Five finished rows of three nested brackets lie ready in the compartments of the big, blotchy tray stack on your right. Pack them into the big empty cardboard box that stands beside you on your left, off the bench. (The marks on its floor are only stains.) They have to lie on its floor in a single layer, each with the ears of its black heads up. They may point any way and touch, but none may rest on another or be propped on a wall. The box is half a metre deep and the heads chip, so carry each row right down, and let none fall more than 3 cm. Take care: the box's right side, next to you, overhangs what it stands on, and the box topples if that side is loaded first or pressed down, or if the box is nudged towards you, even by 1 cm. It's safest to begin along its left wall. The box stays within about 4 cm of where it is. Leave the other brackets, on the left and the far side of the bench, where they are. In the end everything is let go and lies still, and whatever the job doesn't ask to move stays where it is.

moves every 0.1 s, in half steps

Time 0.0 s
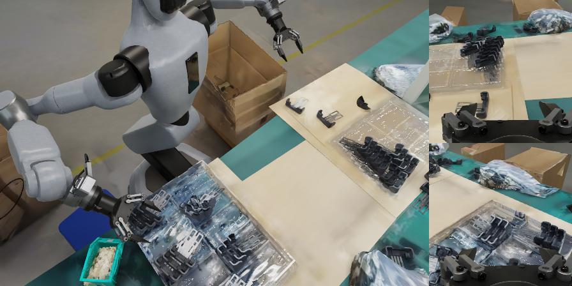C553 R461699328580558483480500402090e345670408 L584699514547557433417502444090e462669588

R509502500502498499500e501500493
R530504501506496495500e506502471
R560510499514494488500e512506443
R586518502522490487500e520506414
R605526504528486489500e533500390
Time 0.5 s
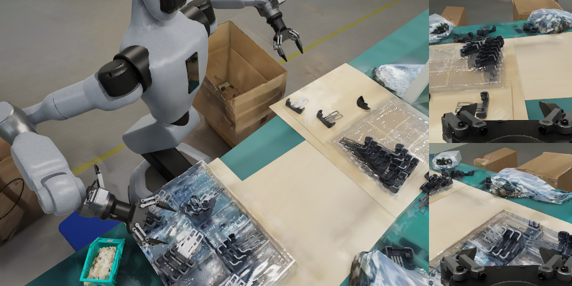C553 R475701329585553495486513402090e349670395 L584699514547557433417502444090e462669588

R616534505531486491500e545492375
R621546505534488497500e559480366
R618560504534490506500e571464363
R605572495530494516500e583446365
R585582483524500526500e593430376
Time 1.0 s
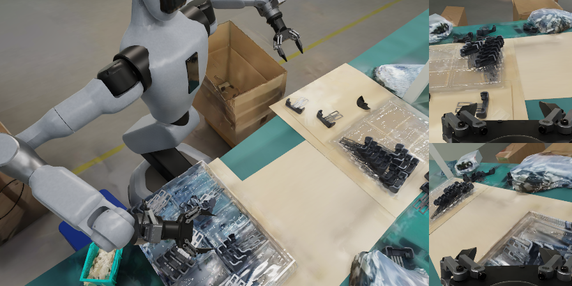C553 R504714330582554517493540409090e365661362 L584699514547557433417502444090e462669588

R562586463516506532500e598416391
R535586440510510538500e601402410
R509574415502514539500e600396431
R487558397493520539500e594394451
R465536375485524538500e582392471
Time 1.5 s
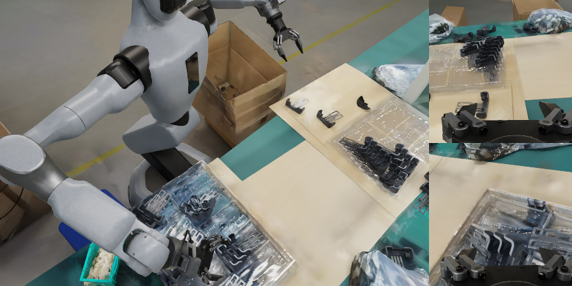C553 R510732312563577511469538413090e389638343 L584699514547557433417502444090e462669588

R457510372482522531500e571404485
R456496388484520526500e556422497
R462488409485516519500e541440502
R474488444490510512500e523464502
R488496475496506504500e508486503
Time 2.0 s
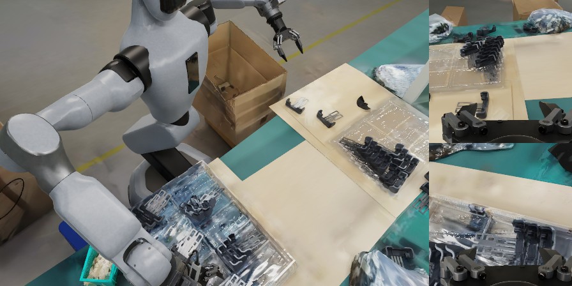C553 R502730291549587494452521415090e401622342 L584699514547557433417502444090e462669588

R496500496
hold
hold
hold
R488508499504502504500e515486499
R459522494512506514500e552454501
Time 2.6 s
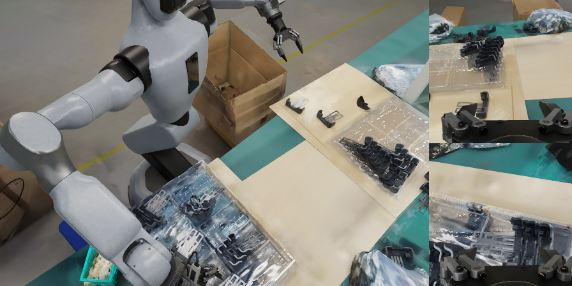C553 R501731291548587494451522416090e401620342 L584699514547557433417502444090e462669588

R426524476515514526500e593424508
R408506449510520529500e615412517
R416480434502522526500e613424525
R443472443497516517500e579452521
R473486473497506508500e536480509
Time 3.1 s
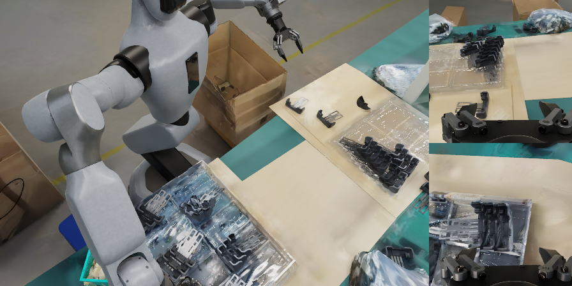C553 R484729281531595495435517426090e425602346 L584699514547557433417502444090e462669588

R489500492
hold
hold
hold
hold
R504508500500500500460
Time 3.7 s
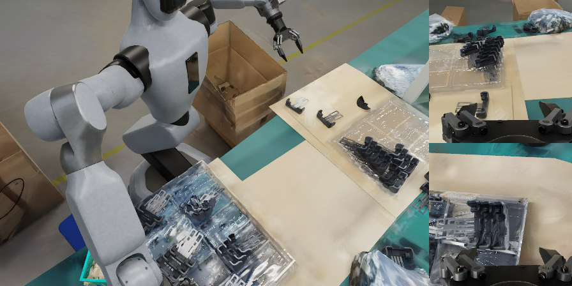C553 R484730281530595495435516426085e427602346 L584699514547557433417502444090e462669588

R507516501500500500460
R507520501500500500460e543500501
R508520498498500501461e553496503
R501522497497500504473
R500524500499500503485
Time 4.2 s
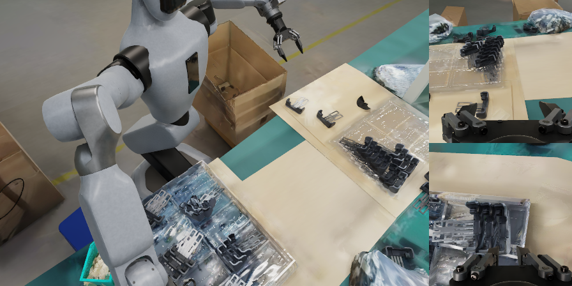C553 R485735281530595494435516426025e435603346 L584699514547557433417502444090e462669588

R505522502
R509520500e538506501
R508520498e544504503
R502522499
R502524499
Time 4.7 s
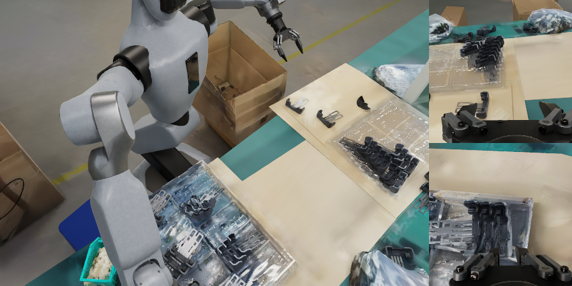C553 R487740281529595494435515426023e441605345 L584699514547557433417502444090e462669588

R505524497
R507524496e526514498
R507524496e528514497
R504524498
R501526497
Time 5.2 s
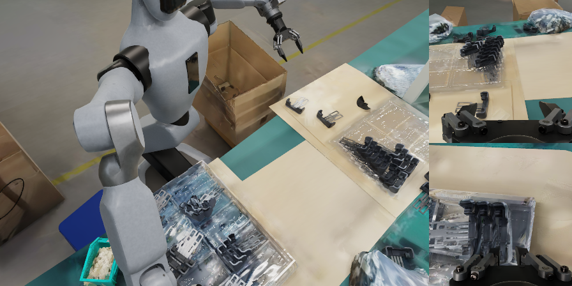C553 R489746280529595494435515426023e445609344 L584699514547557433417502444090e462669588

R504524498
R501520497
R501510497499502498489
R499502498499502498489
R498498501500500500481
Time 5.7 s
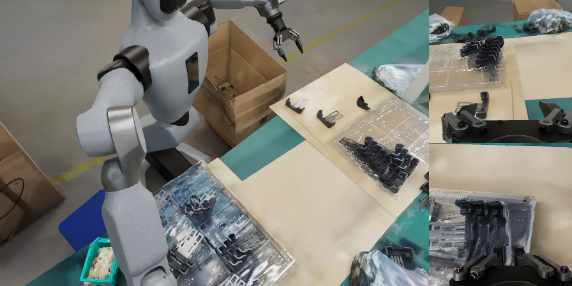C553 R489749280530595494435515426011e446611343 L584699514547557433417502444090e462669588

R500496500500500500486e509496505
R501488502500500500493
R500478500
R502470499
R502468499
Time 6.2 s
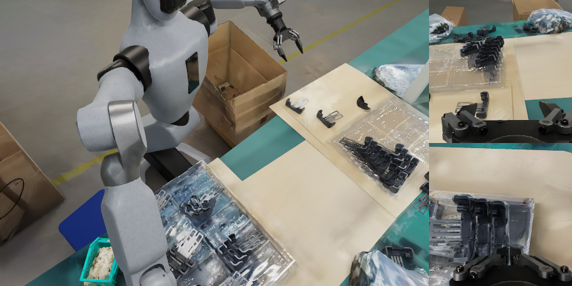C553 R489745280530595493434515426005e446609344 L584699514547557433417502444090e462669588

R501468502
R500468500
R500468500
R502474499
R501486502e511490508
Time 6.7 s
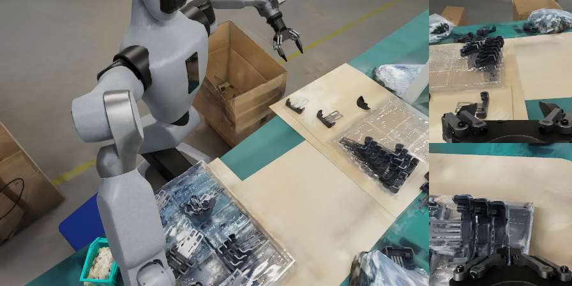C553 R489738280530595493434515426005e445605346 L584699514547557433417502444090e462669588

R501494502e512496505
hold
hold
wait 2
R511496508500496500496e499496503
R541482529500482496496e495488507
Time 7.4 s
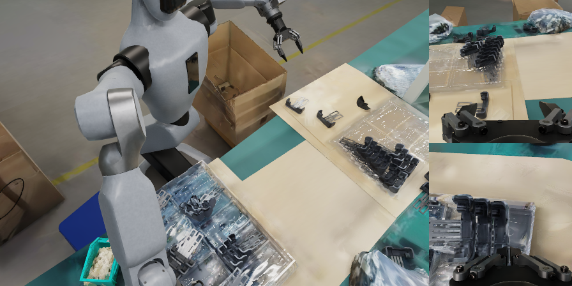C553 R490737281530595494437515424005e446603347 L584699514547557433417502444090e462669588

R581462560497464490496e487474513
R611442586495450485496e480464519
R621428605495442485496e475462521
R615422611492438484496e473462522
R602420603490442485496e475466521
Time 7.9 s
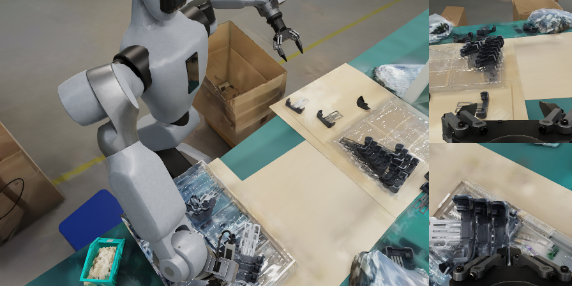C553 R515722303539592506480515403005e442596352 L584699514547557433417502444090e462669588

R575434588492454488496e478474518
R548456557496470491496e486484512
R520480526498488496496e494494505
R505496506
hold
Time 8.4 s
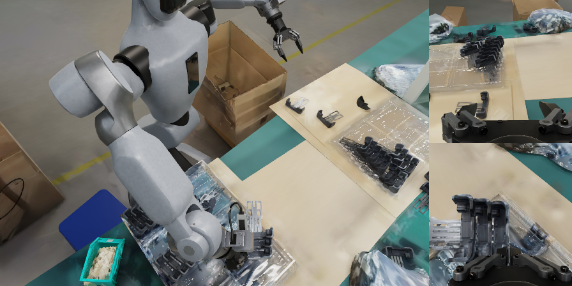C553 R523715313542590510498512401005e439593354 L584699514547557433417502444090e462669588

hold
hold
R504498504500496500496e500500500
R513500513497488499496e507502501
R527502527493480499496e516502501
R542504544491468500496e525504501
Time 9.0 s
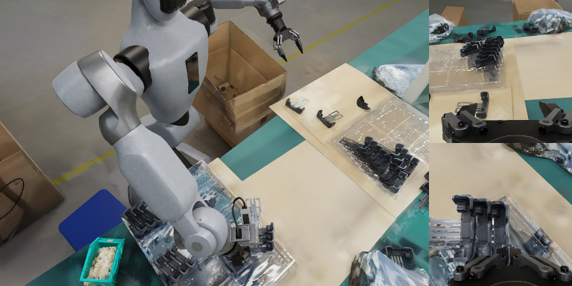C553 R526715317541591511509509401005e441593354 L584699514547557433417502444090e462669588

R553508563490458498496e534506501
R560510577490450498496e541508502
R560514595490442498496e546512502
R561518610490434498496e551514504
R557522626492426497496e555518504
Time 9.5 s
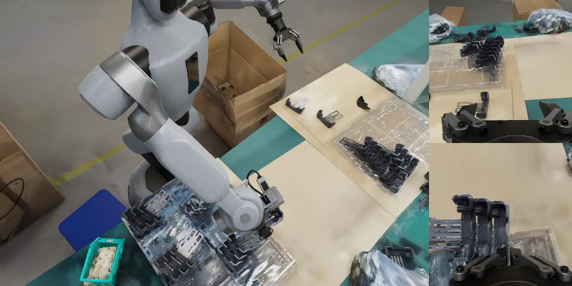C553 R540719339533592522557499418005e452595355 L584699514547557433417502444090e462669588

R552526637493420499496e561522506
R542528644493418499496e562526507
R533528649493414499496e563528509
R519530651495410498496e563532511
R511530649497410499496e563536511
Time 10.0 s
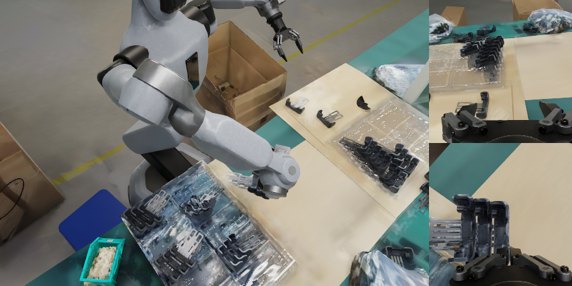C553 R547727374511594532598494482005e468602357 L584699514547557433417502444090e462669588

R500528640497412499496e563538514
R498526631496412497496e561540515
R494522619496414497496e557542516
R493520608496418496496e555544517
R498516595495424494496e549542518
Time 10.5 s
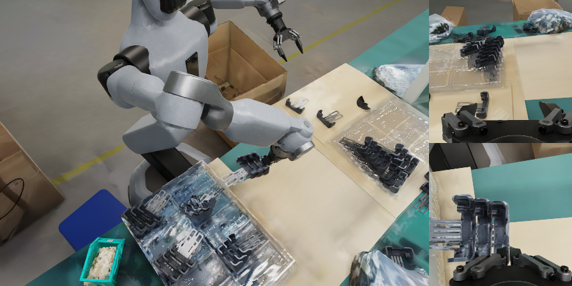C553 R546733403489596526582494556005e482612361 L584699514547557433417502444090e462669588

R500512587495428494496e546542517
R504510576496434493496e542542517
R509506564496442493496e537538517
R513504554496452493496e530534516
R515502548496460493496e525530514
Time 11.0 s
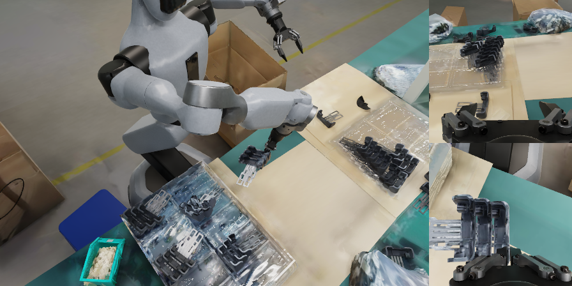C553 R548735419485598514542494591005e492621366 L584699514547557433417502444090e462669588

R513500536496468493496e519524511
R511498526499476494496e512516507
R505498515500486496496e506510504
R501500506e503504501
hold
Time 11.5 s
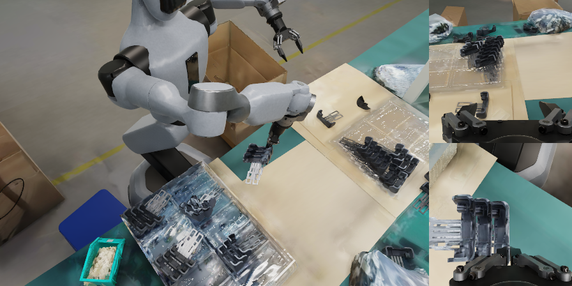C553 R550735424487599511528493596005e494625367 L584699514547557433417502444090e462669588

hold
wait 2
R500512500
R499524498
R496532497e502544486
R498532496e499550480
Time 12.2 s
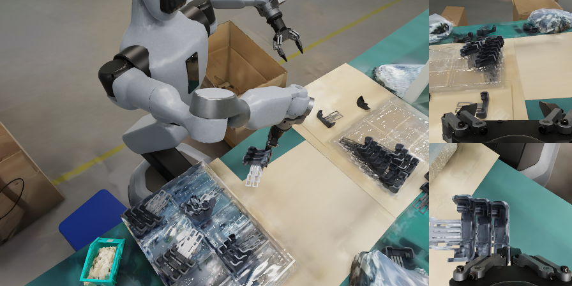C553 R549740423486599510527494596005e495629366 L584699514547557433417502444090e462669588

R498530501
R500528500
R501528497501500497496
R500520496e496532488
R498520496e496536488
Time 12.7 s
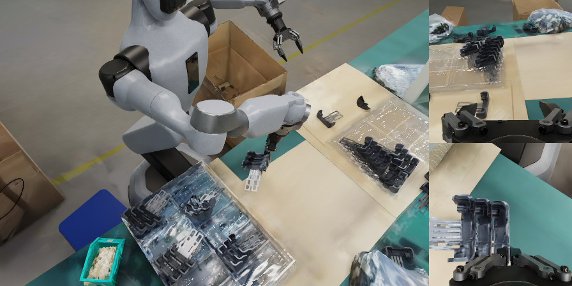C553 R549746423487599510527493596005e494636364 L584699514547557433417502444090e462669588

R500524500
R499530498
R499530498
R498530496
R499530498499500498496e496536493
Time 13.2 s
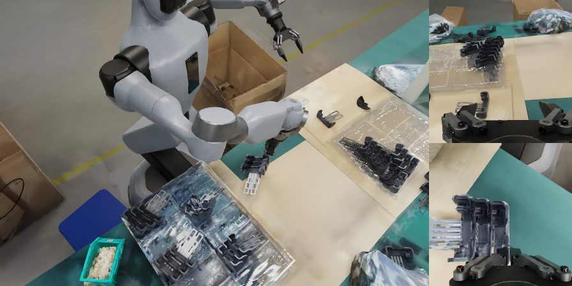C553 R549752423488599511527493596005e495642363 L584699514547557433417502444090e462669588

R500532496e496540491
R498520501
R500514500
R504514498
R502512499
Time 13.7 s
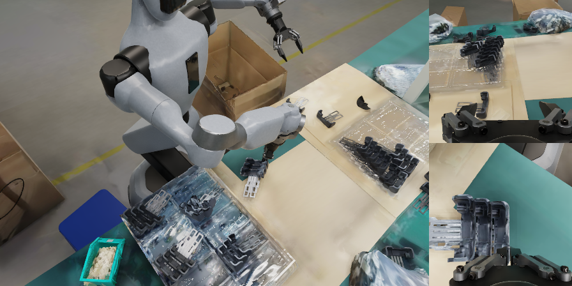C553 R549758423488599511526493596005e494648362 L584699514547557433417502444090e462669588

R501508497
R502504499500500500514
R501504497500500500514
R500502500500500500511
hold
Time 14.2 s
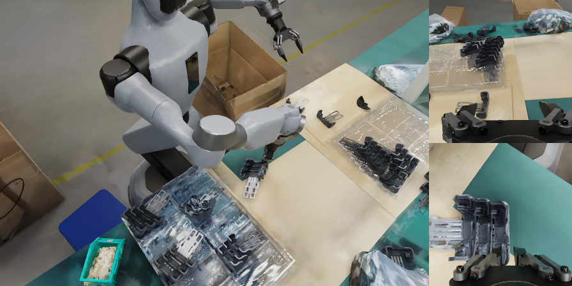C553 R549759423488599511526493596017e494648362 L584699514547557433417502444090e462669588

hold
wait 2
R501490497
R503478496
R504468494
R504470496
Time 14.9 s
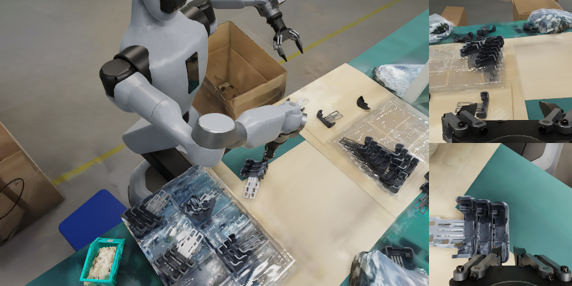C553 R549755422488599511526493596017e494646362 L584699514547557433417502444090e462669588

R502470495
R499470494
R499468494
R499470494
R500480496
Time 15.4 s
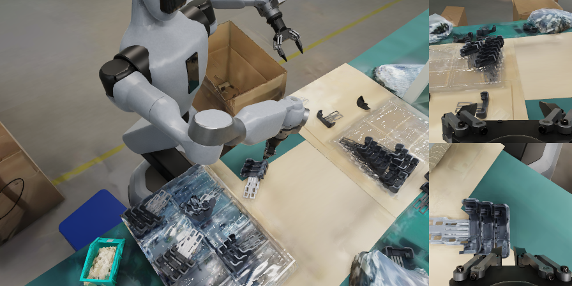C553 R549748421488599511526493596017e492642360 L584699514547557433417502444090e462669588

R501492497
hold
hold
R500496469497506499500e487490487
R497490385487520497500e461464466
R486478282474538497500e425432443
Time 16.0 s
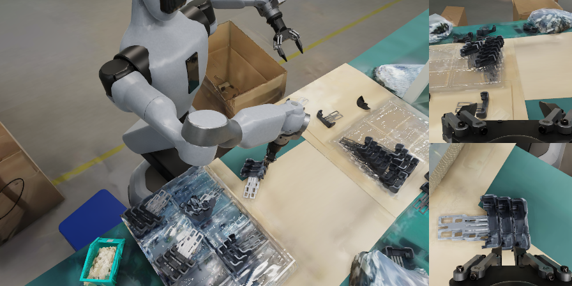C553 R548747406490599506535498594017e487637356 L584699514547557433417502444090e462669588

R461458209468554498500e391412433
R428440187468564498500e368408436
R446458308479540499500e413444465
R428458332483538497500e411452473
R401454321487548495500e387450471
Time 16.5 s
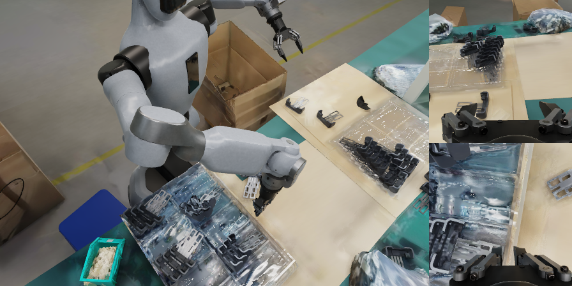C553 R532735348491599490571514569017e463621345 L584699514547557433417502444090e462669588

R387450308487554495500e374456471
R425472397494532496500e424476486
R470488461497512499500e469490495
R493498495
hold
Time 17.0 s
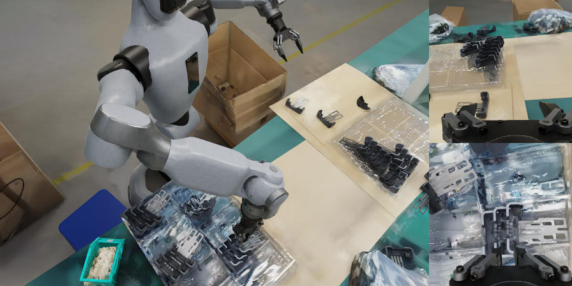C553 R520730328490599487583515553017e447615341 L584699514547557433417502444090e463669588

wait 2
L501500497502502499500e505498502
L506500490504506498500e517494507
L509500478508514494500e536486514
L515500468513522491500e554478518
L516502456518530491500e573470522
L519504444519536488500e590464520
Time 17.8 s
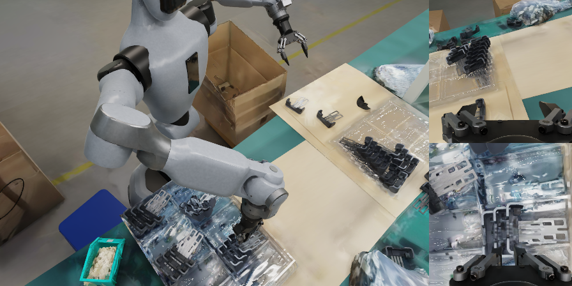C553 R520730328490599487583515553017e447616341 L587699506539561431409513461090e476664592

L517510431522542487500e604460516
L513516422524548486500e618458509
L508520411524554486500e629458499
L502528405526558485500e638458486
L492534399526562485500e644460471
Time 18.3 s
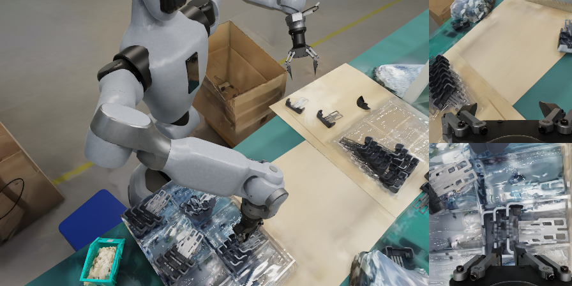C553 R520730328490599487583515553017e447616341 L589704484515573433405530511090e507654591

L482540395526566485500e645464455
L474548393526568485500e646468439
L465554392524570486500e644474425
L456558397524572486500e636482410
L450560402522570487500e626490398
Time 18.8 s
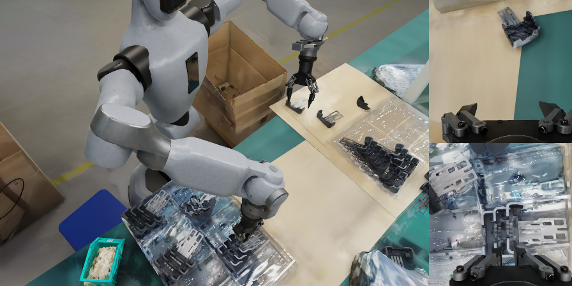C553 R520730328490599487583515553017e448616341 L580717457489586450437533571090e542648573

L442562406521570488500e614496388
L439562412521568488500e602504381
L438560419519566488500e587512377
L438554424515562490500e571516378
L441550431513558491500e556518383
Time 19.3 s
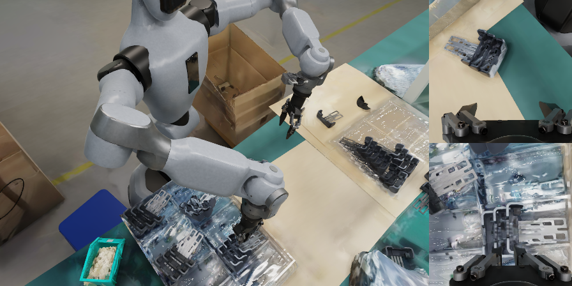C553 R520730328490599487583515553017e448616341 L565732437477594476492522597090e565649544

L442546437511552490500e544520391
L448538443507546492500e532520402
L453532454506538495500e522518418
L465526461504530496500e516516432
L473518473504522496500e508512449
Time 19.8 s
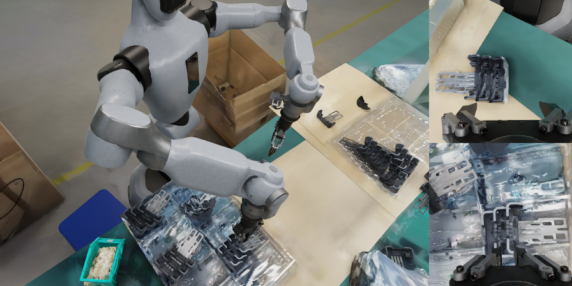C553 R520730328490599487583515553017e448616341 L553740425477597491528516595090e572653523

L486510485503512496500e504508471
L495504494e502504490
hold
hold
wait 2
L499508498500500500460
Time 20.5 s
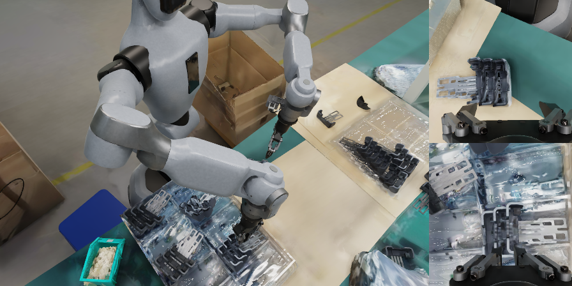C553 R520730328490599487583515553017e448616341 L552741423478597492532515594085e573654519

L497516499498500501460
L495520498499500503460e503476492
L494522501501500502462e503466487
L501520502502500499474
L498522501500500500486
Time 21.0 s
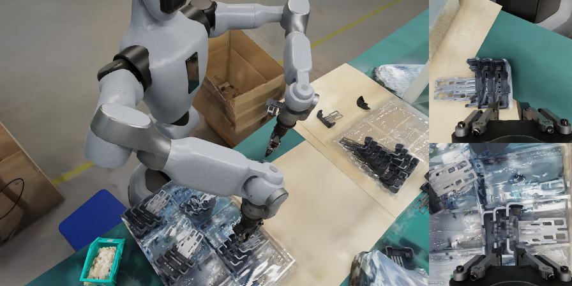C553 R520730328490599487583515553017e448616341 L551746423477597491532516593025e573651518

L497522499
L494522501e501488488
L494522501e502484486
L498520501503498501500
L497522499
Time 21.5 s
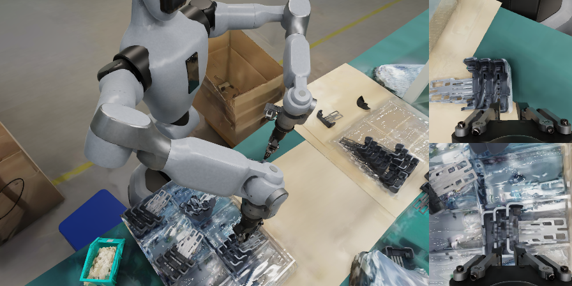C553 R520730328490599487583515553017e448616341 L550751423476597492531516594023e573650516

L495524498
L493528499
L493528499e502494486
L494526501e502490486
L499526503
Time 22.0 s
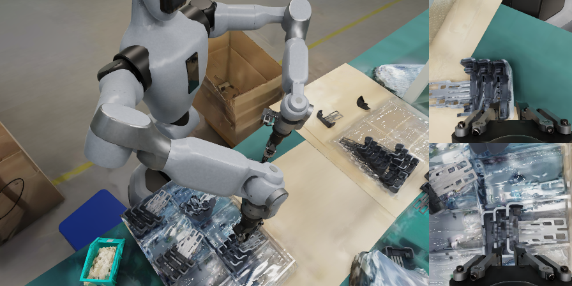C553 R520730328490599487583515553017e448616341 L549757422476597492531516594023e573651513

L501524502
L498522501
L498512501500500500490
L500504500500500500490e501482493
L500498500500500500480e501476493
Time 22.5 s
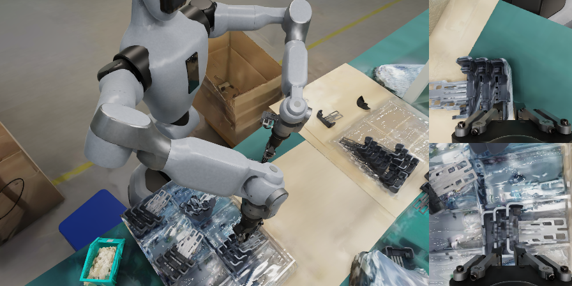C553 R520730328490599487583515553017e448616341 L548760422476597492531516594012e573651512

L503496501500500500486
L500486500500500500493
L500478500
L501470497
L498468496
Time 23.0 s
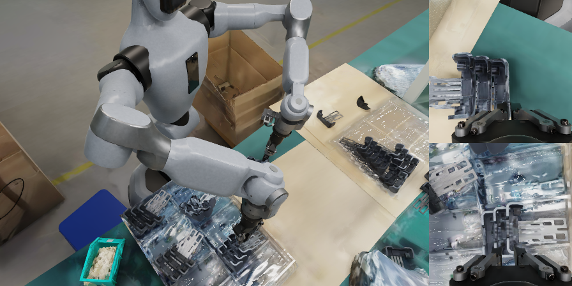C553 R520730328490599487583515553017e448616341 L549756423476597492531515594005e574647512

L498466496
L498466496
L498464496
L498470496
L499484498
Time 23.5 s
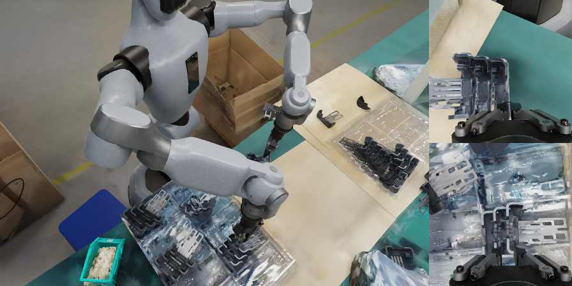C553 R520730328490599487583515553017e448616341 L549750423476597492531515594005e573644513

L499494498
hold
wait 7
L492496502503506501497e500486487
L477486512514522502496e498450445
L476472528529538499496e487402397
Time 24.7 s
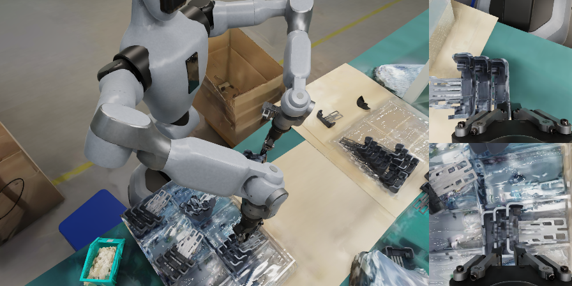C553 R520730328490599487583515553017e448616341 L544747424473596501541510591005e572637507

L502456544538542490496e467364374
L540442554541536484496e442352377
L561436552536526482496e431368400
L559450533522514482496e446412440
L535478516510504488496e475462477
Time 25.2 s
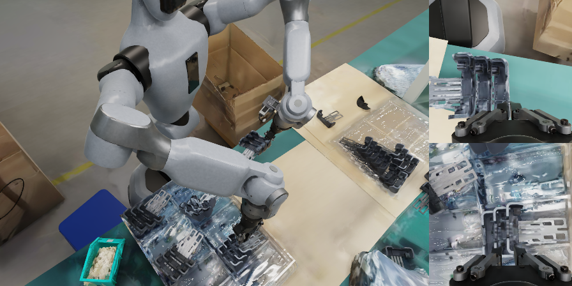C553 R520730328490599487583515553017e448616341 L550734434487594532561482577005e561609483

L512496505
L504502503
L505500502
L505500502
L505502502
L504502500
L504500500
L504502503
L504502503
L504502503
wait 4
L502500504e501500502
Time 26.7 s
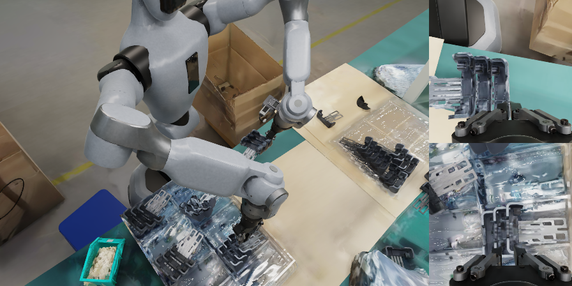C553 R520730328490599487583515553017e448616341 L551734435488594533561481577005e560608483

L503502514503496501496e500498504
L506504530505492502496e499494507
L508506547508488503496e498490510
L510506562511484504496e495486513
L510506575513478505496e495482516
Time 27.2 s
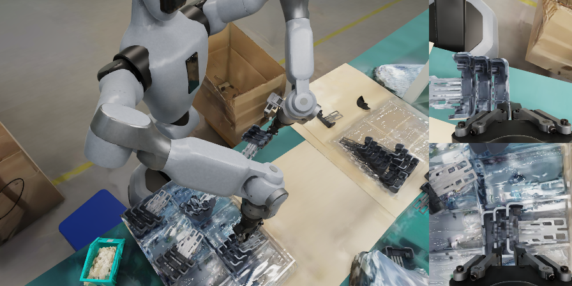C553 R520730328490599487583515553017e448616341 L553735445481591537553477582005e560606485

L512504588515474504496e495480521
L510502598515470504496e493476526
L507500606515466504496e492474529
L504498612517462503496e490472529
L499494616518456505496e489472532
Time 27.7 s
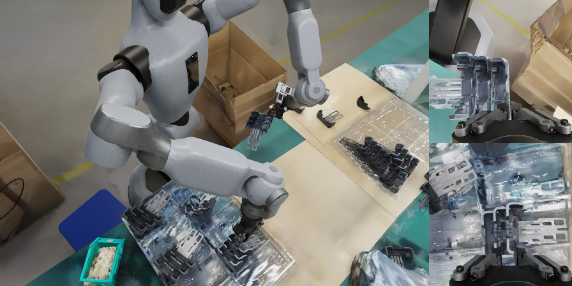C553 R520730328490599487583515553017e448616341 L554736470466584541528467590005e558600491

L493492617516452505496e488472535
L490488619515448504496e485470538
L481486616514444502496e484470539
L478484609513440503496e482470540
L473482605513436503496e483472542
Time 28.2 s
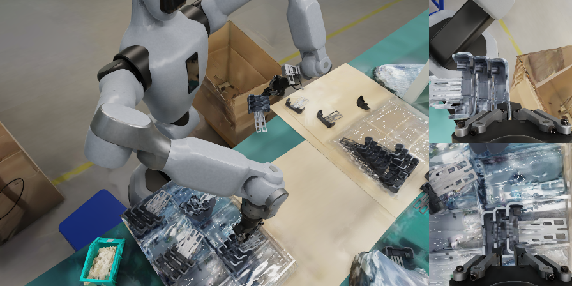C553 R520730328490599487583515553017e448616341 L550733497445579527483457589005e554594501

L470482597512434501496e482474545
L468484589509432500496e480474546
L466484581508430498496e477476545
L466486577507428496496e476476545
L467488570507428496496e476478545
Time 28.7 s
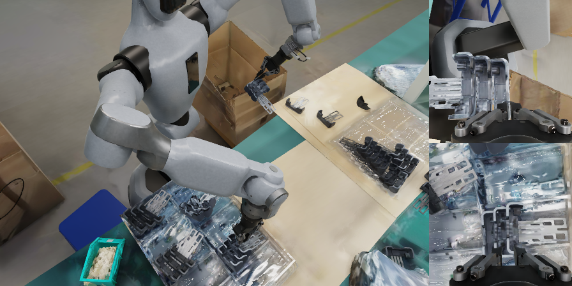C553 R520730328490599487583515553017e448616341 L542729516439579495435453560005e549588512

L469490564506426495496e476482547
L474492560506426495496e476482545
L474492560506428495496e476484545
L476496556507428492496e475486544
L476496556507430492496e476488541
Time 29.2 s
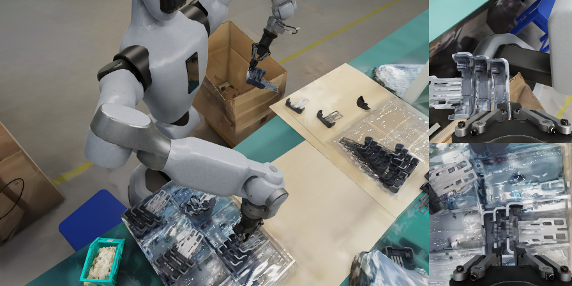C553 R520730328490599487583515553017e448616341 L537728530458584464410457505005e544584523

L476498556508432494496e477492540
L476500556508434494496e477494540
L476500554506438495496e479496539
L473500554506440495496e480498537
L475502553509444496496e482498531
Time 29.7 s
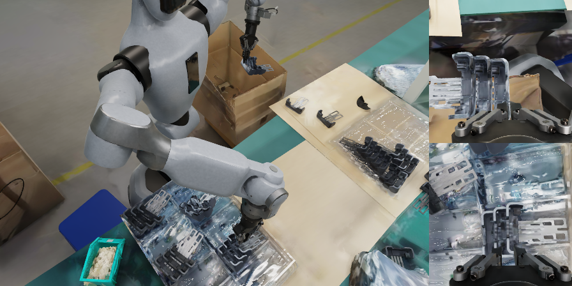C553 R520730328490599487583515553017e448616341 L533728544487588455419464453005e539583533

L471502550509450496496e483498529
L472502547507454496496e485500528
L471502541506460499496e486500525
L474502537506466499496e488500521
L477502531505470497496e490500516
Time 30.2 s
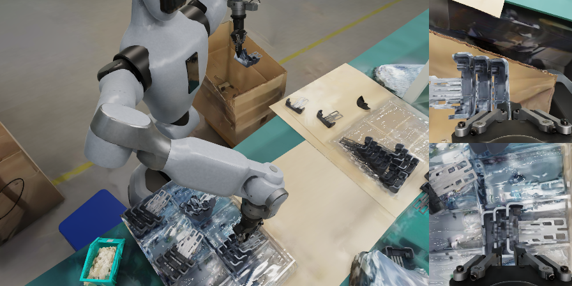C553 R520730328490599487583515553017e448616341 L527729555505591459441470425005e535583539

L481500525505476497496e491500513
L486500516504482500496e493500508
L491500509503490501496e496500504
L495500503e499500503
hold
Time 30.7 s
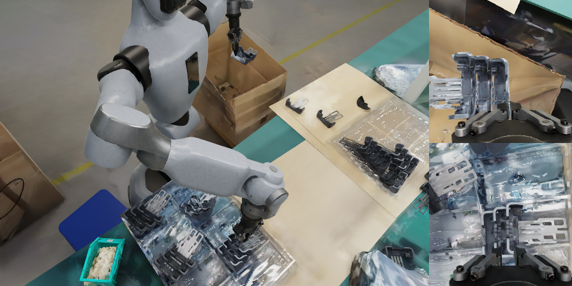C553 R520730328490599487583515553017e448616341 L524729559510592463449472419005e534583540

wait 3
L499504503e501504506
L501520511499504503496e505514520
L500540522498508505496e511532539
L506564535499512507496e516548555
L510586542502516508496e518564567
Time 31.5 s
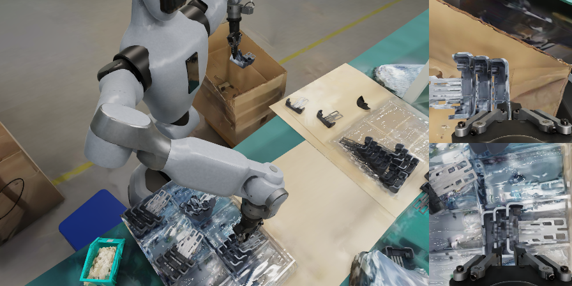C553 R520730328490599487583515553017e448616341 L523739563503592462446469422005e537592550

L517606543501520506496e517582576
L523626542500520504496e515600584
L530648539501520502496e511618586
L540662532501522497496e504632581
L550674520504520494496e496644573
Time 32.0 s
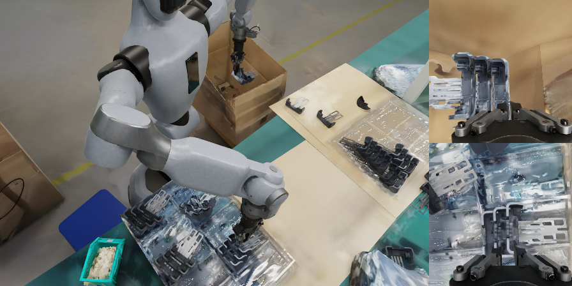C553 R520730328490599487583515553017e448616341 L527775572493593463434468432005e539620569

L556684510505516491496e487654564
L558686496505512487496e478662551
L558684491508508485496e469662537
L555676484508504485496e464660522
L550666480510500484496e457654508
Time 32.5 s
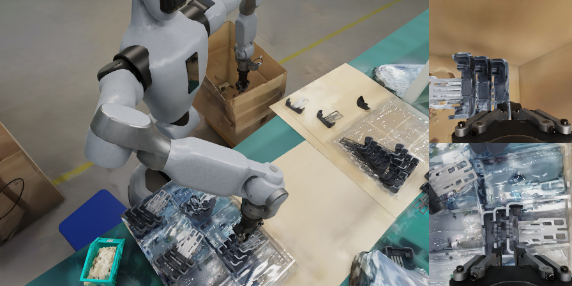C553 R520730328490599487583515553017e448616341 L538821569499595469425479437005e533659579

L539652483513496485496e452642497
L524634486512494488496e451628486
L516616488511492490496e454612478
L508596494512492492496e457594477
L504576494510494493496e464574477
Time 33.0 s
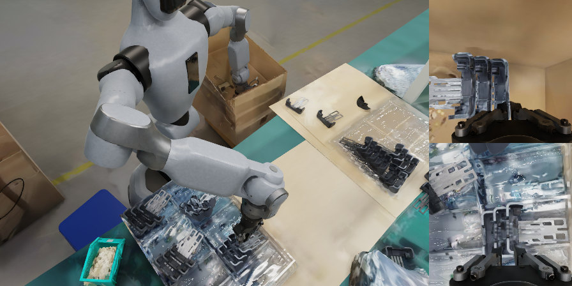C553 R520730328490599487583515553017e448616341 L540852564508597479427491432005e522688576

L502554499509494496496e472552480
L502530504505496497496e485530487
L509510505e496510496
L508502507
L506500504
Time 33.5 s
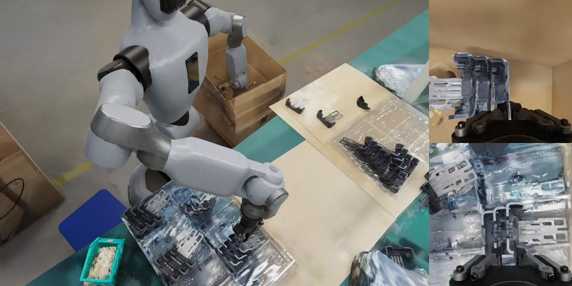C553 R520730328490599487583515553017e448616341 L540858564510598482428494431005e518695573

hold
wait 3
L507510505
L511520508
L516526510
L517526512501500502496
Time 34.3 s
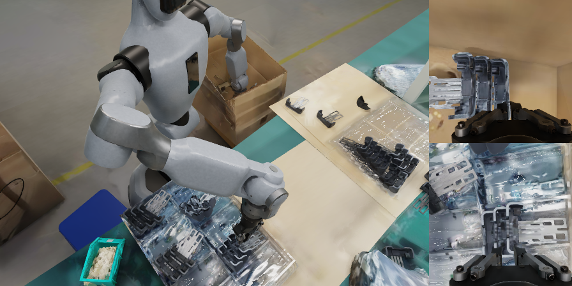C553 R520730328490599487583515553017e448616341 L542862565509598481428493431005e517699570

L518524514
L519524515
L516526514500500500496
L515522513
L512518512
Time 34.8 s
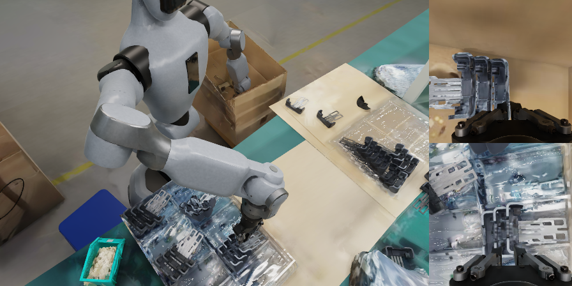C553 R520730328490599487583515553017e448616341 L545868567508598481428492431005e516708563

L507516510
L502512504
L502508504
L503504505500500500518
L501502502500500500518
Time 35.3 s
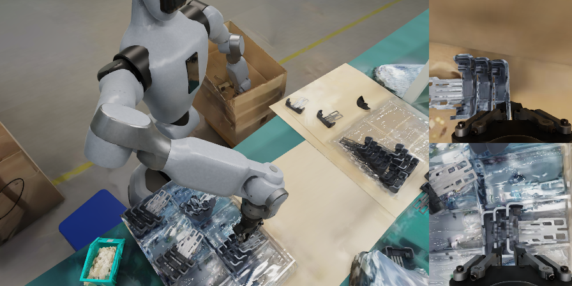C553 R520730328490599487583515553017e448616341 L545870567508598481428493431013e515711560

L501500502500500500515
L498500501500500500505
hold
hold
hold
L497488504
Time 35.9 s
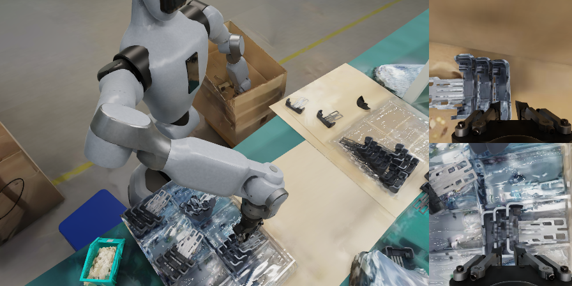C553 R520730328490599487583515553017e448616341 L546870567509598481428493431023e515712559

L496476506
L496470506
L495474498
L488476490
L485476487502500499500
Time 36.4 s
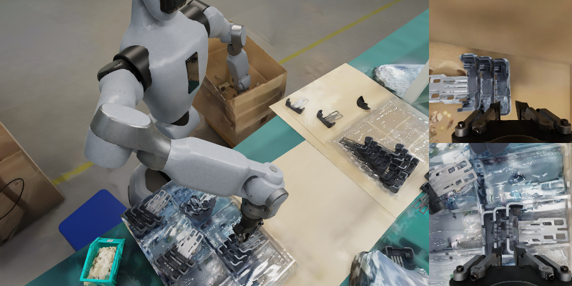C553 R520730328490599487583515553017e448616341 L545863569509598482428494431023e517703568

L482476486
L483482484500500500500
L491492491
L496498493
hold
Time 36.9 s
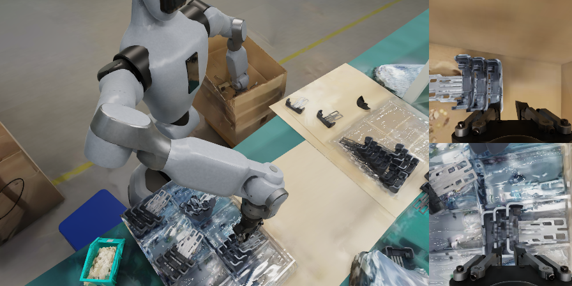C553 R520730328490599487583515553017e448616341 L542861567510598483428495431023e518698571

hold
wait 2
L504494503e502494504
L512478507e510480511
L524456513497500499500e519458520
L532432515493500499500e529436528
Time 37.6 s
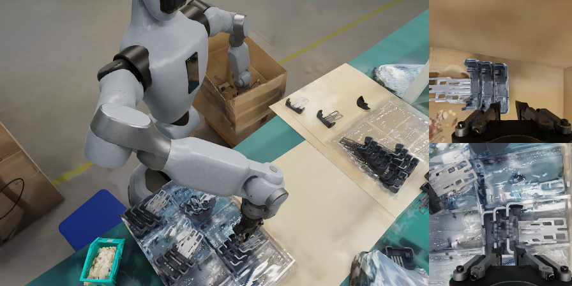C553 R520730328490599487583515553017e448616341 L546854568510598481428494430023e521691574

L532410515491502500500e537414531
L531392514492502502500e542394531
L527374509491502504500e546376526
L518360500491500504500e548362516
L508348494492500506500e546348504
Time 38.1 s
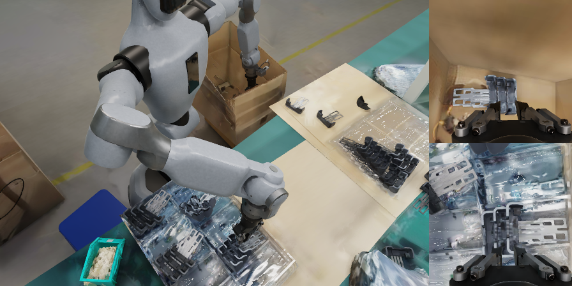C553 R520730328490599487583515553017e448616341 L556823572509596475429489431023e532662579

L491340482491500509500e546342489
L481336476492498511500e540338472
L472336467495496512500e535338454
L463342456495496512500e531344436
L454348447496494511500e523352424
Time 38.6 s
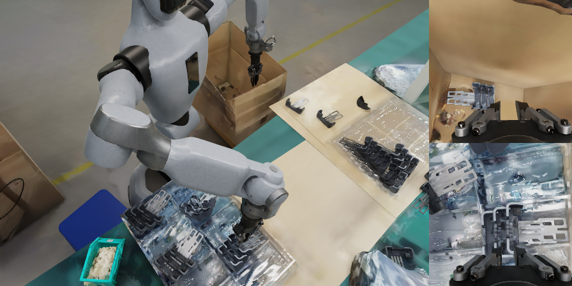C553 R520730328490599487583515553017e448616341 L554786567504595470432481429023e540625571

L447358446499490512500e513362413
L444372441499490512500e508378407
L445386442500490509500e502396405
L448404445501490506500e498412410
L453422450501490506500e493430419
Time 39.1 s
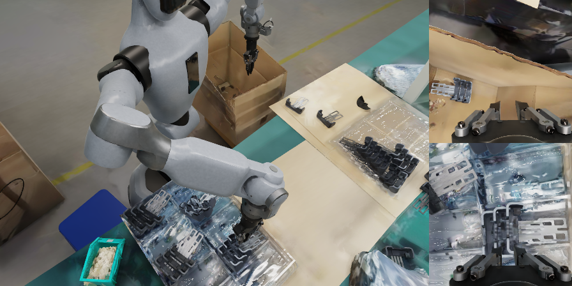C553 R520730328490599487583515553017e448616341 L542752553500596471441477423023e542594547

L461440457500492504500e493448432
L471458468501494502500e494464447
L480476481e496478469
L489490492e498492487
L497498499
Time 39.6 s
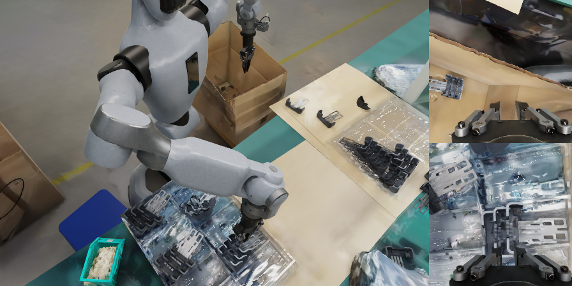C553 R520730328490599487583515553017e447616341 L537745547500596472444477420023e541587537

hold
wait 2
R499512498501498497500
R500524496
R496520500
R497520499501498497500
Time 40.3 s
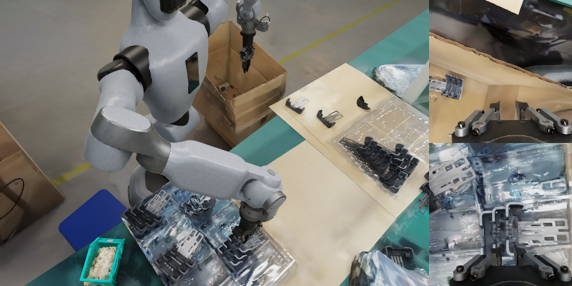C553 R520733328492599487583514554017e447617340 L537745547500596472444476420023e541587537

R500526496502498495500
R495522498
R495518498
R497520499
R496526497
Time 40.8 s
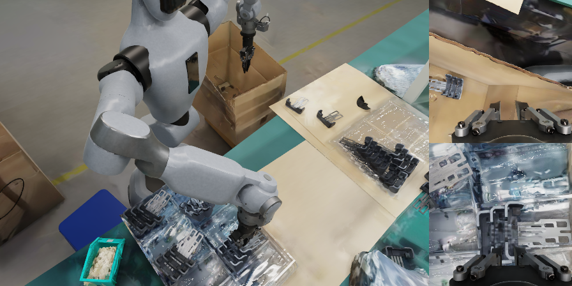C553 R520738327494599488583512555017e447620339 L537745547500596472444476420023e541587537

R496528497
R497528495
R499526494
R499522494
R499520494
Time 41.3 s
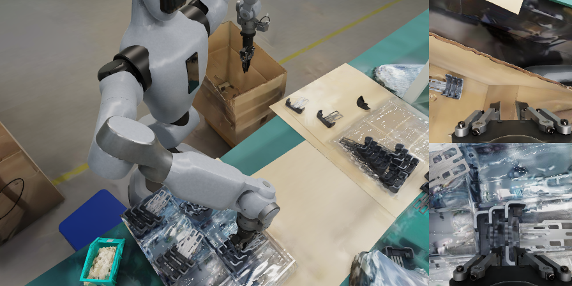C553 R520744326494599488583512555017e448622339 L537745547500596471444476420023e541587537

R498512496500500500495
R499504498500500500495
R500498500500500500484
R500498500500500500486
R500488500500500500494
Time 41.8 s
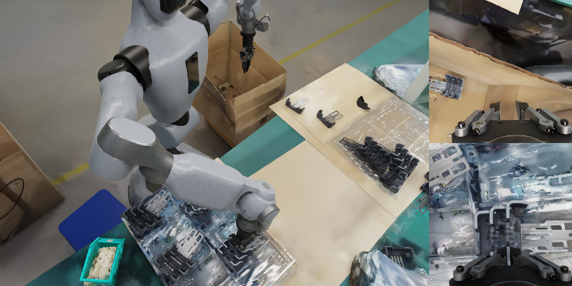C553 R519745326493599488583512555005e448623339 L537745547500596471444476420023e541587537

R500478500
R502470499
R502468499
R503468501
R503468501
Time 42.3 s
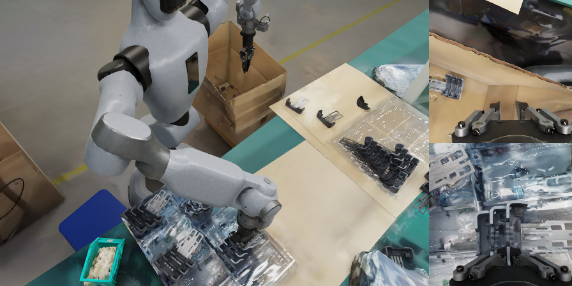C553 R519738326493599488583512555005e447620339 L537745547500596471444476420023e541587537

R501468502
R500472500
R502484499
R503494501
hold
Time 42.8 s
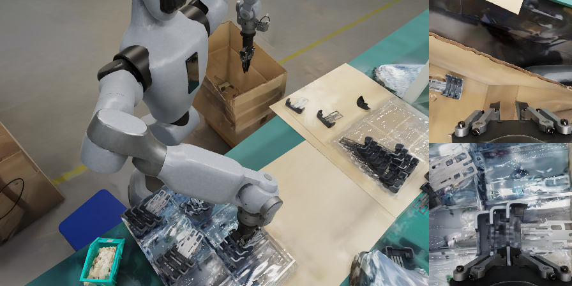C553 R519734326493599488583512555005e445617340 L537745547500596471444476420023e541587537

hold
R503492525502502499496e502490504
R505476578509506500496e510468515
R501464615513508503496e517452525
R495468594509506505496e513458522
R494486541e505480511
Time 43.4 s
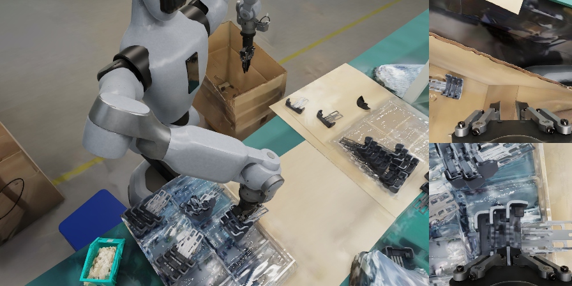C553 R520729344492600496585509551005e448611343 L537745547500596471444476420023e541587537

R495498507
hold
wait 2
R501500502502502499496e498500501
R507502514504504498496e503500501
R515504530509508496496e505500502
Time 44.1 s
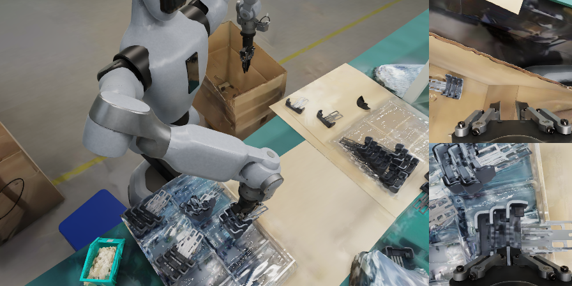C553 R520729347492600498587508549005e448610344 L537745547500596471444476420023e541587537

R525506550514510493496e511498504
R534506564518514491496e513498505
R539506574520516490496e519500506
R546504584524520490496e521500507
R555502593526524489496e526500507
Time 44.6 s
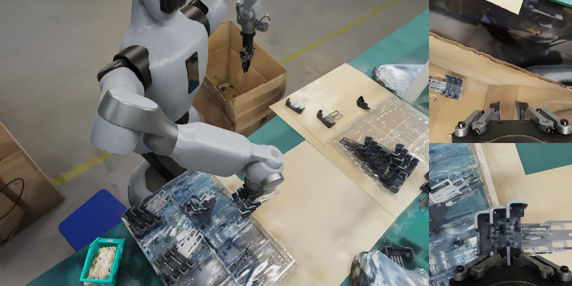C553 R530730366502598518593492535005e452610345 L537745547500596471444476420023e541587537

R564498593527528487496e527500509
R567492596528530489496e528498511
R569490595529532490496e530500512
R576488590529536490496e533502513
R580486581527540491496e533500513
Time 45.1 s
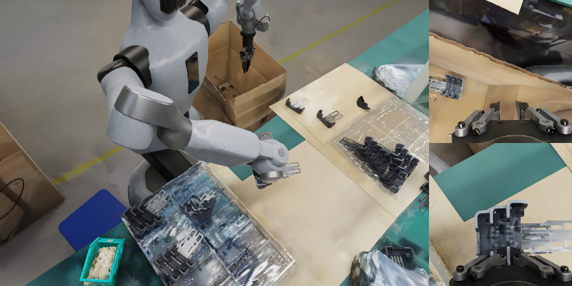C553 R548727390520590539598478500005e460610348 L537745547500596471444476420023e541587537

R581488574526544494496e535500516
R577490565523546497496e535502516
R572496551521546501496e535502516
R567500545519546502496e536504518
R562506534518548505496e536504518
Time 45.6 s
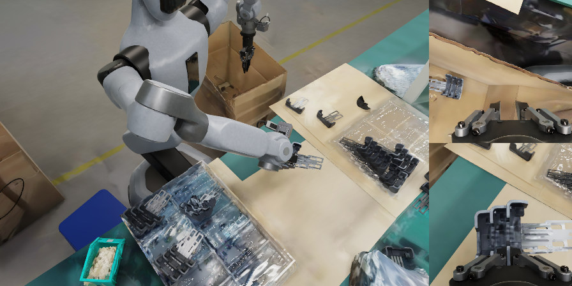C553 R568725404539581543587482455005e469610353 L537745547500596471444476420023e541587537

R550514524515548508496e534504519
R537526517511548513496e535506521
R524532513508546516496e535506521
R511538513507542519496e535506521
R500542509506540521496e533506522
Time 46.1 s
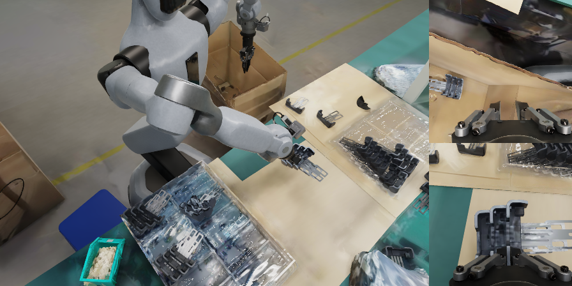C553 R575732407545583533564496423005e477611357 L537745547500596471444476420023e541587537

R488546508503538523496e533508522
R479546506501536524496e530508521
R467546510502532526496e528508520
R460544513500526527496e528508520
R455542513498524528496e525508519
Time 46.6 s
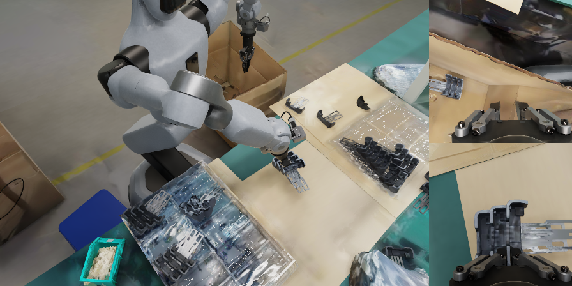C553 R566744409530593521533510406005e485613363 L537745547500596471444476420023e541587537

R453536514497522526496e522508518
R454530516498518523496e520506517
R453526517500514522496e516506514
R454524516499510521496e515506513
R461518512499508516496e512506512
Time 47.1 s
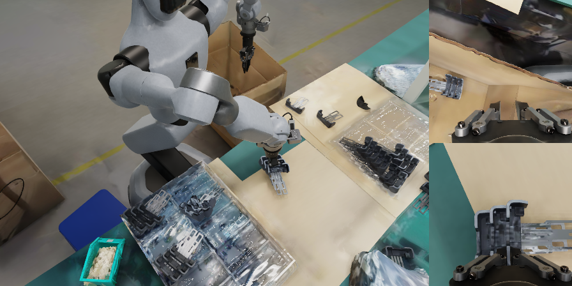C553 R554751412513598516517514403005e489614367 L537745547500596471444476420023e541587537

R470514511499508512496e511504508
R477510507498506510496e508504507
R485508505499502507496e506504504
R496502502e503502501
hold
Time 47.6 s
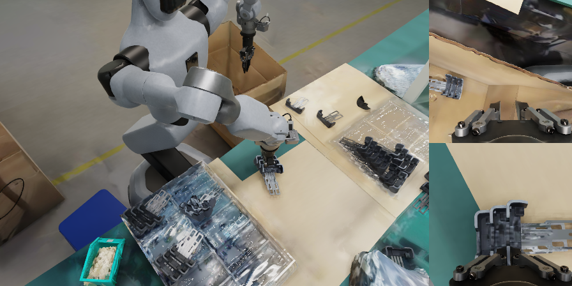C553 R550753414508599515513514402005e491615368 L537745547500596471444476420023e541587537

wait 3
R502510508498502501496
R502520513495506503496
R500518513496504502496e507534488
R500516504e497542470
R501516502
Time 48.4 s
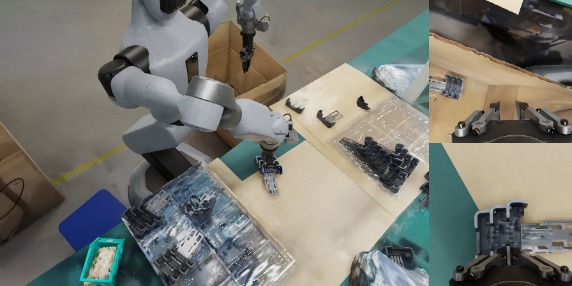C553 R550757415507599513510512401005e492620367 L537745547500596471444476420023e541587537

R501514502
R502508499
R502504499500500500514e495520485
R500502500500500500512e495518485
R500502500500500500509
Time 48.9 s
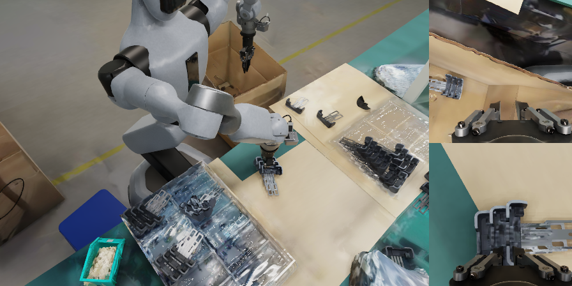C553 R551758415507599513510513401015e491623364 L537745547500596471444476420023e541587537

hold
hold
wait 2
R497490499
R498478496
R498468496
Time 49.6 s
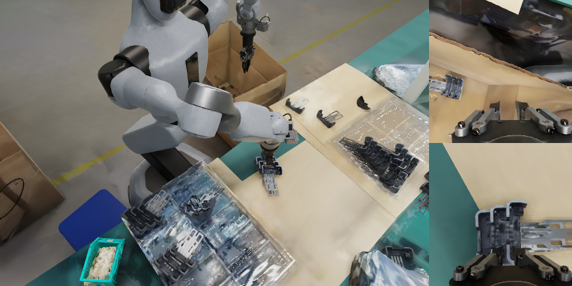C553 R550756415507599513511512401015e491622364 L537745547500596471444476420023e541587537

R498472496e484492486
R499474494e480496483
R503474492504502498500
R505472488
R505472487
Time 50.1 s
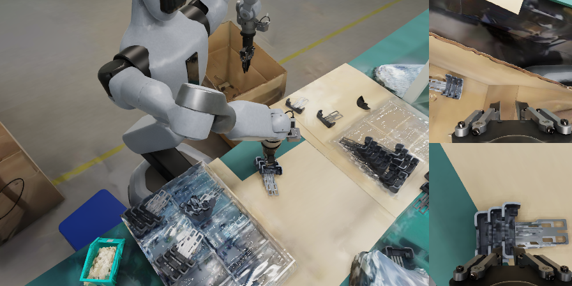C553 R551749412508599513510513401015e486619361 L537745547500596471444476420023e541587537

R505472488501500497500
R505472487503500496500
R503472487
R503472487503500496500e486470503
R504482494e493474508
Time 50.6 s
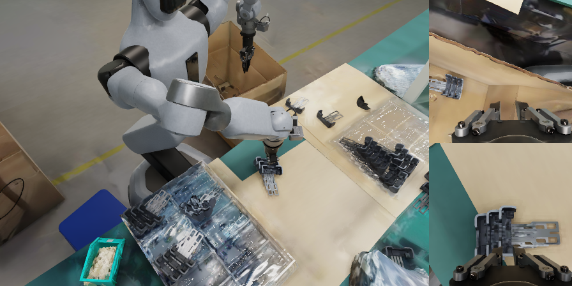C553 R552742410510598516511515402015e482615360 L537745547500596471444476420023e541587537

R501496493
hold
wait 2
R494498487498502501500e496492502
R476494452492506502500e482474500
R451488406487510504500e459452498
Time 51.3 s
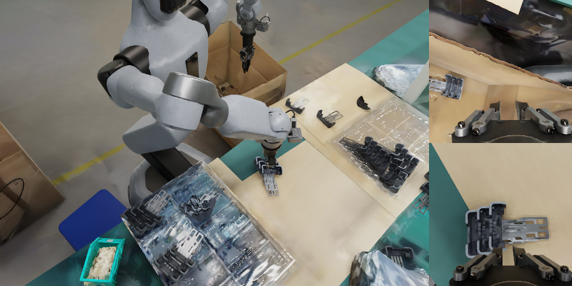C553 R549741403510599512508511401015e479610361 L537745547500596471444476420023e541587537

R424480364483516506500e437432495
R399468340479522508500e417420499
R373458333480528510500e399414503
R350452344487534509500e384414508
R336452367492538506500e370422513
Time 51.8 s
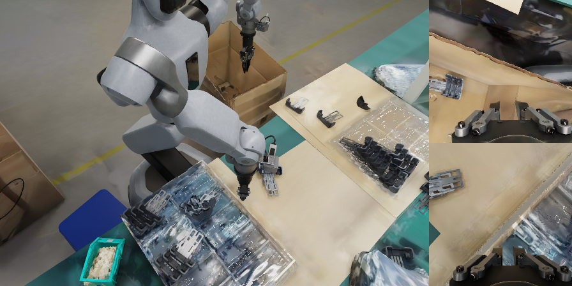C553 R519732364503600496485496401015e456591361 L537745547500596471444476420023e541587537

R331456401497540504500e366434517
R338466442504540503500e368450521
R353476477509538500500e375464522
R379484504512534496500e385478521
R405492520513528496500e404488518
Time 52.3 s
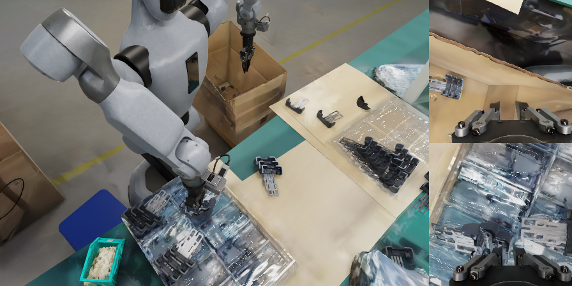C553 R484725354502600500454501411015e427581365 L537745547500596471444476420023e541587537

R435498526513520496500e428496513
R462500519507512496500e457498508
R486500507e480500505
hold
hold
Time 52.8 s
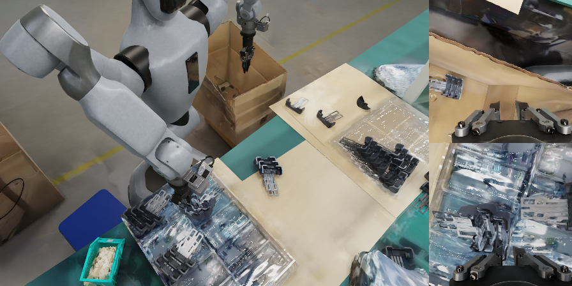C553 R477725357504600504448506415015e418580367 L537745547500596472444476420023e541587537

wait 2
L501500497e501498497
L506500490501506502500e501496493
L514500480503516501500e501494484
L523498471503524501500e504492476
L526498463503530501500e505490469
L532500453505538502500e505490464
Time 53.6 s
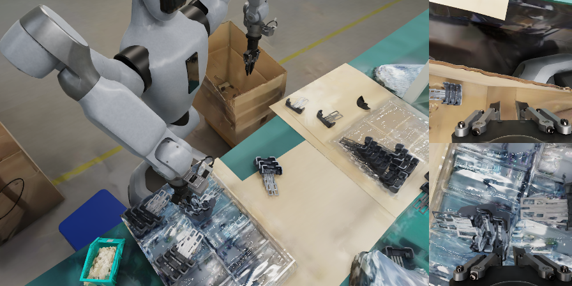C553 R477725357504600504448506415015e418580367 L540745542495596474433477429023e542586533

L539500447509546500500e506488457
L543500439510552497500e505488451
L542500432510556497500e507490445
L542502422510562497500e507492443
L545502415513566494500e506492439
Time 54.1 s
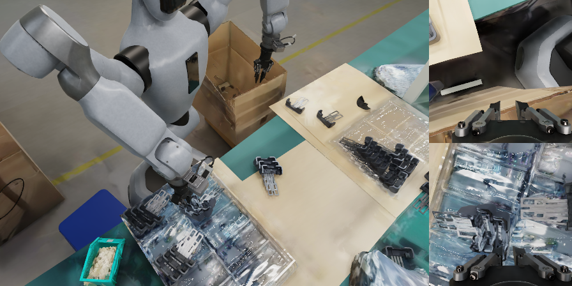C553 R477725357504600504448506415015e418580367 L552745526487599490406484470023e543583519

L547502405513568491500e504494436
L542502395511570490500e505496433
L538504383510574488500e504500431
L533504372509574487500e504502431
L522504360504574485500e502504432
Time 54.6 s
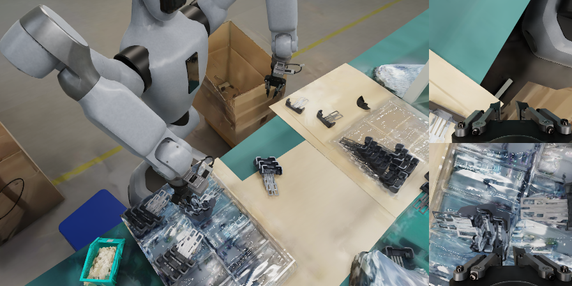C553 R477725357504600504448506415015e418580367 L564745499498600506405496532023e544582503

L511504350501572484500e500506433
L495504344499570485500e499510436
L483502339497568484500e499512438
L468500340493564486500e499512443
L453498347491558487500e498514445
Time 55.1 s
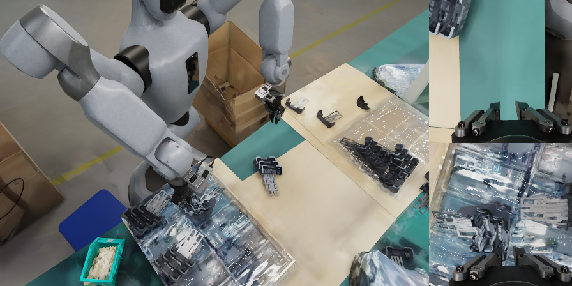C553 R477725357504600504448506415015e418580367 L563745460516599500439510579023e544585488

L445496357490552489500e497514453
L439494372489546492500e497512457
L443492390488538493500e496510464
L448492412490532494500e497510470
L457496439494522496500e498508479
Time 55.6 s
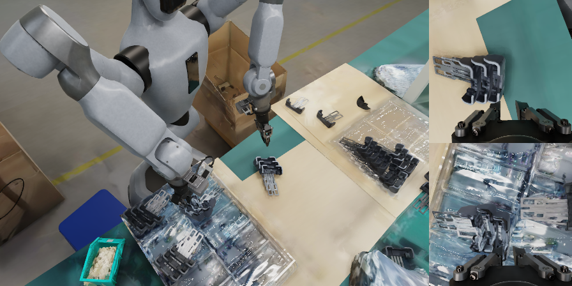C553 R477725357504600504448506415015e418580367 L551744433521597485470521593023e543587479

L471498463496514500500e498506487
L487500487497506499500e499502494
L496500496
L494500501
L496500502
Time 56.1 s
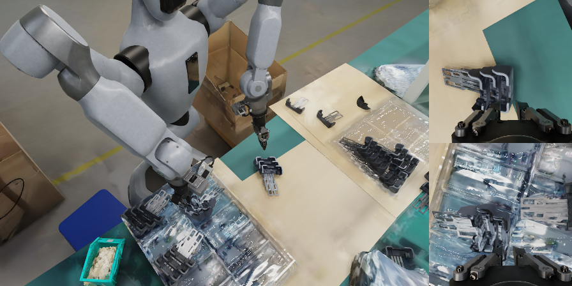C553 R477725357504600504448506415015e418580367 L548743429521596482474523594023e543588478

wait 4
L495510498
L490520494
L487526491e543542506
L490526489e551546513
L485528487
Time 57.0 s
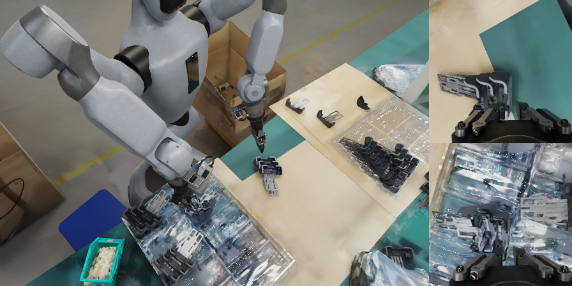C553 R477725357504600504448506415015e418580367 L546748428521596482475523594023e549595477

L488526488499500503500
L496524491e523532497
L503524492e525534501
L505526491
L505524493
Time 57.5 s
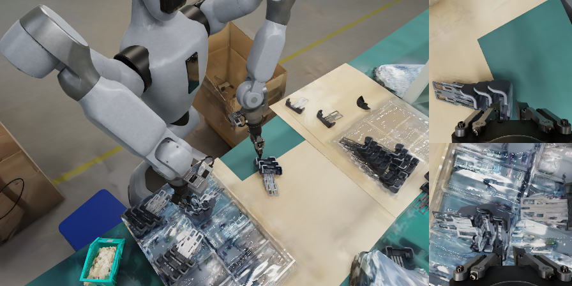C553 R477725357504600504448506415015e418580367 L545754427520596482475523594023e554602476

L506524495
L505526497
L503526496e519532497
L504522498e519530502
L499512498501498502490
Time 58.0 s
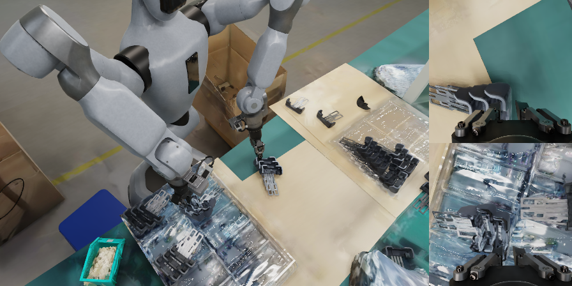C553 R477725357504600504448506415015e418580367 L546760426520596482475522594021e557608474

L501502497500498500490
L502496495498500501481
L499496498498500501486
L502488499500500500492
L500480500
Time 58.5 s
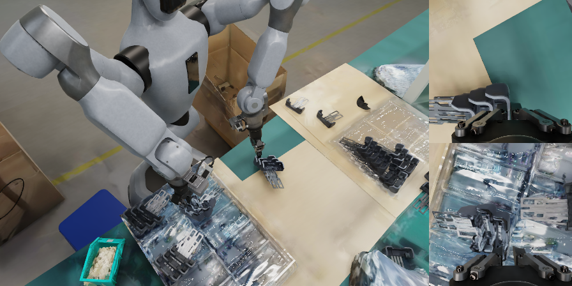C553 R477725357504600504448506415015e418580367 L546759427520597483474522594005e557607475

L502470495
L500468496
L500468496
L498468496
L498468496
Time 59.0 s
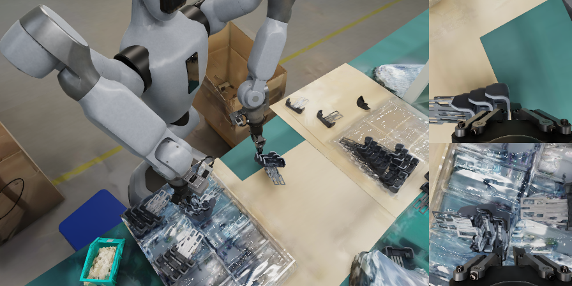C553 R477725357504600504448506415015e418580367 L546751426520597483474522594005e554601478

L501474497
L501486497
L501494497
L498498496
hold
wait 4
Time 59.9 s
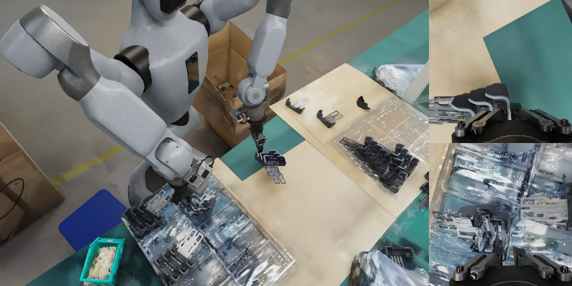C553 R477725357504600504448506415015e418580367 L546749426520596483474522594005e552597481

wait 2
L509478513504498498496e488478512
L522434545513494498496e457430539
L528396571519490497496e427398560
L527406560516492497496e432414556
L513454527505496497496e465460528
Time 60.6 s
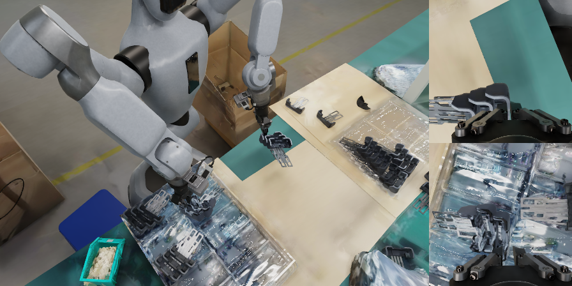C553 R477725357504600504448506415015e418580367 L550733437521598494469512594005e542583489

L504488507
L500500504
hold
hold
L505500506e498498501
L512502521503494501496e497498504
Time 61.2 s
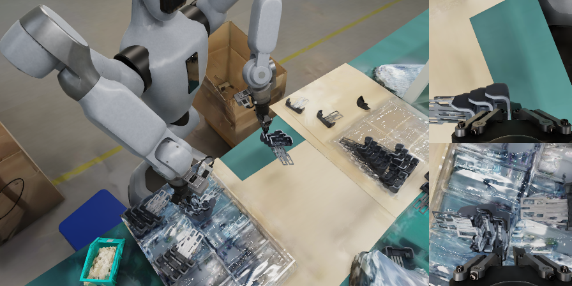C553 R477725357504600504448506415015e418580367 L551732439521598495468512594005e541582490

L522506540505488502496e497496508
L532508560508482503496e497496513
L541508578511476504496e497494517
L547508595511468504496e495492522
L550506611512464505496e493490526
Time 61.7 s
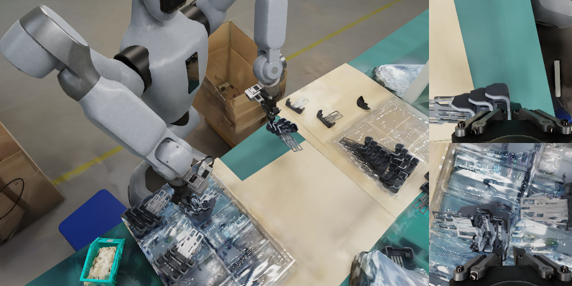C553 R477725357504600504448506415015e418580367 L559734457517598507450503586005e540580494

L547506626512460505496e493488530
L541502638512454505496e492488533
L530500646511450508496e491488536
L522498652509446509496e490488538
L512496655506444508496e488490539
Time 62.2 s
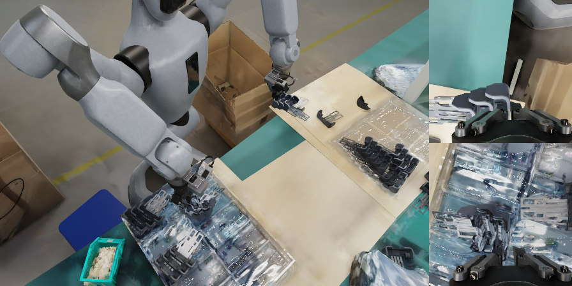C553 R477725357504600504448506415015e418580367 L565735492504598520419492558005e538578503

L498494655506442508496e487490542
L483492651504440509496e487490542
L471490646502438508496e485492543
L462490639499438507496e485492546
L453490630496438506496e485494546
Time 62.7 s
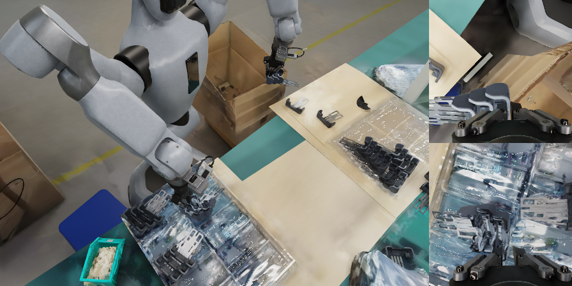C553 R477725357504600504448506415015e418580367 L558733527486597517402484509005e535576514

L444490621496438506496e485496543
L437490611498440505496e485498543
L433492600496442504496e485498541
L432492587495444503496e486500540
L431492581496446500496e485500537
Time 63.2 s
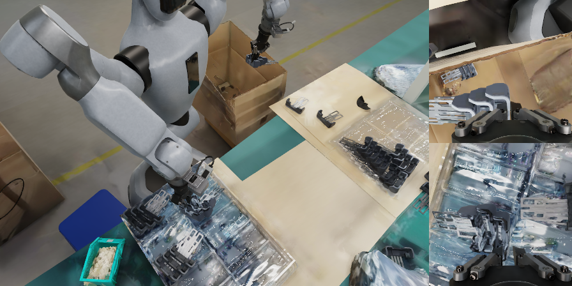C553 R477725357504600504448506415015e418580367 L542731551477597502411479460005e532575524

L432492569496450500496e486500534
L433492562496454500496e487502533
L438494555497458499496e488502530
L443494546497462499496e491504527
L449494536497466499496e492504524
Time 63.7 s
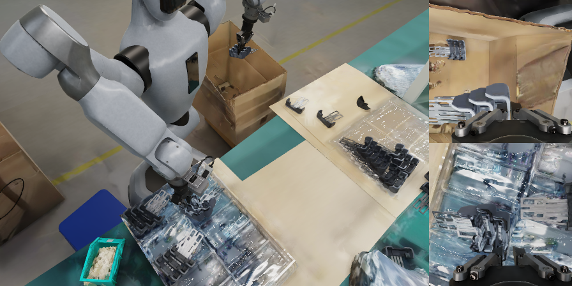C553 R477725357504600504448506415015e418580367 L527730563478597491429478433005e529576532

L456496533500472500496e494502519
L464496527500478500496e495502516
L475496517499484498496e496502511
L486498512499490498496e496500506
L494498505e499500503
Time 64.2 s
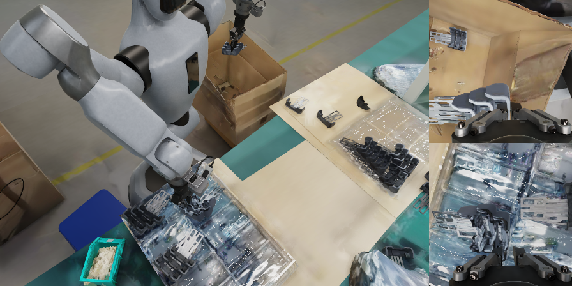C553 R477725357504600504448506415015e418580367 L519730568481597486442477422005e528576535

hold
hold
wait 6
L501504506e502502504
L502514521502498499496e506510517
L502528541505496497496e509522536
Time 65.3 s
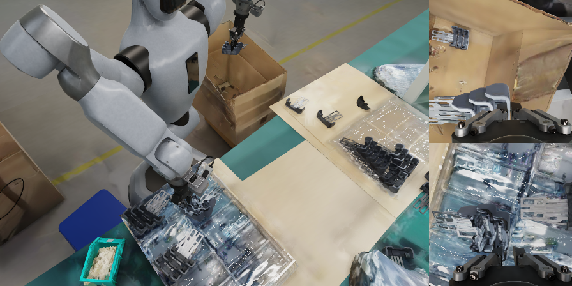C553 R477725357504600504448506415015e418580367 L520730570481597486443478421005e528577537

L501542562507496496496e510532556
L499556579507494496496e513546572
L491572596510494497496e515562584
L483588606512494496496e516578590
L473602612514496497496e515594593
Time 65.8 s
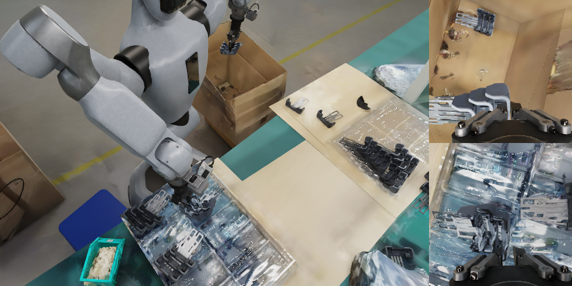C553 R477725357504600504448506415015e418580367 L518749593486599495446488417005e532594557

L461614615516498501496e514610591
L452624611514502502496e513624585
L447634604515506504496e511638577
L444642595516512505496e509650564
L449650578515518504496e508658547
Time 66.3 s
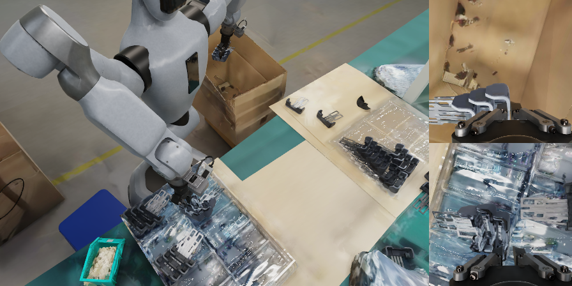C553 R477725357504600504448506415015e418580367 L505782619484598509442498419005e535627575

L457652561513522503496e504664531
L468652540511526504497e503664514
L483650524510530502496e501658497
L501648502505534497497e499654480
L522642478502536495496e501644466
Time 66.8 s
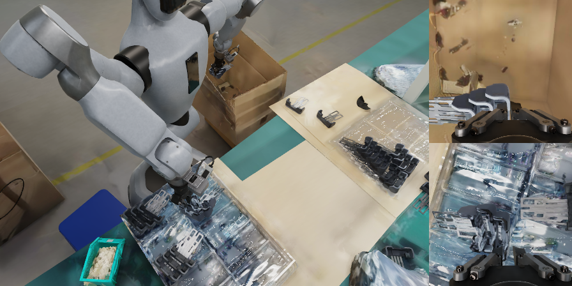C553 R477725357504600504448506415015e418580367 L500820625487597521423504436005e535666576

L535632463501536493496e498630456
L543622447498536492496e496614451
L550608438497532490496e495598449
L551590437497528490496e496580451
L544570440496524491496e497562457
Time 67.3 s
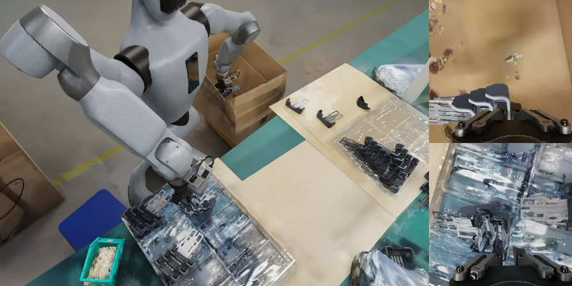C553 R477725357504600504448506415015e418580367 L510847611501598520409509459005e535691565

L534550452496518493496e497544468
L522530471498510496496e497526481
L510512488e500510491
L504502498
hold
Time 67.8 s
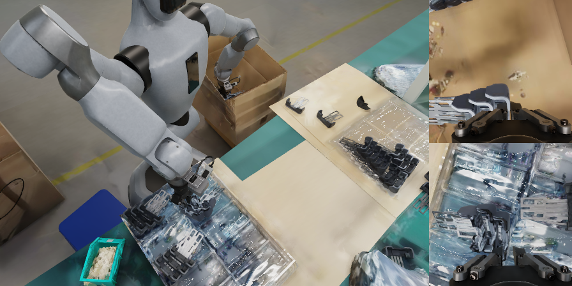C553 R477725357504600504448506415015e418580367 L513853606504598519407511465005e534697561

L503502496
L501502497
L501502497
L500502496
L500502496
L500502496
L500502496
L500502496
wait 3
L500512504
L500522509499502498496
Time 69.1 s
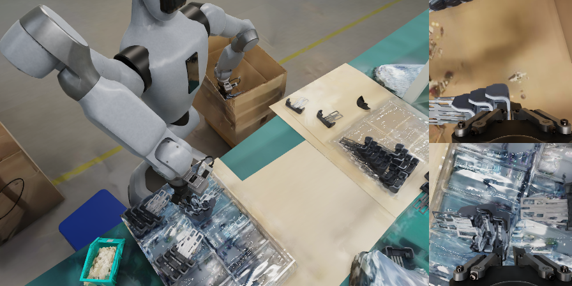C553 R477725357504600504448506415015e418580367 L514854606504598519407511465005e533698561

L504528512
L503526516
L508526516501502497496
L506520513
L505520511
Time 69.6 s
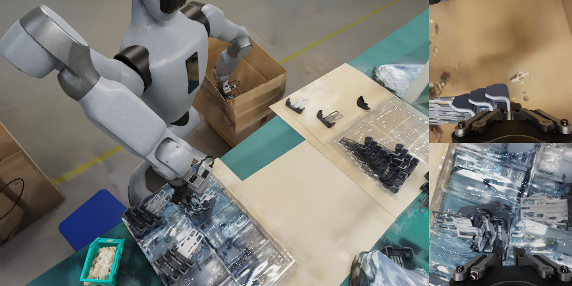C553 R477725357504600504448506415015e418580367 L514861609506598519407512466005e527705559

L506524513499502498496
L507526514
L506526517501502497496
L510524515
L506520513
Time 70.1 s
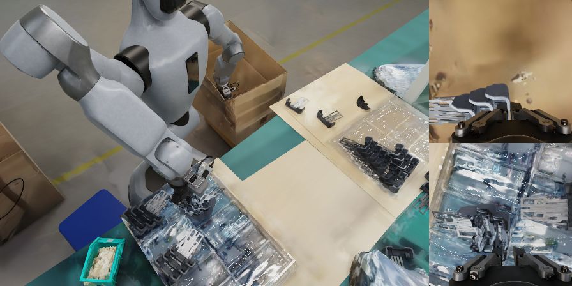C553 R477725357504600504448506415015e418580367 L514867611507598518407512467005e518712556

L507516510
L506514508
L506510504501502497514
L504504503
L504502503
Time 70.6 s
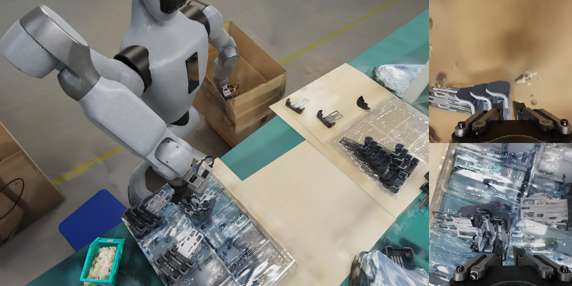C553 R477725357504600504448506415015e418580367 L515870612508598519406514468016e513716555

L497504499498500501495
L498502501500500500507
L501500502500500500509
L498500501500500500509
L500500500
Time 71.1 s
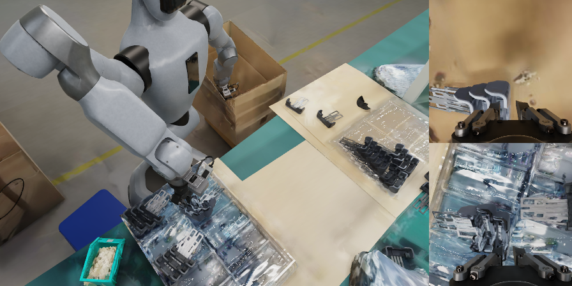C553 R477725357504600504448506415015e418580367 L515870612508598519406514468024e512716555

hold
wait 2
L498490496
L497478495
L496470493
L491474491
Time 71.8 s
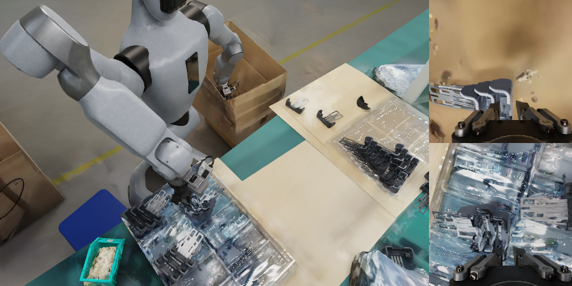C553 R477725357504600504448506415015e418580367 L516866612509598519406515468024e518712557

L489478487
L493480486501498502500
L496488491
L497496495
hold
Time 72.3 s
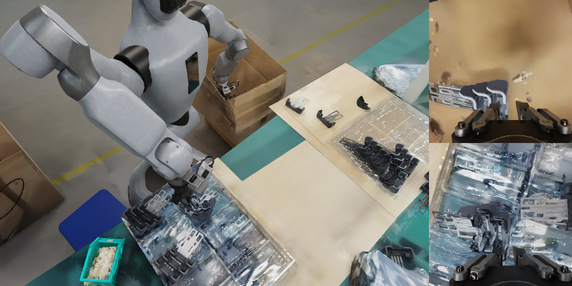C553 R477725357504600504448506415015e418580367 L514863610508598520407514467024e524708558

hold
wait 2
L496496504501498502500e504496503
L486486516503494505500e506486513
L472472529503488510500e508470525
L463456538504482512500e512454539
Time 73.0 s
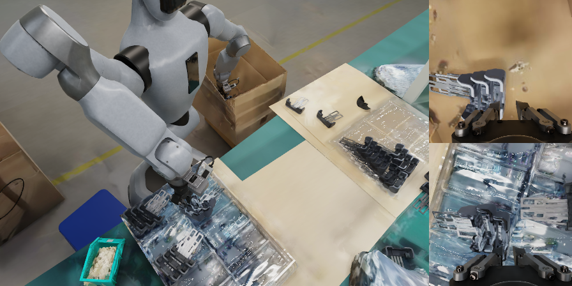C553 R477725357504600504448506415015e418580367 L511859614502598522408510462024e526703562

L455442540503478514500e514438547
L460432527501476515500e517424552
L472420511498474514500e520408555
L494412487494474514500e521394552
L519404466488478512500e521380548
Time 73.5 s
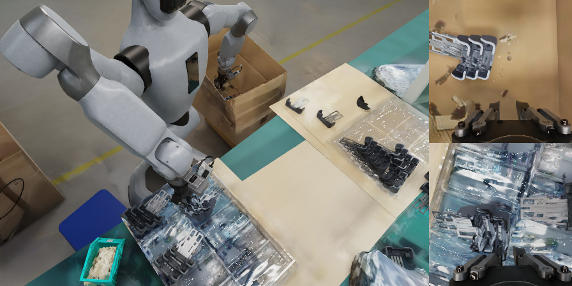C553 R477725357504600504448506415015e418580367 L505838618484597519417497445024e531680574

L552398443485482510500e521370539
L578386424484488508500e520360528
L604376404481496507500e520354514
L616364387480506505500e520350499
L621354378482516504500e517350485
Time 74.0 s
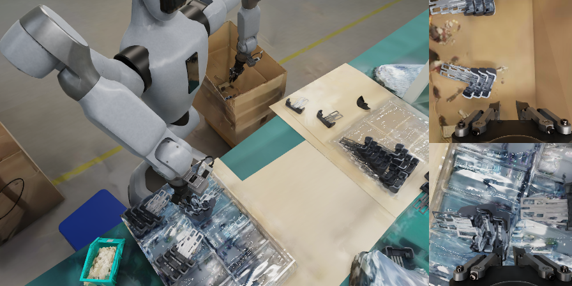C553 R477725357504600504448506415015e418580367 L526806599475597506419482443024e536645578

L615346367485524505500e516354470
L601344365488532508500e515360457
L578348368491538509500e511370445
L555356377496542511500e507382438
L533366390504542512500e505394433
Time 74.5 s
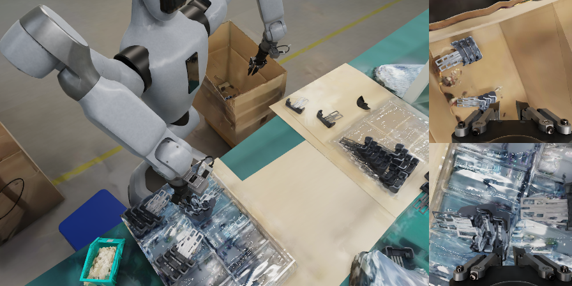C553 R477725357504600504448506415015e418580367 L547767570469594510408473471024e539612566

L517380403505542511500e504408431
L500398418507540510500e500420433
L491416437510536511500e499438440
L485434452509530509500e500454451
L490454467507522505500e499466462
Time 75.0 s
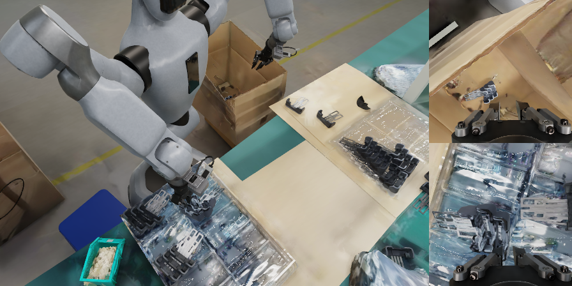C553 R477725357504600504448506415015e418580367 L547745554467590527406466497024e539595552

L490474480504512504500e500482478
L496490491e502494490
hold
hold
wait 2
R506508499500500500507
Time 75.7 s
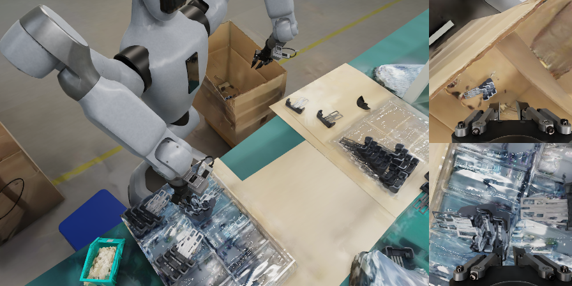C553 R477725357504600504448506415016e419580367 L547743553466589529406465500024e539593550

R513518496503500501507
R516522492503500501505e560496499
R518524491e568490507
R512524488
R513524491
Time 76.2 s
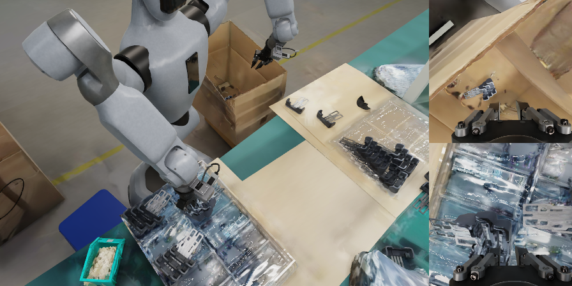C553 R481731356504600506448507415022e430581365 L547743553466589529406465500024e539593550

R511522495e547502499
R505524497e549500505
R497526499
R498526501
R501526497
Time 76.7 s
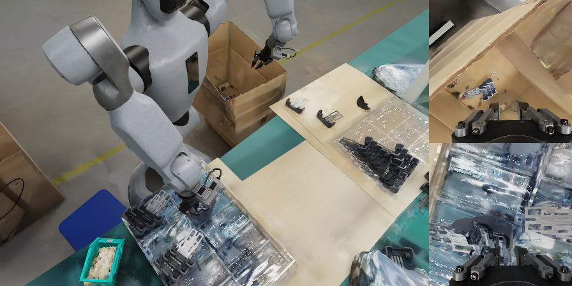C553 R482737355504600506448507415022e438582364 L546743553466589529406465500024e539593550

R502526495e532512493
R502522495e531508496
R500520496
R500510496500500500490
R501502497500500500490
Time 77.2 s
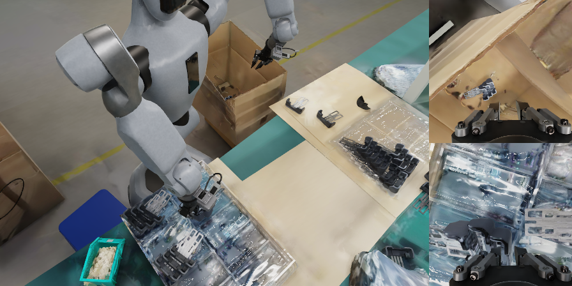C553 R482741355504600506448507415017e442584363 L546743553466589529406465500024e539593550

R501498497500500500481
R501496497500500500486
R502486499500500500493e505488515
R502476499e504480522
R501472497
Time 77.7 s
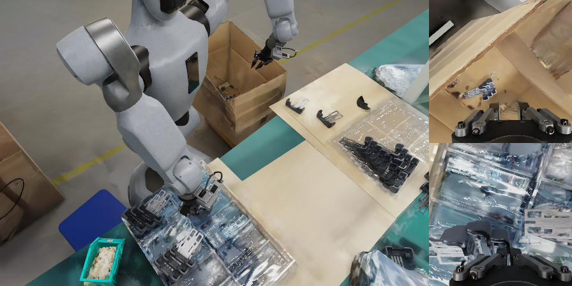C553 R482738355504600506448507415005e443582365 L546743553466589529406465500024e539593550

R499470498
R500468500
R501468502e503476534
R500470500e510476538
R499476498
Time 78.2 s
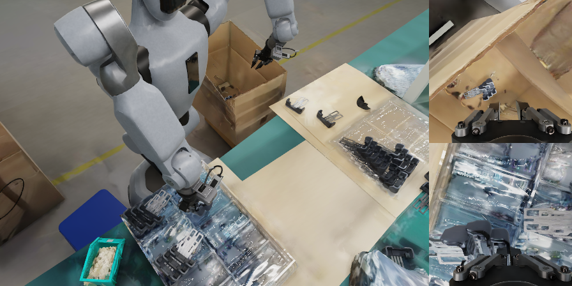C553 R482731355504600506448507415005e442577372 L546743553466589529406465500024e539593550

R499488498
R500496500
hold
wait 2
R515490504500494496496e492498502
R557466512500480487496e472494503
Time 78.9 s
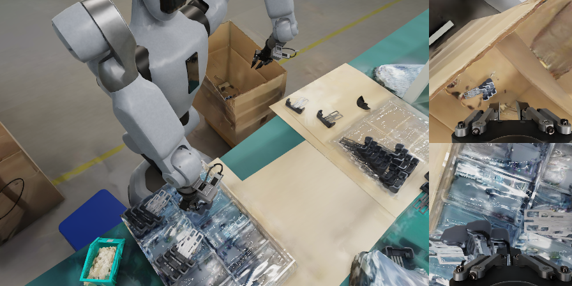C553 R484729355506600506451508413005e439576373 L546743553466589529406465500024e539593550

R608430525499462471496e446490504
R647390535496446460496e424490509
R653358543490438456496e410492511
R645334549482436455496e405496511
R623326551477438458496e406502513
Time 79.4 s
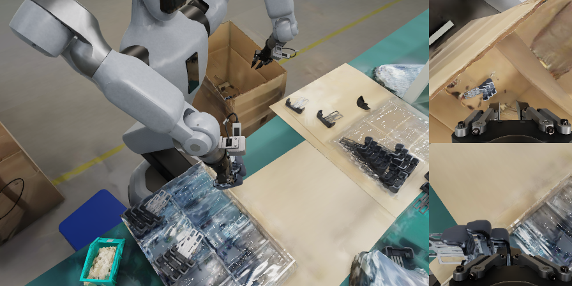C553 R517698366534594508503507400005e421574375 L546743553466589529406465500024e539593550

R595334547475446463496e419506511
R565364537477460471496e435508508
R538412523484476481496e458506505
R517462512494490492496e483504502
R505490502
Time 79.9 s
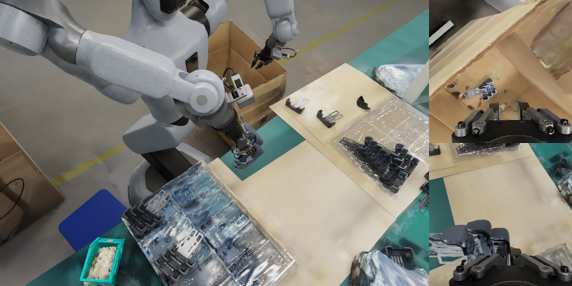C553 R528675372547588506528492404005e409576377 L546743553466589529406465500024e539593550

R502496499
R502496499
R502496499
R504498498
R504498498
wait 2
R504500500e501502497
R510502497496494497496e507500496
R516508497490488498496e518498496
R522512496487484500496e531496496
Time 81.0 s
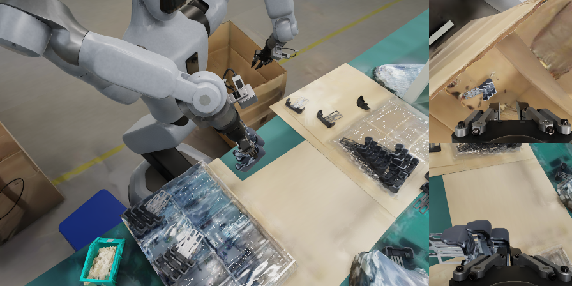C553 R530676371548588505533487407005e412576376 L546743553466589529406465500024e539593550

R531518500485478501496e543496492
R538522501482472500496e553496490
R544530507480466501496e561498488
R545536514479460503496e569502486
R547544524479454503496e575506485
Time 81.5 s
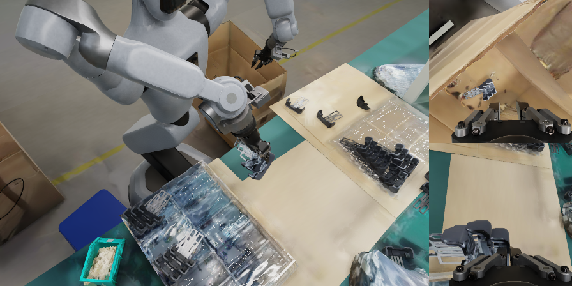C553 R540683373546589503560472425005e426576373 L546743553466589529406465500024e539593550

R549550532479448503496e581510484
R545558542480444505496e588516483
R543566550481440507496e592522484
R536574560482438509496e595528484
R528580566483434511496e597536484
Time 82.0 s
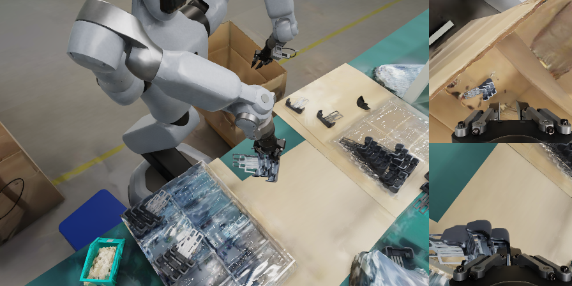C553 R550699384537592509590466472005e447581369 L546743553466589529406465500024e539593550

R520584573486432512496e595544484
R512586574488432512496e594550487
R506588575488430512496e590556489
R499588574490430512496e588562492
R493586572491434513496e582564495
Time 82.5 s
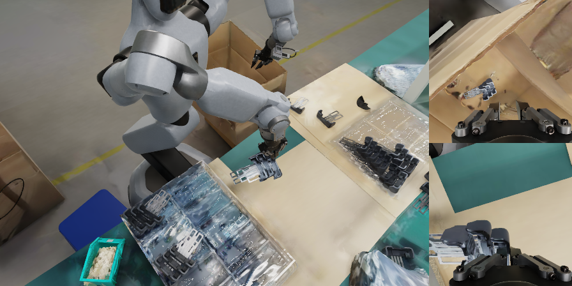C553 R551721401519597515591477536005e470594366 L546743553466589529406465500024e539593550

R491582567490436512496e577568498
R491576563493438508496e571570499
R489572559494444510496e563568500
R490566552493448508496e557568503
R495558549494452505496e549564505
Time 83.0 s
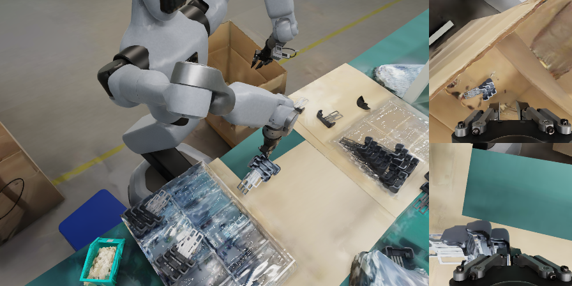C553 R549740415504599512561488578005e486610366 L546743553466589529406465500024e539593550

R494550541496458504496e541558506
R496544538497462504496e535552507
R499536530496468502496e528546506
R499528525496476502496e522538505
R499520521498484501496e515528504
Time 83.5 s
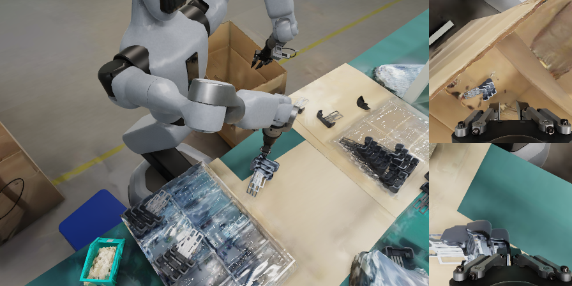C553 R548749422499600508537493593005e494622368 L546743553466589529406465500024e539593550

R500512513500490500496e508516503
R499504507e504506503
hold
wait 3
R497512504497500499496
R496524504495498498496
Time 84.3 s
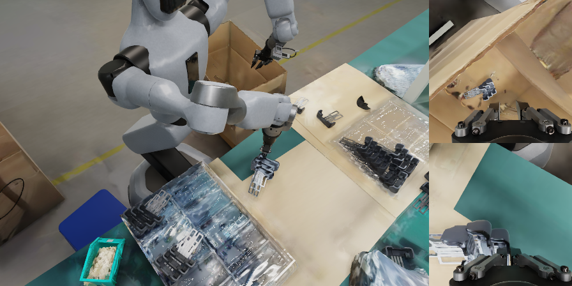C553 R549751423499600507533494594005e495624368 L546743553466589529406465500024e539593550

R490530507494498496496e505548487
R491526504495498498496e499556476
R491522509
R498518505
R502512499e494540483
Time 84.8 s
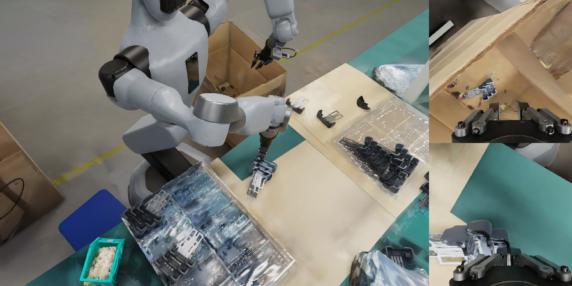C553 R547757424500600504532496595005e496633366 L546743553466589529406465500024e539593550

R501510497e491546478
R501506502502502499518
R501502502500502500518
R498500501500502500515
hold
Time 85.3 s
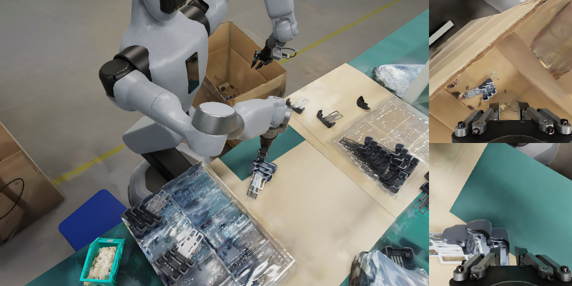C553 R547757424501600504533496594022e495638363 L546743553466589529406465500024e539593550

hold
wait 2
R499490498
R499478498
R501468497
R499470498e488512484
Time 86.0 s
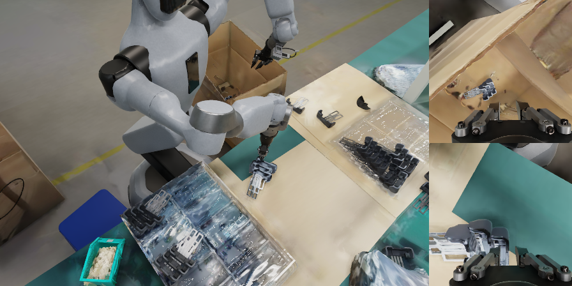C553 R547753423501600504533496594022e494636363 L546743553466589529406465500024e539593550

R498472496e485520478
R496474502
R496472500
R496470496
R496470496
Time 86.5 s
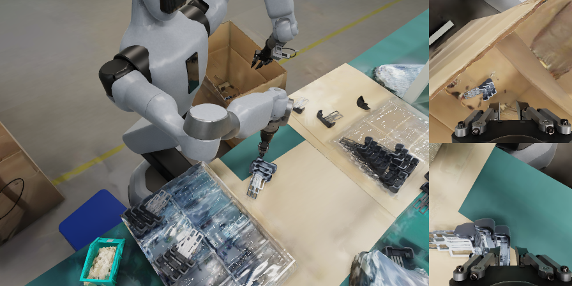C553 R547746423501600504533496594022e491636359 L546743553466589529406465500024e539593550

R496468497502498499500e485492487
R496480497e488498488
R496480497
R494476496
R497468495
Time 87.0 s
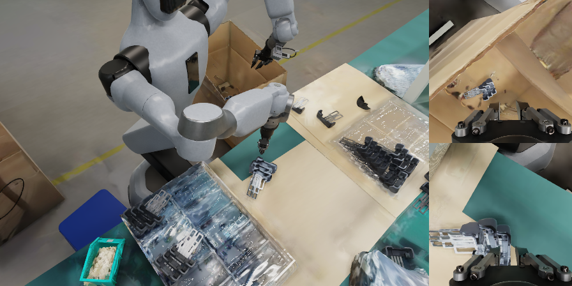C553 R546740422501600505533495594022e488633357 L546743553466589529406465500024e539593550

R497470495
R496470497
R496470496501500497500
R496480497
R496480497e492474502
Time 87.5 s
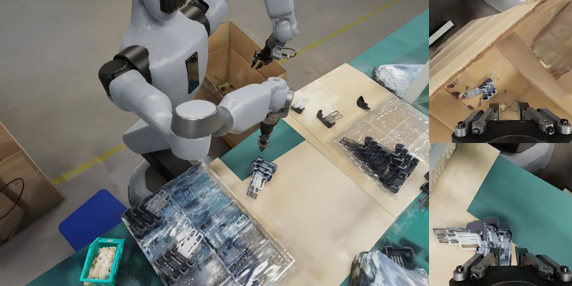C553 R545734421502600506533494594022e485629356 L546743553466589529406465500024e539593550

R496476497e493468504
R496470493
R495472494
R496470496
R496470496
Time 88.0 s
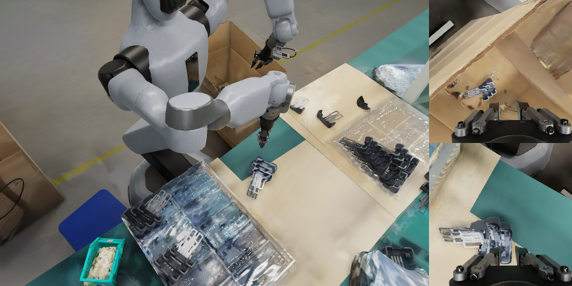C553 R544727420502600506533494594022e483624356 L546743553466589529406465500024e539593550

R498480496e490472503
R499492498e494478505
hold
hold
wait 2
R496502497501500502500e496500497
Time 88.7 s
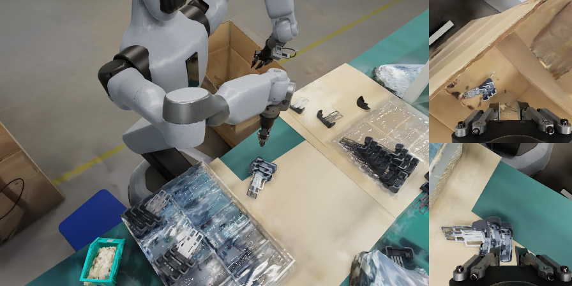C553 R544725420502600506533494594022e482620357 L546743553466589529406465500024e539593550

R487508491502504504500e495494498
R475514481499510507500e490486498
R462520468497516513500e489478501
R451524459496520515500e485472501
R441528449497526517500e480466501
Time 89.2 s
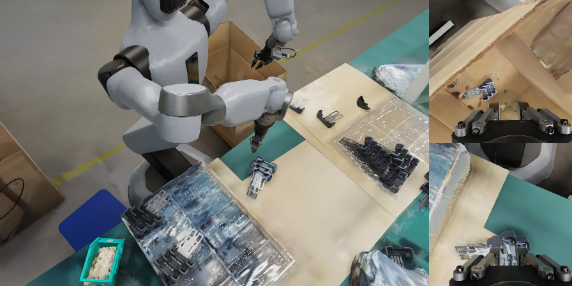C553 R534729414493600506544498590022e479615357 L546743553466589529406465500024e539593550

R431528441496532520500e475460503
R423528429493538521500e473456504
R415524424493544521500e470452506
R410520417493552521500e463450507
R407514412492558520500e458448510
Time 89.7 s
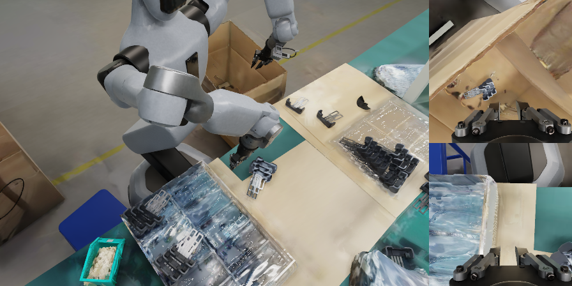C553 R516735399478597508571511569022e473605358 L546743553466589529406465500024e539593550

R405510411489564519500e456446510
R404504409488570517500e453446512
R404498409487574515500e447446515
R404492409486580512500e444448517
R406488413485584510500e443448519
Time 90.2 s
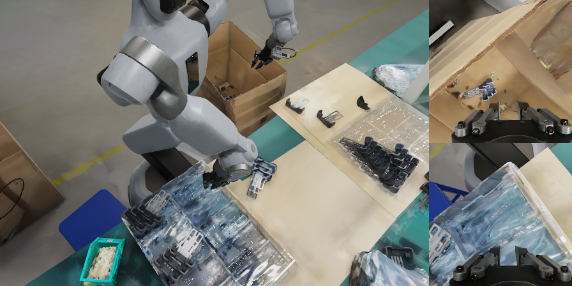C553 R490735376473595517596527504022e459591362 L546743553466589529406465500024e539593550

R407486415486586507500e441452520
R406484417485588505500e439456521
R403482421485590505500e437460522
R404480427485590505500e435464523
R403482434486590503500e435468523
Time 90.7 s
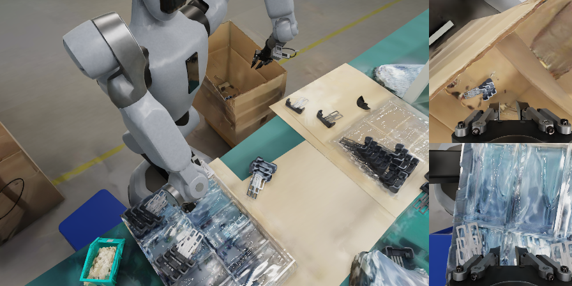C553 R468731357486597522567525430022e444580368 L546743553466589529406465500024e539593550

R401482444487588502500e436470525
R399484454488586504500e438476524
R404486463490582503500e440480523
R405488475494580501500e442484522
R408492485495576503500e444486521
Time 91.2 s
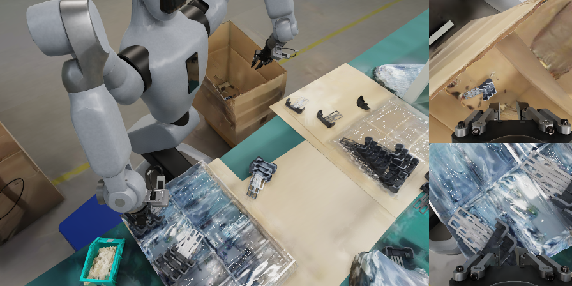C553 R445727347501598518500518402022e429575374 L546743553466589529406465500024e539593550

R415494495497570504500e447490519
R424496504500564500500e453492519
R433500509500556500500e457494517
R439502512501550502500e462496514
R452502515503542501500e468498511
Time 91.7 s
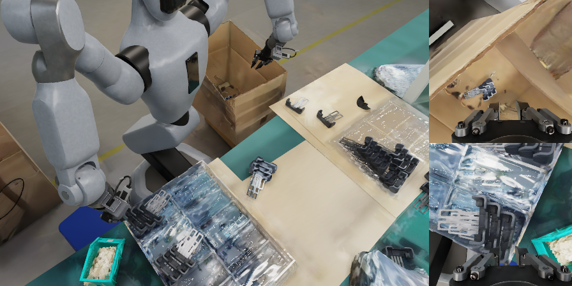C553 R428727348509598515451517415022e418573378 L546743553466589529406465500024e539593550

R462502514503532501500e475500508
R475502512503522501500e483500506
R485502510502514499500e490500503
R493502504502506499500e494500501
hold
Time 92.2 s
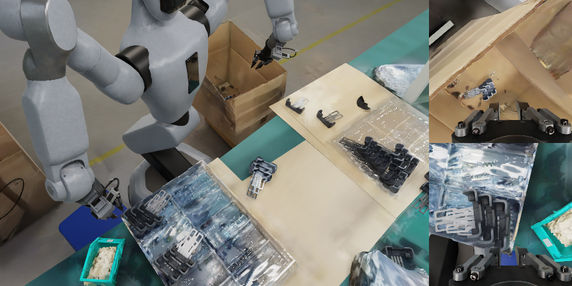C553 R423727350511598515439518423022e415573379 L546743553466589529406465500024e539593550

hold
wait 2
L514498497501504497500e502498495
L556494488499518489500e506488477
L610486466498538479500e512478452
L656476432497556470500e517470427
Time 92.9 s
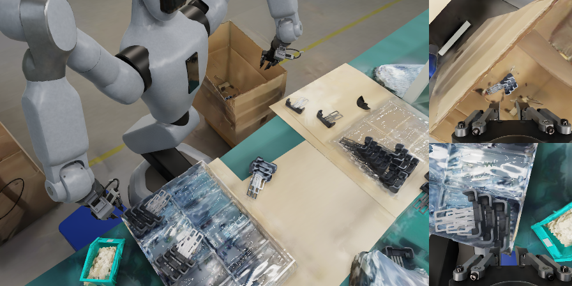C553 R423727350511598515439519423022e414573379 L557741550477592533405472513024e540590545

L677470384492572470500e522468404
L675470327489584472500e527474387
L648478266486594476500e528482372
L595494214483602484500e528494362
L525514184480606496500e525506356
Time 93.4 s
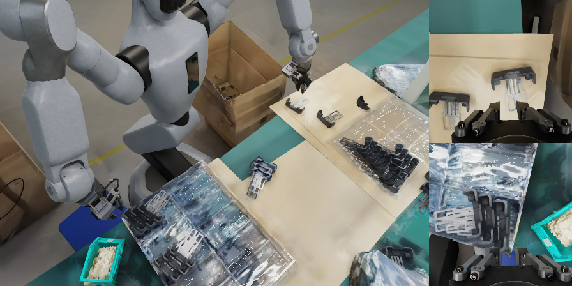C553 R423727350511598515439519423022e414573379 L596736494524596517446499584024e546585513

L453532178479602506500e520518359
L390544200478594513500e513528369
L348546241478584520500e508534385
L333540297484570521500e504534404
L356528357487552520500e500528428
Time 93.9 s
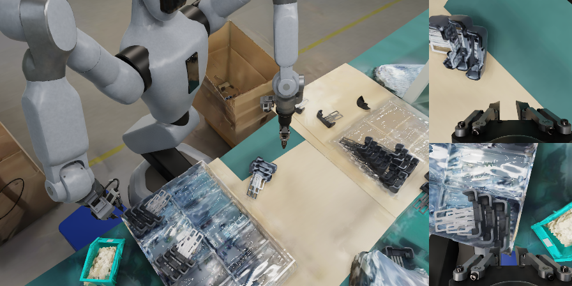C553 R423727350511598515439519423022e414573379 L566745429510598484517514598024e549591484

L406516417493530512500e501520457
L466506468497512504500e501508484
L495502489
L503500496
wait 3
L503512496
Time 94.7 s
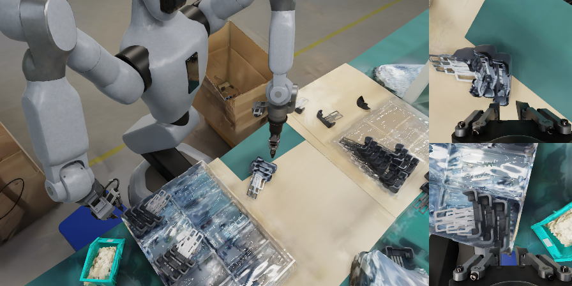C553 R423727350511598515439519423022e414573379 L558747422505598481525517595024e549594479

L504524494
L503522496e537536522
L505522497502498499500e545542532
L502524490
L498520492
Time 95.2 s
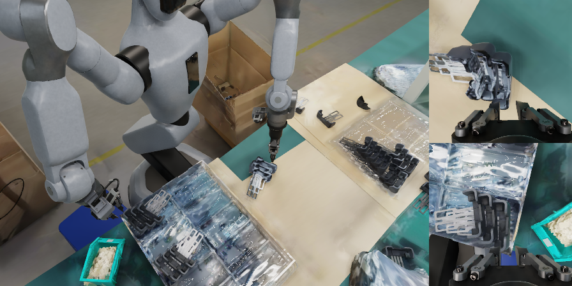C553 R423727350511598515439519423022e414573379 L558753421506598482525516596024e556601481

L502520495e528532515
L502522495e532540520
L499524494
L501524493
L504524496
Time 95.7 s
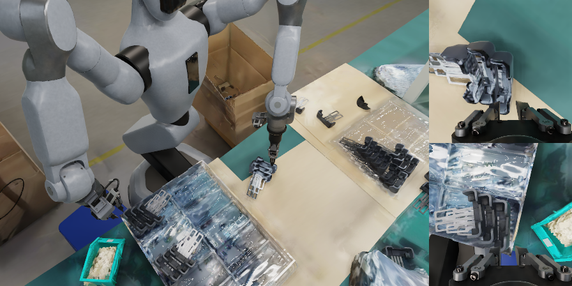C553 R423727350511598515439519423022e414573379 L559759420506598482525516596024e560608483

L505524497e521536512
L508522498e524538517
L505520497
L503510496501498502489
L502502499500498500489
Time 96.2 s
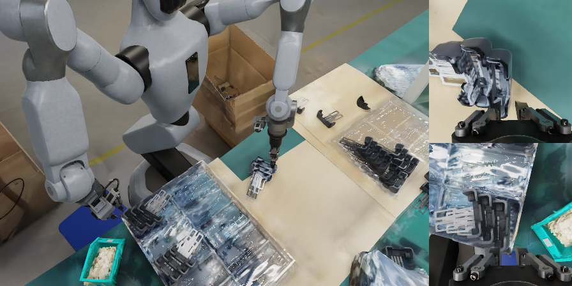C553 R423727350511598515439519423022e414573379 L560763420506598483524516596018e564614484

L502496499500500500480e509510518
L498496501500500500485e511512522
L496488500498500501493
L496478497
L499470498
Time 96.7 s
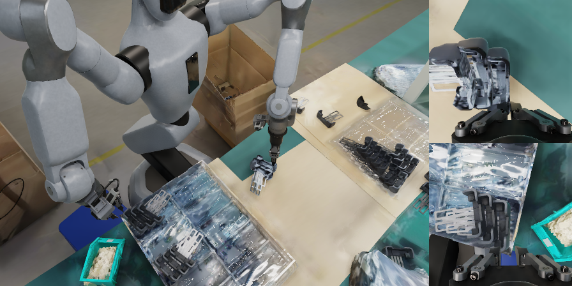C553 R423727350511598515439519423022e414573379 L560760420506598482525516596005e564614488

L499468498
L497468499
L497466499
L498466496
L498472496
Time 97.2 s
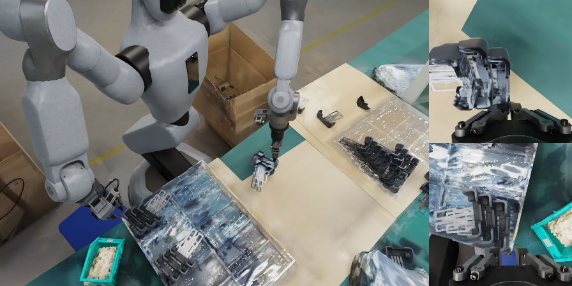C553 R423727350511598515439519423022e414573379 L560753420506598482525516596005e563609491

L499486498e502498513
L498494501e504504509
hold
L497498499
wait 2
L500500509503500501496e495492494
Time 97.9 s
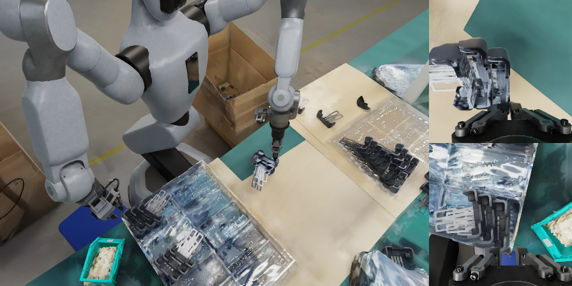C553 R423727350511598515439519423022e414573379 L560752420506598482525516596005e562607491

L507504537508502498496e481472485
L526504574513504494496e463446474
L544496612517502489496e445426469
L563482636521498488496e430416467
L573464643520492486496e421418467
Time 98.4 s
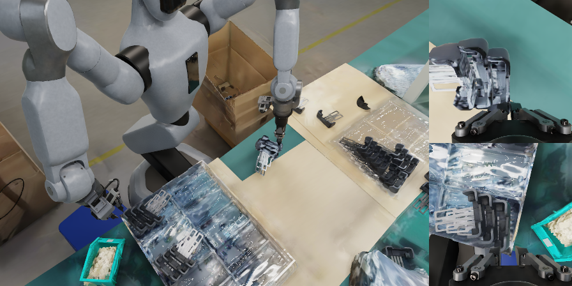C553 R423727350511598515439519423022e414573379 L567751439510599492527505596005e553595486

L575452635515488486496e422426474
L564450611512488488496e433442482
L542462575507490492496e456464488
L519482533503496496496e479484495
L505496511
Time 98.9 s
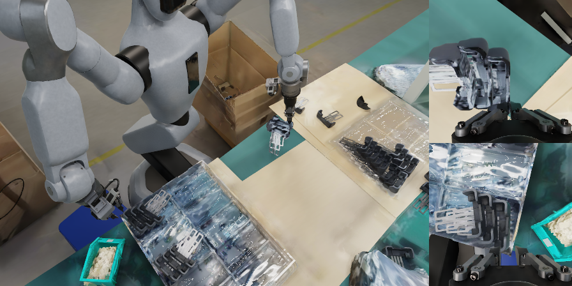C553 R423727350511598515439519423022e414573379 L579742461518598501519495598005e540583482

hold
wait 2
L504500507500498500496e500500500
L508498525500492500496e501498506
L513496549503486501496e501496515
L519496575503480501496e503494525
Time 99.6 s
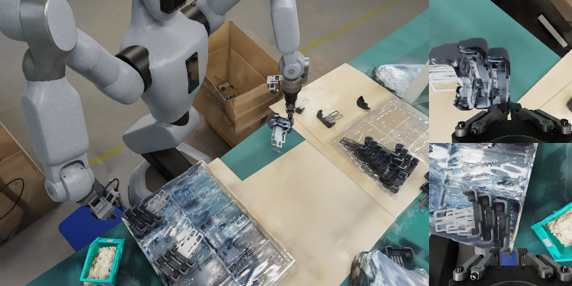C553 R423727350511598515439519423022e414573379 L581741468517598503513494599005e540583484

L522494599501474502496e504494531
L517494621502466504496e505492538
L513492639502460504496e504492545
L501492651500456504496e504492549
L487492663500452504496e504492554
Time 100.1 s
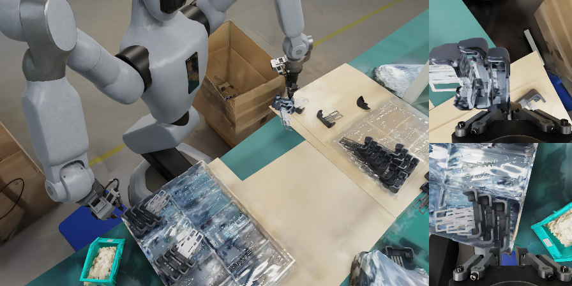C553 R423727350511598515439519423022e414573379 L583740500512599508482494598005e541581494

L470494669501448506496e504494558
L452494669499444507496e504496563
L436496663496442506496e502498564
L418498659495440507496e501500566
L399500648495438507496e501502569
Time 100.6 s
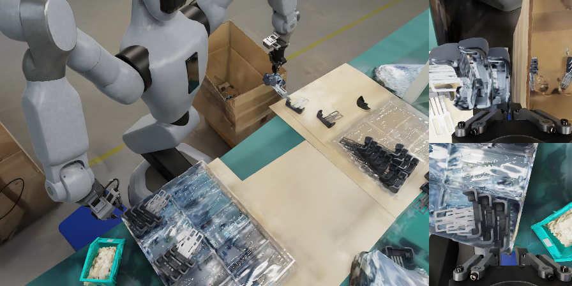C553 R423727350511598515439519423022e414573379 L568739540502600509437494578005e542580509

L387500636495438507496e498504568
L375502617495438507496e499506565
L369502605495438507496e498510563
L364502587494440505496e498512563
L364500572496442504496e496512560
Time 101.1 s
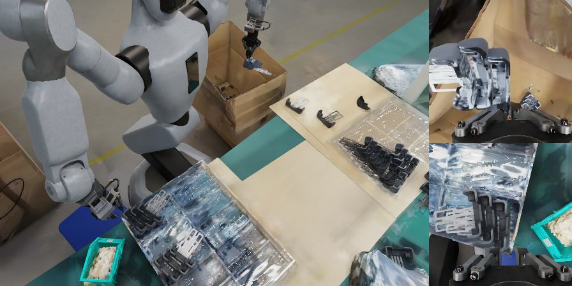C553 R423727350511598515439519423022e414573379 L537740566494600501407494536005e541583525

L366498555496446506496e494514556
L374498542498450505496e494514552
L383496533500452504496e494516547
L391496523498456505496e496516542
L405494516500462504496e496516538
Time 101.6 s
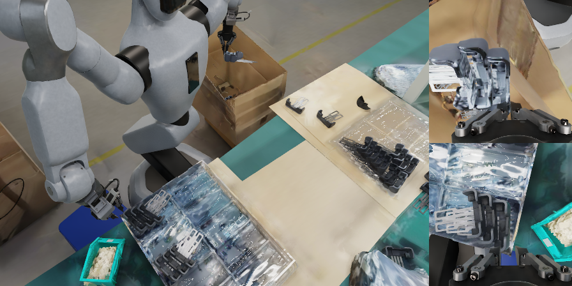C553 R423727350511598515439519423022e414573379 L508739575490599496401490495005e540586537

L419494513502468504496e497514530
L434496506502476504496e497512526
L453496503499482503496e498510519
L473498500499488503496e499506512
L488500504e500502504
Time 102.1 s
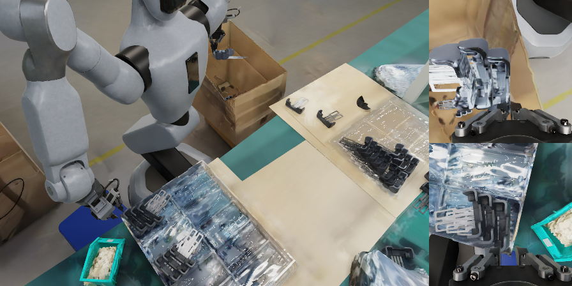C553 R423727350511598515439519423022e414573379 L496738576489599494403488479005e540589542

hold
hold
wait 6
L501502506e498502505
L503514525504500498496e499512521
L508532552505498497496e502528541
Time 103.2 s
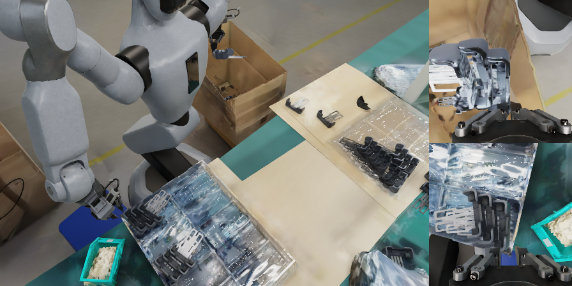C553 R423727350511598515439519423022e414573379 L496740579489599496403488478005e540591546

L512550574507496496496e503546561
L514568596510494497496e500564573
L515588607512494496496e499582583
L515608613512496496496e495600589
L519628611512496496496e491618587
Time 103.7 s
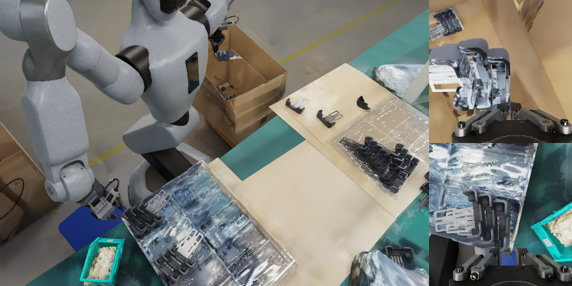C553 R423727350511598515439519423022e414573379 L498762604491599504405493471005e539611565

L522646603511494495496e490636579
L528662589513496494496e487650569
L531674572513496494496e484660553
L539684543509496491496e481668534
L546688520508498489496e478670515
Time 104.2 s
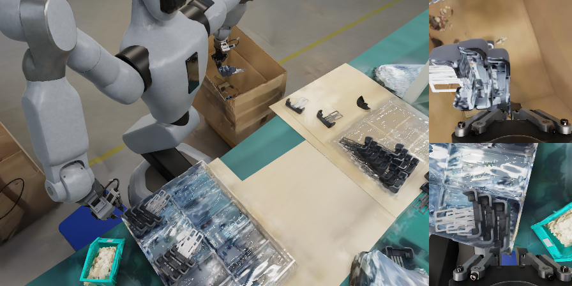C553 R423727350511598515439519423022e414573379 L504805621496599514406501465005e536650578

L547686497506498490496e476666496
L557678470505498488496e480658477
L563664451505496487496e480646463
L558648438503496487496e480630454
L559628431501498488496e481612449
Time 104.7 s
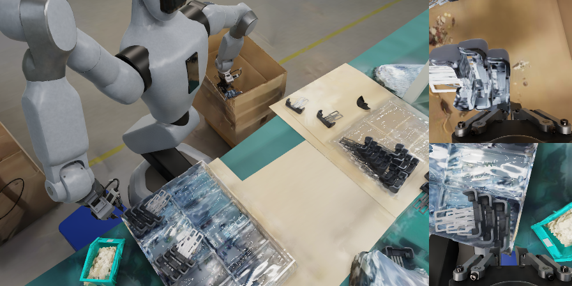C553 R423727350511598515439519423022e414573379 L515847609504598517408510462005e530686572

L553606431501498488496e483594448
L547582437500498491496e486572453
L534556452501498493496e489550465
L525530474e494528479
L513510491e498510492
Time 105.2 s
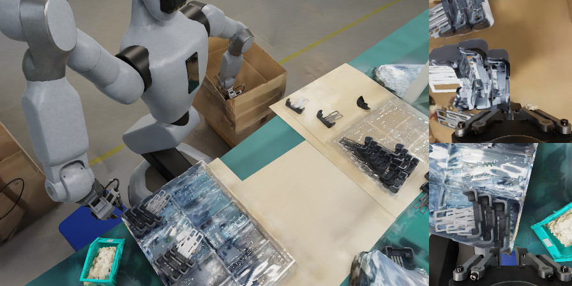C553 R423727350511598515439519423022e414573379 L523863596509598517410515460005e527701563

L507500501
L504500503
L504500503
hold
hold
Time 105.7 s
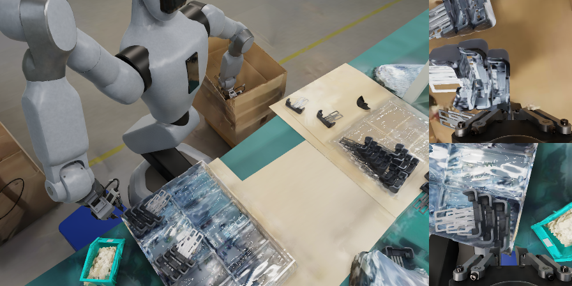C553 R423727350511598515439519423022e414573379 L523863597509598518410516460005e527702562

hold
L504510504
L509520509
L512524512499500498496
L515524517
L514522520
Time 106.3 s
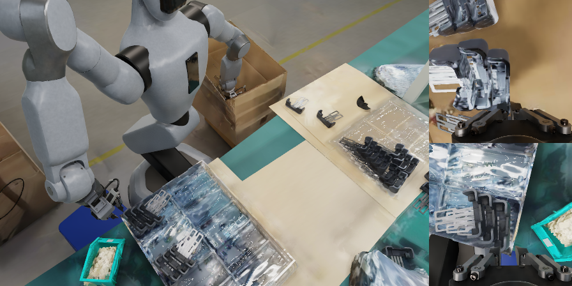C553 R423727350511598515439519423022e414573379 L525868598509598517410515460005e523707559

L515522517499500498496
L512514512
L507510510
L504512504
L501512502500500500514
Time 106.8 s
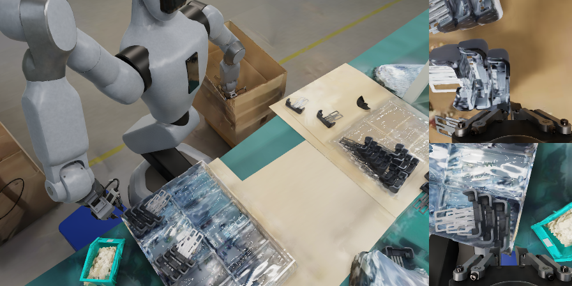C553 R423727350511598515439519423022e414573379 L526872600509598516410515459006e517713556

L502506504
L504502504
L497504499500498500495
L496504497500498500507
L497500499500500500509
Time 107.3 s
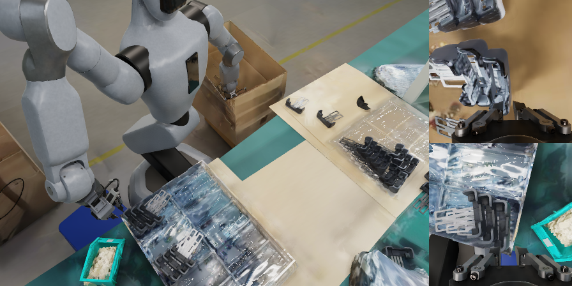C553 R423727350511598515439519423022e414573379 L527873600510598517410516459018e516714555

L497500499500500500509
hold
hold
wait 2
L496488497
L496476496
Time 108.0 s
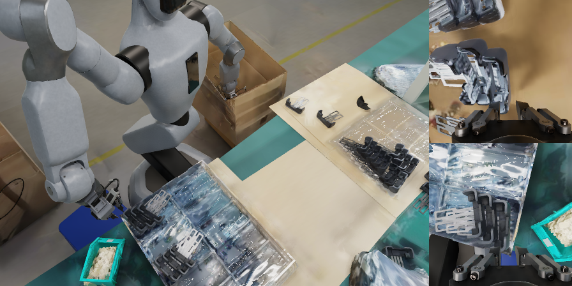C553 R423727350511598515439519423022e414573379 L527871600510598517410516459024e518713556

L495470494
L493476490
L482482486
L478484486496500502500
L471484487
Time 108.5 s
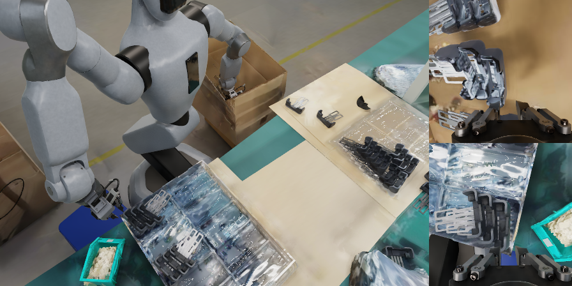C553 R423727350511598515439519423022e414573379 L524866599510598516410516459024e524705561

L481486494496500502500
L488494495
hold
hold
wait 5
L499496503e500496504
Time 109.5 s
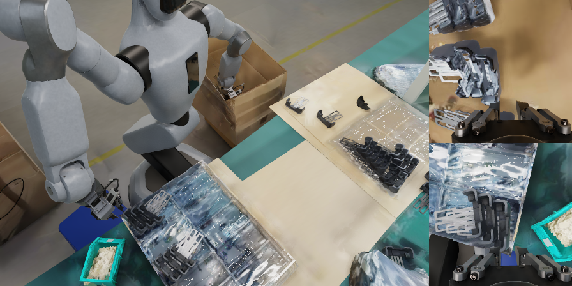C553 R423727350511598515439519423022e414573379 L522865598509598515410514459024e525703563

L493484512499498503500e504484513
L487468524499494507500e509466527
L486448534501494511500e512446539
L489432532499492512500e517426547
L495416522495492513500e520408550
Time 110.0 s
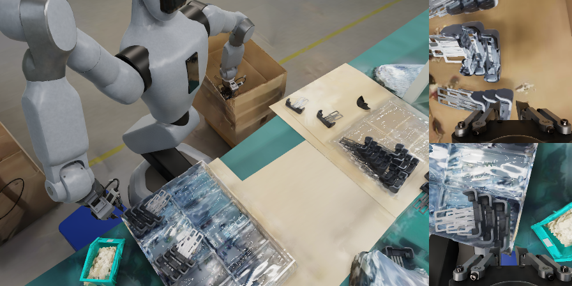C553 R423727350511598515439519423022e414573379 L519852605500599514411506455024e528690571

L508400512494496514500e524392548
L528386497493500512500e526376543
L547372477490506512500e526362534
L560360455487512511500e526352521
L573350440489520510500e527344505
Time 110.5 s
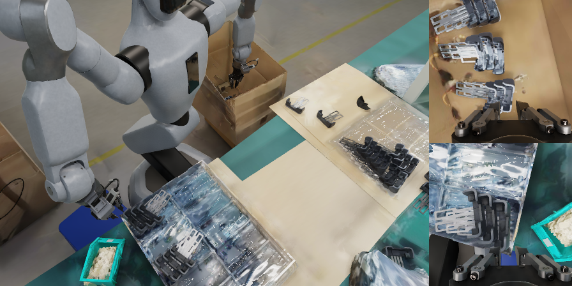C553 R423727350511598515439519423022e414573379 L529820603488599508408492461024e534656578

L576342423492528511500e525340488
L577338406492534511500e523340471
L567338396495542513500e524344450
L549342396501550515500e524354435
L531352396505554515500e519364421
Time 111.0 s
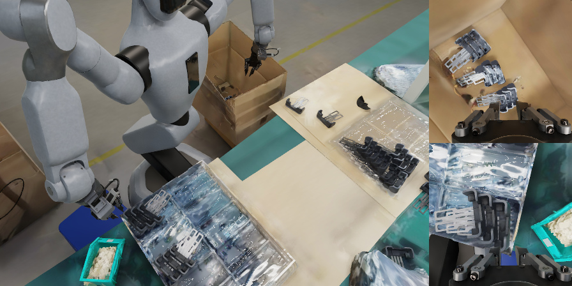C553 R423727350511598515439519423022e414573379 L545779582480597513402480496024e540618568

L510362403508554516500e515378412
L494376411512554519500e510394408
L484392427513554518500e508412407
L477408440515550517500e506428412
L473424458516542514500e503442420
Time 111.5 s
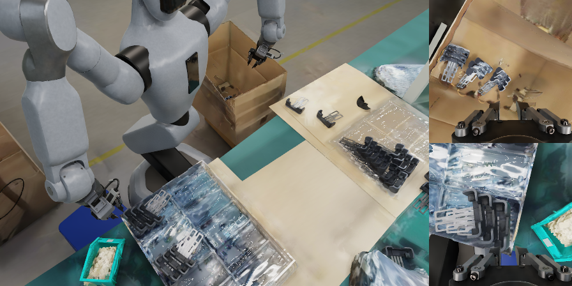C553 R423727350511598515439519423022e414573379 L543750566477590536414464536024e542594547

L477442467513536513500e501458435
L480458478510526511500e500472451
L488476486505516506500e499484471
L495490494503506501500e499494489
hold
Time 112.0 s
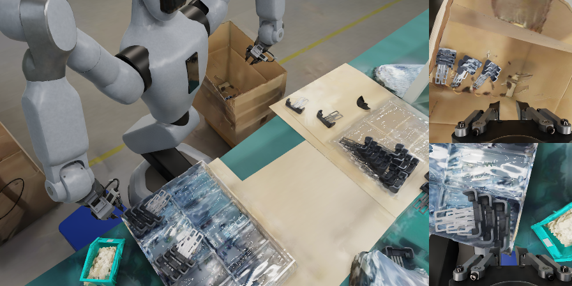C553 R423727350511598515439519423022e414573379 L540742562478586545423456546024e542588537

hold
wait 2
R502510504501502502500
R504522504
R506524508501502502500
R506524508501504502500
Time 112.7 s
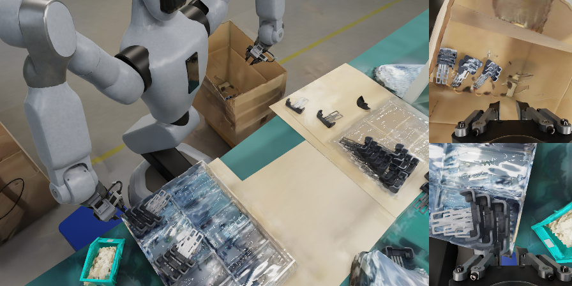C553 R424731350510598515437518424022e414575376 L540742562478586545423456546024e542588537

R506526508
R504522507503502501500
R505520506
R504522503
R503526505
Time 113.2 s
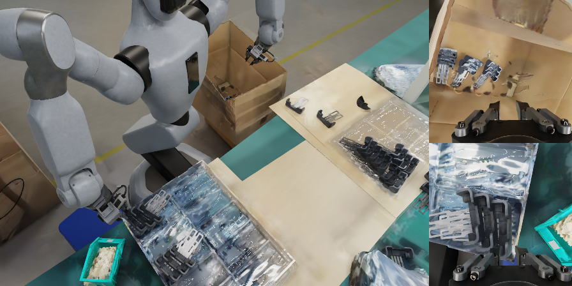C553 R425737352510598516436518425022e413578371 L540742562478586545423456546024e542588537

R503526505
R502524504
R499524503
R498522501
R499520503
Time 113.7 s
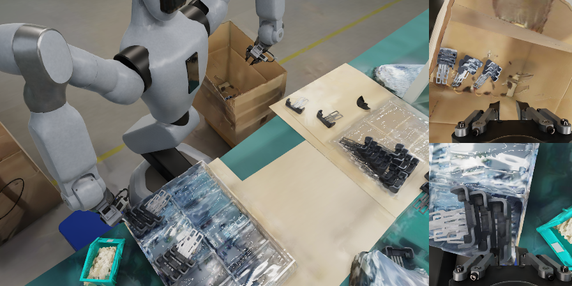C553 R424743353510598516436519425022e412582366 L540742562478586545423456546024e542588537

R500510500498500501490
R500502500498500501490
R502498499500500500481
R502496499500500500486
R502486499500500500492
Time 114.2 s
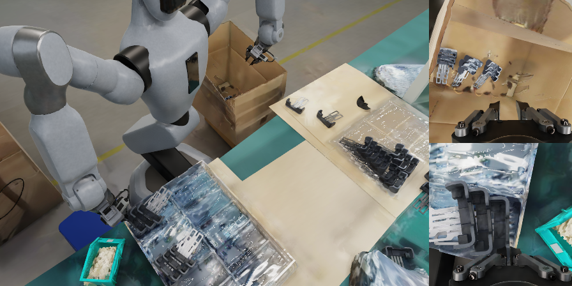C553 R424743352509598515436518425005e412582366 L540742562478586545423456546024e542588537

R501478502
R500472500
R499470503
R501470502
R501470502
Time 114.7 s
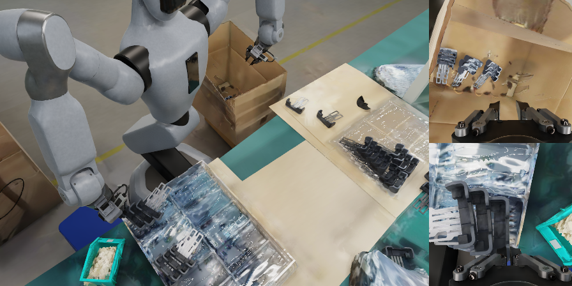C553 R425736353509598515436518425005e414578371 L540742562478586545423456546024e542588537

R498470501
R498476501
R498488501
R501496502
hold
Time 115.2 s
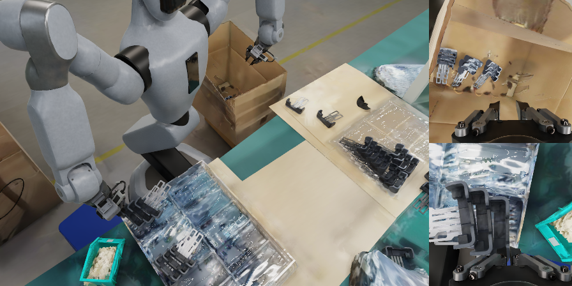C553 R424732352509598515436518425005e415575375 L540742562478586545423456546024e542588537

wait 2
R505498497500496500496e503500501
R520496490496486497496e506500499
R539494476493470495496e513498498
R565490468491456491496e518500496
R587486464489442487496e524500495
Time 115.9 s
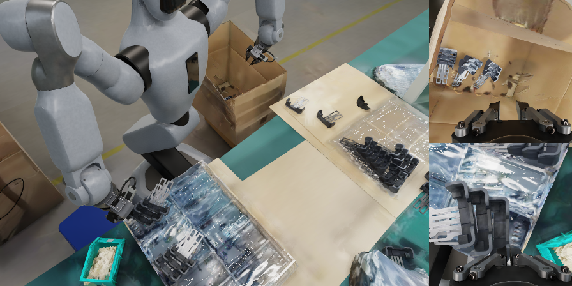C553 R434731348510599513458517411005e418575375 L540742562478586545423456546024e542588537

R605482468488430486496e530500494
R621480478488422486496e534500492
R634478492490414485496e536502491
R641476506490408485496e539502492
R642474521491404487496e540504491
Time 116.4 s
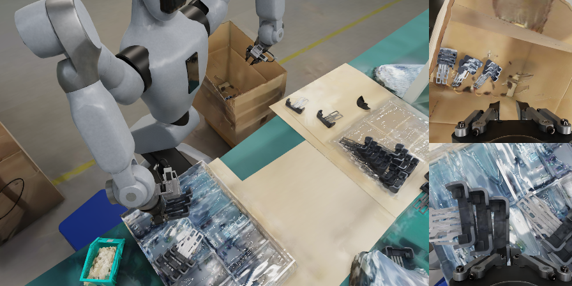C553 R462726346513598513524510403005e425575373 L540742562478587545423456546024e542588537

R638472539494400487496e543504492
R632472551495400489496e543506492
R620472559494402492496e542508490
R609472562494406492496e540508491
R597474561495412494496e539508492
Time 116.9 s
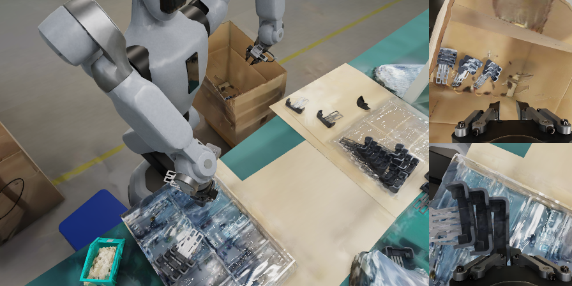C553 R494719360506598517594500465005e436577371 L540742562478587545423456546024e542588537

R584476557493420495496e537510493
R575476552493428495496e530508494
R562478545494438496496e527508496
R551482535494450496496e522508496
R537486526495464498496e516506497
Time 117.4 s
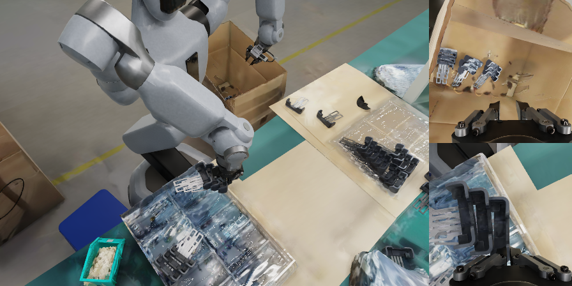C553 R509714370500599512598497520005e443579370 L540742562478587545423456546024e542588537

R521492516497480499496e510504497
R510496506499492498496e504502500
hold
hold
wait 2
R510506502498494501496e513504498
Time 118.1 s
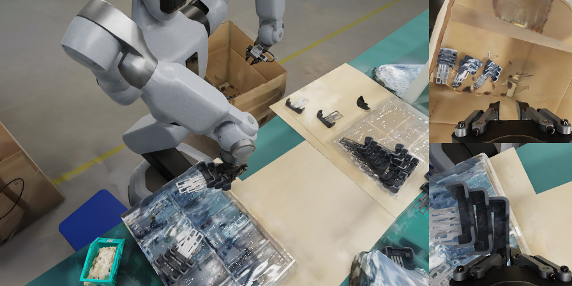C553 R512713372500599511596497527005e446580370 L540742562478587545423456546024e542588537

R534520510493476504496e547516495
R569538531488454504496e587534491
R602554561487438502496e618554491
R625568599493430499496e635576494
R635574638497426495496e639596496
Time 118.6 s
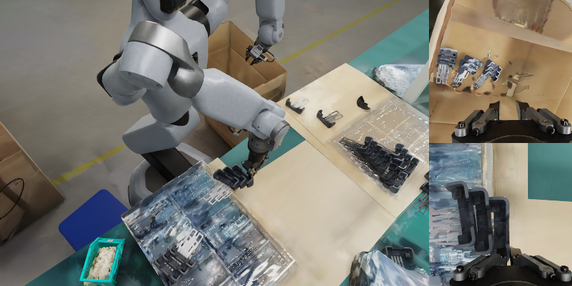C553 R533725385497600499572503569005e469591369 L540742562478587545423456546024e542588537

R631570665504432489496e628608502
R613558674510442488496e606606508
R585542650513458489496e580592509
R551524600510476493496e547560506
R520508541505492497496e519526502
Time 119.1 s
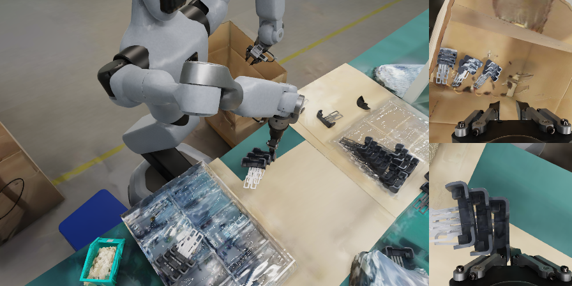C553 R554736418504600505540493591005e490612370 L540742562478587545423456546024e542588537

R506500508
hold
hold
hold
R503512501
R504524503
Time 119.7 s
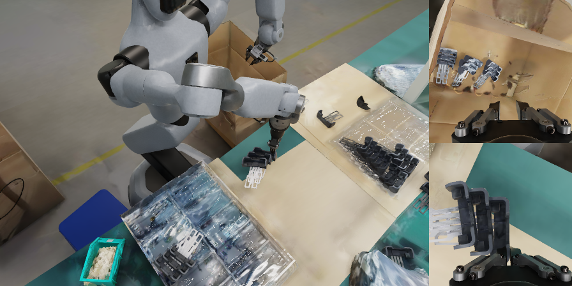C553 R555737419504600506540493591005e491614370 L540742562478587545423456546024e542588537

R504532503e508550476
R504532503e505560469
R504530507
R505528506
R505520502e501540484
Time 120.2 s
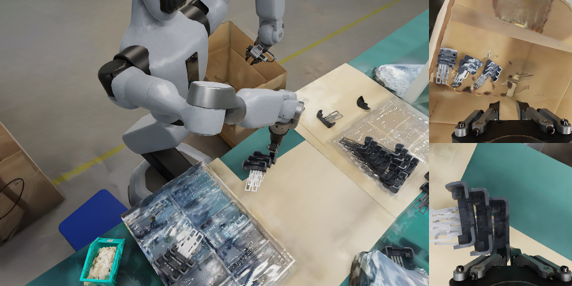C553 R556745419504600505540493591005e493623366 L540742562478587545423456546024e542588537

R503522501e498548479
R505524506
R505528506501500497496
R506530504e502542490
R503532501e501550488
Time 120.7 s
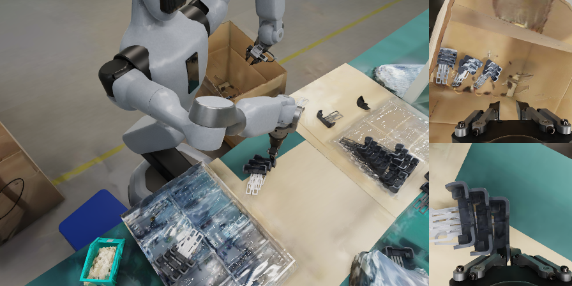C553 R557751419505600505539493592005e494633363 L540742562478587545423456546024e542588537

R503532505
R504518504
R504514503
R502516499e496538488
R499516498e493544486
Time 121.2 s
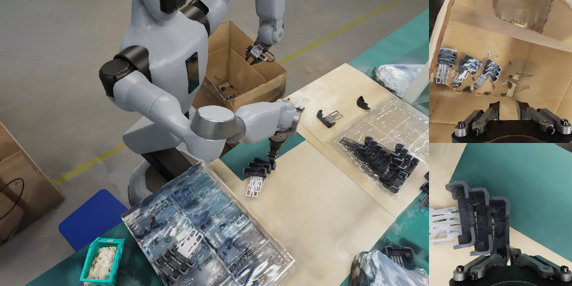C553 R557756420505600505540493592005e494640362 L540742562478587545423456546024e542588537

R500510504
R504502503502500499514
R503502501500500500514
R501502502500500500511
hold
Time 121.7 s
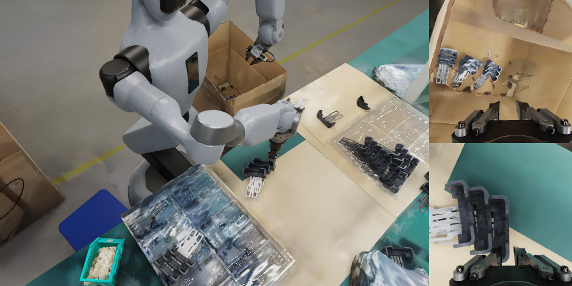C553 R558757420505600506540493591017e493643361 L540742562478587545423456546024e542588537

hold
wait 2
R498488501
R497476499
R501468497e487504487
R501472497e486510485
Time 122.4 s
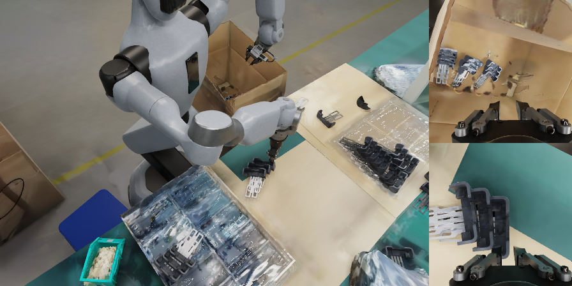C553 R557752419505600505540493591017e492642360 L540742562478587545423456546024e542588537

R497474499
R495472494
R496470488501500497500
R498470487
R497470490
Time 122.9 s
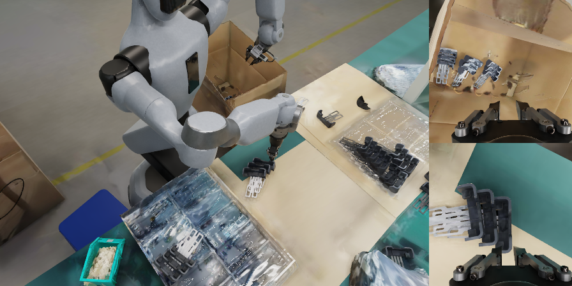C553 R556746418506600506540492591017e489640357 L540742562478587545423456546024e542588537

R497470490502500499500
R498478492e485494487
R499490494
hold
hold
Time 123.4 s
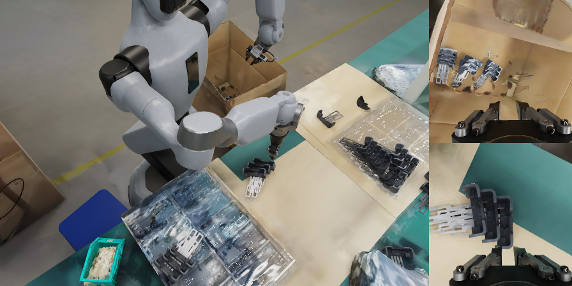C553 R556742416506600507540491591017e487638355 L540742562478587545423456546024e542588537

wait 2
R499500494e496496497
R501504475496500497500e493486495
R503508447491498495500e486470494
R500510418486496494500e480454492
R494510394484494495500e471440492
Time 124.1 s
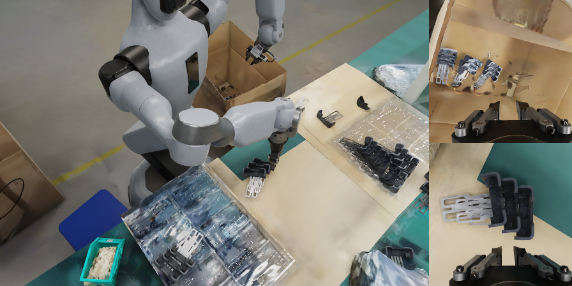C553 R556744405510599501537495593017e484632354 L540742562478587545423456546024e542588537

R483508370482494495500e464430491
R470502350481494498500e456424493
R454496335480494501500e448418494
R438488325481496503500e441416498
R417480322485500505500e434416501
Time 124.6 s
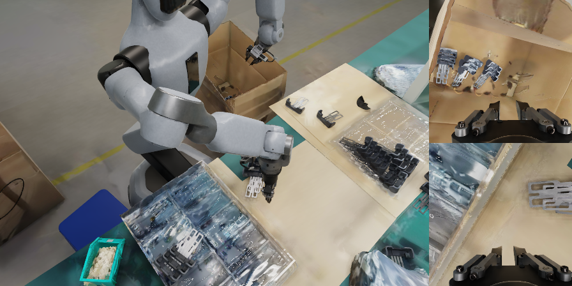C553 R546744366511599487532509594017e472613353 L540742562478587545423456546024e542588537

R394472327488504508500e427418505
R375466337492506511500e421422508
R360464353495510512500e419428511
R350462373499514512500e418436514
R343464399505514511500e419444516
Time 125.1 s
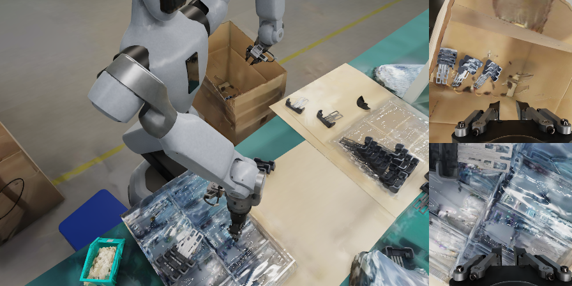C553 R513735331501599484536515592017e452596355 L540742562478587545423456546024e542588537

R343466421508516512500e419452516
R349470443510518511500e425462515
R367476465512518505500e432468516
R386480481512518505500e441476516
R404486491511514504500e453482512
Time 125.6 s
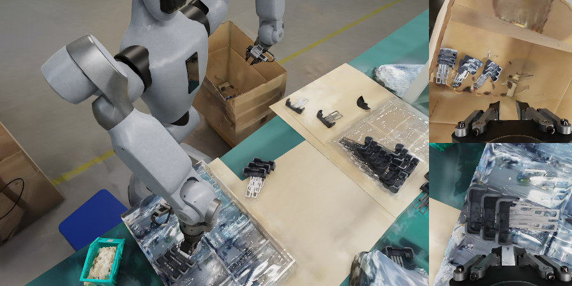C553 R480729320492600494548509587017e436587358 L540742562478587545423456546024e542588537

R434490497507510501500e464488509
R460494500505508502500e479494506
R485496501e492498502
R496498497
hold
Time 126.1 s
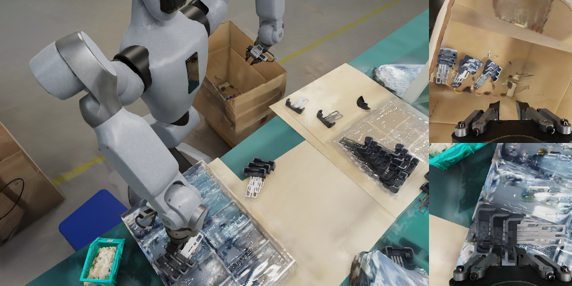C553 R472729320491600498551506586017e432586359 L540742562478587545423456546024e542588536

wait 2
L513500494499504498500e502498495
L548500474495514494500e504494480
L593498445490528489500e507488461
L633496408486542485500e509484442
L654494364480554483500e512484425
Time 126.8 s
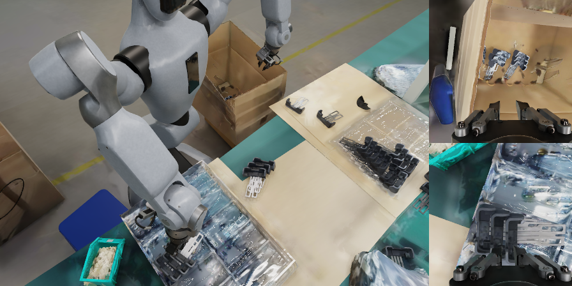C553 R472728320491600498552506585017e431586359 L560742548495591540433467566024e543585528

L653492317477562485500e511484410
L634492274474570488500e510490399
L595496237472576494500e509496391
L542504214471578501500e507504387
L486510206471578510500e505510388
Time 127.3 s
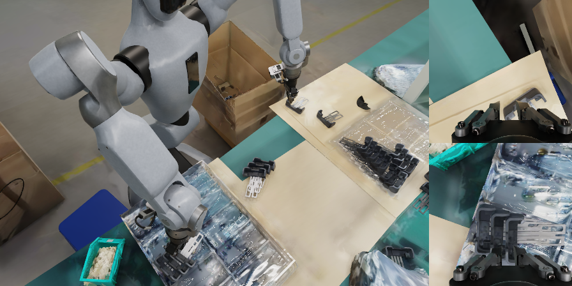C553 R472728320491600498552506585017e431586359 L583741486517598511487491599024e545584502

L436514217474576515500e502516392
L398514243475570517500e498520401
L372514282478562520500e497522412
L369512330483550520500e496522428
L391508378488536517500e496520446
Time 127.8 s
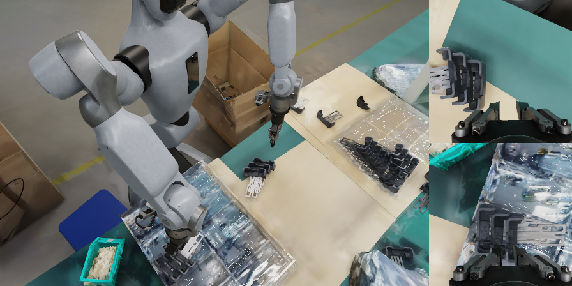C553 R472728320491600498552506585017e431586359 L556744431500599487539512591024e544588481

L430504430494522510500e497512468
L474500470497510504500e498506487
L496500493
hold
hold
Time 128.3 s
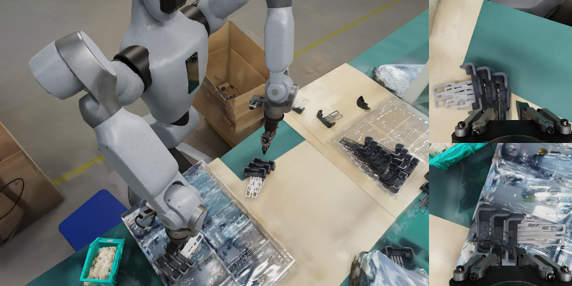C553 R472728320491600498552506585017e431586359 L550745425496599485545515588024e544590477

hold
L494510501
L487520502
L482526504501498502500e541532524
L479526506e552538537
L477524503
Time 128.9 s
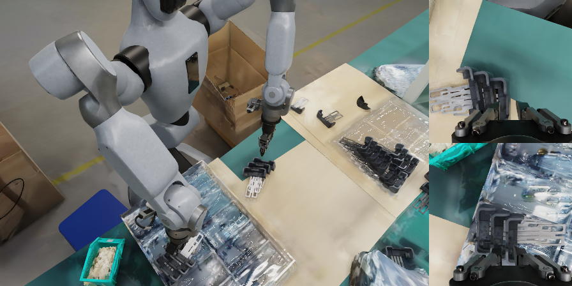C553 R472728320491600498552506585017e431586359 L548749426497599485544515589024e551595480

L474524502
L485524501e536538523
L490524498e544546530
L493524495
L498524492
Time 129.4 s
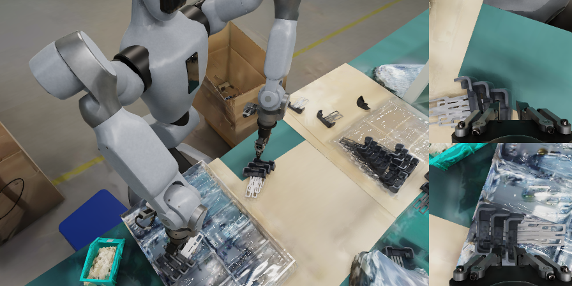C553 R472728320491600498552506585017e431586359 L545756426496599485544515589024e557603483

L500524496e526536512
L499526498e529540517
L495522498
L496520497
L501510497498498501489
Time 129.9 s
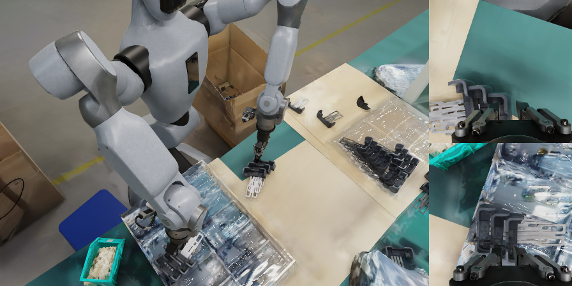C553 R472728320491600498552506585017e431586359 L544761425496599485544515589023e562610484

L500502500498500501489e514516520
L503496501499500498480e514514524
L497496499500498500486
L495486498500500500493
L497478499
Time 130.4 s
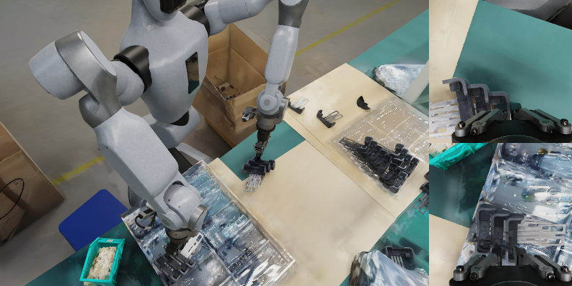C553 R472728320491600498552506585017e431586359 L545760426496599485544515589005e563611487

L498470496e499488525
L498468496e500488527
L497466495
L498466496
L499466498
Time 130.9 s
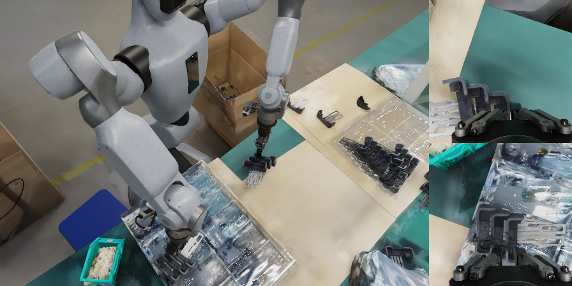C553 R472728320491600498552506585017e431586359 L545753426496599485544515589005e562607492

L499472498
L498484496
L499494498
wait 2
L504498504500498500496e500498504
L519498520502490499496e496490511
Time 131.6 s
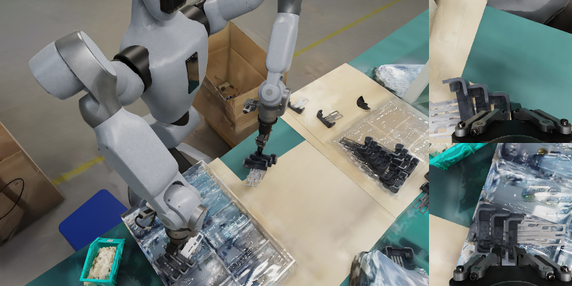C553 R472728320491600498552506585017e431586359 L546750426497599485543515589005e561604494

L539498543505478497496e491480518
L562496567508466494496e486470527
L578492591511456490496e481462534
L590486614513448489497e474456542
L594480636513440489496e469452551
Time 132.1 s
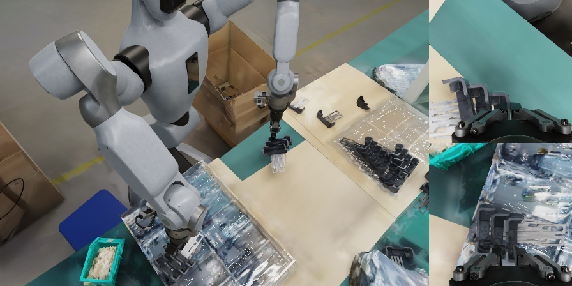C553 R472728320491600498552506585017e431586359 L563748448506600494508505600005e557597501

L593474657512430488497e464450558
L583468673513424487496e459450561
L566464688513418487496e454452565
L544462697512414488496e450456569
L517462701511412490496e447460573
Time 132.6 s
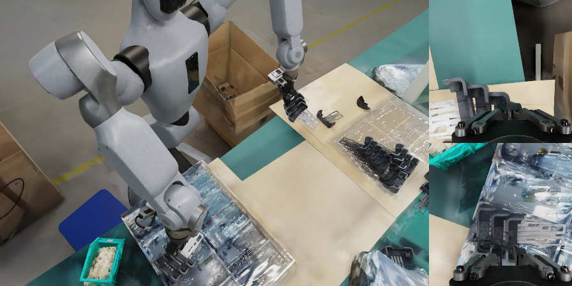C553 R472728320491600498552506585017e431586359 L579740493514598513440498580005e546585517

L488466698510410493496e445466574
L458472686509408496496e445472574
L429478669509410500496e444478572
L407484646506414504496e445484569
L392492620505418506497e446490567
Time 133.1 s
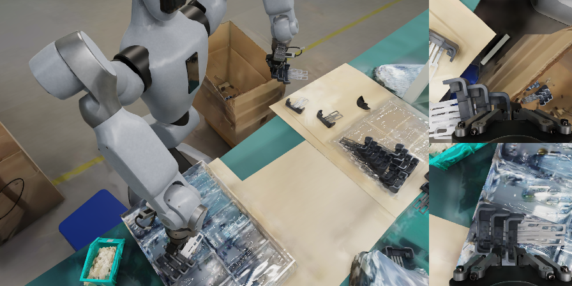C553 R472728320491600498552506585017e431586359 L564734535498596527401495511005e533580535

L381498594503424510496e450496562
L381502566501432511496e454500556
L386502545501440511496e459502549
L399502525499448512496e467504541
L415502513499458512496e474506533
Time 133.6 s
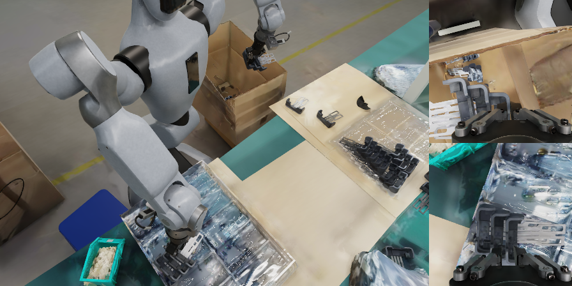C553 R472728320491600498552506585017e431586359 L536734548475595520411485458005e523580547

L436502507498470510496e481506525
L461502502498484505496e489504514
L483500502499494503496e496502506
L495500498
hold
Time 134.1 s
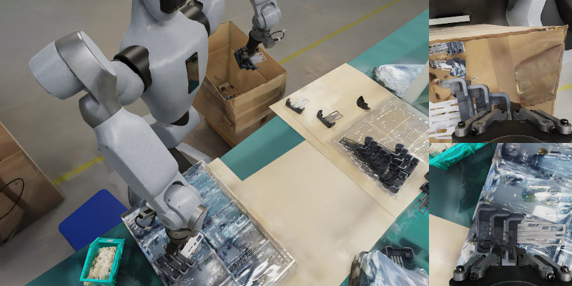C553 R472728320491600498552506585017e431586359 L530735548470594516416482449005e521580550

hold
hold
L503504501500496500496e504504503
L506516499496488500496e509514513
L515534499492478497496e517528530
L523552502487466497496e523544542
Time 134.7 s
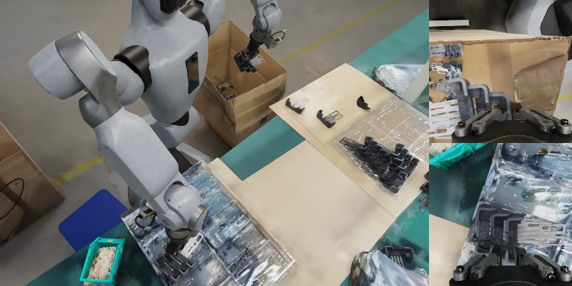C553 R472728320491600498552506585017e431586359 L531740546469595508422479441005e523585554

L529570508486456498497e529562555
L533588522486448498496e533578562
L533608535487442497496e535594565
L527626554492438497496e532610565
L513642572497436499496e530624561
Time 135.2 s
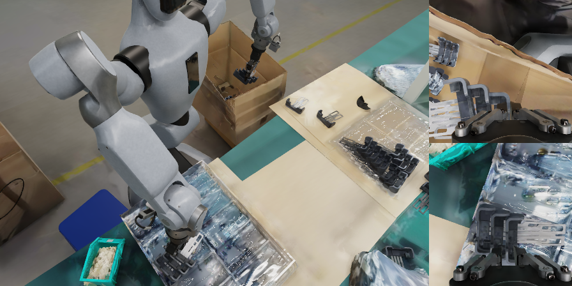C553 R472728320491600498552506585017e431586359 L538766552474595481459472413005e531608569

L495658589504434500496e527638554
L474672606512438501497e522648545
L449678619517444503496e517658534
L431678628524450504496e508662521
L415674631529458504496e502664508
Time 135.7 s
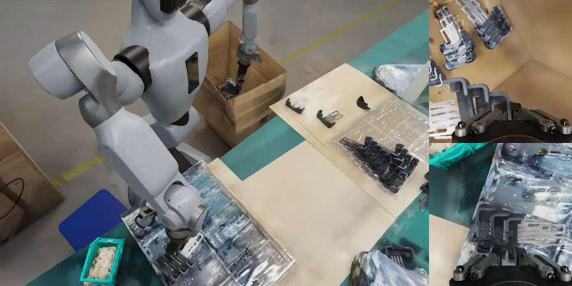C553 R472728320491600498552506585017e431586359 L528810576484597482509483402005e535646578

L408664626530466503496e495662494
L409648618532476502496e488654481
L420630609533484499496e483642470
L434614593532492497496e477630462
L450598574528498497496e475616459
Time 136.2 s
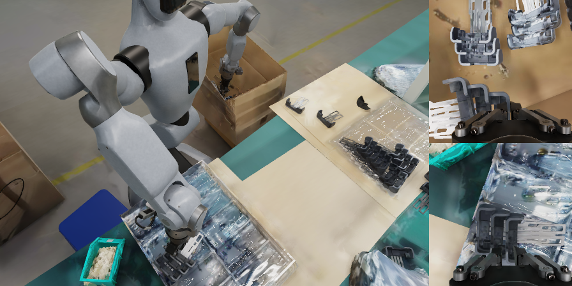C553 R472728320491600498552506585017e431586359 L508845600486599505528508404005e532683573

L469584555524500495497e474600457
L485568541519502493496e477584458
L493552526514504493496e480564463
L501536520511506495497e484544472
L504520513507504496496e491526482
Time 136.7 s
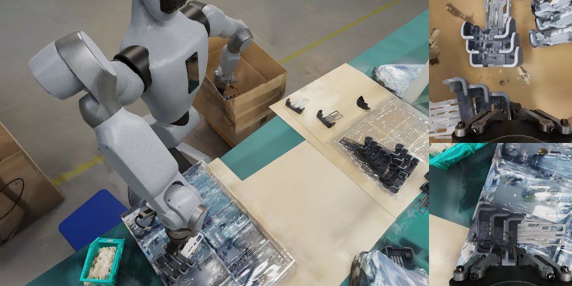C553 R472728320491600498552506585017e431586359 L504859606491598517528519406005e527700564

L504506509e496510493
L502500508
L501498506
L501498506
L500498504
L500498504
L500498504
L500498504
L500498504
L500498504
hold
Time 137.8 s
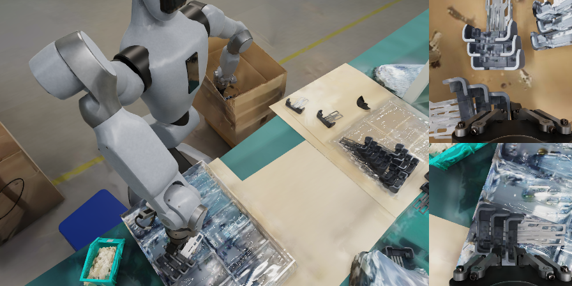C553 R472728320491600498552506585017e431586359 L505860607492598518527520406005e526702563

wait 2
L496512504
L494524505499498503497
L493530504
L501530506498498501496e456526502
L497528508e450526502
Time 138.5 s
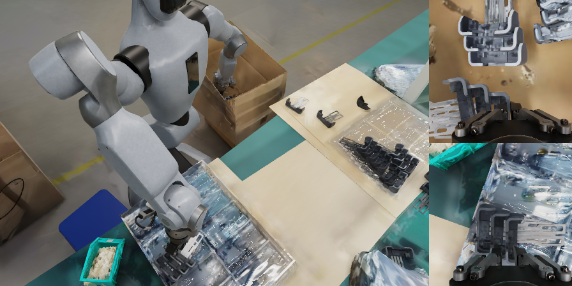C553 R472728320491600498552506585017e431586359 L502865608489598517527520406005e519707561

L501528511499494498497
L501524506
L505520506
L506516504
L504512500502500499514e472512498
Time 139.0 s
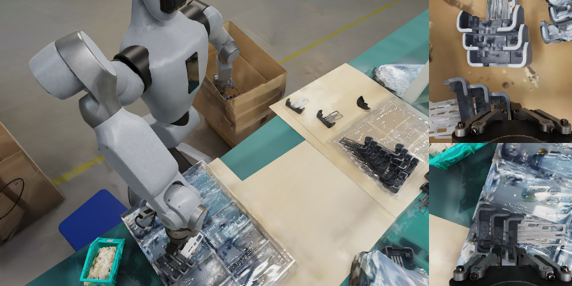C553 R472728320491600498552506585017e431586359 L501870609489598517528520406006e511714559

L504508500e478506504
L506506499498496496500
L505506493496498497495
L500504496500498500509
L501504493500498500511
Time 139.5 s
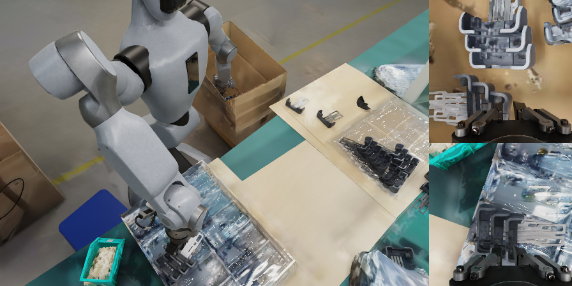C553 R472728320491600498552506585017e431586359 L502871610489598518529520406020e508715559

L502504490497498499510
L503504492
L502502495
L500502496
L500502496
L504490494
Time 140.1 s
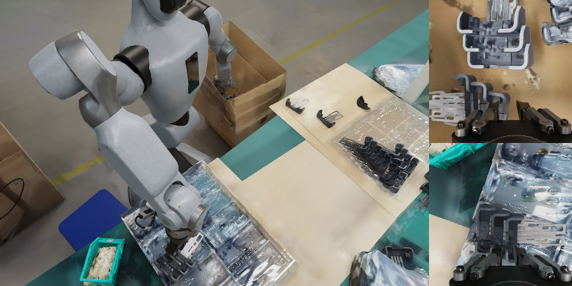C553 R472728320491600498552506585017e431586359 L502871610489598517529519406026e508714559

L505478491
L505472487
L498478479
L496480478
L499478480500500500500
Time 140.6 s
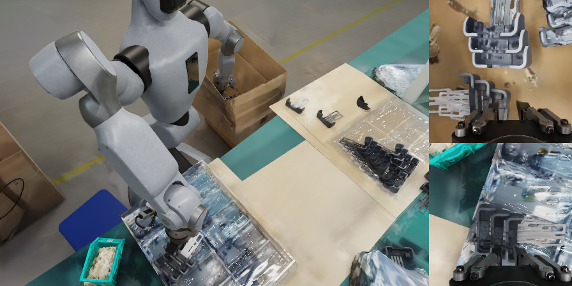C553 R472728320491600498552506585017e431586359 L503864609490598518529520406026e516705566

L500474482
L500476478499500498500
L497482481
L497492484e499486512
L499500489e495496507
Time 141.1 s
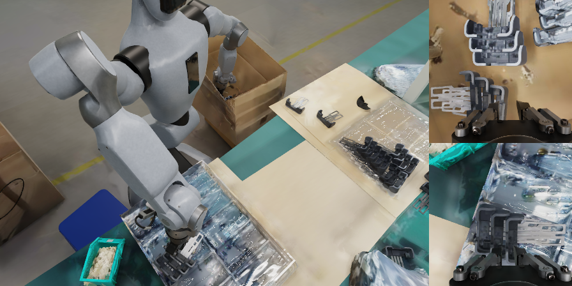C553 R472728320491600498552506585017e431586359 L503859607491598518528520406026e520698570

L500502496
L500502496
L500502496
L502502495
L502502495
L502502495
L500502496
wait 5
L502496499e503496501
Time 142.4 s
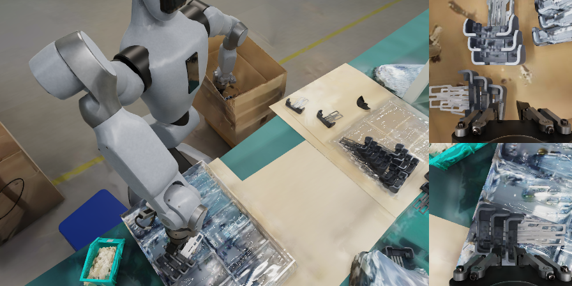C553 R472728320491600498552506585017e431586359 L503859606490598518529520406026e520697570

L507486496496502502500e507484510
L516470492493504504500e513466518
L525454488488506504500e522446527
L532438475485508505500e527430531
L542422464481512507500e531412531
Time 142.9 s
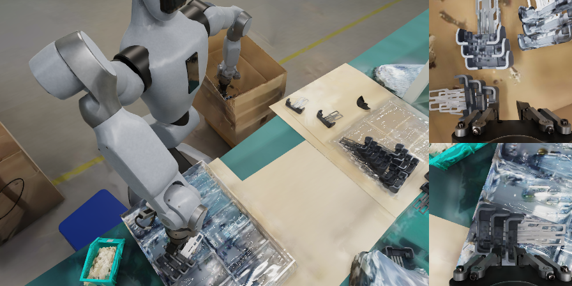C553 R472728320491600498552506585017e431586359 L508849602487599509523512403026e525685575

L558408447478516504500e535398530
L567392431476522505500e537384524
L568378415474530506500e537372517
L572364402472536507500e538364506
L564354390474542506500e537358493
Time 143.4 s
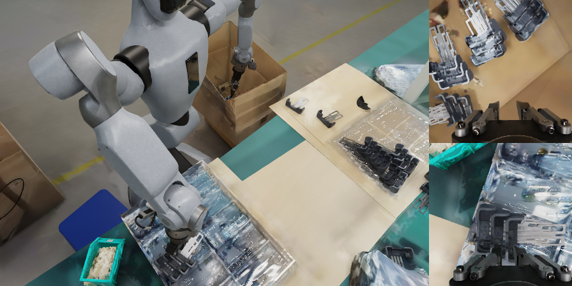C553 R472728320491600498552506585017e431586359 L526819584481598492496491400026e534655579

L556344383477550507500e534354479
L536340379478556511500e530354465
L517342385484562512500e531360449
L494348394489566514500e527366438
L472356407493568517500e521376429
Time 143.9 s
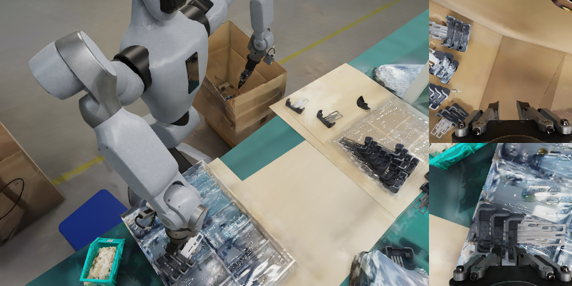C553 R472728320491600498552506585017e431586359 L532779559466594493448476418026e541620568

L458366425497568517500e516386423
L450380444502566517500e511398419
L445394460504562518500e507414419
L444408476508556516500e504428422
L449422487509548513500e499442431
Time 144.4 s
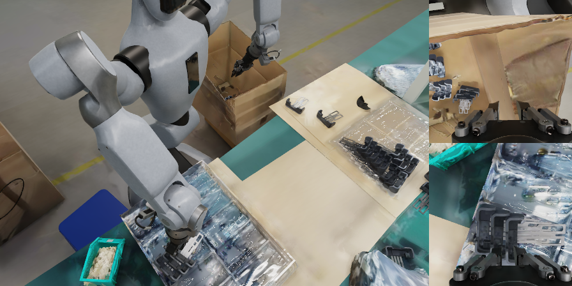C553 R472728320491600498552506585017e431586359 L521752549456588519417468455026e543597550

L457438494509540513500e499456443
L469454500507530510500e498470456
L480474501503518505500e498482474
L489490501501508502500e499492489
L498498501
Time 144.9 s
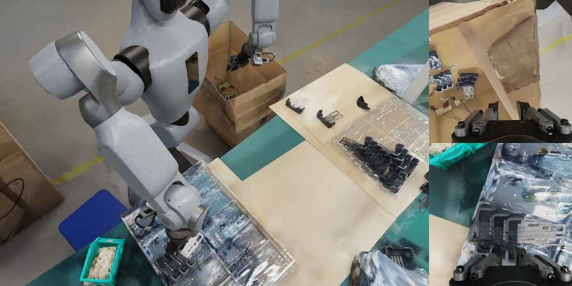C553 R472728320491600498552506585017e432586359 L515744549456584530412465469026e543591542

hold
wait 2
R495510503
R487518506
R480526510502500499500e534492510
R480526510e547490515
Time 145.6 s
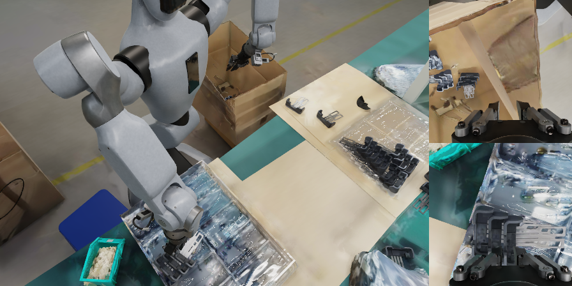C553 R471732321493600498552505585017e434586360 L515744549456584531411465469026e543591541

R475524508
R478526511503500501500
R486526507e540502505
R493526504e555502508
R491524500
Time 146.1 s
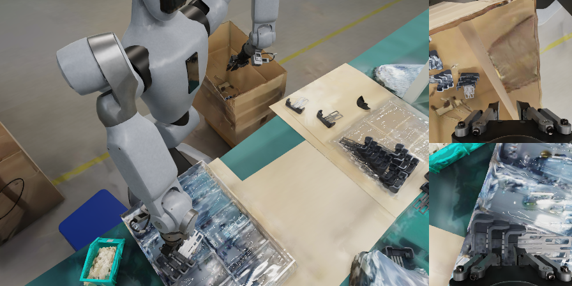C553 R468738323493600499551504586017e443586361 L515744549456584531411465469026e543591541

R491526500
R496526500e532512497
R496526502e538510499
R492522502
R492520502
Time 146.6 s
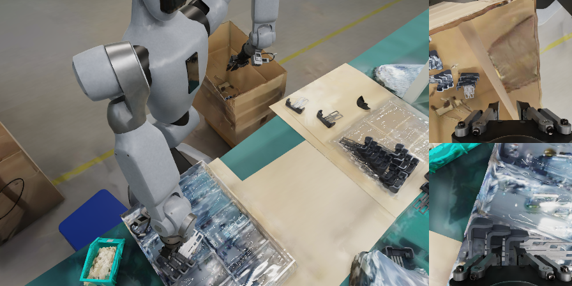C553 R467744323493600499552504586017e449589359 L515744549456584531411465469026e543591541

R496510500500500500495
R498502501500500500495e519500506
R502498499500500500484e523496511
R497498499501500502486
R497488499500500500494
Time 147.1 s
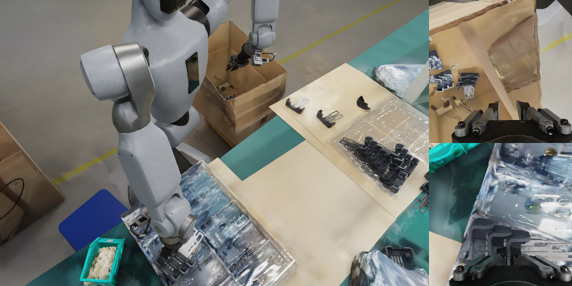C553 R467744323493600500552504586005e451589361 L515744549456584531411465469026e543591541

R498480501
R500472500
R500470500e513480527
R499468498e517480530
R499468498
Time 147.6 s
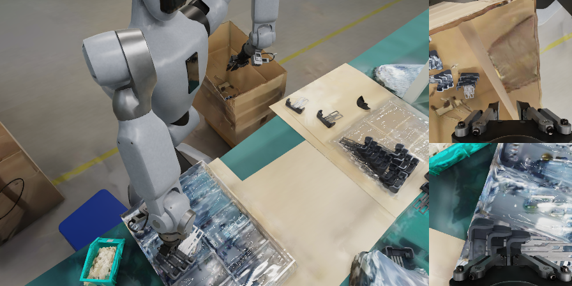C553 R467737323493600500551504586005e452585365 L515744549456584531411465469026e543591541

R497468499
R498474501
R497488499e512492514
R498496501e513498509
hold
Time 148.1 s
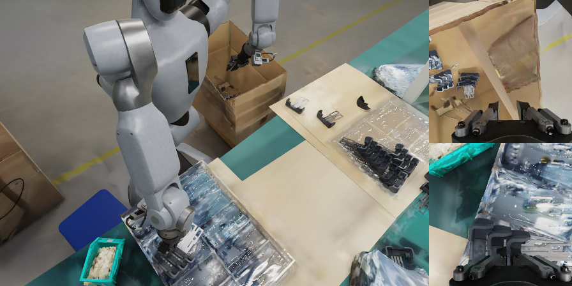C553 R467734323493600499551504586005e452582369 L515744549456584531411465469026e543591541

hold
hold
R528498515502502495496e497496504
R597488552505504482496e484488508
R668468600508504467496e467480514
R697446637515502462496e457474517
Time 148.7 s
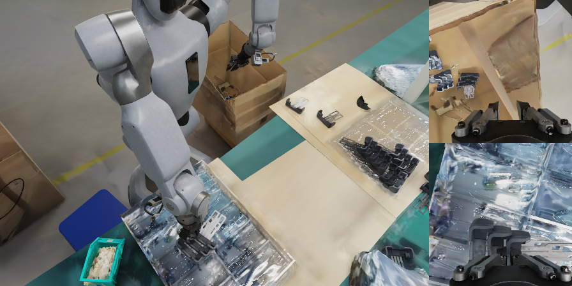C553 R489730336509600504555492583005e449580370 L515744549456584531411465469026e543591541

R668438638516502465496e459478516
R609450600512500479496e470486511
R544476545505498491496e486494503
R510494511
hold
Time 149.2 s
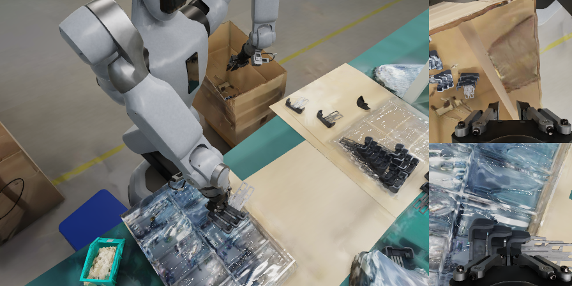C553 R508722352521597510553480582005e444577372 L515744549456584531411465469026e543591541

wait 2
R509500500e503500501
R531502496497504495496e512504496
R560504490495508489496e523510493
R585506487491512487496e533516490
R607508487491516482496e542522486
R625508492492520479496e552528483
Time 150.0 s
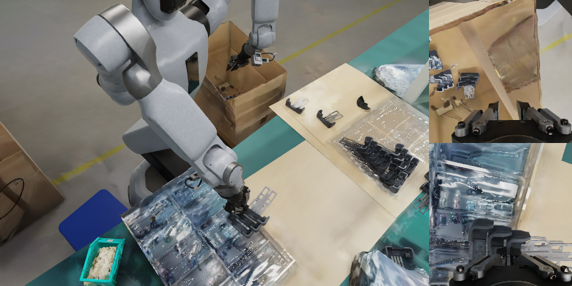C553 R527723349534594501560477577005e451581370 L515744549456584531411465469026e543591541

R631512494493526481496e557536481
R631514500496534482496e562542481
R624520508498540483496e564548480
R609528518503544487496e566554481
R587540533510550493496e564560482
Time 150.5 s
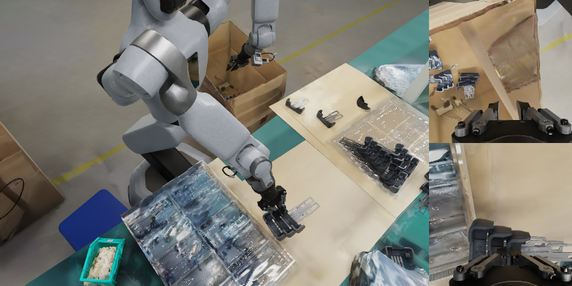C553 R556729350543589485581469550005e466593365 L515744549456584531411465469026e543591541

R565550546515554499496e563564482
R539558566521556507496e559568484
R517562583525556514496e556570486
R497562602529556519496e551570490
R482558618532552524496e546568493
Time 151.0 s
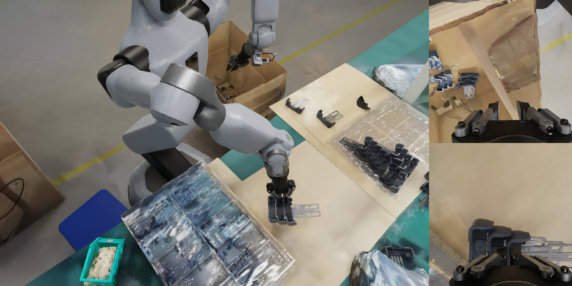C553 R560744368523596486597476496005e480609361 L515744549456584531411465469026e543591541

R471550626534546528496e539566494
R467538628533540526496e534560497
R465524620530534525496e526552498
R468512607526528525496e522544500
R478504582520520519496e516534501
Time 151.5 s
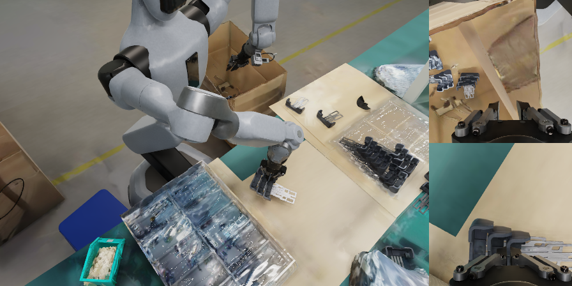C553 R550751397498600507593505462005e487622361 L515744549456584531411465469026e543591541

R489502550512510510496e509520500
R496500520504504504496e503508501
R500498509
R502498504
R500500504
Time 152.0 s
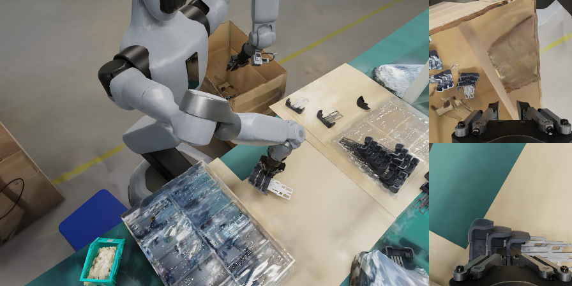C553 R549751401495599511591509460005e488624361 L515744549456584531411465469026e543591541

R500500504
R500500504
R502498504
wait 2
R498510510497502499496
R497518517494506501496
R495518521496504502496
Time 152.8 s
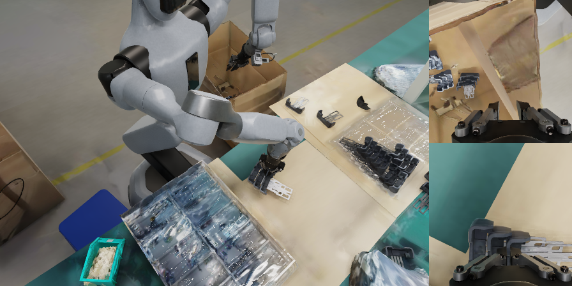C553 R549753403495600509590508457005e490625362 L515744549456584531411465469026e543591541

R499516512e518492522
R500516500e516486523
R501512493
R501508493
R502504499500500500514
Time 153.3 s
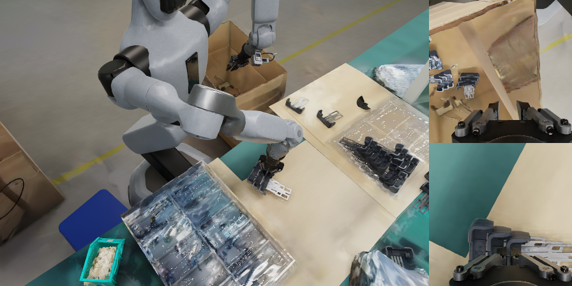C553 R549756404495600508590508457006e492624365 L515744549456584531411465469026e543591541

R500504500500500500512
R500502500500500500509
hold
hold
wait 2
R499490498
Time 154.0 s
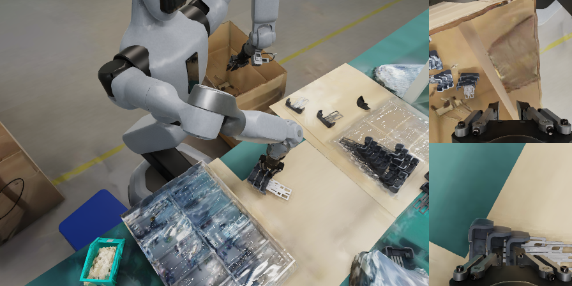C553 R549756404495600508590508457015e492623365 L515744549456584531411465469026e543591541

R499478498
R501470497e498466514
R501470497e499466516
R503472492
R502472490501498502500
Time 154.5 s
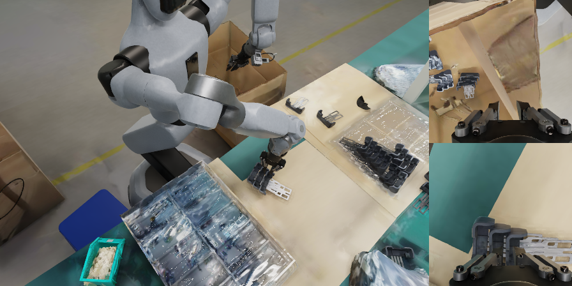C553 R549750403494599509590509457015e491618367 L515744549456584531411465469026e543591541

R502472490503496501500
R506470486
R504482489
R502492495
hold
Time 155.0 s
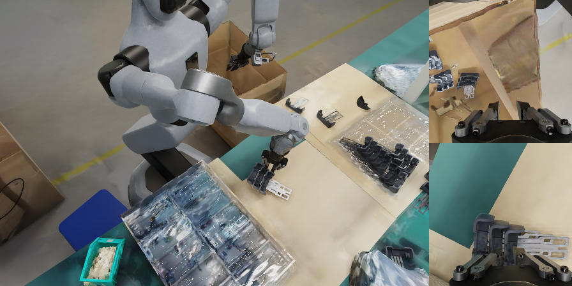C553 R550745402494599510590509458015e490615367 L515744549456584531411465469026e543591541

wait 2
R498498452490498498500e492490497
R491488333471494494500e468464489
R467464202447494493500e438438479
R469468283462500496500e453454485
R441446268461498502500e445452487
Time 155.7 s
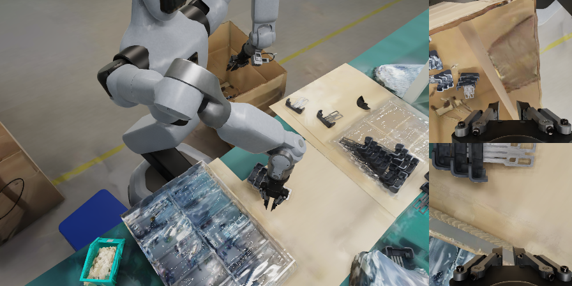C553 R545739356498598481593494462015e480605364 L515744549456584531411465469026e543591541

R402416207449492505500e427440487
R418432280463502502500e440456487
R419442348474500506500e453468494
R432452384479496508500e463476498
R453466418487502504500e473486495
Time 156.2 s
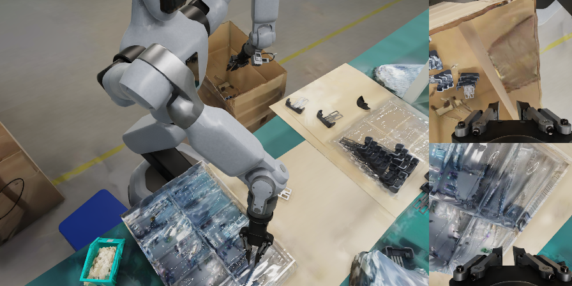C553 R525724308495589454594489467015e467596362 L515744549456584531411465469026e543591541

R491494487
hold
hold
hold
L507500496e500498496
L534500488499504494500e502494486
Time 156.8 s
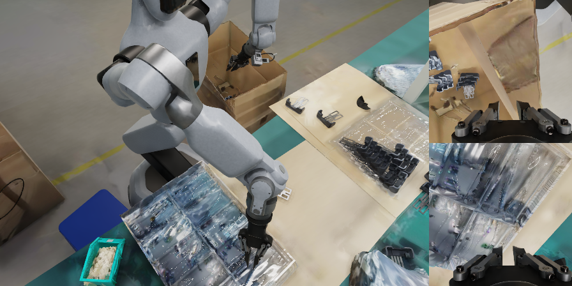C553 R525723308494588453594489468015e467596362 L516744549457585531411465470026e543591540

L574502474497512486500e506488471
L609502455497518479500e507482454
L633500430494522474500e508482440
L649496400490528471500e509480428
L649492368488534470500e510482417
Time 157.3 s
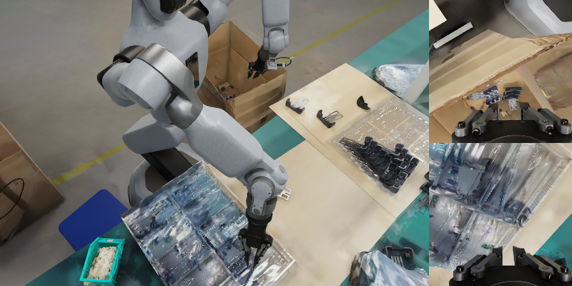C553 R525724308494588453594489468015e467596362 L546743531480593532402483489026e545587526

L640492333484538472500e510486408
L617492299481542476500e511492401
L588492271477544480500e508498398
L547494252474544484500e505502397
L506496245472542489500e501508399
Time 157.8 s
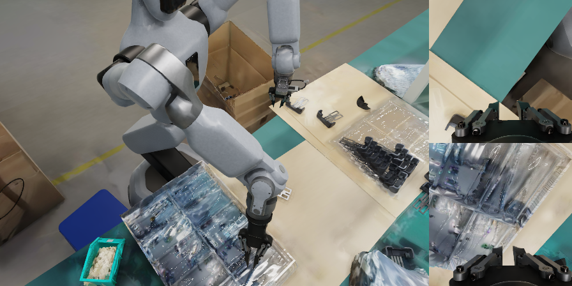C553 R525724308494588453594489468015e467596362 L567741478507599515403503525026e547585502

L465498248471540496500e501514402
L432498264471538501500e498518410
L408496287473534504500e495520418
L397496319479528506500e494520429
L402494355481524507500e493520441
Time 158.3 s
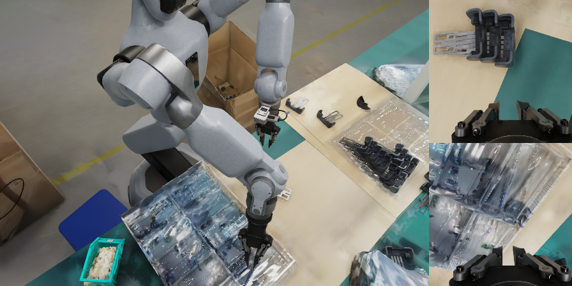C553 R525724308494588453594489468015e467596362 L548741426506599491414510551026e546589481

L419494395486518507500e495514458
L450496440491510504500e497510477
L482498473e500504491
L498498492
L503498496
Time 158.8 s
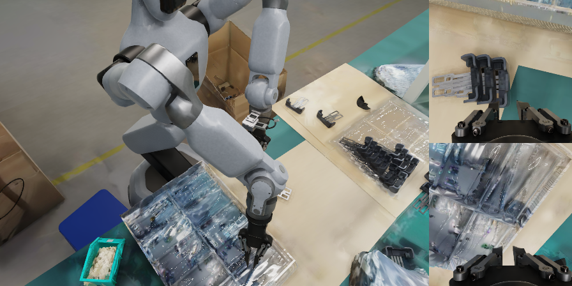C553 R525724308494588453594489468015e467596362 L539740415503599486418510556026e546591476

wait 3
L502510495
L502524495
L501524497e531532505
L502524499e537536511
L499526494498500501500
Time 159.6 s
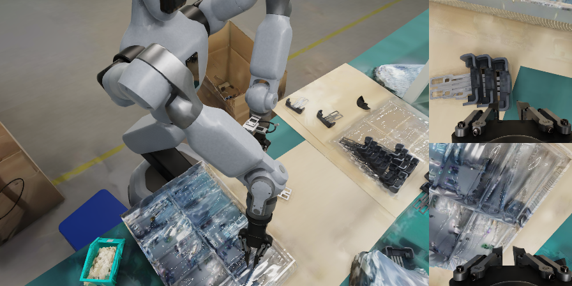C553 R525724308494588453594489468015e467596362 L540745414503599485418511556026e550597476

L498522496
L501520497
L503522496e520528499
L504526498e522532500
L500526496
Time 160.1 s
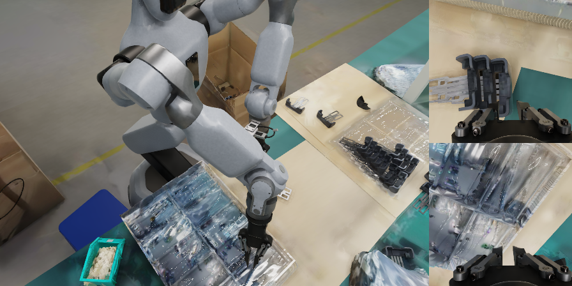C553 R525724308494588453594489468015e467596362 L540751413503599485418511556026e554603475

L501526497
L500526500
L502526504
L502522504e516524501
L501512502499500498487e514518506
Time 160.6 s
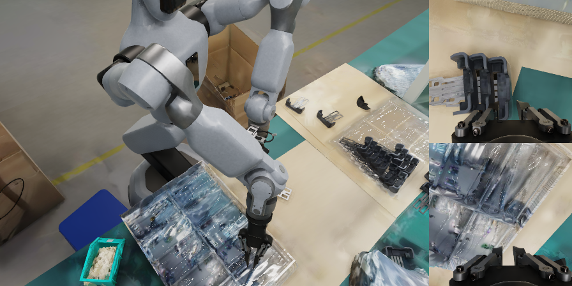C553 R525724308494588453594489468015e467596362 L540756413503599485418511556024e556607473

L500502500498498501487
L498498501500500500478
L499498503500500500485
L498488501500500500493
L498478501
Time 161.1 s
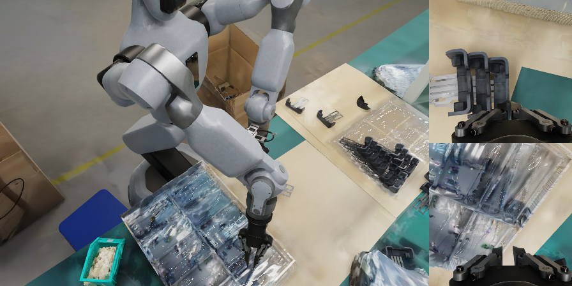C553 R525724308494588453594489468015e467596362 L540755413503599485418511555005e557607475

L499470498
L500468500
L500468500
L500468500
L499468498
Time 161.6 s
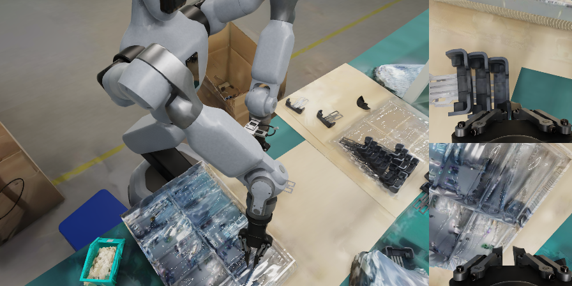C553 R525724308494588453594489468015e467596362 L540748413503599485418511555005e555602478

L499474498
L502486499e488484499
L500496500e491490495
hold
hold
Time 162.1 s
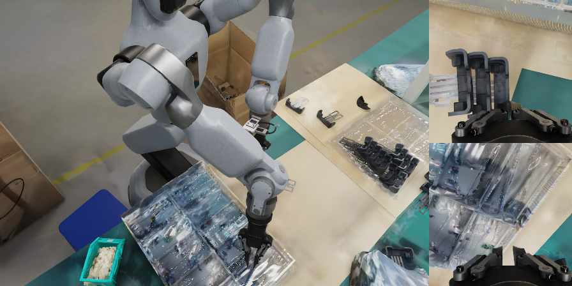C553 R525724308494588453594489468015e467596362 L540745413503599484418511555005e553599479

hold
L506500504e499496503
L523498511500502496496e497490508
L549494523499504494496e494482519
L572490538498506492496e493474530
L593488557499508489496e488468539
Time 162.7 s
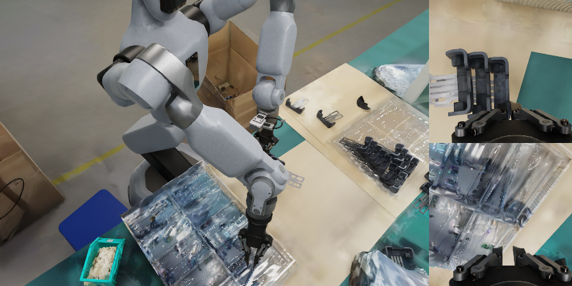C553 R525724308494588453594489468015e467596362 L550744418507598483421515559005e552595483

L601484577502510490496e485462546
L607480599506510490496e481460552
L608474623509510491496e478458560
L598470648513512494496e473456567
L584468675517514498496e469458573
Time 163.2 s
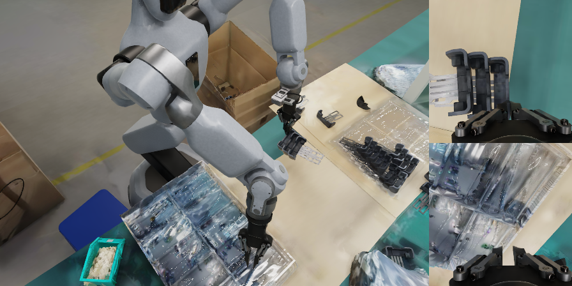C553 R525724308494588453594489468015e467596362 L575738447511599489431515570005e546585497

L563468696521514503496e466460575
L542468716525512506496e463464579
L513468730526512512496e461468579
L483468741529510519496e459474580
L456468745529508523496e459480580
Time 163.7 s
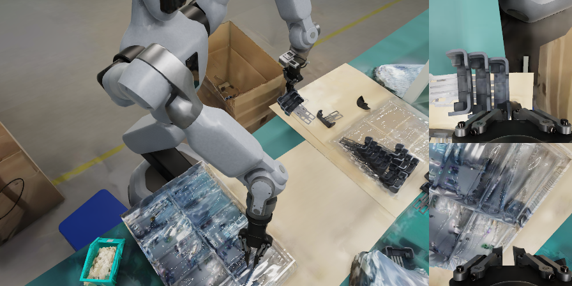C553 R525724308494588453594489468015e467596362 L579730504499599512442490581005e537578516

L429468736529508528496e458486578
L407468727529508532496e459490576
L394468706526508534496e462496572
L386468685521506534496e463500565
L386470661519506535496e467502559
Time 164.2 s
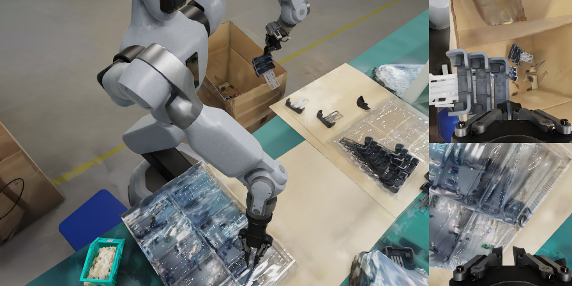C553 R525724308494588453594489468015e467596362 L555721557474589536458456579005e528576533

L390472639518506531496e472506552
L404474612514506529497e477506543
L417478585510504524496e481506534
L441484561507504519496e486506527
L463490534504502512497e493504517
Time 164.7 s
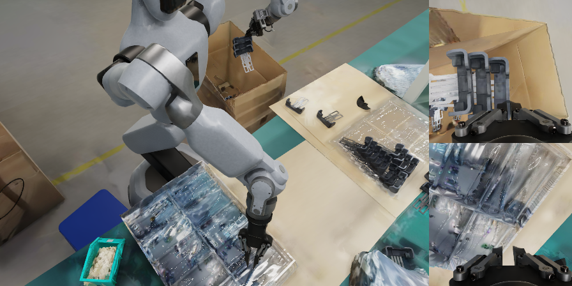C553 R525724308494588453594489468015e467596362 L535715581458578547473440576005e523577542

L486498512e498502505
L495500503
hold
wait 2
L499506503500498500496e503504505
L503524505496492497496e508512516
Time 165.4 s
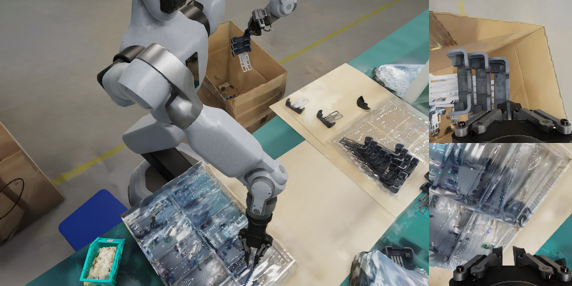C553 R525724308494588453594489468015e467596362 L534716581457578546473441576005e523578545

L508546512492484493496e512526534
L510568520488476488496e516540550
L510590529484470486496e520556564
L507610541486464485496e526574574
L502628553488460484496e528592580
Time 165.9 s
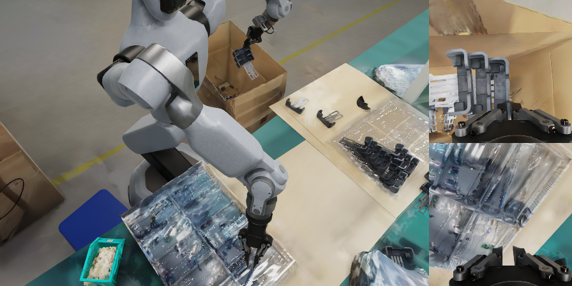C553 R525724308494588453594489468015e467596362 L535739587457587524449455573005e528592558

L493644562488460486496e528608580
L479658571491462487496e527624578
L466668579496466488496e524638571
L451676582500472491496e520650559
L439678579503480492496e518660545
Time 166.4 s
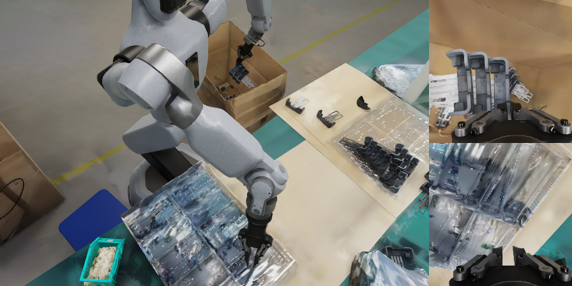C553 R525724308494588453594489468015e467596362 L527781602463593506425467557005e534625575

L432676574505488493496e512664530
L428670567505496493496e509666513
L437664553504504494496e503666496
L444654541504512494496e498660483
L466642521503520492496e497648468
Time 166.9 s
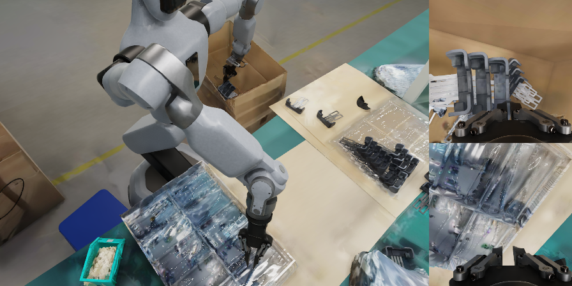C553 R525724308494588453594489468015e467596362 L511824612470595508424471558005e535666576

L484630499497526490496e493636459
L498618483496528491496e490622453
L510604471493528490496e489604450
L521588461491526491496e488586453
L522568463494524492496e490566458
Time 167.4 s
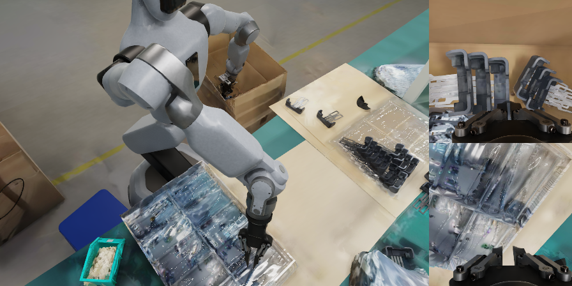C553 R525724308494588453594489468015e467596362 L511851604479598507437481575005e533693566

L523548469494518492496e493546468
L514528480496510496496e495526480
L507510496e498510492
L505502502
L504500503
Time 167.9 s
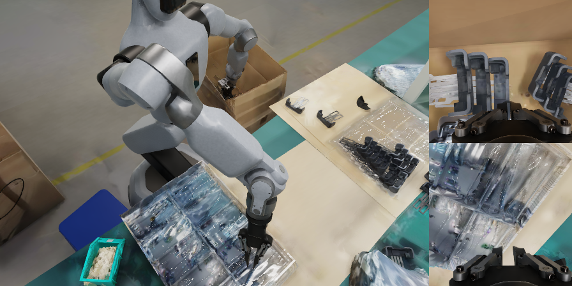C553 R525724308494588453594489468015e467596362 L513856600482598505441485579005e532698562

L504500500
L504500500
hold
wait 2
L503512496
L504522494499498498496
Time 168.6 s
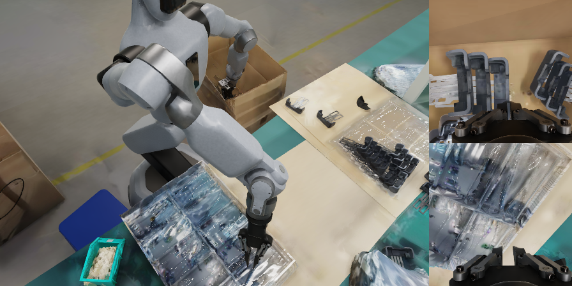C553 R525724308494588453594489468015e467596362 L514857600483598505441485579005e531700561

L501528488
L503526492499500498496
L505526493499500498496
L504522494499498498496
L504514496
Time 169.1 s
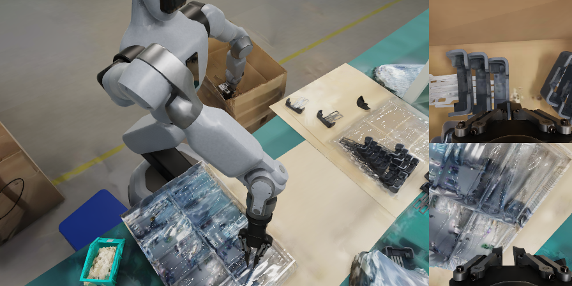C553 R525724308494588453594489468015e467596362 L514863597484599504440487579005e527706558

L502514499
L501516502
L498512501
L501506502
L502504504
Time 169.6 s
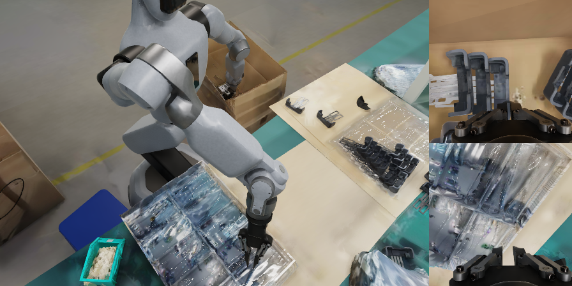C553 R525724308494588453594489468015e467596362 L515866597484599504440487579005e524709557

L498504501498500501518
L498502501500500500518
L501500502500500500515
L498500496500500500505
hold
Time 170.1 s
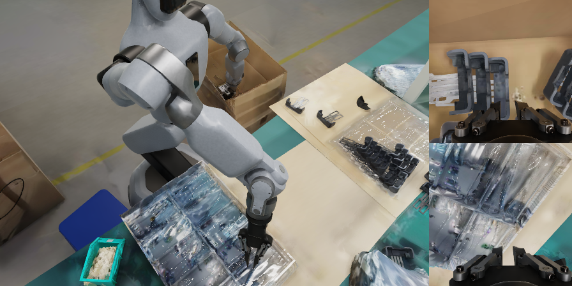C553 R525724308494588453594489468015e467596362 L515866597484599504440487579022e524709557

hold
hold
L500488500
L503476501
L504470498
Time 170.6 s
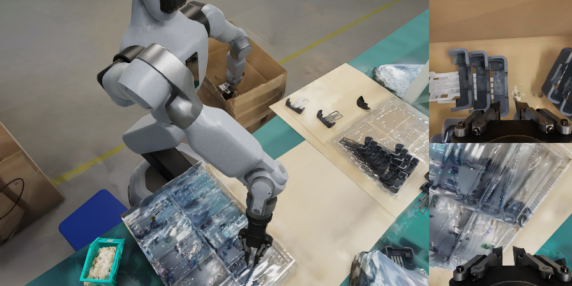C553 R525724308494588453594489468015e467596362 L516863598484599504440487579023e527706558

L499474494
L495482489500500500500
L495486489504500498500
L493492490
L494498492
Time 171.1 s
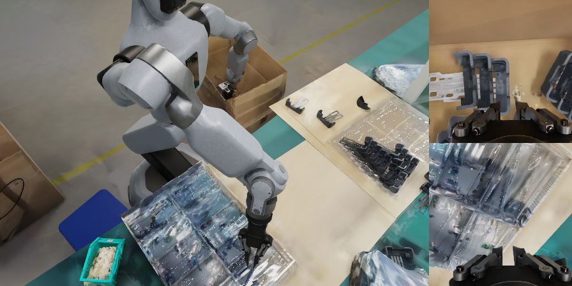C553 R525724308494588453594489468015e467596362 L516859596485599506440487579023e532700560

hold
hold
hold
L496494506501498502500e500496504
L494480519504492504500e504482513
L490458534508484507500e510460529
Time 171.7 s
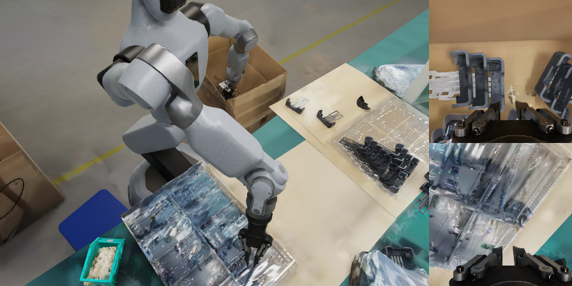C553 R525724308494588453594489468015e467596362 L514856599483598508437483576023e533696562

L488436539509478509500e515438539
L490416534508472512500e517418547
L496398520507470514500e517398552
L511382499503470514500e512378552
L525368474498474514500e508362547
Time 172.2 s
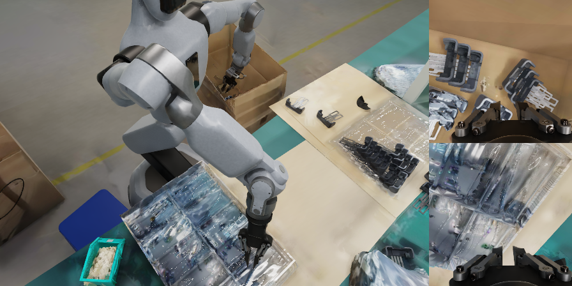C553 R525724308494588453594489468015e467596362 L514831607468594509425469558023e536672573

L542352455495480512500e502350539
L558334433492488511500e494338529
L565318423490498512500e486332516
L569308415489508510500e476330501
L566300416491520509500e467334487
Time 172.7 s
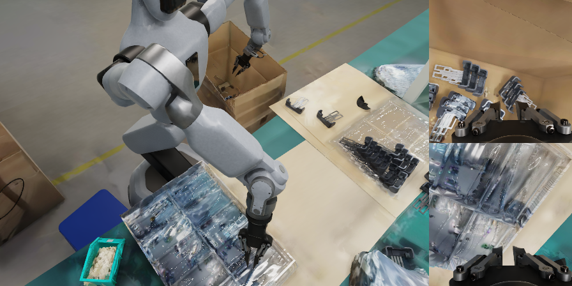C553 R525724308494588453594489468015e467596362 L527785594457590505427462557023e533631578

L555296422495530509500e460340473
L539300434503538510500e455350462
L523310446507542510500e450366453
L511324459512544510500e449382447
L502344472516542510500e451400446
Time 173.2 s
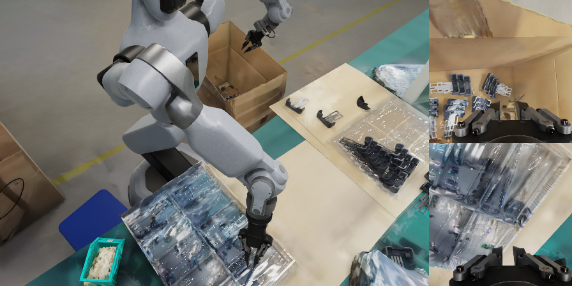C553 R525724308494588453594489468015e467596362 L535736583454584527454451574023e521597568

L497368481518538509500e457418450
L494394487518532509500e464436455
L496422491512524507500e473456464
L496456493506516504500e483474479
L498482496503506501500e491490491
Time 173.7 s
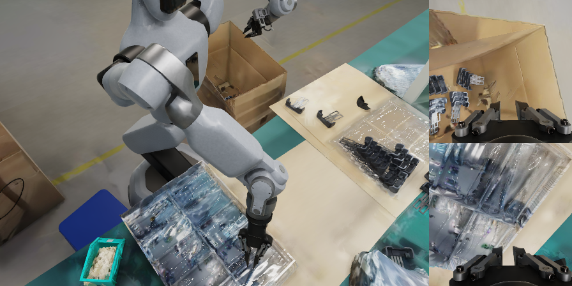C553 R525724308494588453594489468015e467596362 L534715582457578546473440575023e514584559

L498496496
hold
hold
hold
hold
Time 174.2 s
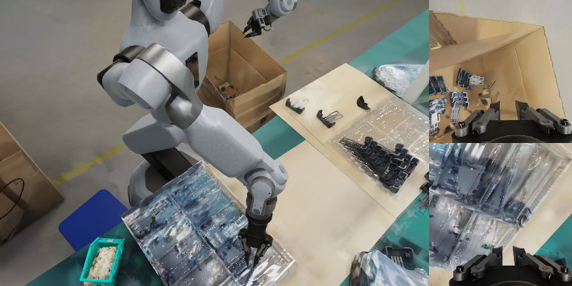C553 R525724308494588453594489468015e467596362 L534715581457578546473440575023e513583559

hold
hold
hold
hold
hold
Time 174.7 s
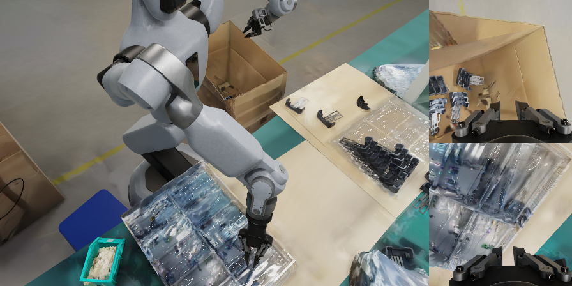C553 R525724308494588453594489468015e467596362 L534715581457578546473440576023e513583559

hold
hold
hold
hold
hold
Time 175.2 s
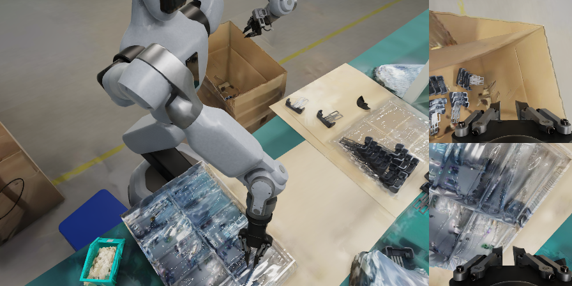C553 R525724308494588453594489468015e467596362 L534715581457578546473440576023e513583559

done
